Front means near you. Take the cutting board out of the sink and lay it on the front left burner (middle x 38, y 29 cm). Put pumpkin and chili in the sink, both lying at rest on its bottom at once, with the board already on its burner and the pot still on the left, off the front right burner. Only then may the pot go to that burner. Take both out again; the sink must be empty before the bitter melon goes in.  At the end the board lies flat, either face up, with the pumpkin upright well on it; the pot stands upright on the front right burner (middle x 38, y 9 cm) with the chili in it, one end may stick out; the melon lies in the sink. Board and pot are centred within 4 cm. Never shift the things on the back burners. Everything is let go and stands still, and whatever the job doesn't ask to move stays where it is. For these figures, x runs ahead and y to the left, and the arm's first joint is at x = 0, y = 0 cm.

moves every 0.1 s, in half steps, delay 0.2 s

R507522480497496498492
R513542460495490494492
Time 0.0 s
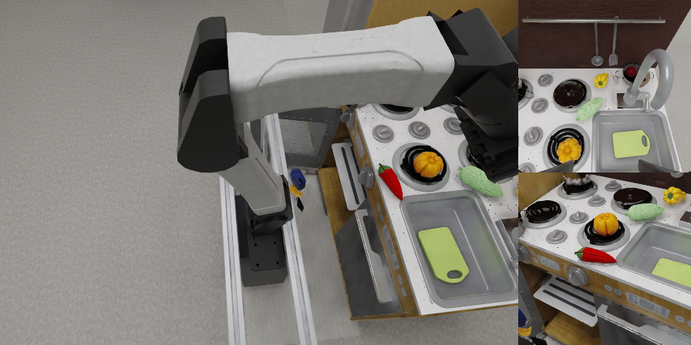C563 R587599307576565506510498400073

R512548461494490495495
R505564461493488500495
R506566469492486497490
R507576465492486497500
R503582457493488500494
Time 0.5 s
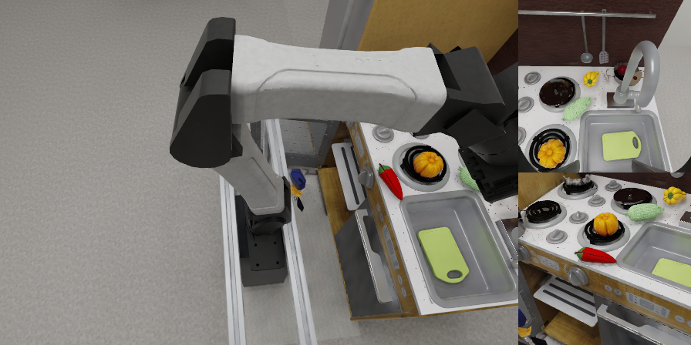C563 R588605300577563505510496401055

R506578456491488498490
R509576459492488497500
R509584459493488500494
R509592459492488504490
R507596458492490507500
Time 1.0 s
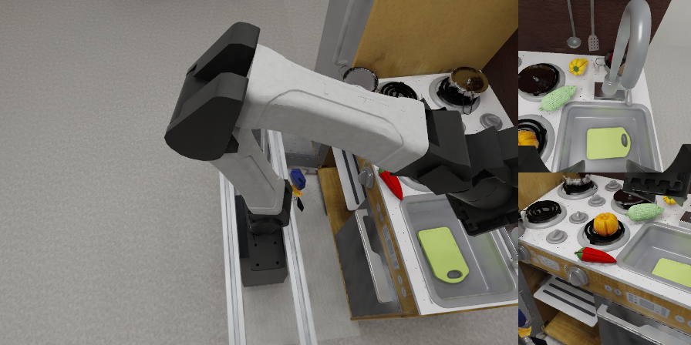C563 R588619290578563504513492401043

R505570474494490505500
R505570474494490508491
R506574472493492510491
R504592462493494515500
R494584472496496515500
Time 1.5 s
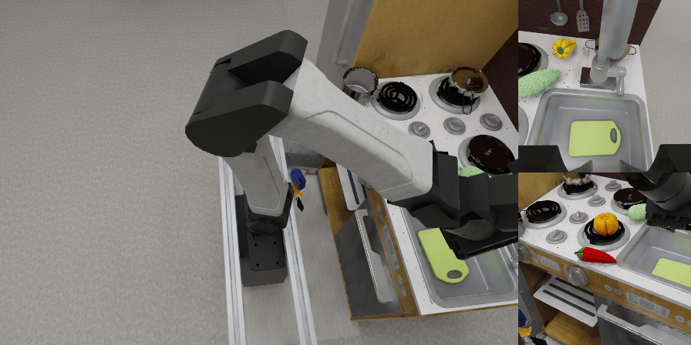C563 R590631282576565503515488402027

R494584475495496519488
R498584476494498524488
R503598467492500530500
R500574470493500525500
R515562471492502524500
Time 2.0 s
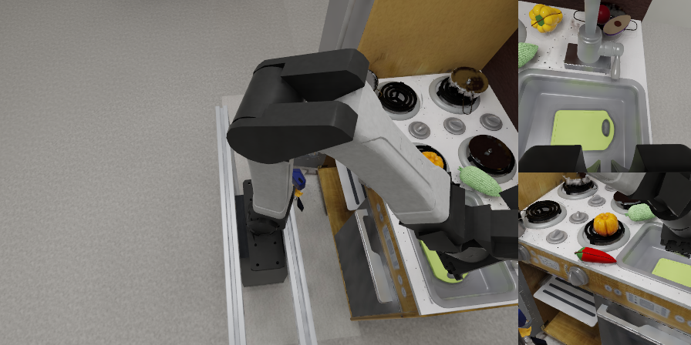C563 R591646277568573502517487402014

R530556475490504525500
R534566478492504530500
R511560489494504528500
R500554503496502528500
R502544507498502526500
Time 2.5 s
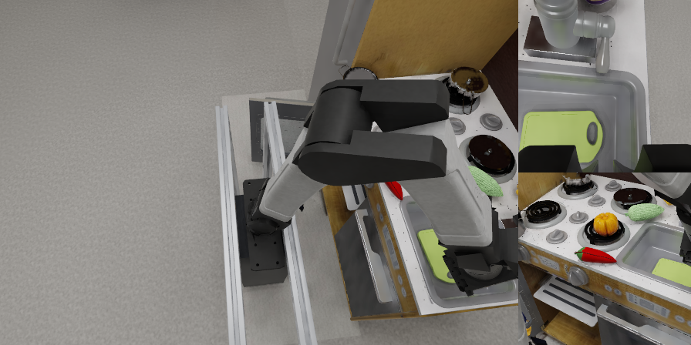C563 R598657271558581497516485402016

R512540507497502523500
R510538507499504522500
R498536509501504521500
R492536507501504521500
R490536507501504521500
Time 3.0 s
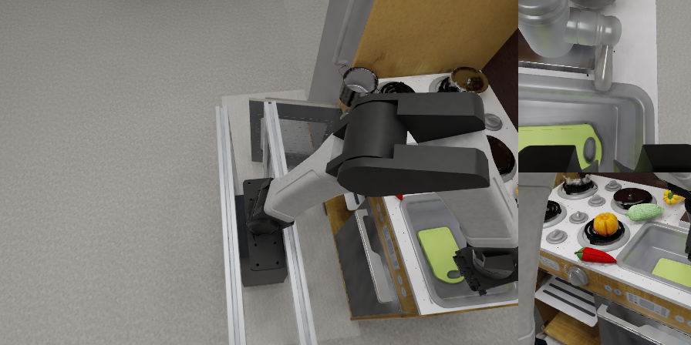C563 R604661271551586495517484403016

R491536508500502520500
R491536508501502518500
R490534510501502518500
R484532508502502517500
R481528508502502514500
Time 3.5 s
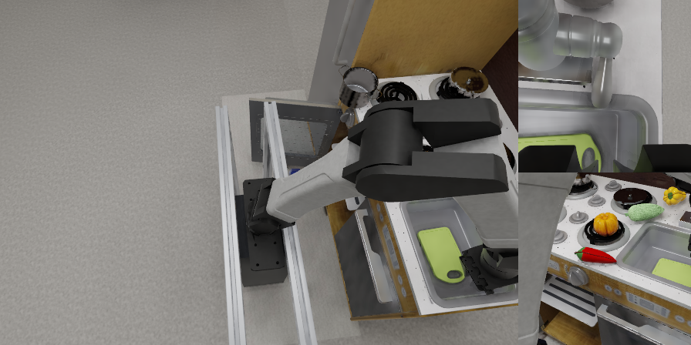C563 R607663271547588494517484403016

R480528507502500514500
R480528507500500513500
R481526508501500511500
R481526508501500511500
R482524507501500511500
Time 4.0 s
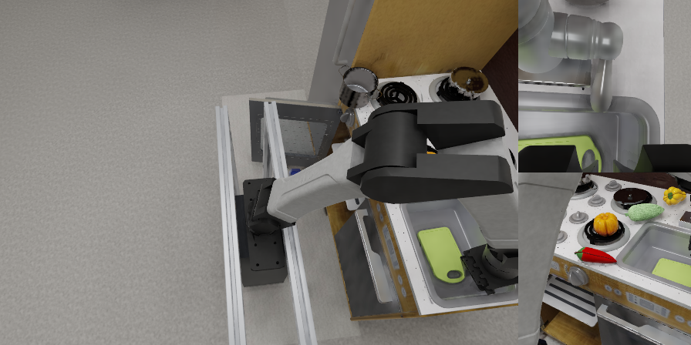C563 R607664271546589494516485403016

R486516505501500508500
R493508502
hold
R503496500
R503496500
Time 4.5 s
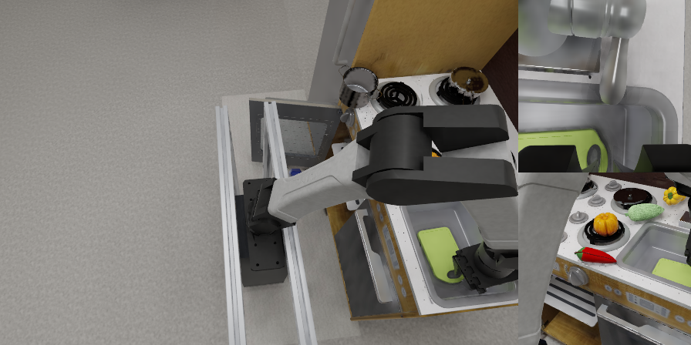C563 R604667272540591494517486402016

R503496500
R503496500
R503496500
R503496500
R503496500
R503496500
R503496500
R504504498
R506510499502500501500
R507510498
R504516498
R498524499501500506500
R497524500501500506500
R498526499501500506500
R498522499
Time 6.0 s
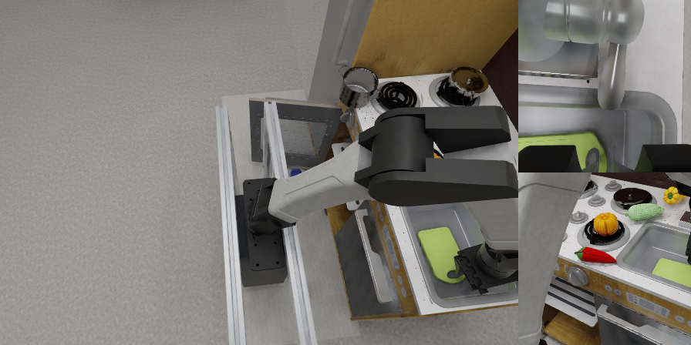C563 R605668272540591494517486402016

R500518500
R500514500
R501512498
R501510498
R501510498
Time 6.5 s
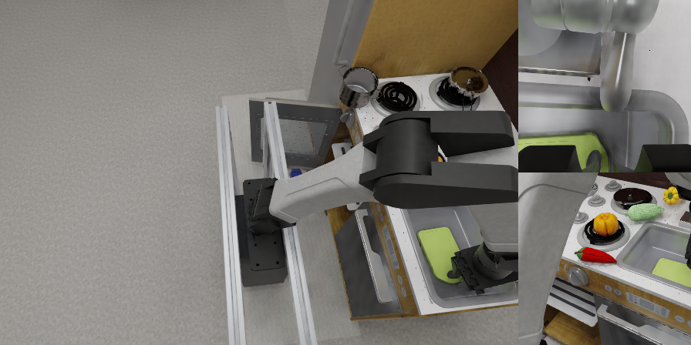C563 R605670272539592495518487402016

R501510498
R501506498
hold
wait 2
R503502500502500501484
R503500500502500501484
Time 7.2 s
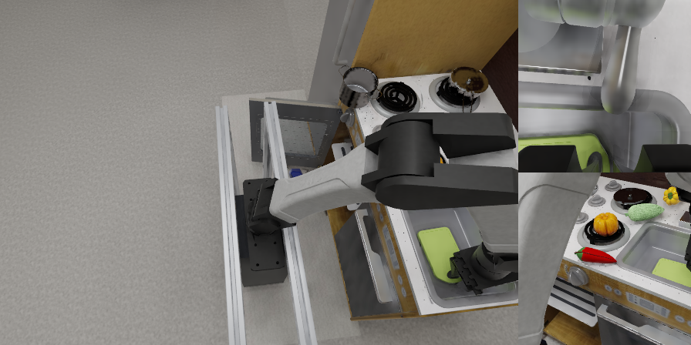C563 R604671272538592495518487402016

R501500498500500500492
R498500499500500500492
R494500501502500501492
R500478500503500487492
R506454502506500469492
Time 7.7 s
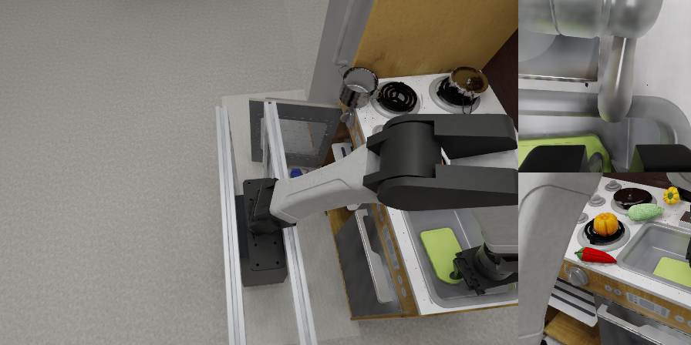C563 R606671272539592495517487402009

R504436505507500455492
R505422504509500446492
R514410501508500438492
R523406500508500433492
R518408503507502435492
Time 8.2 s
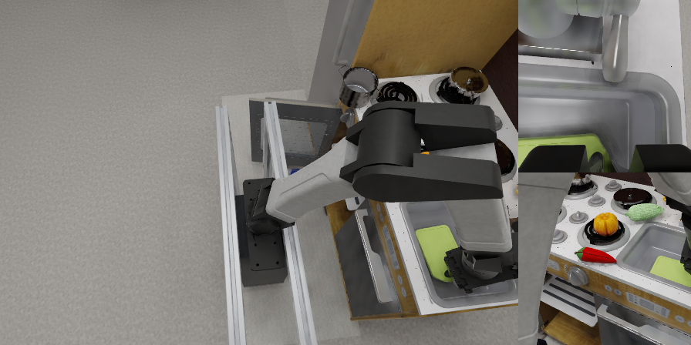C563 R602667272552586497515487402009

R511410506508504438492
R497400520506508446492
R486388532505510454492
R477372550506502466492
R470366565506494476492
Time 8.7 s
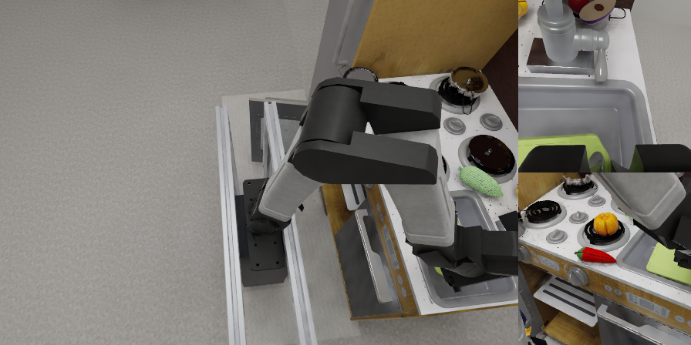C563 R599656273575566496507487401009

R464388586502492494492
R452422605503496512492
R454464606503502525492
R458484594501510531492
R460492578500516530492
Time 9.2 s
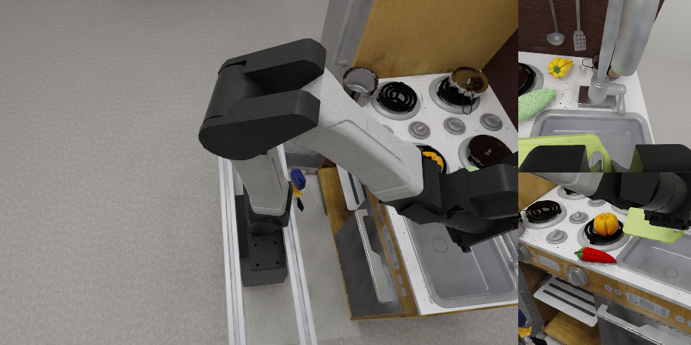C563 R596632289584555501510486402009

R467496543497518523492
R471498541497518523492
R475504549498516526492
R476504567496516528492
R478502559499512522492
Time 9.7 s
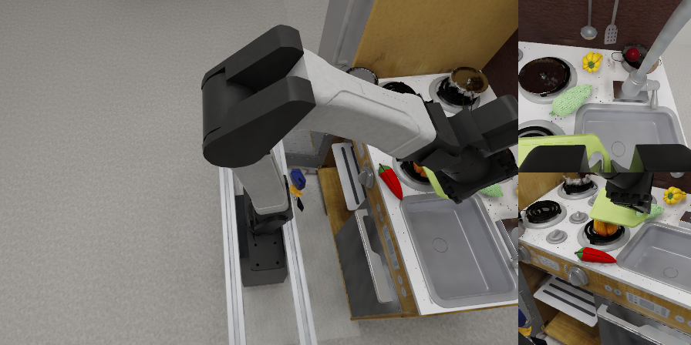C563 R593630305575566499510486401009

R474500553497514523492
R474500553496514525492
R477498566496514528492
R477498556499510522492
R474498553499512522492
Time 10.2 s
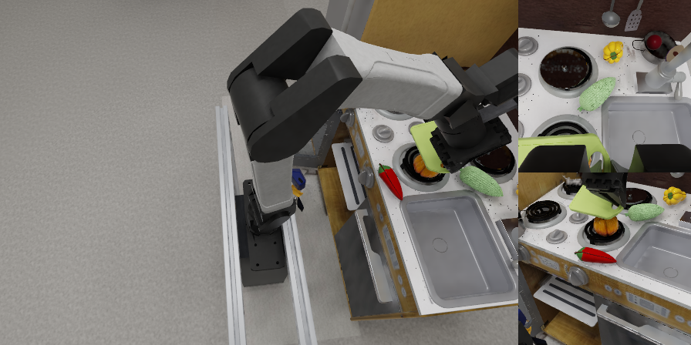C563 R593630320566575495509486401009

R471500554496512525492
R476500567495512526492
R476498557497510520492
R477504553497510520492
R479508550497512520492
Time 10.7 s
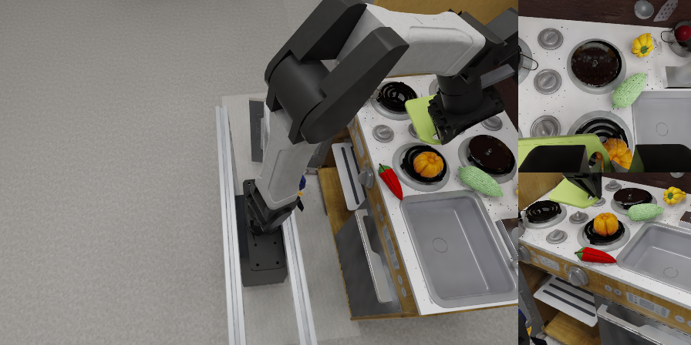C563 R592630336556583494509487401009

R490510565497510520492
R486508555498508516492
R486518555497506513492
R489526550497508513492
R502534560499506512492
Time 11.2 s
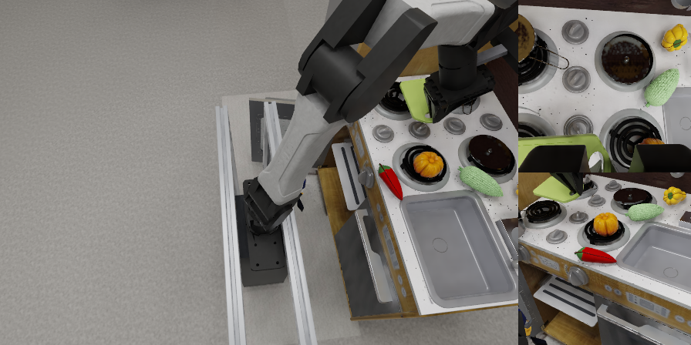C563 R593633350547588492508487401009

R499526550498506509492
R491528544500502507492
R486524537500498507492
R489524537501496506492
R490524535501496506492
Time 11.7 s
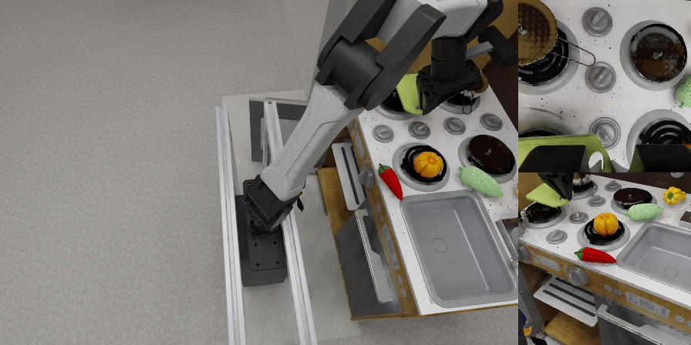C563 R594640361542590491507486401009

R491520531502496504492
R494510528
R494506521505496504492
R494506518505496504492
R492508514504496505492
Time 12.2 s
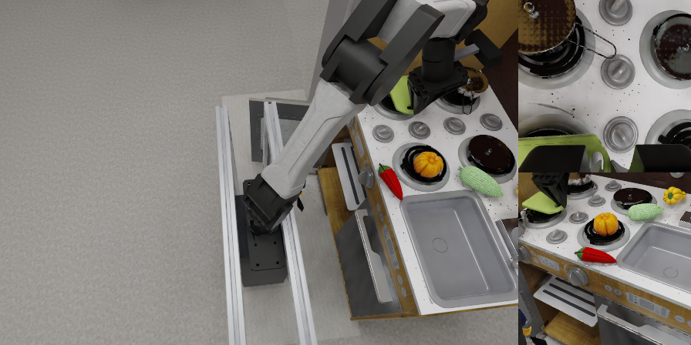C563 R592646366540591490510485402009

R490512513502496504492
R490514513502494504492
R489512514502494504492
R490510510502494504492
R488508506501496506492
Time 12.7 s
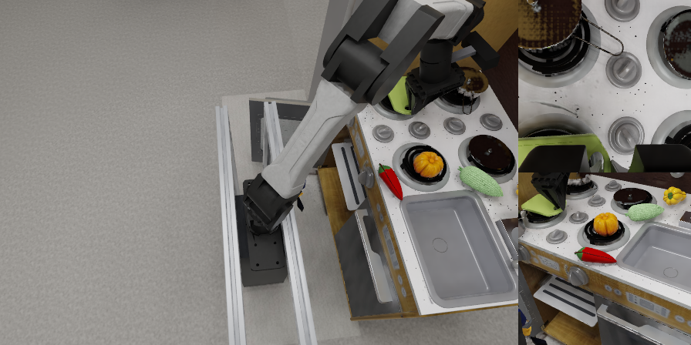C563 R592648367539592491511485402009

R489506504
R489504504
R489504504
R489502504
R490502503
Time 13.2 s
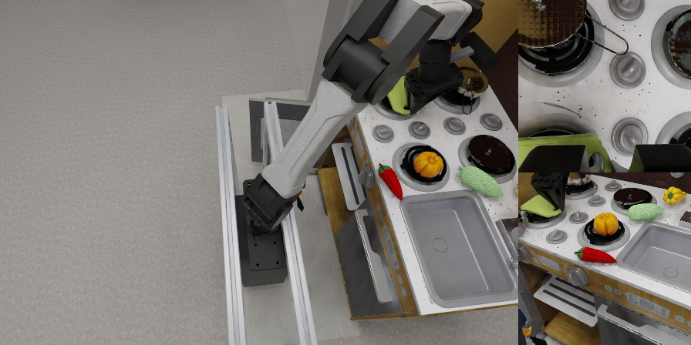C563 R592648367538592491512486402009

R492500501
R494500498
R495500496
R498500496
hold
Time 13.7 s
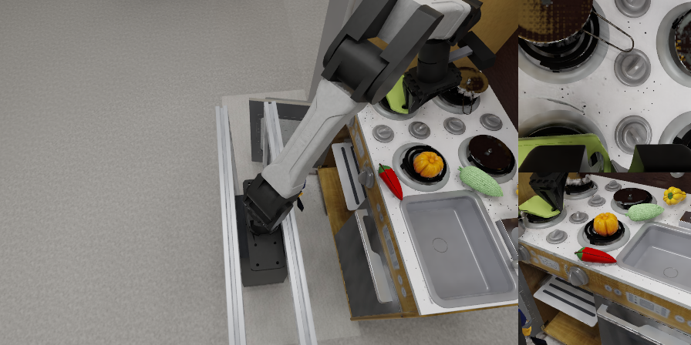C563 R591649368537592493514487402009

hold
hold
hold
R500500500500500497514
R500500500500500497511
R500500500498500499511
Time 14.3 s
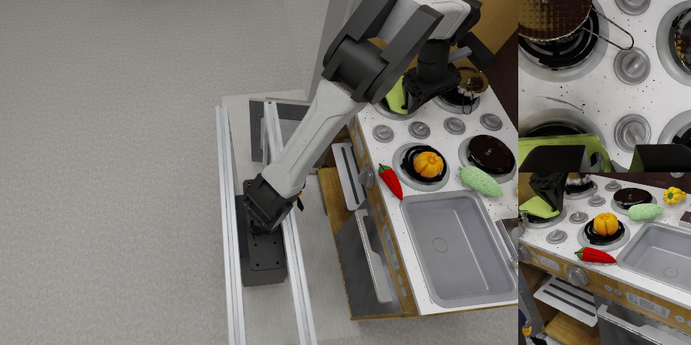C563 R591649368537593492514486402009

hold
hold
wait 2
R500450497501498498500
R498400496501496498500
R503382470509494485514
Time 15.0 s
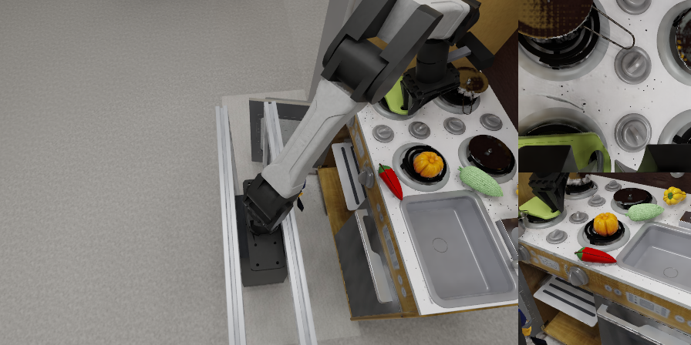C563 R590649368537593492514486402019

R512380446520494470514
R500414414523496467524
R511444407524498466515
R521466423526498467509
R519482436524496468513
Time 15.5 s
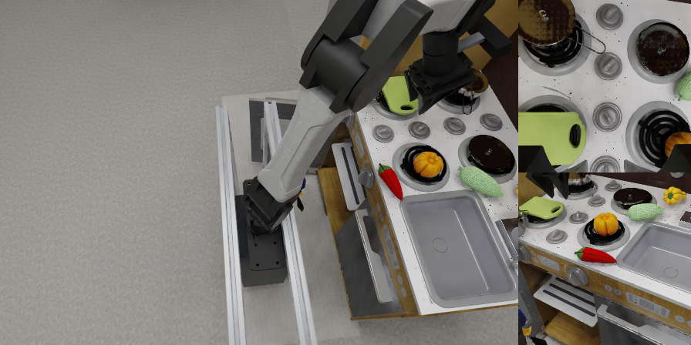C563 R587634358545589497516489402046

R515486441523494470515
R511484443522494471509
R515478458520494475500
R516480467517492478507
R514486475515490481509
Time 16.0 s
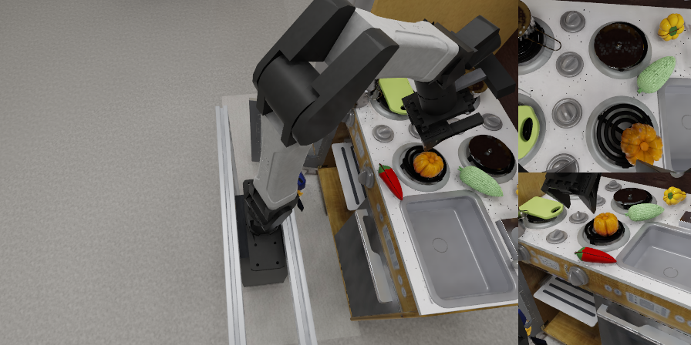C563 R585636340556583503513495401066

R507494475512490484506
R503494477510492487500
R503492482510492487500
R507488488510492487500
R507486490509494489500
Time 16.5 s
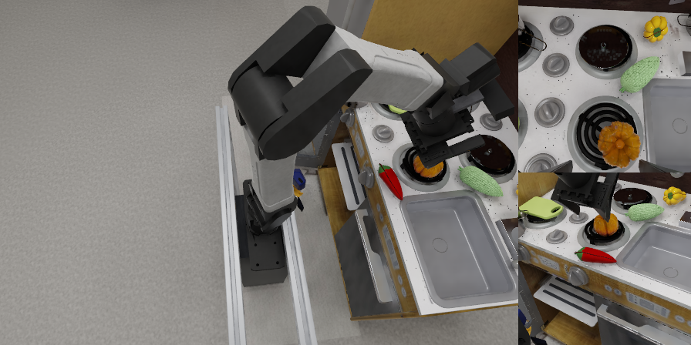C563 R585638332561579508515498401074

R507486490509494489500
R505488491507494490500
R503490487507496490500
R502488491508496493500
R505486496508496493500
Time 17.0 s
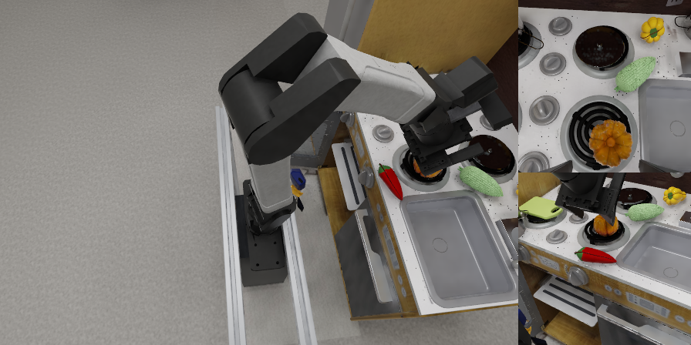C563 R585639329563577511517500402074

R506482502508496493500
R505482504506498492500
R503484502505498494500
R503486502505498494500
R504488501504498495500
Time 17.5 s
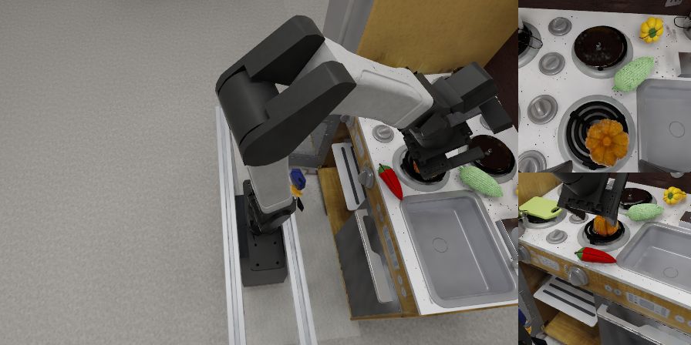C563 R585639328563576512518500402074

R503492500
hold
hold
hold
hold
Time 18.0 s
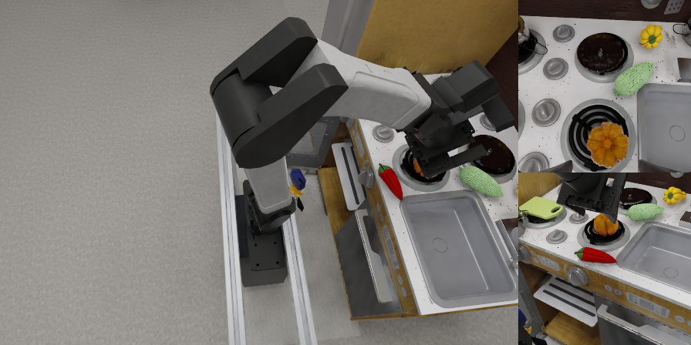C563 R585637328565575514519502402074

R508518499498502506500
R517530501497502510500
R523540500496502512500
R527538501496502512500
R528520504498502506500
R530508508500502503500
R531506509499500502500
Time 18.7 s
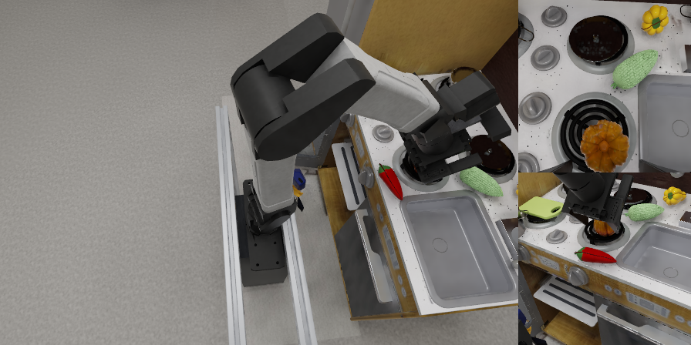C563 R586644327559580512518501402074

R528510509499500504500
R527514508
R524514506499502504500
R522512504
R519506505
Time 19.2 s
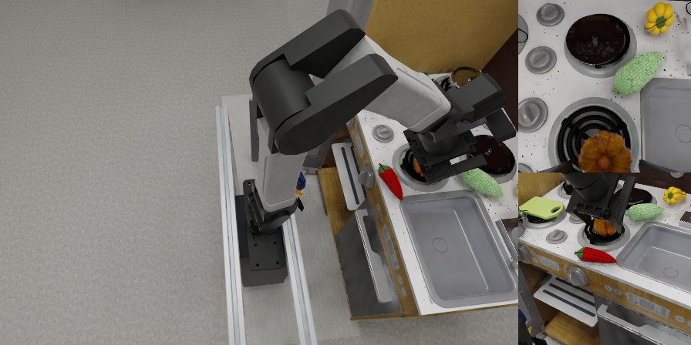C563 R589646328558581511518501402074

R519502505
R516498505
R516498505
R516500505
R516500505
R515500504
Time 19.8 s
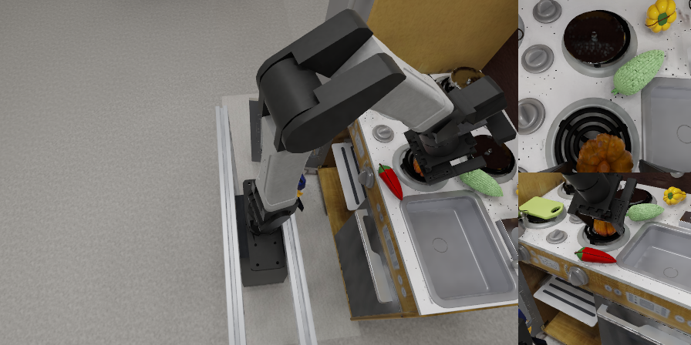C563 R589647328557582511518500402074

R506500502
hold
hold
hold
R500500500499500502493
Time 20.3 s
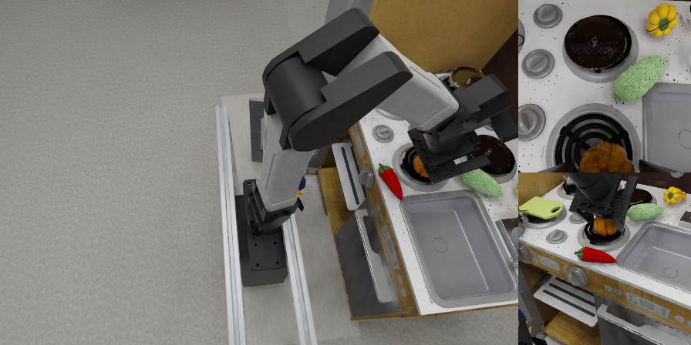C563 R591647329557581511518501402074

R500500500499500502493
R500502500499500502487
R496502499499500502487
R496504499500500503487
R496504499500500503487
R496504499499500502493
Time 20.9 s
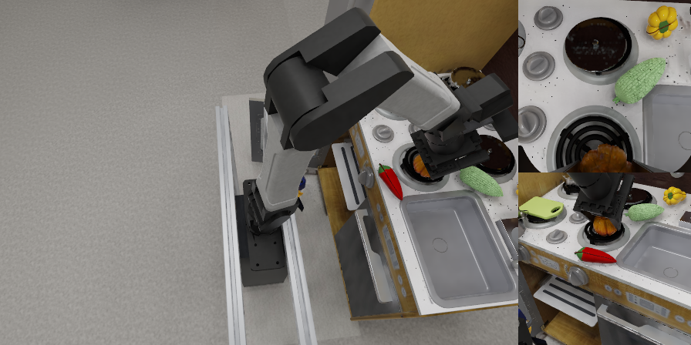C563 R592647329557581511518501402056

R496504499499500502487
R496504499499500502493
R496504499499500502493
R486466495501500496493
R480430490501500488490
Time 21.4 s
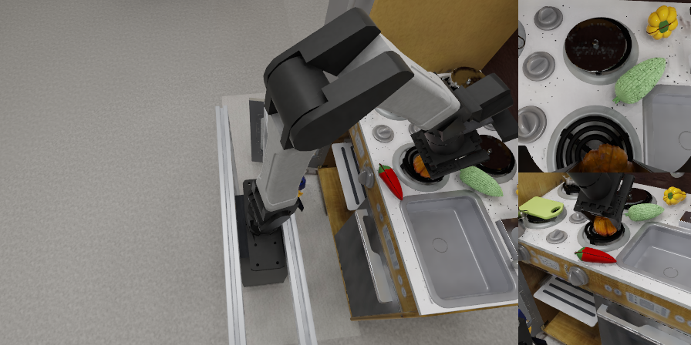C563 R592647329557581511518501402053

R485424461503498480490
R499428436506496469490
R502462441504496475490
R508504440501494483490
R515522448501490483490
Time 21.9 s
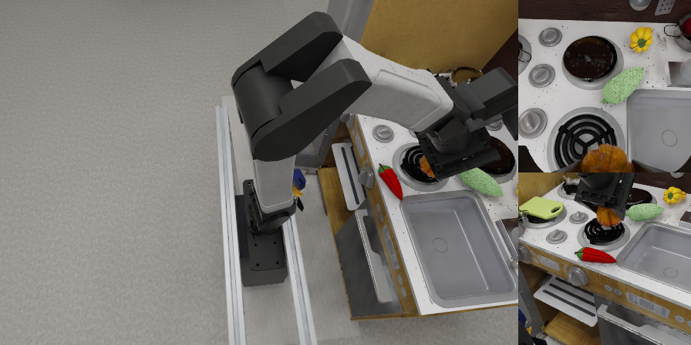C563 R590637322564576511515501401053

R519522446502490481490
R522526436502492481490
R524526440500490480490
R524532443499490482490
R520548447499492492490
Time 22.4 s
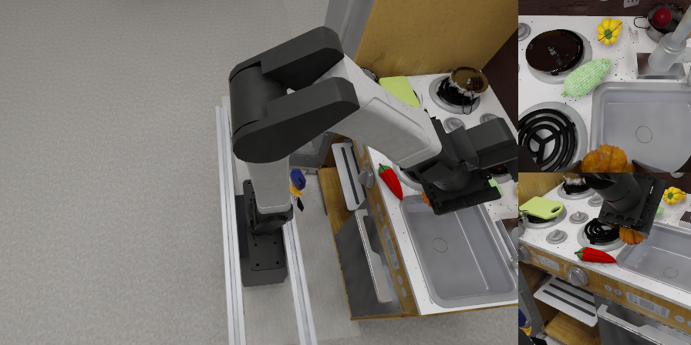C563 R591643308567573510514501401053

R518556453498492496490
R519558459497494500490
R515538474497492498490
R520532487497494500490
R528526496496494502490
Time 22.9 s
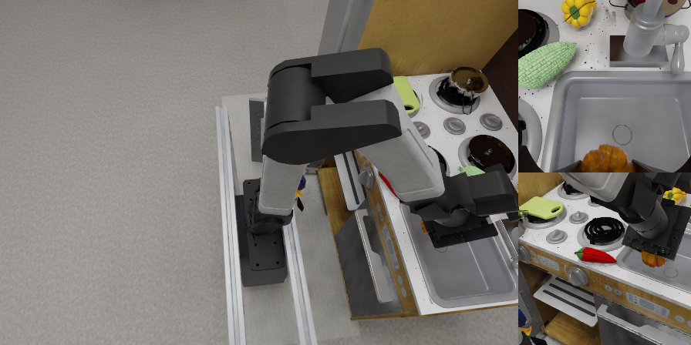C563 R592656297565575510513502401053

R532528497496494505490
R534520496495496504490
R528512494496496502490
R519508495
R514510495496498502490
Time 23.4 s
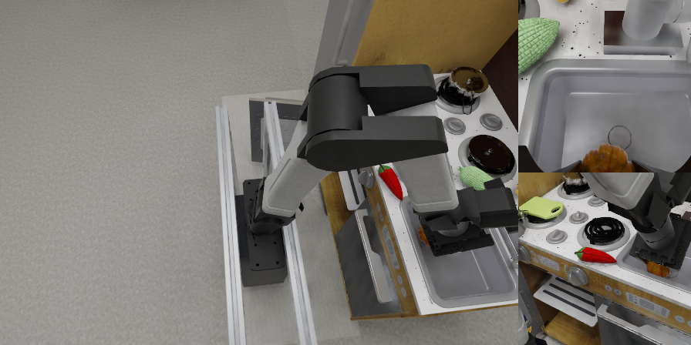C563 R595664295560580510514502401053

R511510499
R512510497496498502490
R514510498
R514510498496498502490
R511504499
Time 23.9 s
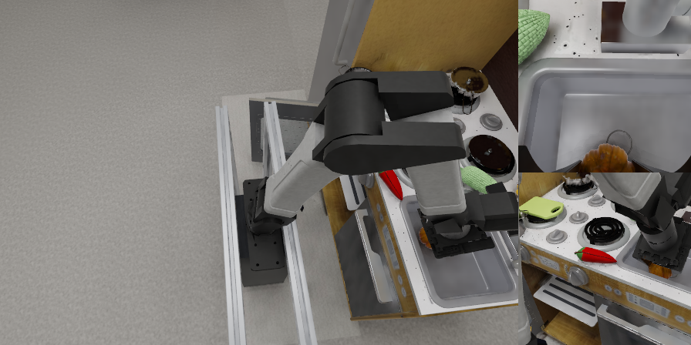C563 R596667295557582510514502401053

R511498499
R507498500
R504498501
R504498501
R504498501
R504498501
R506498499
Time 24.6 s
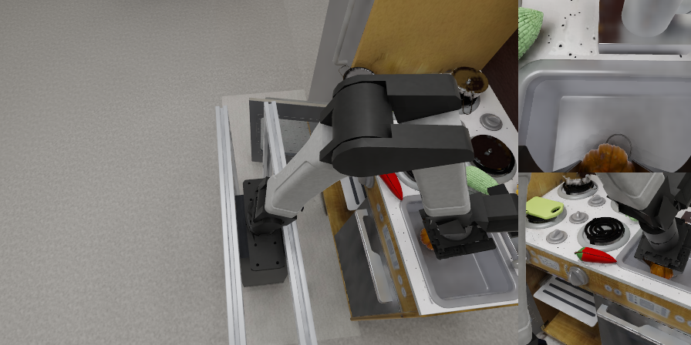C563 R597668295556582510514502401053

R504498498
hold
hold
hold
R500498500501500498518
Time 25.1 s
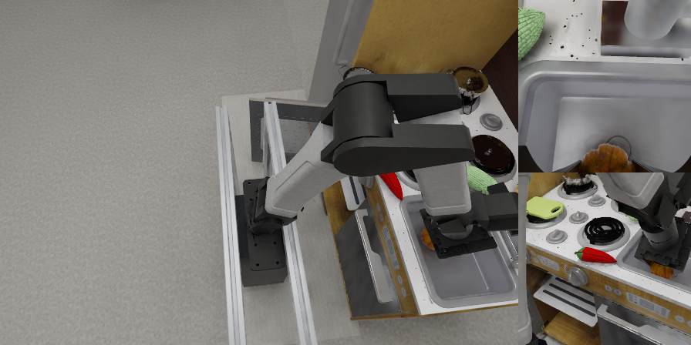C563 R598668295556582509515501401053

R500498500501500498518
R500498500501500498515
hold
hold
hold
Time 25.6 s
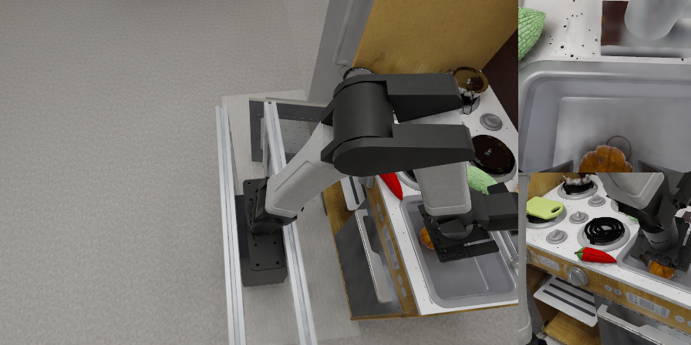C563 R598668295556582509515501401071

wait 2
R486472499501516498500
R472448496501532498500
R459428494500546497500
R454422495500552497500
R446434498502556501500
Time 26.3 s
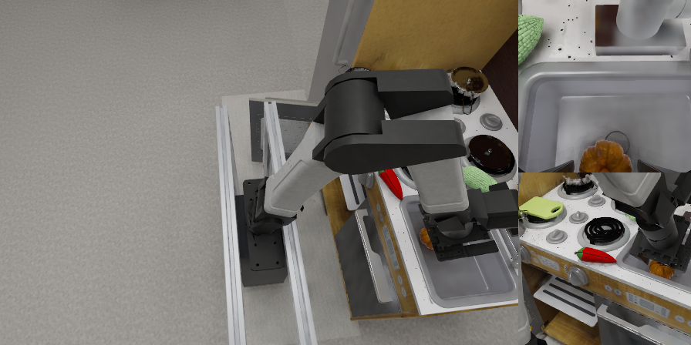C563 R596664294558581506508501400071

R436452501502558507500
R434468507505560514495
R436476511505560516495
R441480518507560518494
R450474519507562518500
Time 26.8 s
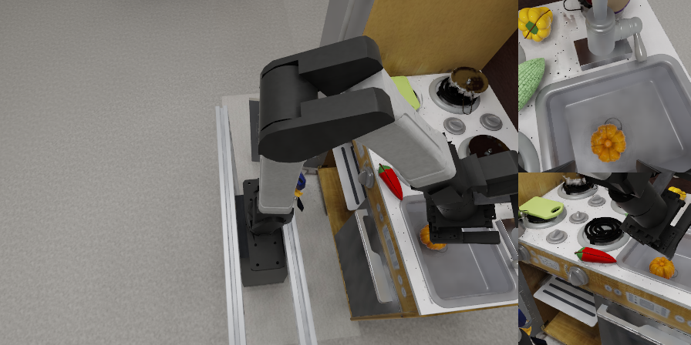C563 R591650297561579490480503402065

R462464524509562512494
R465460526508562509500
R454466533508562506493
R447472540508562506500
R441478550509558505493
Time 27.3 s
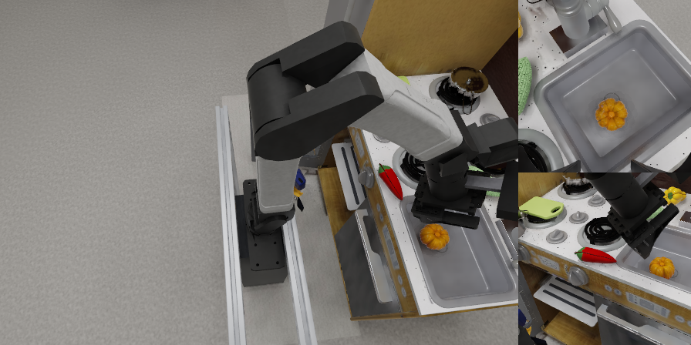C563 R584646304548585477450505414056

R444482553507554500490
R454484543507546498493
R464490538504544495500
R475492529502542494500
R482494527499538494500
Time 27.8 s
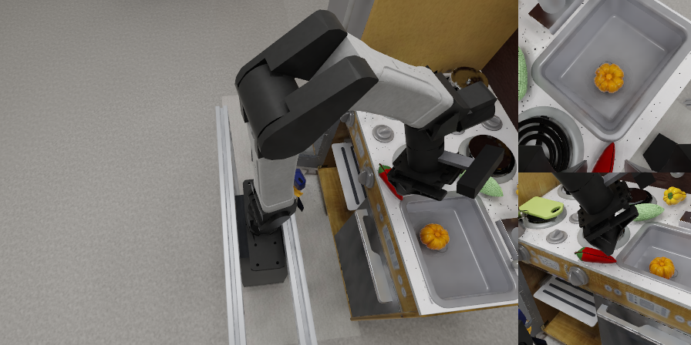C563 R575645316538588471429507430043

R487496523499532494500
R491502515498528496500
R491504511497526500500
R495504509497522500500
R498502509496520499500
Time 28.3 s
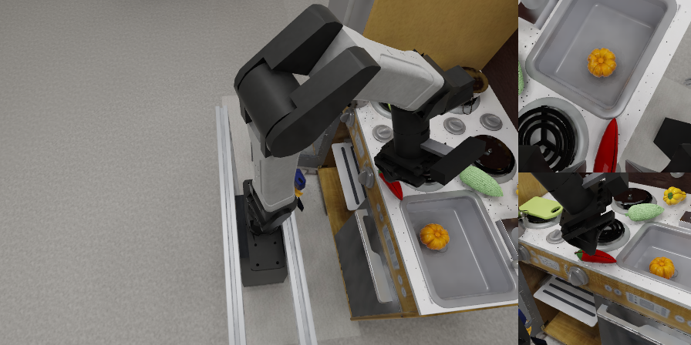C563 R571645322535588467419511443044

R495500509497520498500
R494502511496518499500
R498500506496516499500
R500498500496512499500
R501496496496508499500
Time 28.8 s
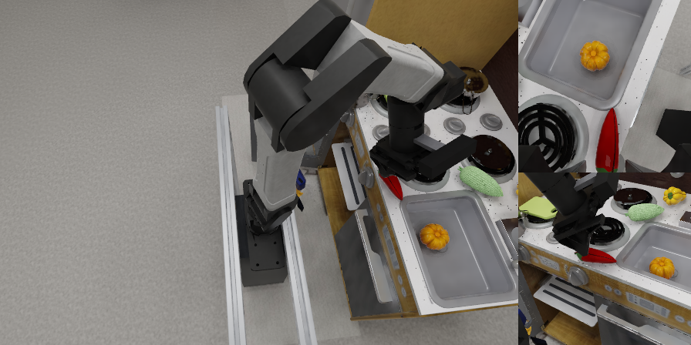C563 R570646326531588464413511451044

R501496496496506499500
R502496497494504498500
R502496497494504498500
R502496497
R501498496
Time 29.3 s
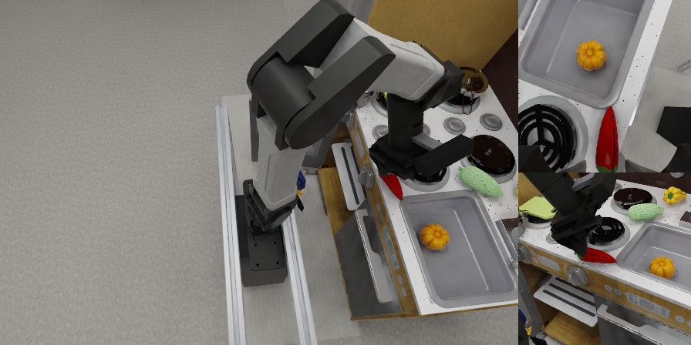C563 R570646326530588462412511454044

hold
hold
hold
hold
hold
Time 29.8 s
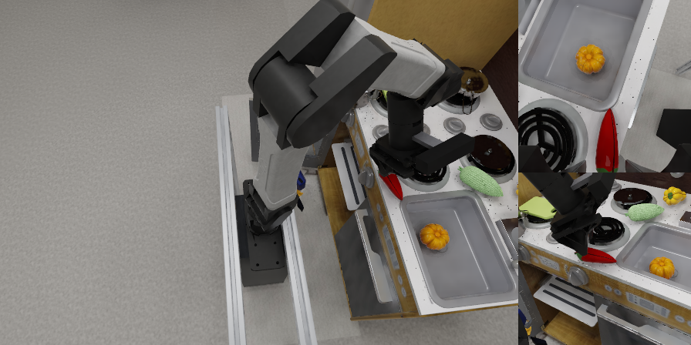C563 R570646325530587460411510455044

R504514495499502504500
R506524489497504508500
R508530483497504510500
R508528483497506510500
R510518487498504506500
R510514493499502504500
R506514492499502504500
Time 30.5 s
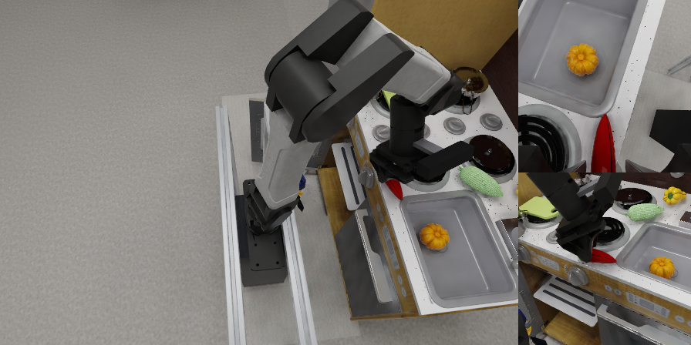C563 R571650323524587456410503457044

R507514490499504504500
R507516488499504504500
R507514490
R505508494
R505504496
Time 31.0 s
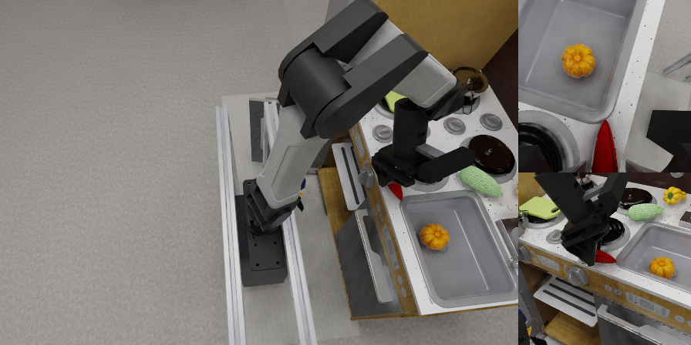C563 R571653322520587454409499459044

R504502498
R504502498
R504502498
R504502498
hold
hold
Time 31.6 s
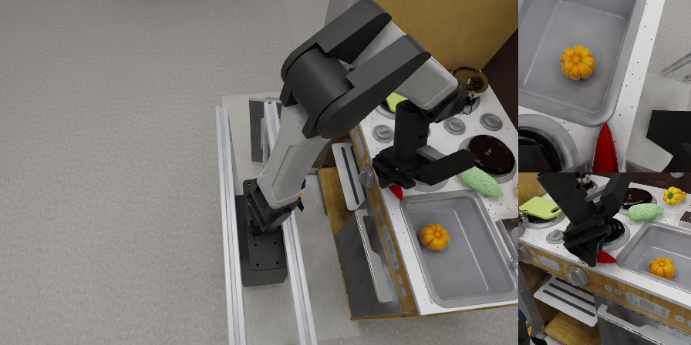C563 R572654321520587454408500460044

hold
R497502500
R496502499
R496502499
R496502499
R496502499500500503460
R496502499500500503460
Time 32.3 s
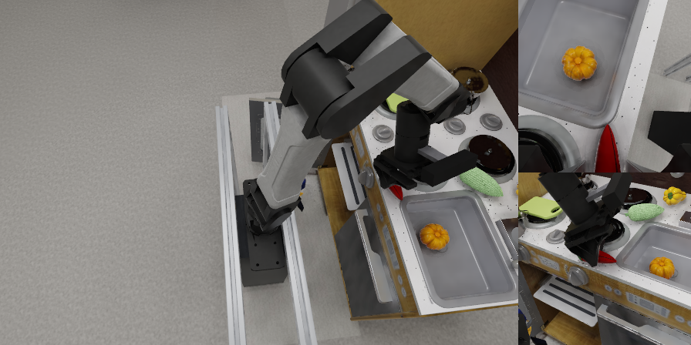C563 R572654321520587455409500459044

R496502499500500503470
R496502499500500503479
R497502500500500503480
R497502500499500502480
R499472492487490497490
R502442484475480493490
R510420480467470487490
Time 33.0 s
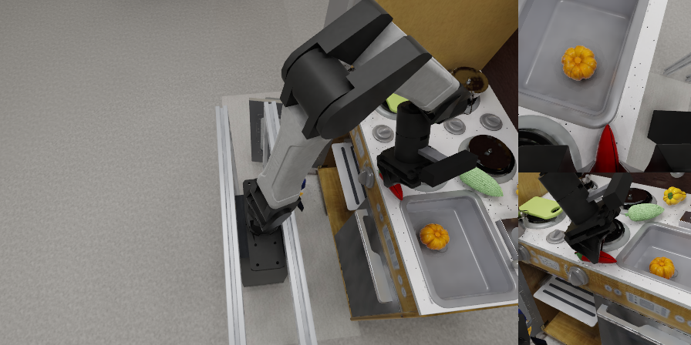C563 R572654321520587455409500459022

R527404485466464476490
R550406481470458470490
R564418473473456466490
R579442460478456470490
R584464446481456473490
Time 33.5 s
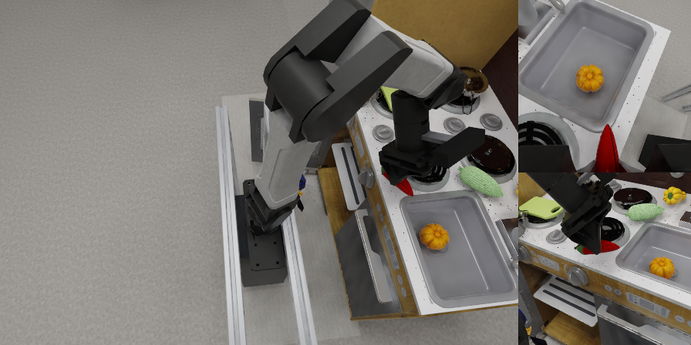C563 R573644319533578447418496443022

R582476447484464478490
R585476449486462476490
R593474455488458473490
R585472462491460473490
R584476456492460471490
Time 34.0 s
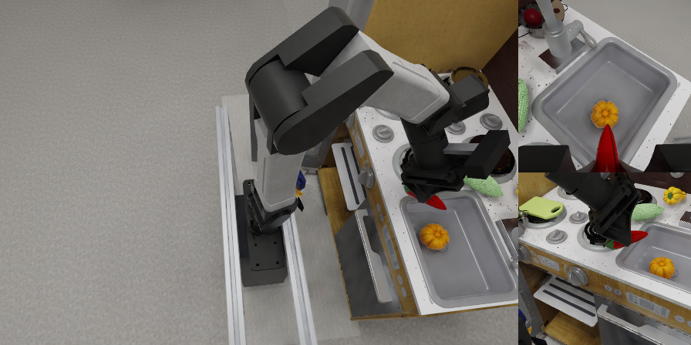C563 R584643307551570450433497426022

R586478458493458470490
R582480459493458470490
R575488455493460470490
R570500455493458470490
R562516452491460473490
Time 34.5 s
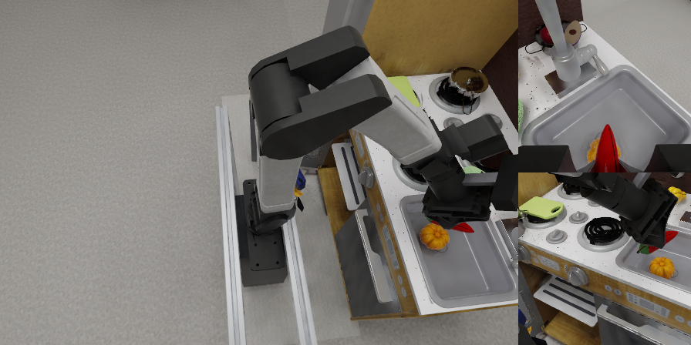C563 R594646295566563459448499414022

R548532454493462482490
R539536459494464488490
R535534461497466490490
R529516479497472490490
R519516489502472501490
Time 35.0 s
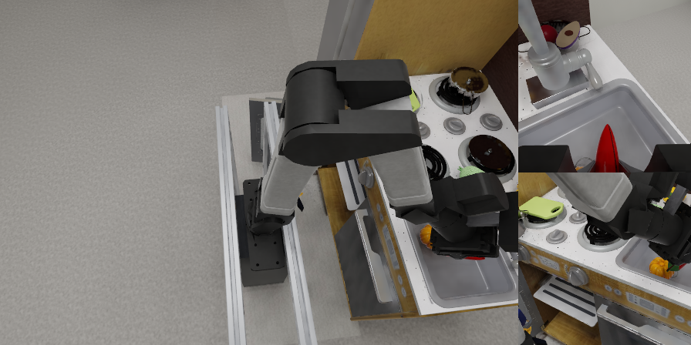C563 R600655282575559471464500407021

R509518495505470514490
R507518498506468525490
R502518497507468533490
R496518505506466538490
R487524513505464542490
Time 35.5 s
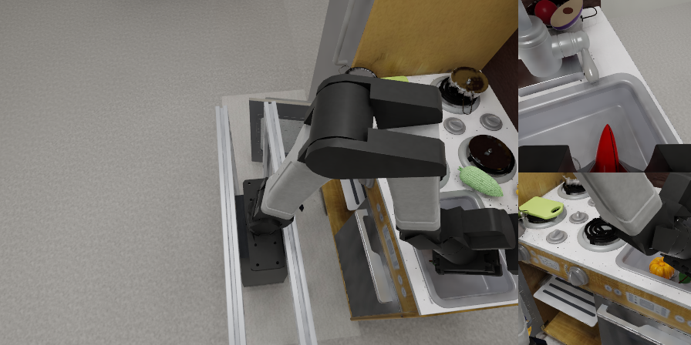C563 R601661278574566484479500402021

R477534513503464545490
R473536512502466547490
R478532509501474538490
R484526505502484527490
R489522504501490518490
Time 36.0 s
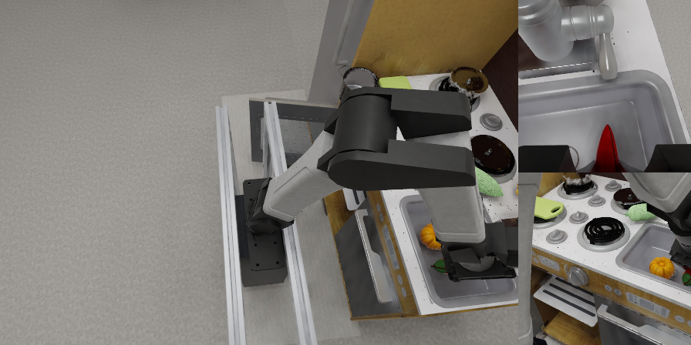C563 R601665278559581499499500400021

R496518502500494513490
R506514499501496508490
R512506497
R514498498
R510496497
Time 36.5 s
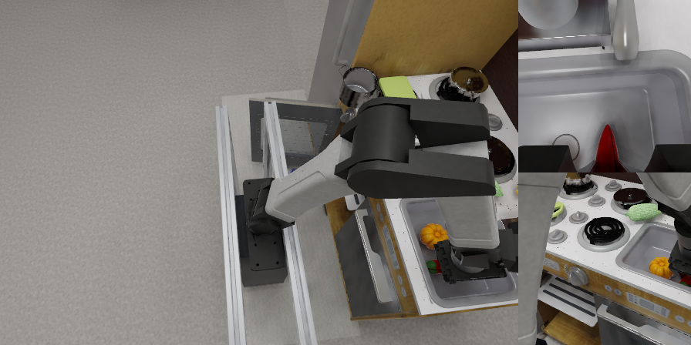C563 R599670279549587504505501400021

R507496498
R507496498
R508496496
R507496498
R507498498
R504498498
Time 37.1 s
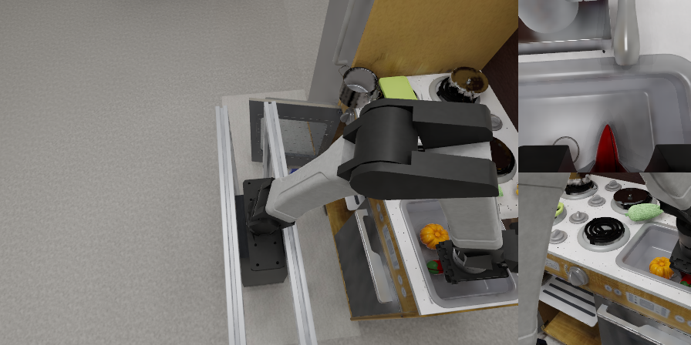C563 R599670279548587504505502400021

hold
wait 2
R501500498499500502521
R501500498499500502521
R500500500500500500520
hold
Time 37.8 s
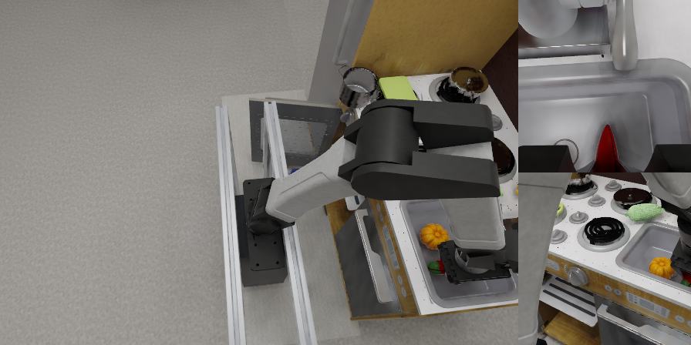C563 R600670279548587504505502400031

hold
hold
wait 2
R489462504499498484500
R480422507502496468500
R465396513505498458500
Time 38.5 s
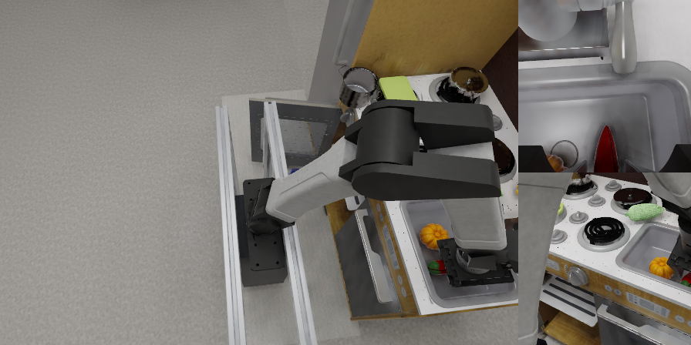C563 R600670279549587504506501400041

R473374512503500450500
R478382536507506458500
R468400564512512471500
R465424579517514485491
R458442587516516495491
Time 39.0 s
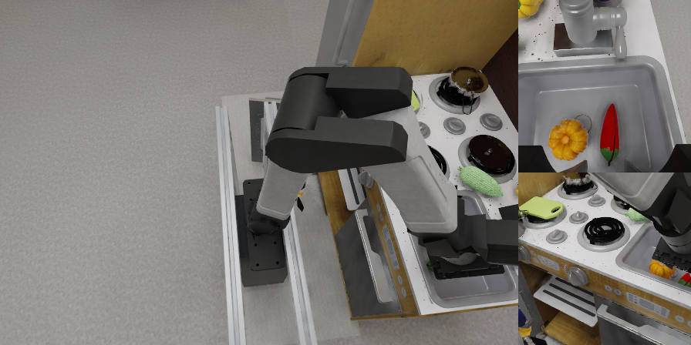C563 R590653281565576504504502400041

R454458576515518504500
R448470571513522510500
R445476571512522514500
R443480570511522516500
R442486572508524519500
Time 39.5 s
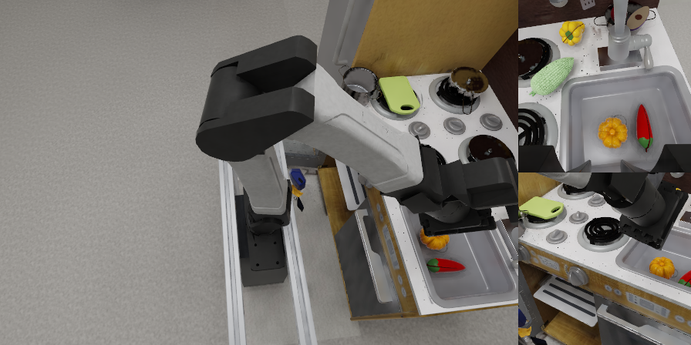C563 R585641298570572507500509400033

R446484570507524520500
R451480571505524519500
R459472569505524516500
R462470569506526515500
R462474569505526516500
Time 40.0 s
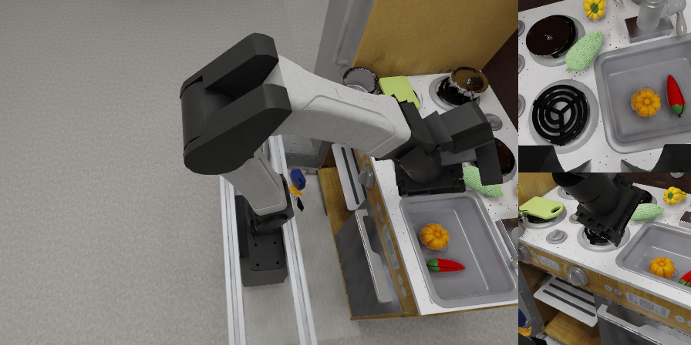C563 R575639315560580506493513401033

R471482544503522512500
R470488545503522515500
R465490552504520518500
R463486568504520518500
R474486553504516511500
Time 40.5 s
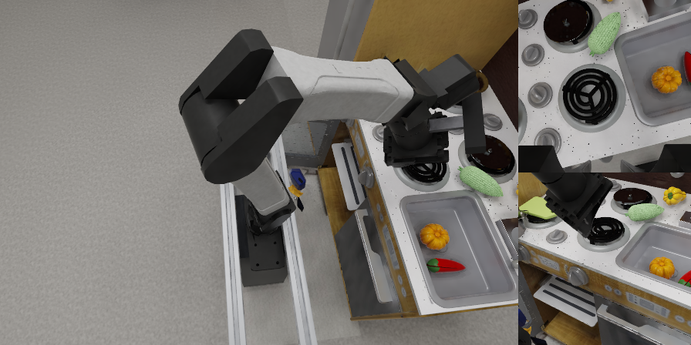C563 R569636328553585504484515402033

R472486549506518512500
R468486554506518515500
R465484572507516518500
R474484560506512512500
R473486558506514512500
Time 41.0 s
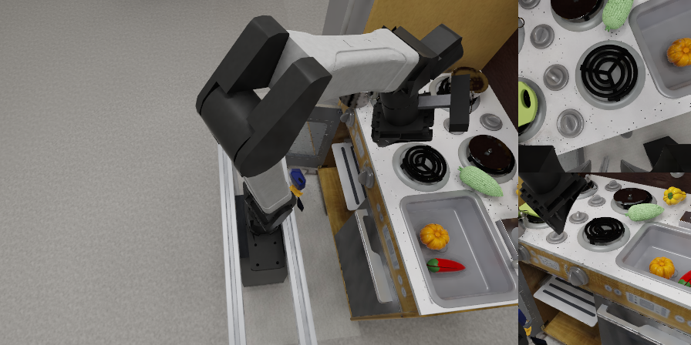C563 R563634341544590504477515404033

R471488561506516515500
R469486577508514519500
R475488562507512513500
R475490562511510516500
R473494568509510517500
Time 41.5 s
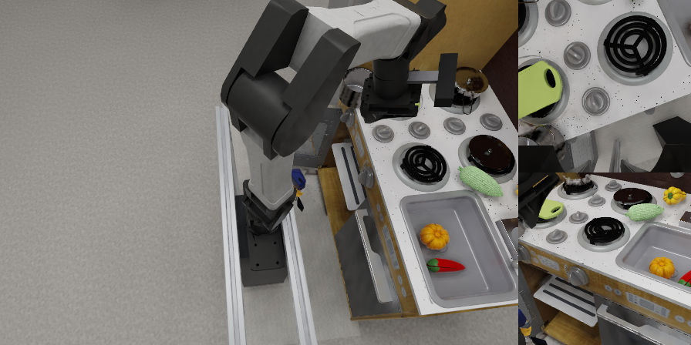C563 R558633354536593505472516405033

R473496580510508520500
R477494573511506516500
R479496560510506513500
R483496548509506512500
R486496547509504512500
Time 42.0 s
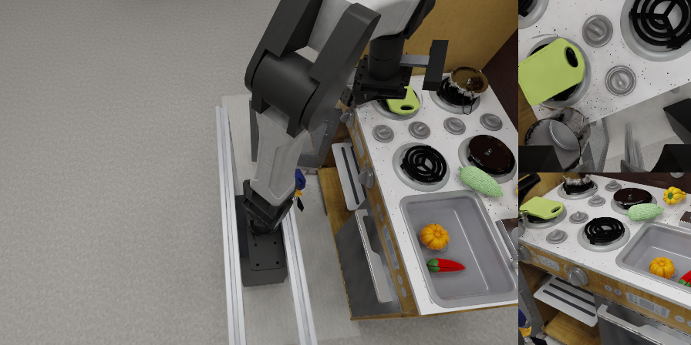C563 R555633367528596507468516407033

R487498546507504510500
R489496540508502509500
R489494534507502508500
R488494531505502506500
R491494531506502505500
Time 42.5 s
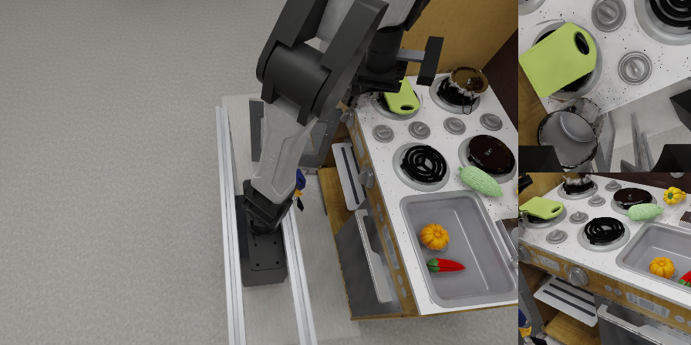C563 R553634373522597510465517408033

R491496531506502505500
R491496528506502505500
R493494525505502504500
R494492521
R495492516
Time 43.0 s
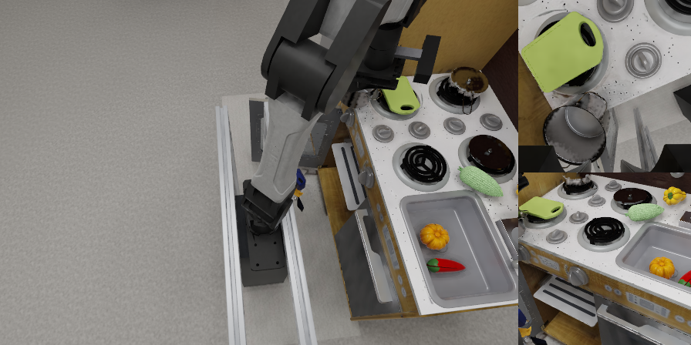C563 R553635376519598511464517408033

R496492512
R496492512
R496494512
R497496508
hold
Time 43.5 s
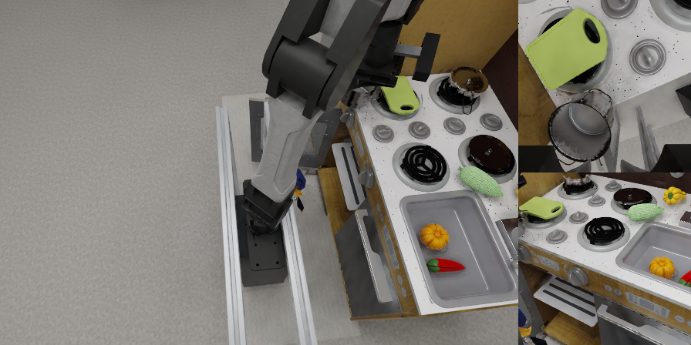C563 R552634378519597512464518409033

hold
hold
hold
R505516496496502502500
R510530493494502505500
R515538491491504505500
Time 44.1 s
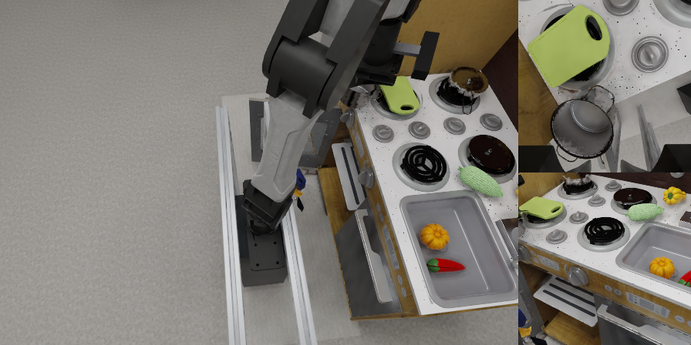C563 R552634379518598512464518409033

R515536491492504507500
R516524492495504504500
R516516495
R515512497497502500500
R515514497497502500500
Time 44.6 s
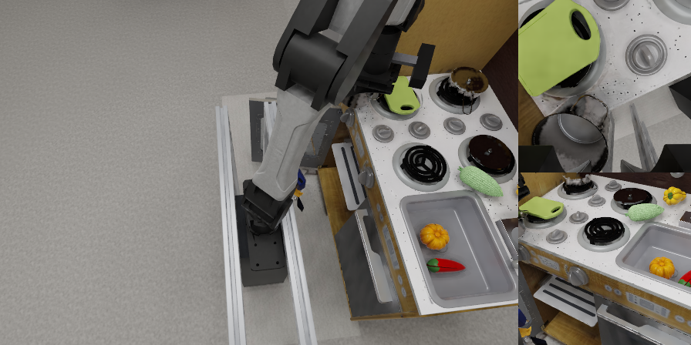C563 R552641378514599506462511408033

R515516497497502500500
R515516494496504502500
R513512493
R512506494
R509500495
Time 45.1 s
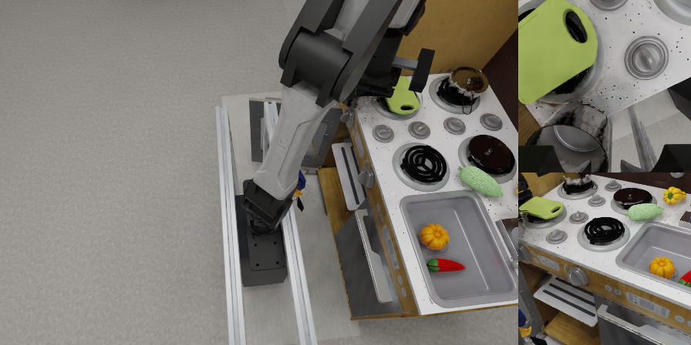C563 R554644378512599504461508409033

R508500496
R508500496
R508500496
R507500498
R506500499
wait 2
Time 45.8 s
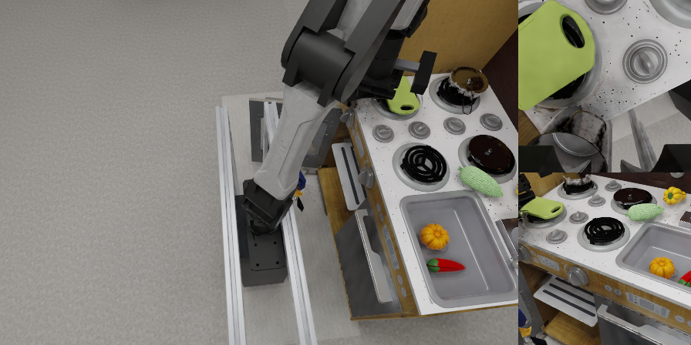C563 R554644377512599503459508409033

hold
R503500500501500498468
R502500501501500498468
R502500501501500498482
hold
hold
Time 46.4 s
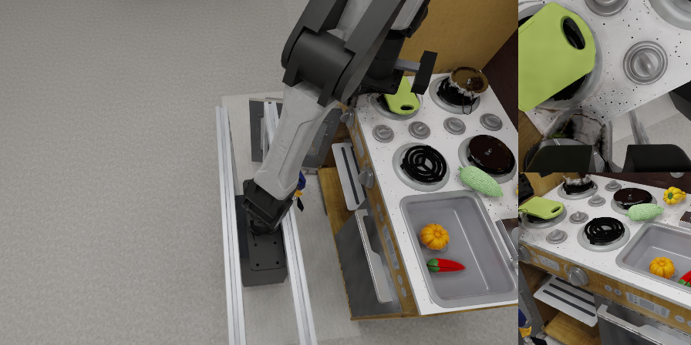C563 R555644377512599503459508409003

hold
R497466490499484502497
R496432479496468502497
R510412467497456500497
R521408460500448497497
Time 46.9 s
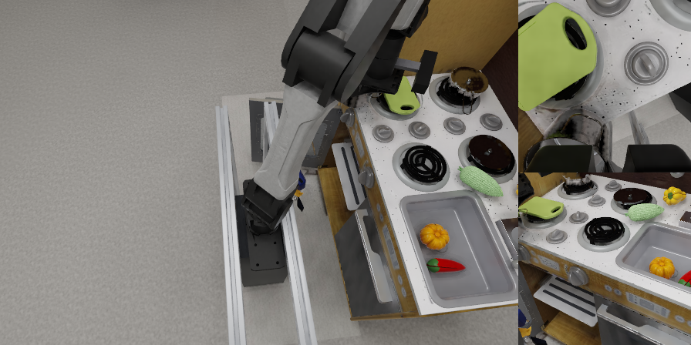C563 R555643377512599503462508408003

R528430441500448500497
R532448426500448500497
R525460431502454501497
R530460435503454500497
R533458437506452499497
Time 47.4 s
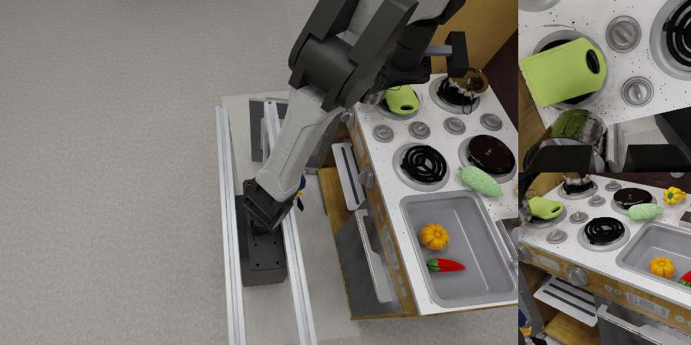C563 R563633368512599505485507401003

R534458443507454498497
R538462438507454498497
R537466435506454499497
R534468440504454501497
R538474438504454501497
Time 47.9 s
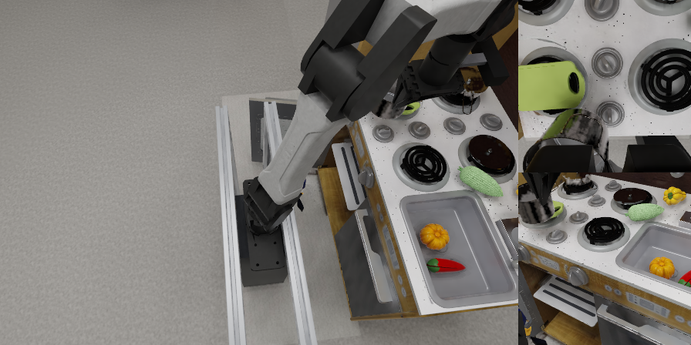C563 R573630355511599509507508401003

R538484438503454502497
R535494438501456506497
R534506436501458506497
R534514436502460507497
R534518436502462507497
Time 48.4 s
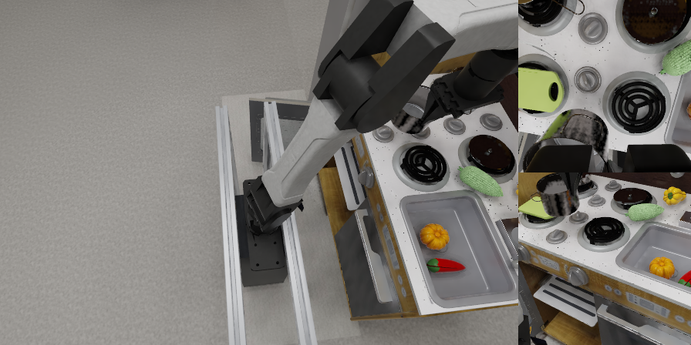C563 R583626342511599513528509405003

R522512459502470507497
R516518467502474504497
R512520471502478504497
R512524474502480504497
R515528474501484506497
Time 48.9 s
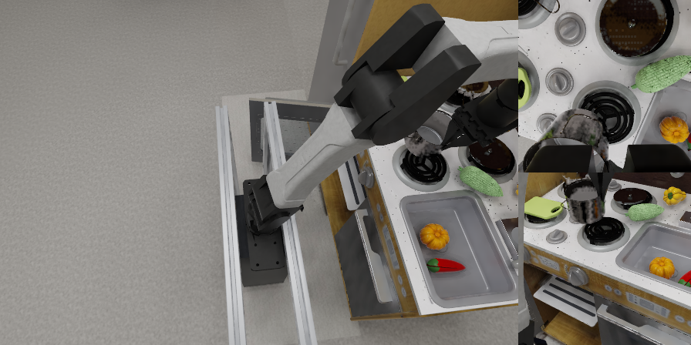C563 R591630330508599514542509410003

R517524475502488504497
R513518483503488502497
R510512493503490502497
R510512500503490502497
R508514503502492504497
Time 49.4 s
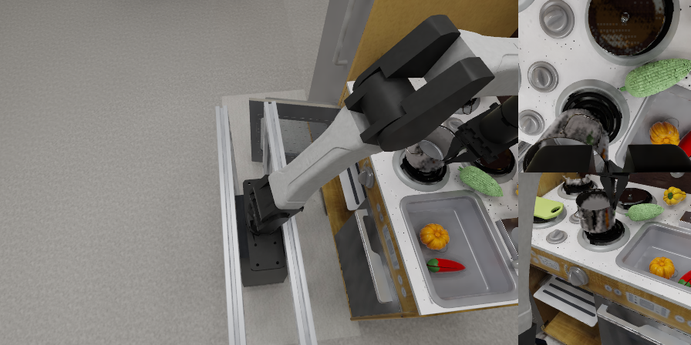C563 R593635324504599513548510413003

R506516502502494507497
R504516501502494507497
R503510502502496504497
R499504502502496504497
R498498503
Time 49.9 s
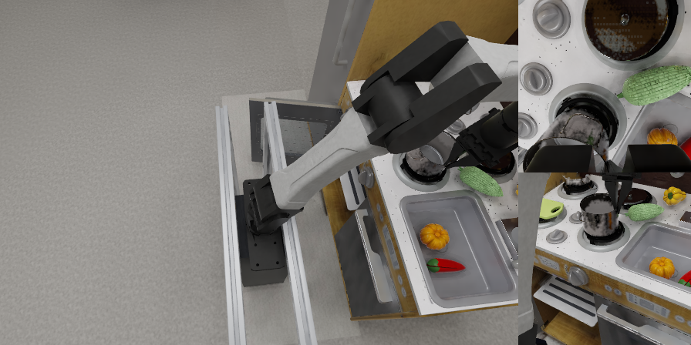C563 R595638324502599513550510414003

R498498503
R498498503
R498498503
R495498504
R493500502
R493500502
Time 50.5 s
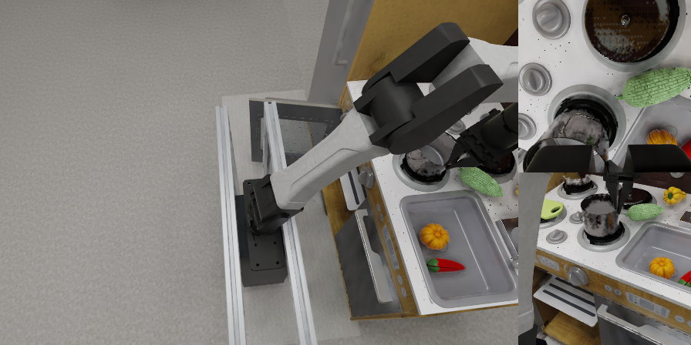C563 R595638324502599513551511415003

R494500501
hold
hold
hold
hold
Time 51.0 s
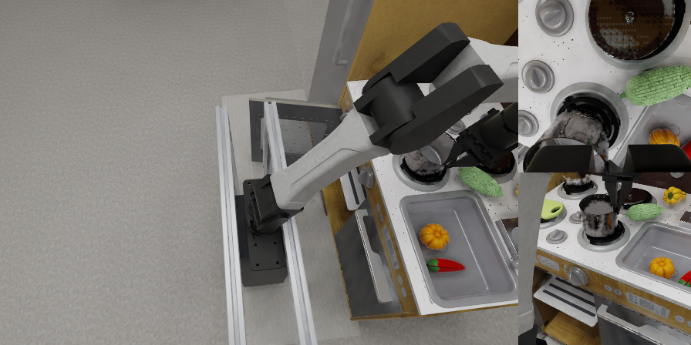C563 R595638324500599514551512415003

R502500501500500500525
R502500501500500500525
R502500501500500500522
hold
hold
hold
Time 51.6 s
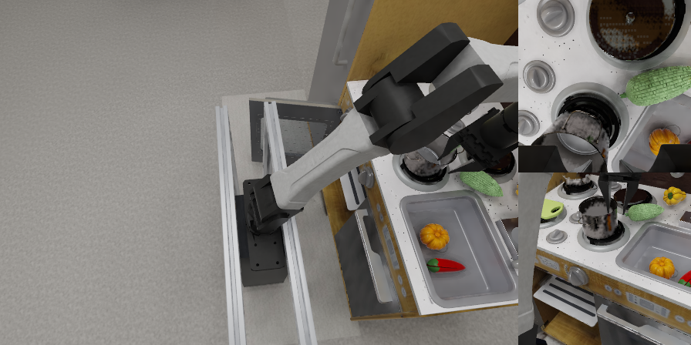C563 R595638324500599514551512415029

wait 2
R507460498508504486500
R512418497516506472500
R512412484519512459500
R512414471520516447500
R500446457519522446509
R501480450517524448509
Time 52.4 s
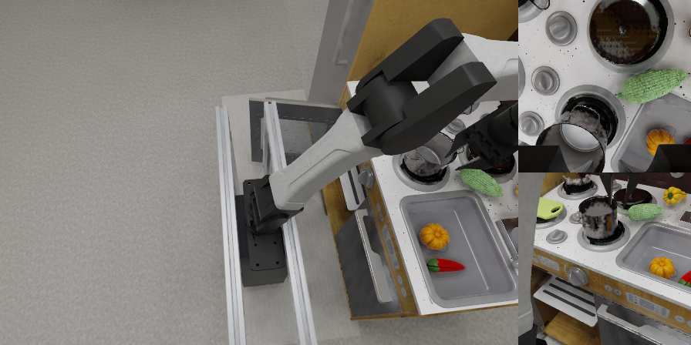C563 R595631323510598519550512414028

R502502446515526448505
R507504445514526445500
R514500440512528441500
R519496436509530439500
R524506433506530444500
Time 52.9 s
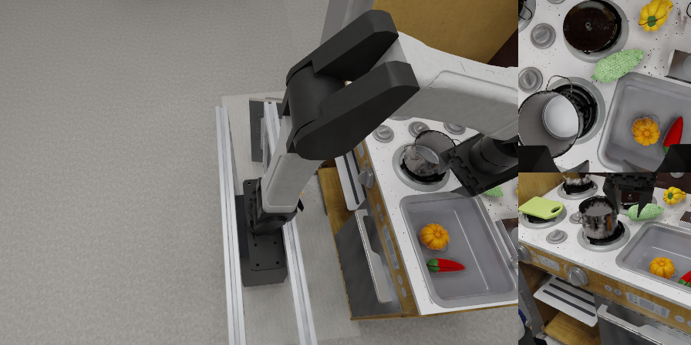C563 R588632311536590523538508408037

R527516432502530451500
R529520439502526458500
R530528442499526469500
R530532442497526475500
R529538439496526479500
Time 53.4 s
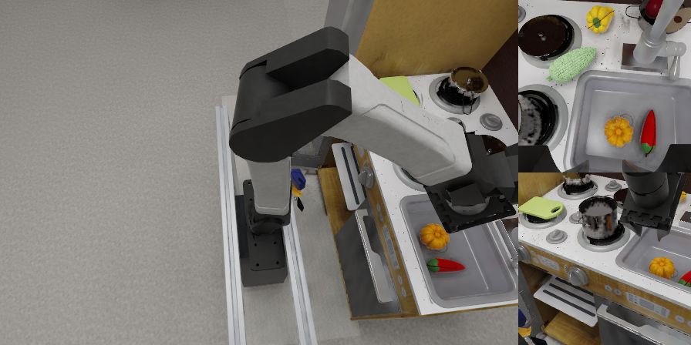C563 R588640297558580516521504402037

R523532454495520486500
R511548456496522495500
R509556456496522499500
R505566451496524502500
R499558456498522503500
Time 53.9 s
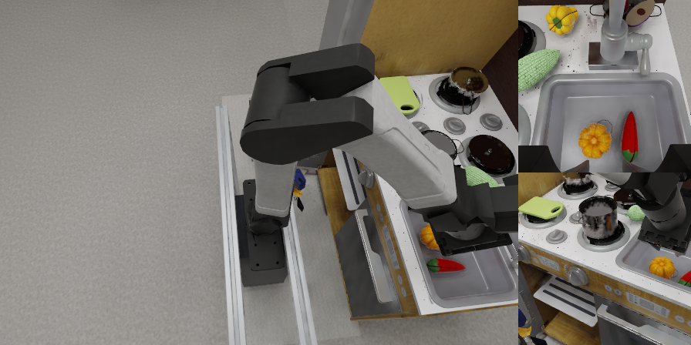C563 R591648289565576508510502400037

R511542466498520503500
R527526475496516502500
R536518477496516502500
R540508478496514499500
R534500478497514498500
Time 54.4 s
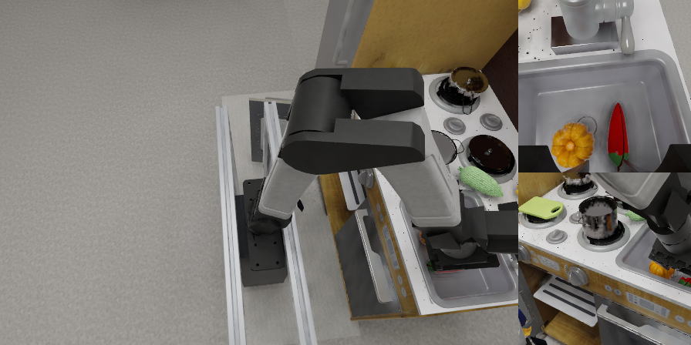C563 R592660283560580501500502400037

R526500482498512499500
R521504486497510500500
R517504488499510502500
R514506488498510503500
R510506490498508503500
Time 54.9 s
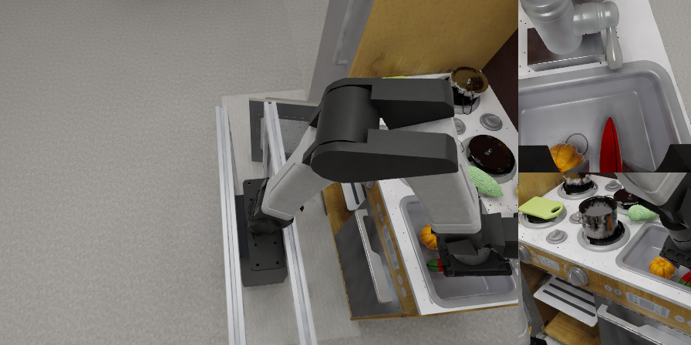C563 R598661281559581498495501400037

R506504492498508503500
R499502494498506503500
R497500498
R496500499
hold
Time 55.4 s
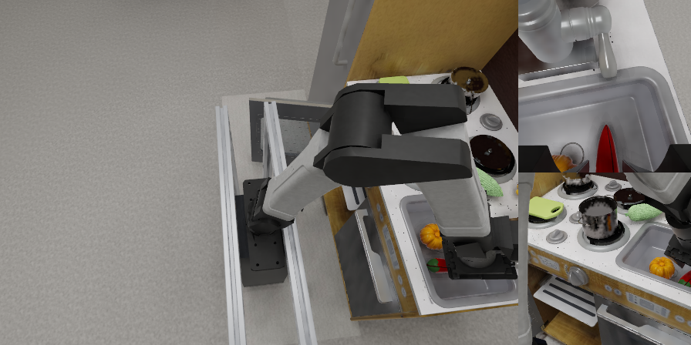C563 R600663279558582496492501400037

hold
R506512499500502503500
R514522498501502506500
R518528496
R515526497501500506500
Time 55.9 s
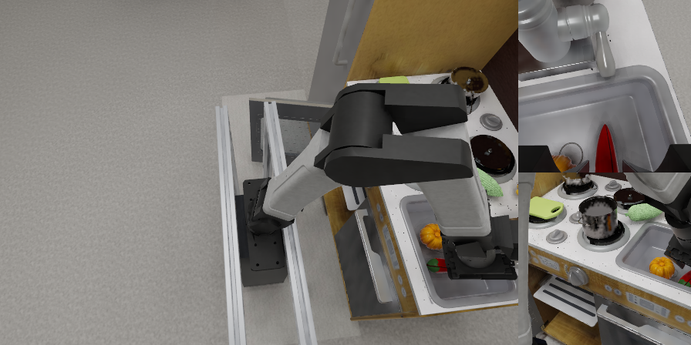C563 R601663279557582495491500400037

R510518500
R513514500
R513512500500500503500
R513514500
R513514500
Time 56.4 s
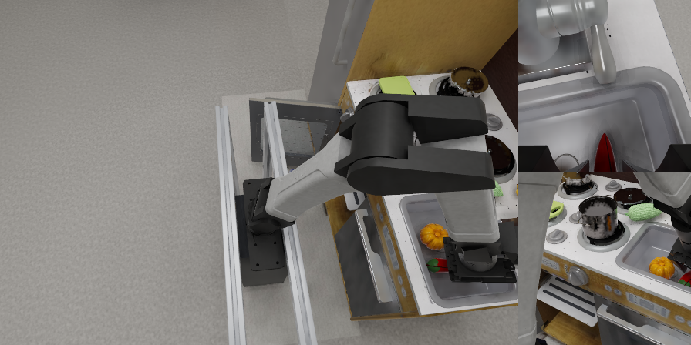C563 R603668279554584496491501400037

R507512500
R504508501
R506502499
R507498498
R507498498
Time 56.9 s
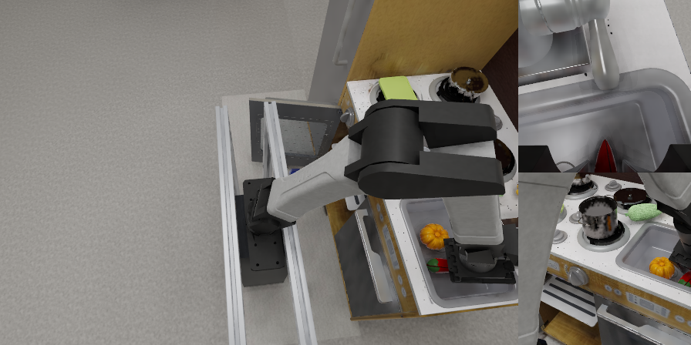C563 R604671279552585496491501400037

R506498499
R504500498
R504500498
hold
hold
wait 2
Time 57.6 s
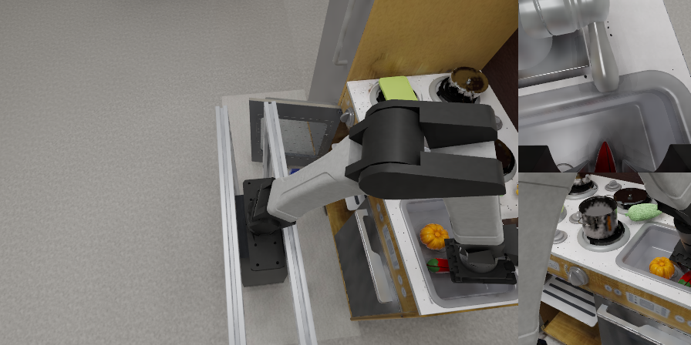C563 R605671279553585496491501400037

hold
hold
hold
R500500500502500501464
R500500500502500501463
R500500500502500501478
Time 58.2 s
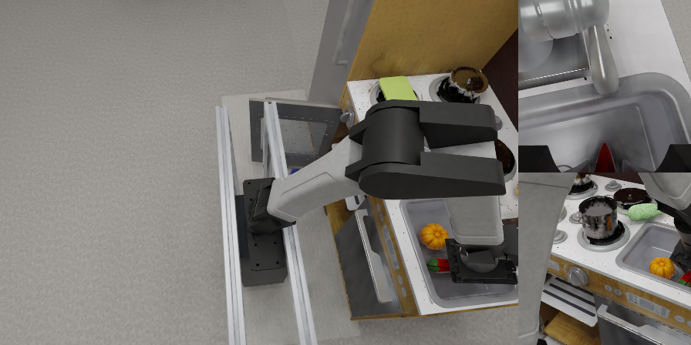C563 R605671279553585496491501400030

R496502499500500503483
R494502501500500503484
R494502501500500503484
R506482499498500486490
R517460498496498469490
R520450497495498454490
R521440499496498444490
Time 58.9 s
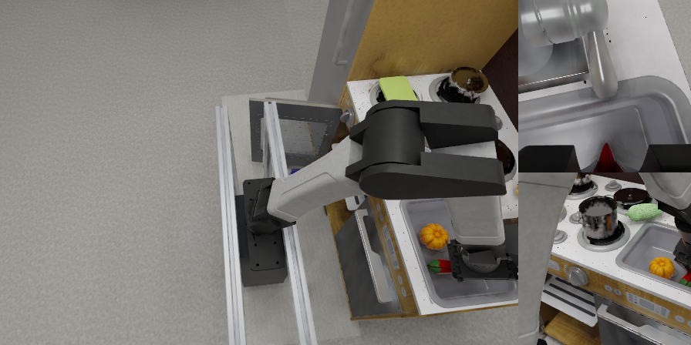C563 R606670278555584495491500400017

R527432501495496438490
R530426500496494434490
R523412510498484438490
R517400518499476439490
R512378524501468443490
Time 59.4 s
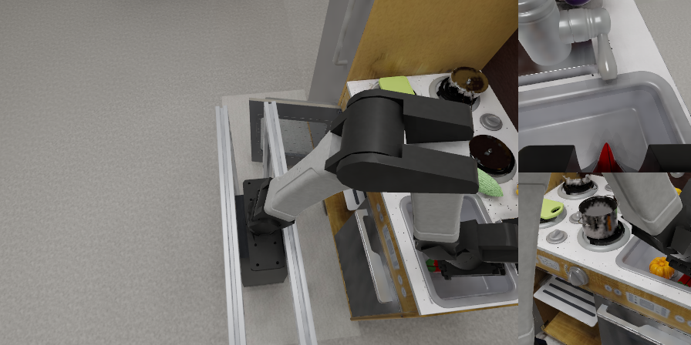C563 R604667279573568495492501400017

R508366529500460447490
R502354540501462450490
R495352552501464453490
R489358570502474458490
R486368580504482462490
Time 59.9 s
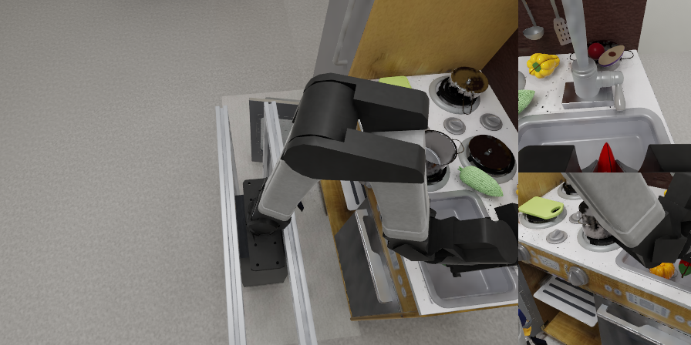C563 R604648282589545508508503400017

R487380596504490468490
R485392602506494472490
R486418590506500482490
R486444577506504489490
R486466567504508495490
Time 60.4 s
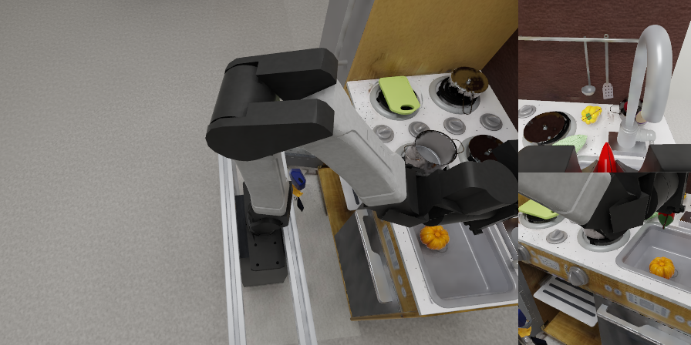C563 R604622300596522520521500402017

R488478569504506498490
R491476571502506497490
R495470572502506494490
R499470547502508494490
R496480545505506491490
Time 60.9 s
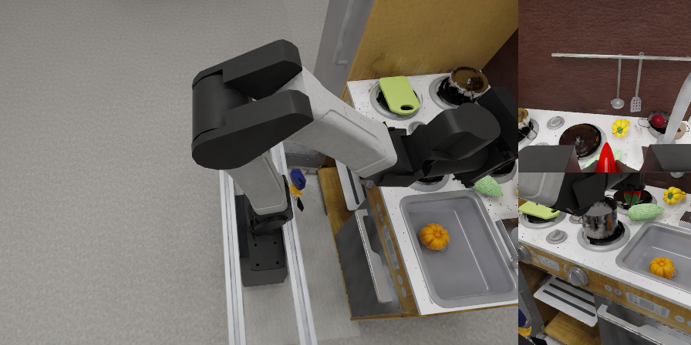C563 R603617318595519523524500403017

R492498550506506489490
R489510557506504489490
R481540551505500491490
R479556524504502495490
R481556505504504495490
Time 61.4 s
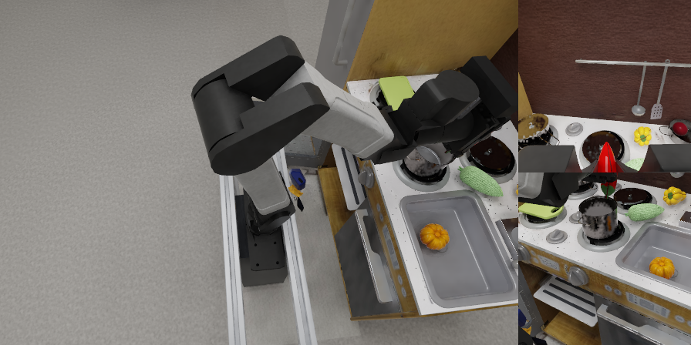C563 R602616332596515525526500403017

R483540502503504492490
R487518507506502489490
R490504510506500489490
R494500505505500491490
R493504502504502495490
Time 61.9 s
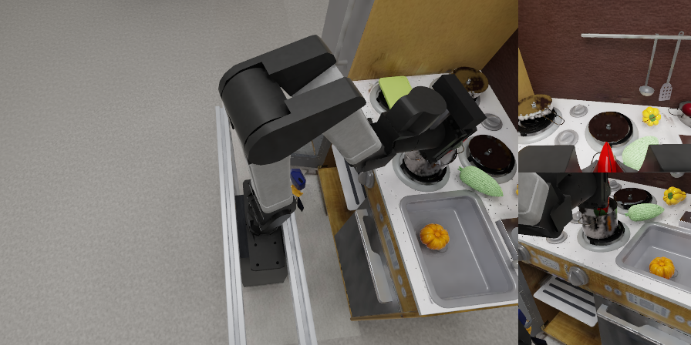C563 R598629334595518525525500403017

R490512500
R489518501500500500490
R487520500499500502490
R489520501
R489516501500500500490
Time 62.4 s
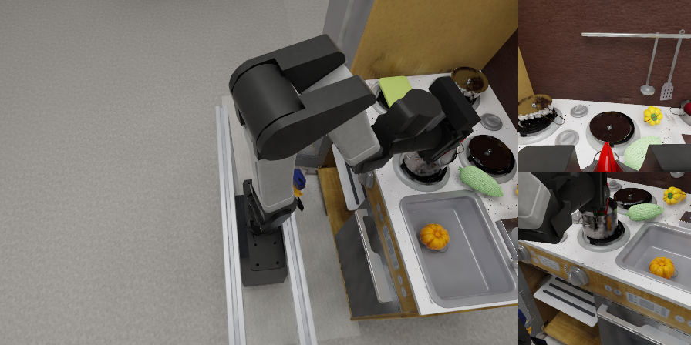C563 R599631335596517524524500403017

R488510499
R488504499
R490500500
R490498500
R490500500
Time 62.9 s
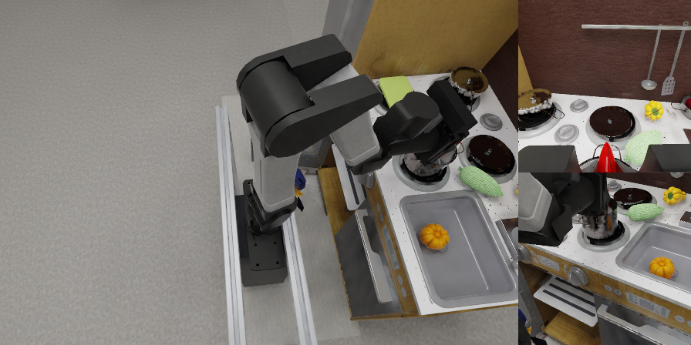C563 R598633335595518524524500403017

R491500498
R496496499
R500492500
R502490501
R500492500
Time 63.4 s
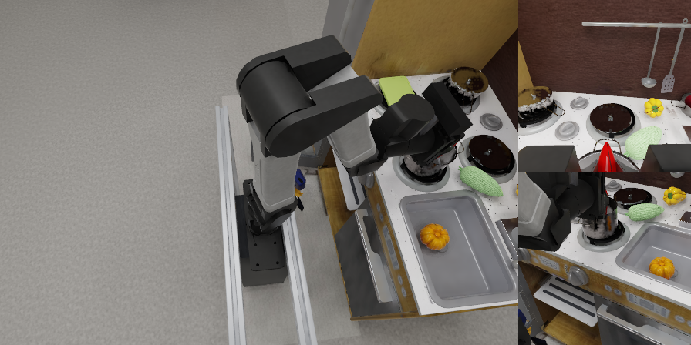C563 R597634335595518524524500403017

R500494500
R500494500
R500496500
hold
hold
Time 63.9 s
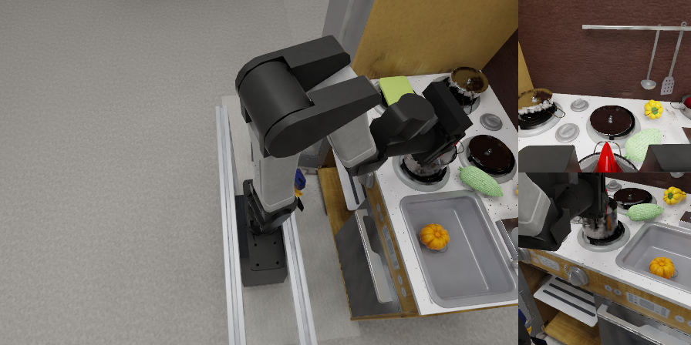C563 R597633335596517524524500403017

hold
R500500500500500503516
R500500500500500503516
R500502500499500502515
R500506500
R500508500
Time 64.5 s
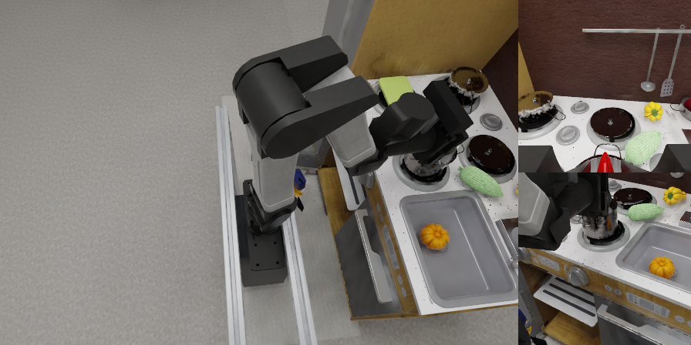C563 R597632335596516524524501403034

R500508500
R500508500
R502504501
R490480497497496510500
R475460493491494521500
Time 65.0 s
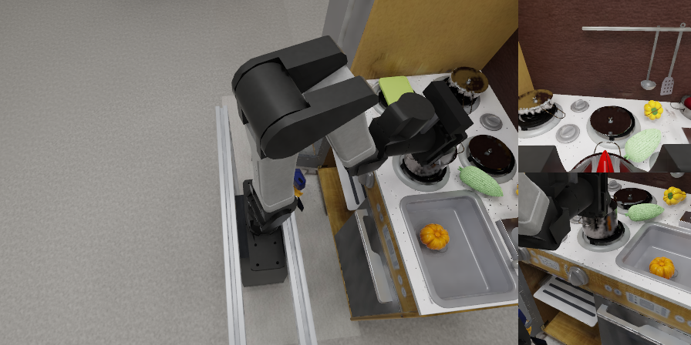C563 R597633334596517524524500403031

R469446468491492528510
R467452447491488531510
R470498447489488534506
R464548439484486543511
R461564439485482546511
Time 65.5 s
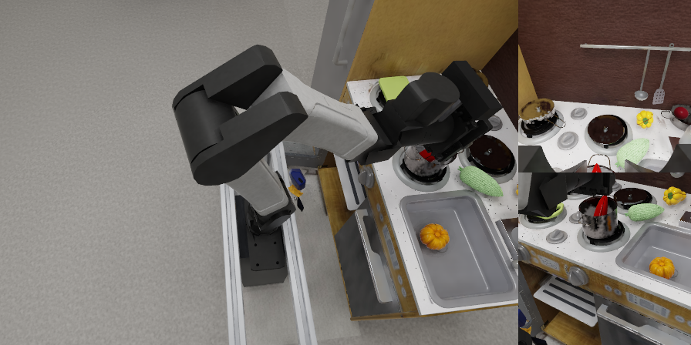C563 R595619329594523524525500403042

R466548439487482540507
R475526430488486531510
R480516437490486525510
R484518439490486523507
R489538439489490524509
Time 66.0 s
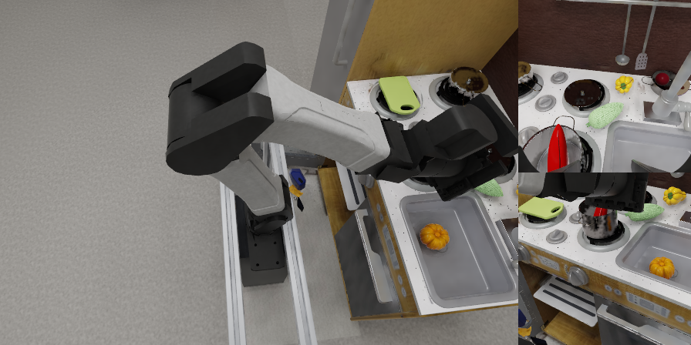C563 R591627313585547523527499404061

R496558444489492527509
R498566450490494525507
R501574460493498522500
R506576469494500518500
R512576474495502514500
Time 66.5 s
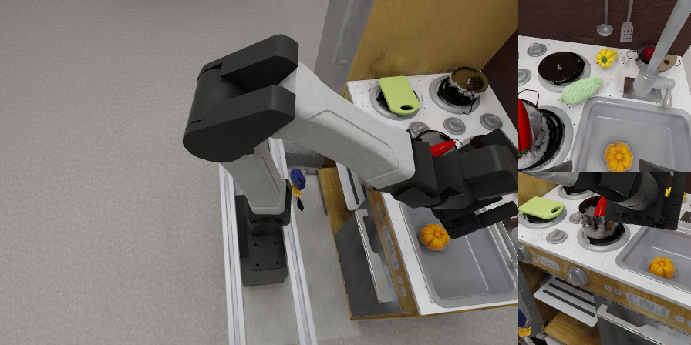C563 R590635300576561520527498404075

R514554478495502506500
R516544477493502502500
R514538478494502501500
R511544479495504504500
R507542480495504504500
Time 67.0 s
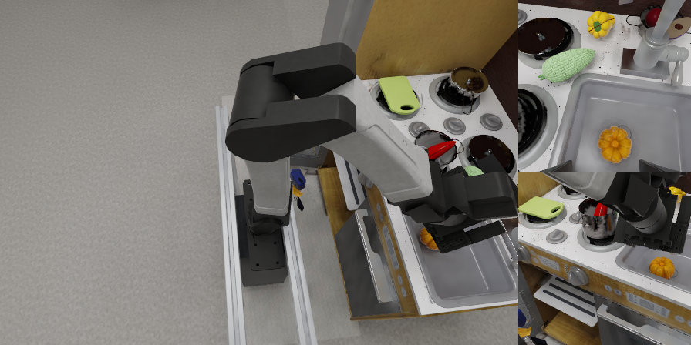C563 R590648297569570518527499404075

R508534483496504502500
R508528483
R507526485496502499500
R505526484497502500500
R503528487496502502500
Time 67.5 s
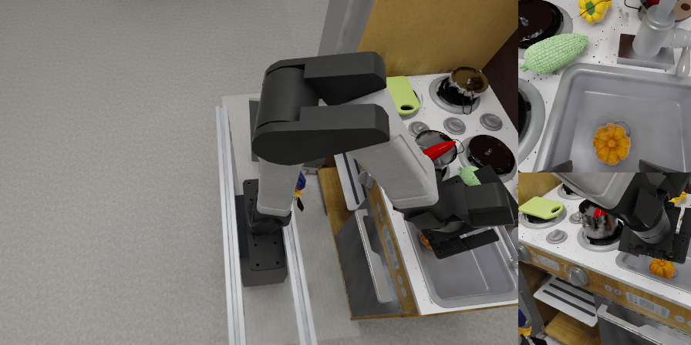C563 R590654295566573517525499403075

R501528486
R503522487
R504516488
R503512490
R500512490
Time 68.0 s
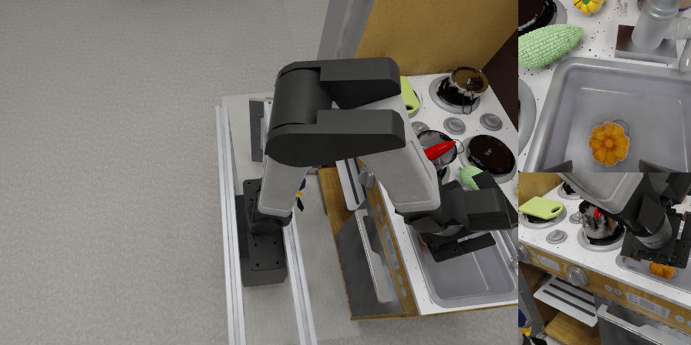C563 R591657294565575516525499403075

R500512490
R499512492
R498512493
R498506496
hold
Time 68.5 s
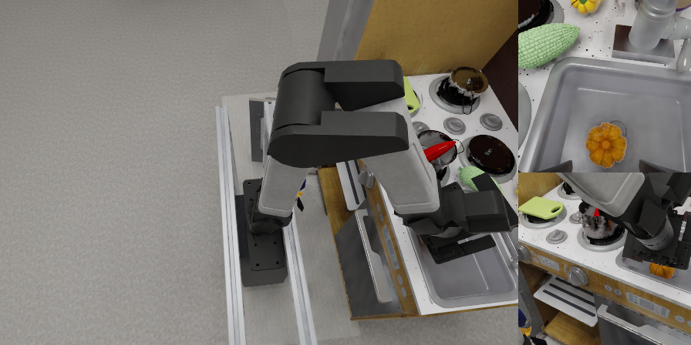C563 R591658294565574515525498403075

hold
hold
hold
hold
R508518503501500506500
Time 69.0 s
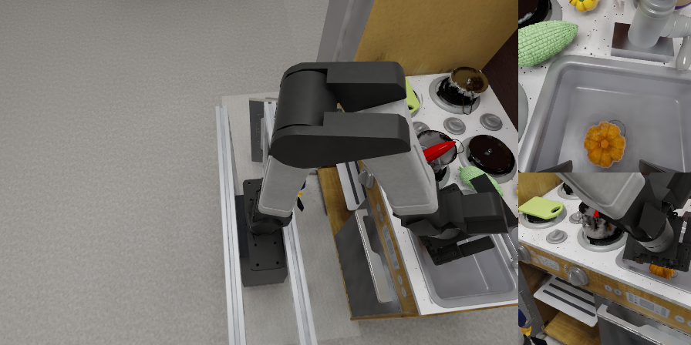C563 R591659293566574515525497403075

R515530504503498510500
R521536506501496511500
R529522505502496507500
R521514506501496506500
R520512507
R515512509501496506500
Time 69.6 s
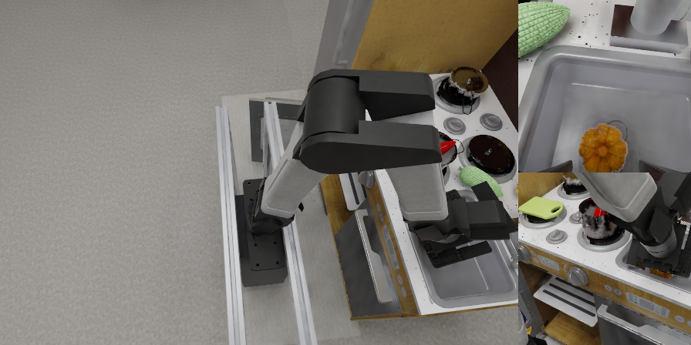C563 R593665293561577515525500403074

R517512511501496506500
R516512512501496506500
R516512512501496506500
R514508511501496506500
R510504510
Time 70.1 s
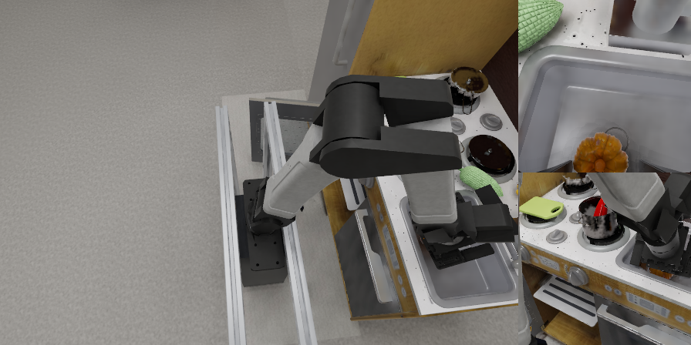C563 R595668293559579516525501403074

R508498509
R505494509
R507496508
R507496508
R507496508
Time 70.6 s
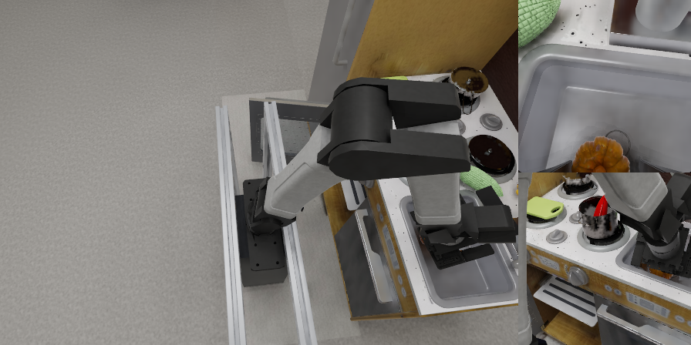C563 R596669293558580516526501403074

R504498505
hold
hold
hold
hold
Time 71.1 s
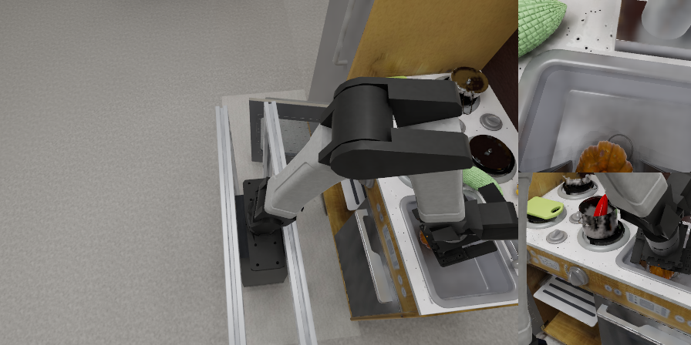C563 R597669294557580517527501404074

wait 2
R501498498500500497493
R501498498500500497493
R501498498498500499487
R501498498498500499487
R501498498500500497487
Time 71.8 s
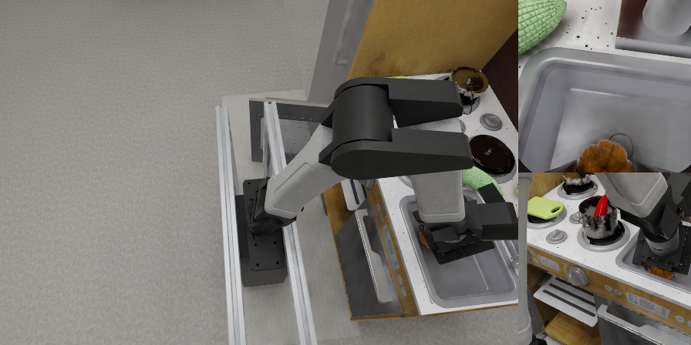C563 R597669294557580517527502404063

R502498501501500498487
R502498501501500498487
R502498501501500498487
R502498501501500498487
R500498500500500500493
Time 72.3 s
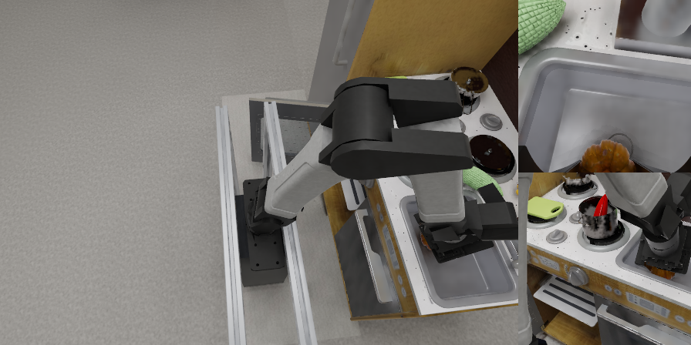C563 R597669294557580517527501404053

R499500502500500500493
R494460505504504488493
R487418510508506476490
R474388518510512475490
R477372523510514475490
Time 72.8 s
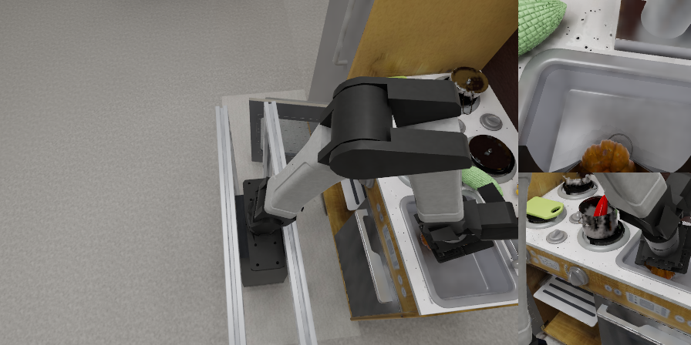C563 R596668294559579517526501404053

R472376536507518488490
R452394549505520504490
R442406562503518515490
R447402563501520516490
R461406576500512513490
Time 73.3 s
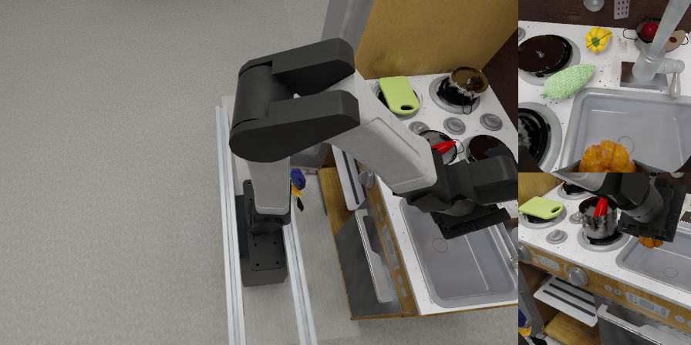C563 R592643302572568515521500402053

R466414590500506510490
R472448589499500512490
R473474580499496512490
R479488570499496512490
R486496545497500510490
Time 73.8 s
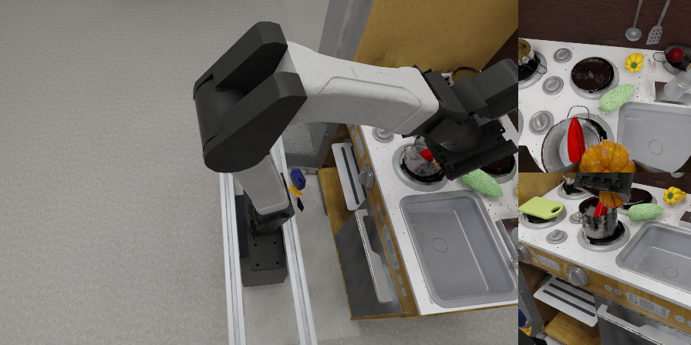C563 R588624322570568519525501403053

R494500551497498510490
R498500559497494508490
R499500577497490508490
R497500556498494506490
R497502556499496504490
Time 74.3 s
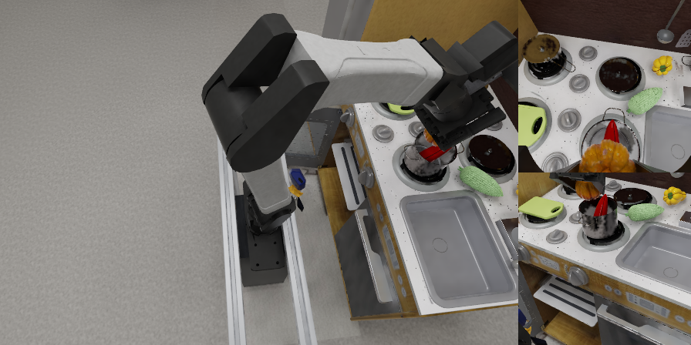C563 R587624336566571523532501405053

R498506559499498504490
R501510574498496506490
R501506561499496504490
R502508557499498504490
R503512558498500503490
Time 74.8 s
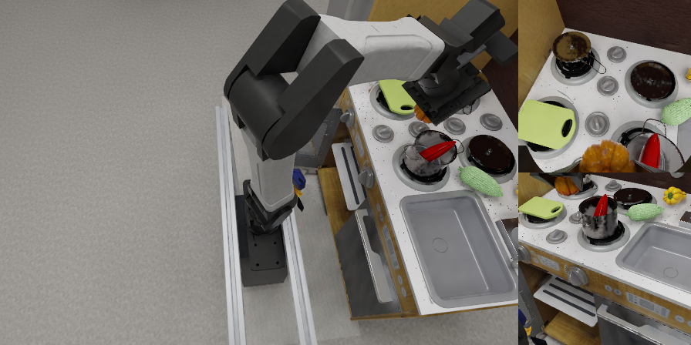C563 R586626351562573528540501408053

R507518573498500503490
R502514560
R500516558499500502490
R506516560500500500490
R510520576500500500490
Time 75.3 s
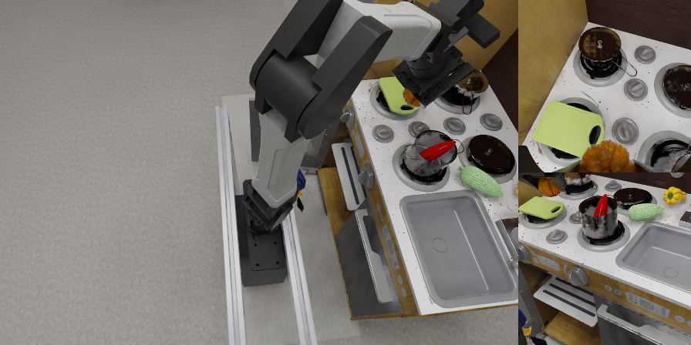C563 R585630364558576530545501411053

R507516563
R510522553502500501490
R517522541502502501490
R522526540502502501490
R520526536500502503490
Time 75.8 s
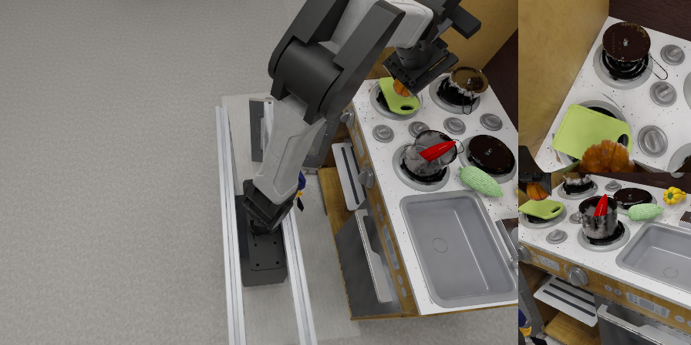C563 R584635375555577531548500412053

R514522531
R510510526
R510508520
R511508516502502501490
R513512513
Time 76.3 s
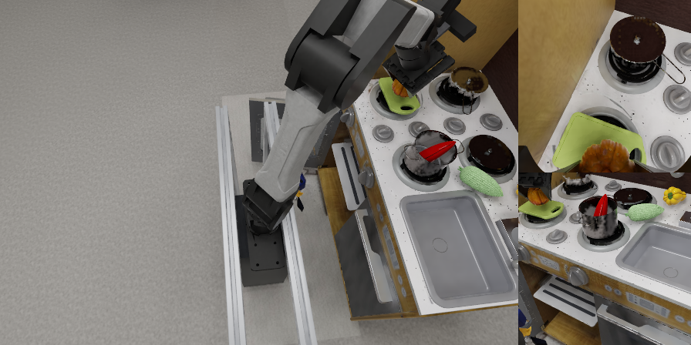C563 R586641380554579530548500412053

R511514511499502502490
R511516509
R511514509499502502490
R510508507
R510502507
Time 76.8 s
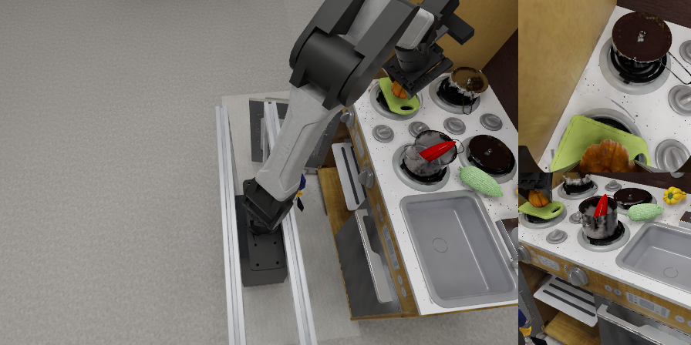C563 R587644381553580529548500412053

R510498507
R510496507
R506498505
hold
R500504497
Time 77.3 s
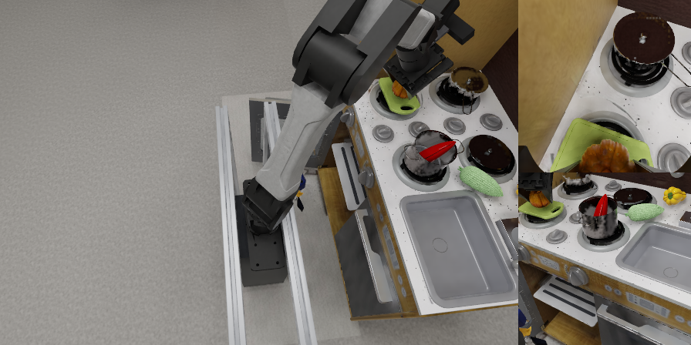C563 R588644382553580529548500412053

R500504497
R500504497
hold
hold
hold
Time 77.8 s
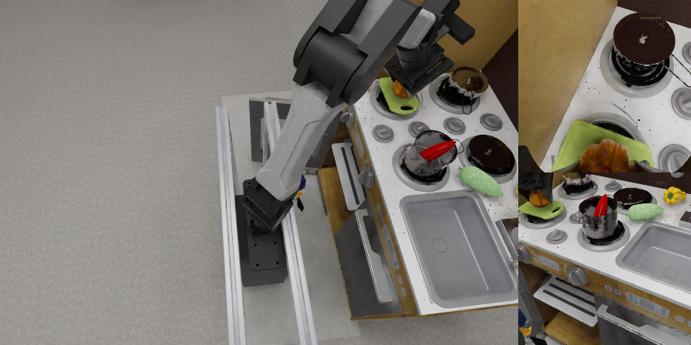C563 R588645382553580529547501412053

R498500499499500502517
R498500499499500502517
R498500499499500502514
hold
hold
hold
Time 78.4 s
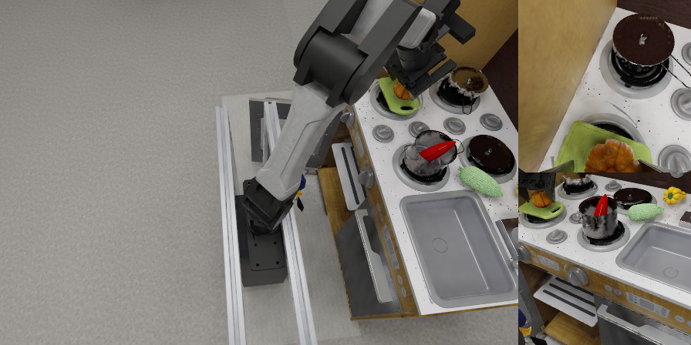C563 R589644382553580529547500412070

hold
hold
R496468489500518500500
R492438481499534502500
R499416469503544500500
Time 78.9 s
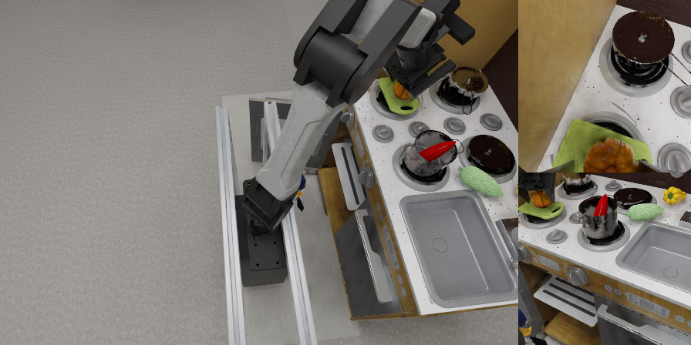C563 R588644382552580528547500412069

R504404462508548499500
R515418441513546500500
R526430424516542502500
R535442418516538502500
R541448418517536501493
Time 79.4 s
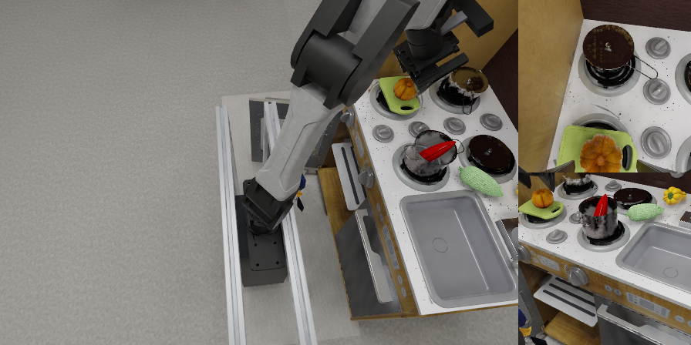C563 R590634377556581517524503403069

R536450427520532500493
R533448434521528499492
R534446436524526496500
R538446434525528494500
R539448437525528491500
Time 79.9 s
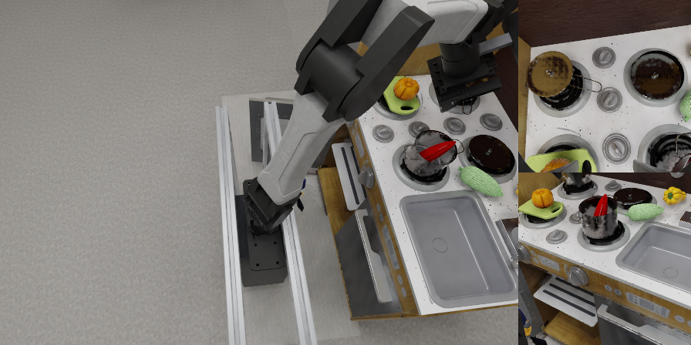C563 R599630360557582508499510400057

R540456435524528488500
R542462436524528486500
R542468439522526484500
R538488438519530485500
R538506438517534485500
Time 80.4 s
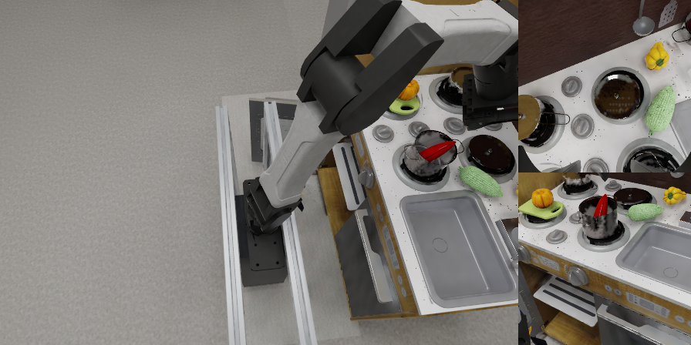C563 R609625344561579502478520404056

R529510449514530485500
R521524456510532487500
R519530462507532488500
R514538465505530491500
R512530471503522492500
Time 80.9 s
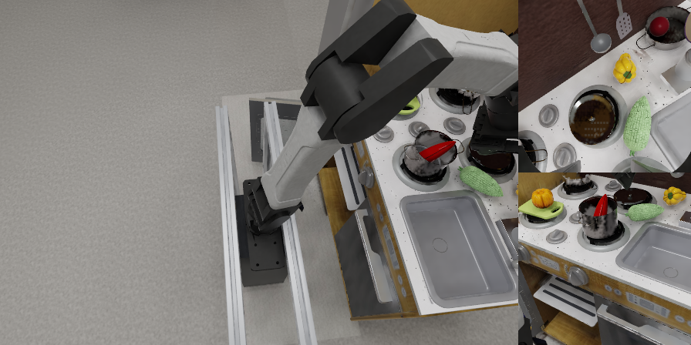C563 R614630333563577495460527412056

R512530474502520494500
R511534476502518497500
R507538478501518498500
R504538478500516500500
R502534481500514500500
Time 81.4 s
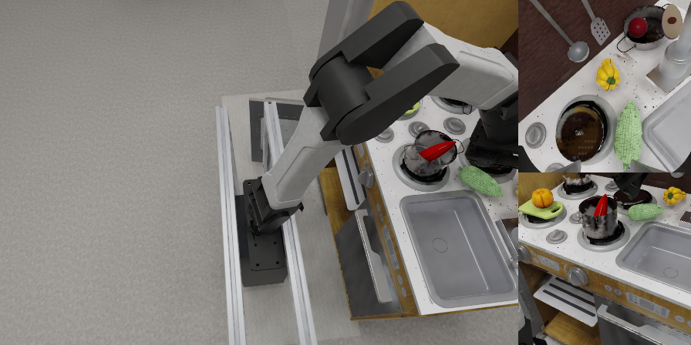C563 R616635329564576488450529419056

R502528484500512500500
R502528484501512498500
R501528483500512500500
R499528482500510500500
R499524484500508500500
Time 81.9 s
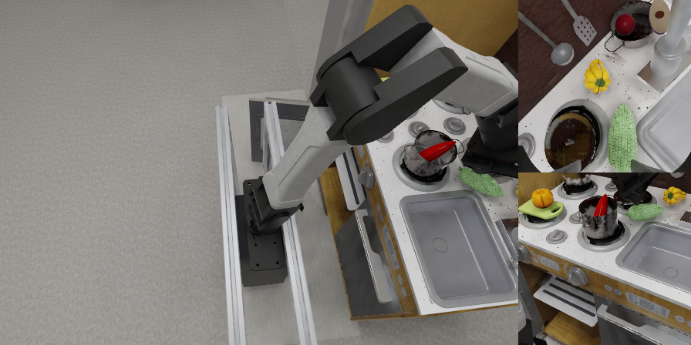C563 R617639327562576483444529423056

R499518489
R497514490
R498514493
R496514492
R495514494
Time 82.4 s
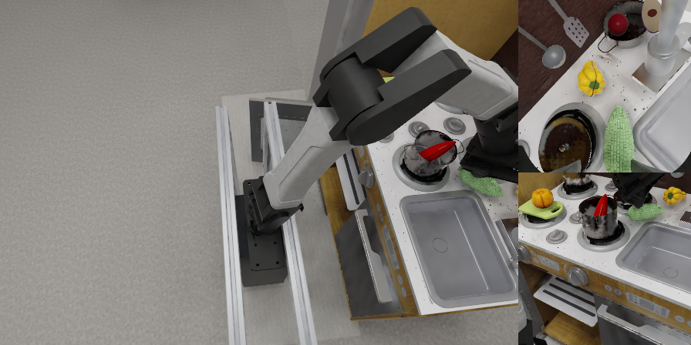C563 R617641326562576481441529425056

R495512494
R500504497
hold
R503496500
hold
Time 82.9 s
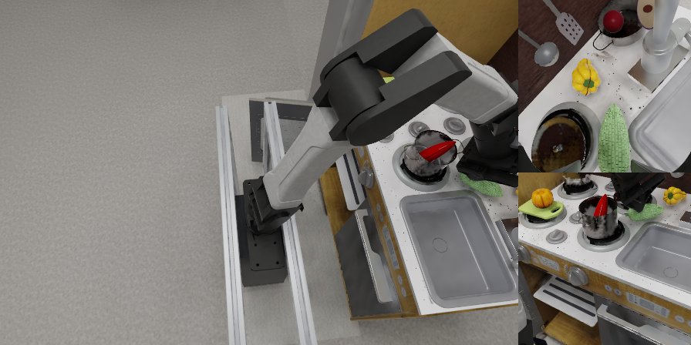C563 R617643325561577480440529425056

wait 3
R502514494498500503500
R506526489498502506500
R508536486497502508500
R510536487497502508500
R512524491
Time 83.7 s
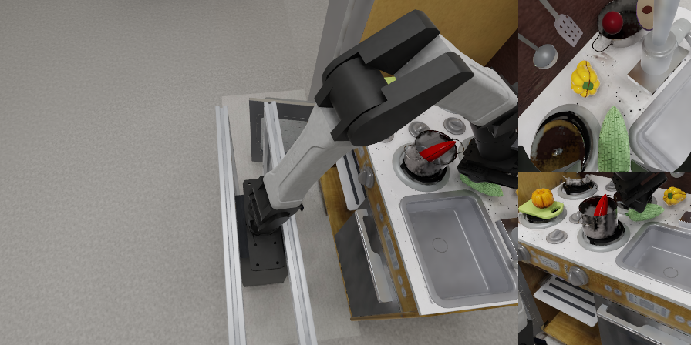C563 R617644324560577480439528426056

R515510497499500502500
R518506499
R520506500500500500500
R520506500
R522502501500500500500
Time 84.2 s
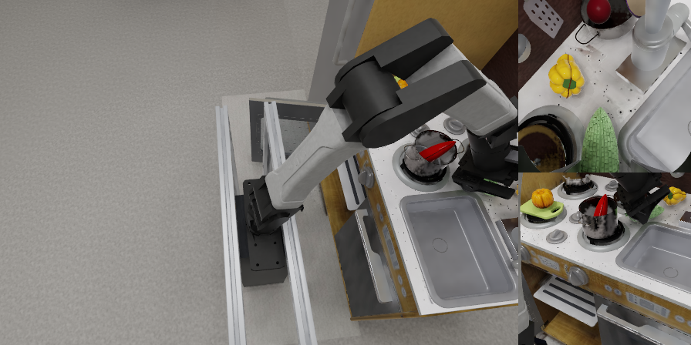C563 R617651321556580477437524426056

R519500502
R517500501
R514500501
R513500500
R513500500
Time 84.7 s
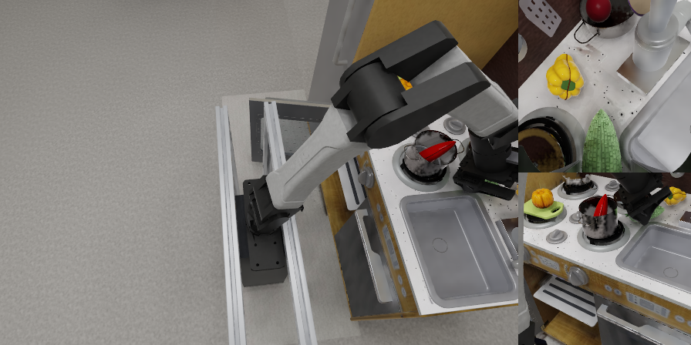C563 R618652321555580477436523426056

R513500500
R513500500
R510500500
R507500500
R507498500
R507498500
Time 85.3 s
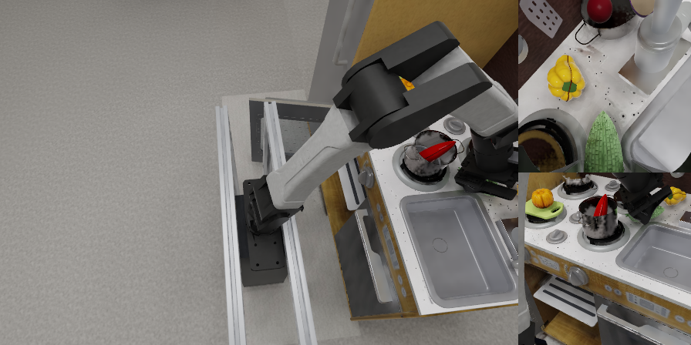C563 R619652321555580477436523426056

R504500501
hold
hold
hold
R502500501500498500460
R502500501500498500460
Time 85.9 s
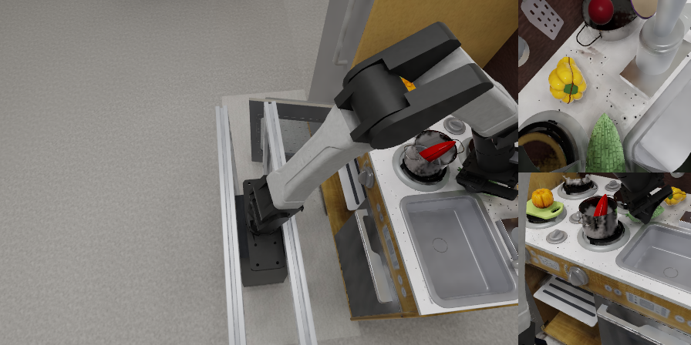C563 R619652321555580477436523427056

R496498502500498500460
R492498504499498502462
R490498503500498503462
R492498504500498503462
R491458498490492490490
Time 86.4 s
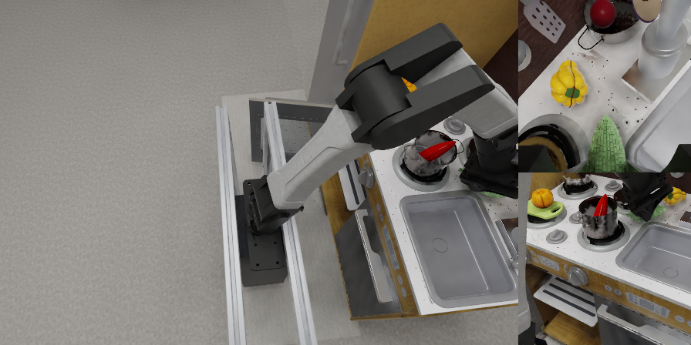C563 R621652321557579477437524426039

R494416495479486479490
R486394479472480471490
R491376473469476461490
R488396453468472460490
R480424437464468465490
R472464428465462470490
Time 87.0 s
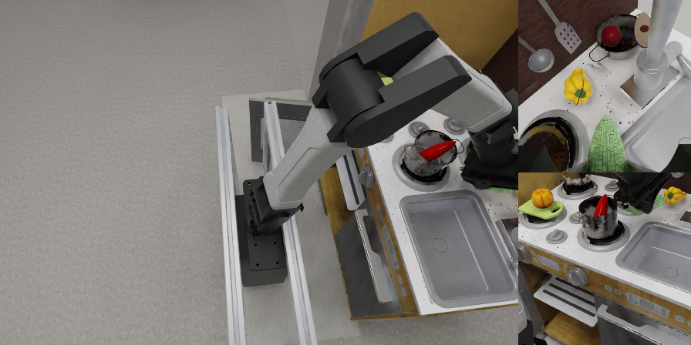C563 R616642318566571476448520417039

R473484421465460473490
R490482447476468476490
R498490466483466479490
R503498477487462480490
R488516473489460484490
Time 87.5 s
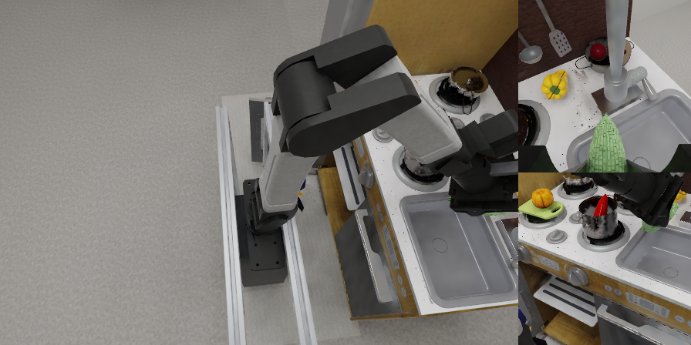C563 R608643304576560477466507406039

R478534466489464494490
R479538471493466500490
R485538481494468501490
R489534491496474502490
R482546497498476516490
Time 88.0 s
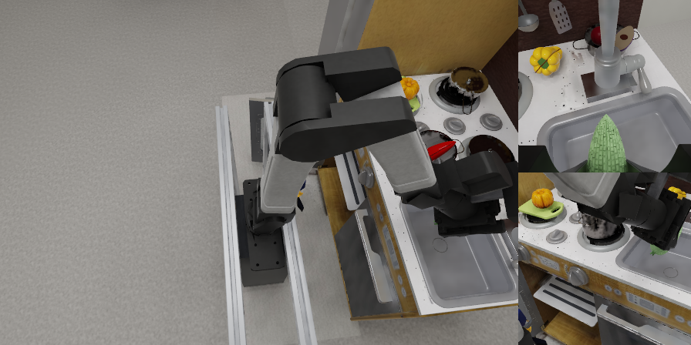C563 R602652296579560488484502401039

R481544498500476526490
R484536498500480526490
R486530499501482531490
R488526503500482533490
R486524505501484531490
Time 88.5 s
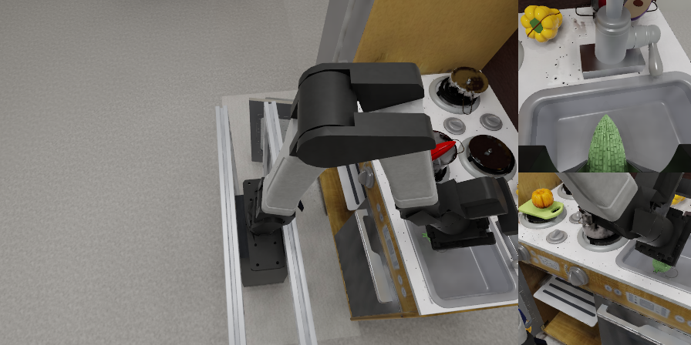C563 R599660294573569497497500400039

R486526502500490526490
R483528502501494521490
R488526503502496517490
R496520502502496514490
R503514500503498510490
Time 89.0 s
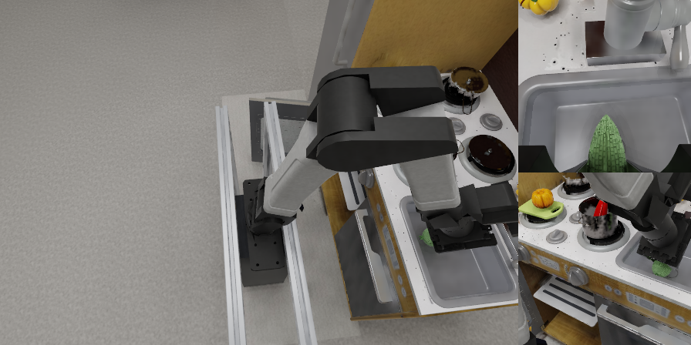C563 R598665294562579502504500400039

R507510500501498506490
R506504499
hold
R503496500
R506494499
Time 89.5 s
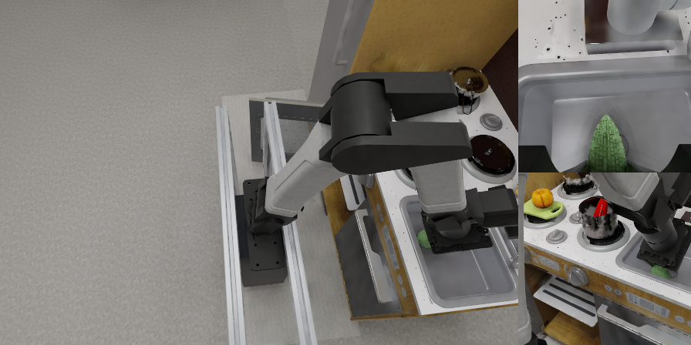C563 R597668294557582503505500400039

R506494499
R506496499
hold
hold
hold
hold
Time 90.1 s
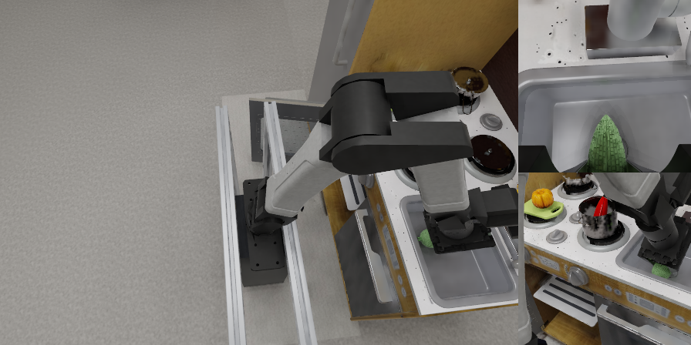C563 R598668294558582503505500400039

hold
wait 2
R500498500500500500518
R500500500500500500518
R500500500500500500518
hold
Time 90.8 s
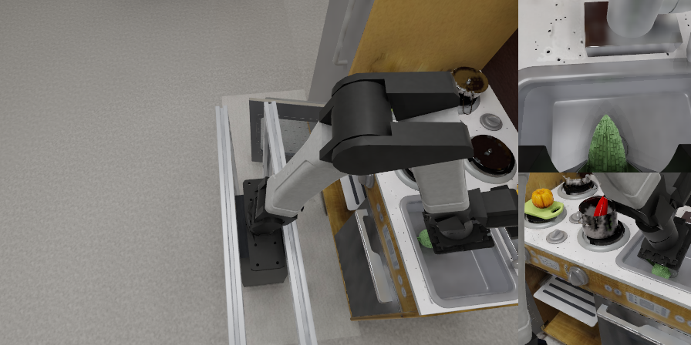C563 R598668294557582503505500400046

hold
hold
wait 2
R490460503501496488500
R480420507504492475500
R461394508503490470500
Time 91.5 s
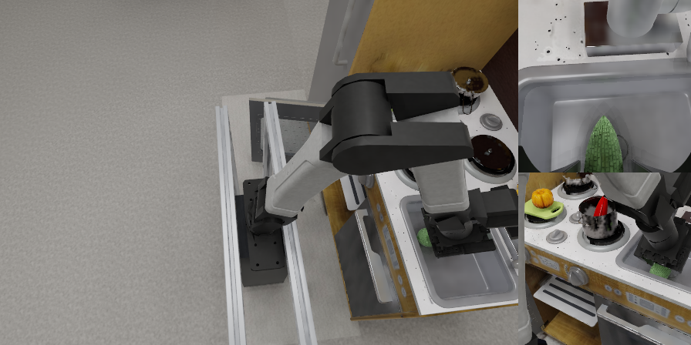C563 R598668294557582504506501400056

R455382509503490467500
R454392507502492474510
R444408507503494487510
R437418507502496494514
R434420507502498497507
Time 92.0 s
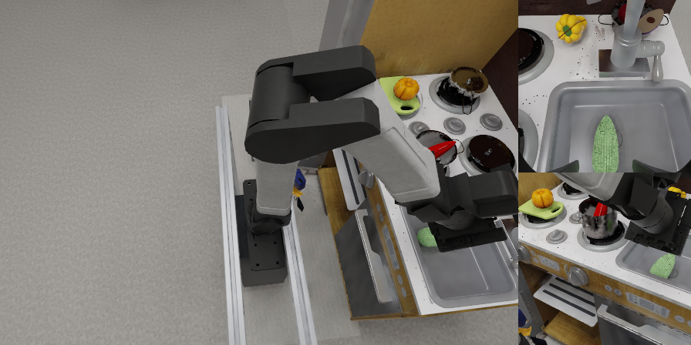C563 R593647294572569507510500400063

R447452507502498501506
R462482506
R476504504501500508500
R483508502501500506500
R490502503
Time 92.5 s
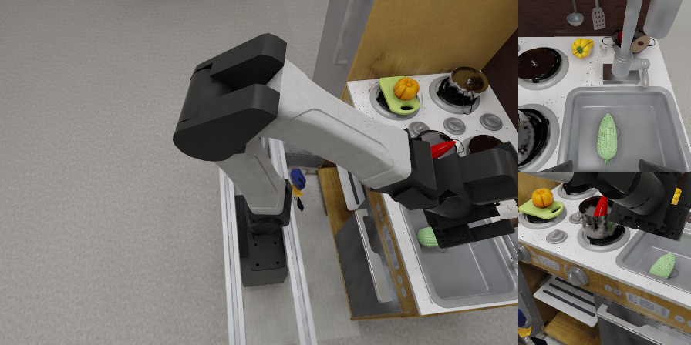C563 R586634295575566508510500401074

R496498502
R496496502
R497496500
hold
hold
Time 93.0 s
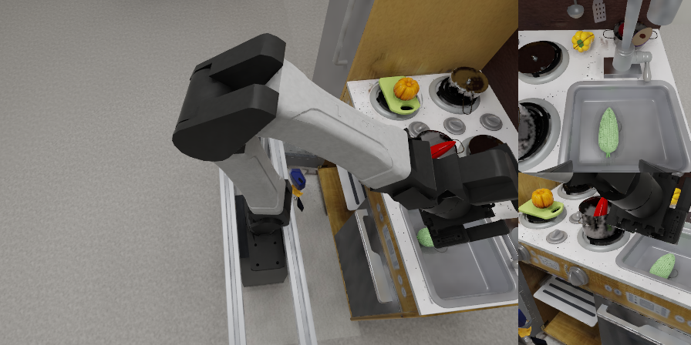C563 R584635295574567508510501401074

R499504502
R499506502
R497506500
R498504499
hold
hold
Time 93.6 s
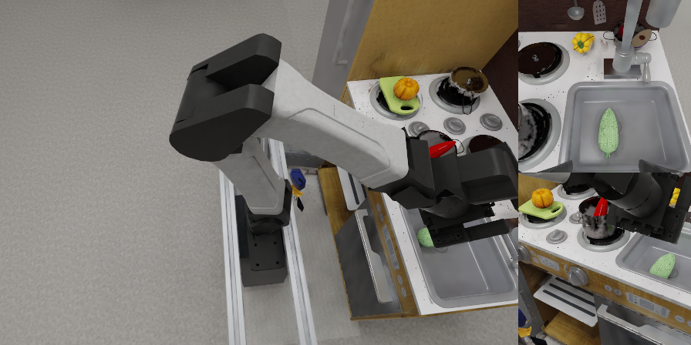C563 R584635295574567508510501401074

hold
hold
hold
hold
hold
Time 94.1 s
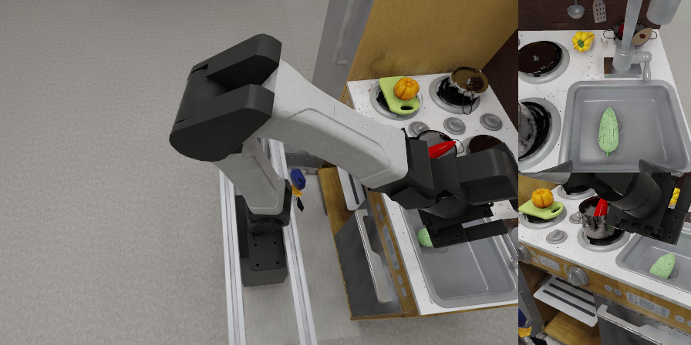C563 R584635295574567508510501401074

hold
hold
hold
hold
hold
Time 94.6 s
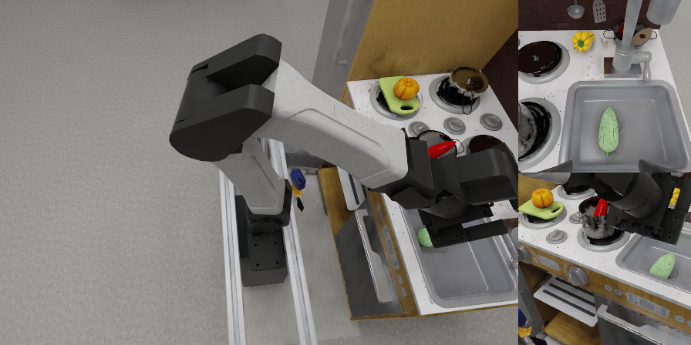C563 R584635295574567508510501401074

hold
hold
hold
hold
hold
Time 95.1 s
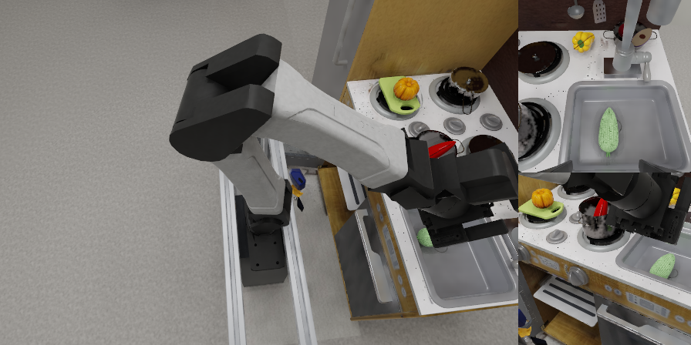C563 R584635295574567508510501401074

done
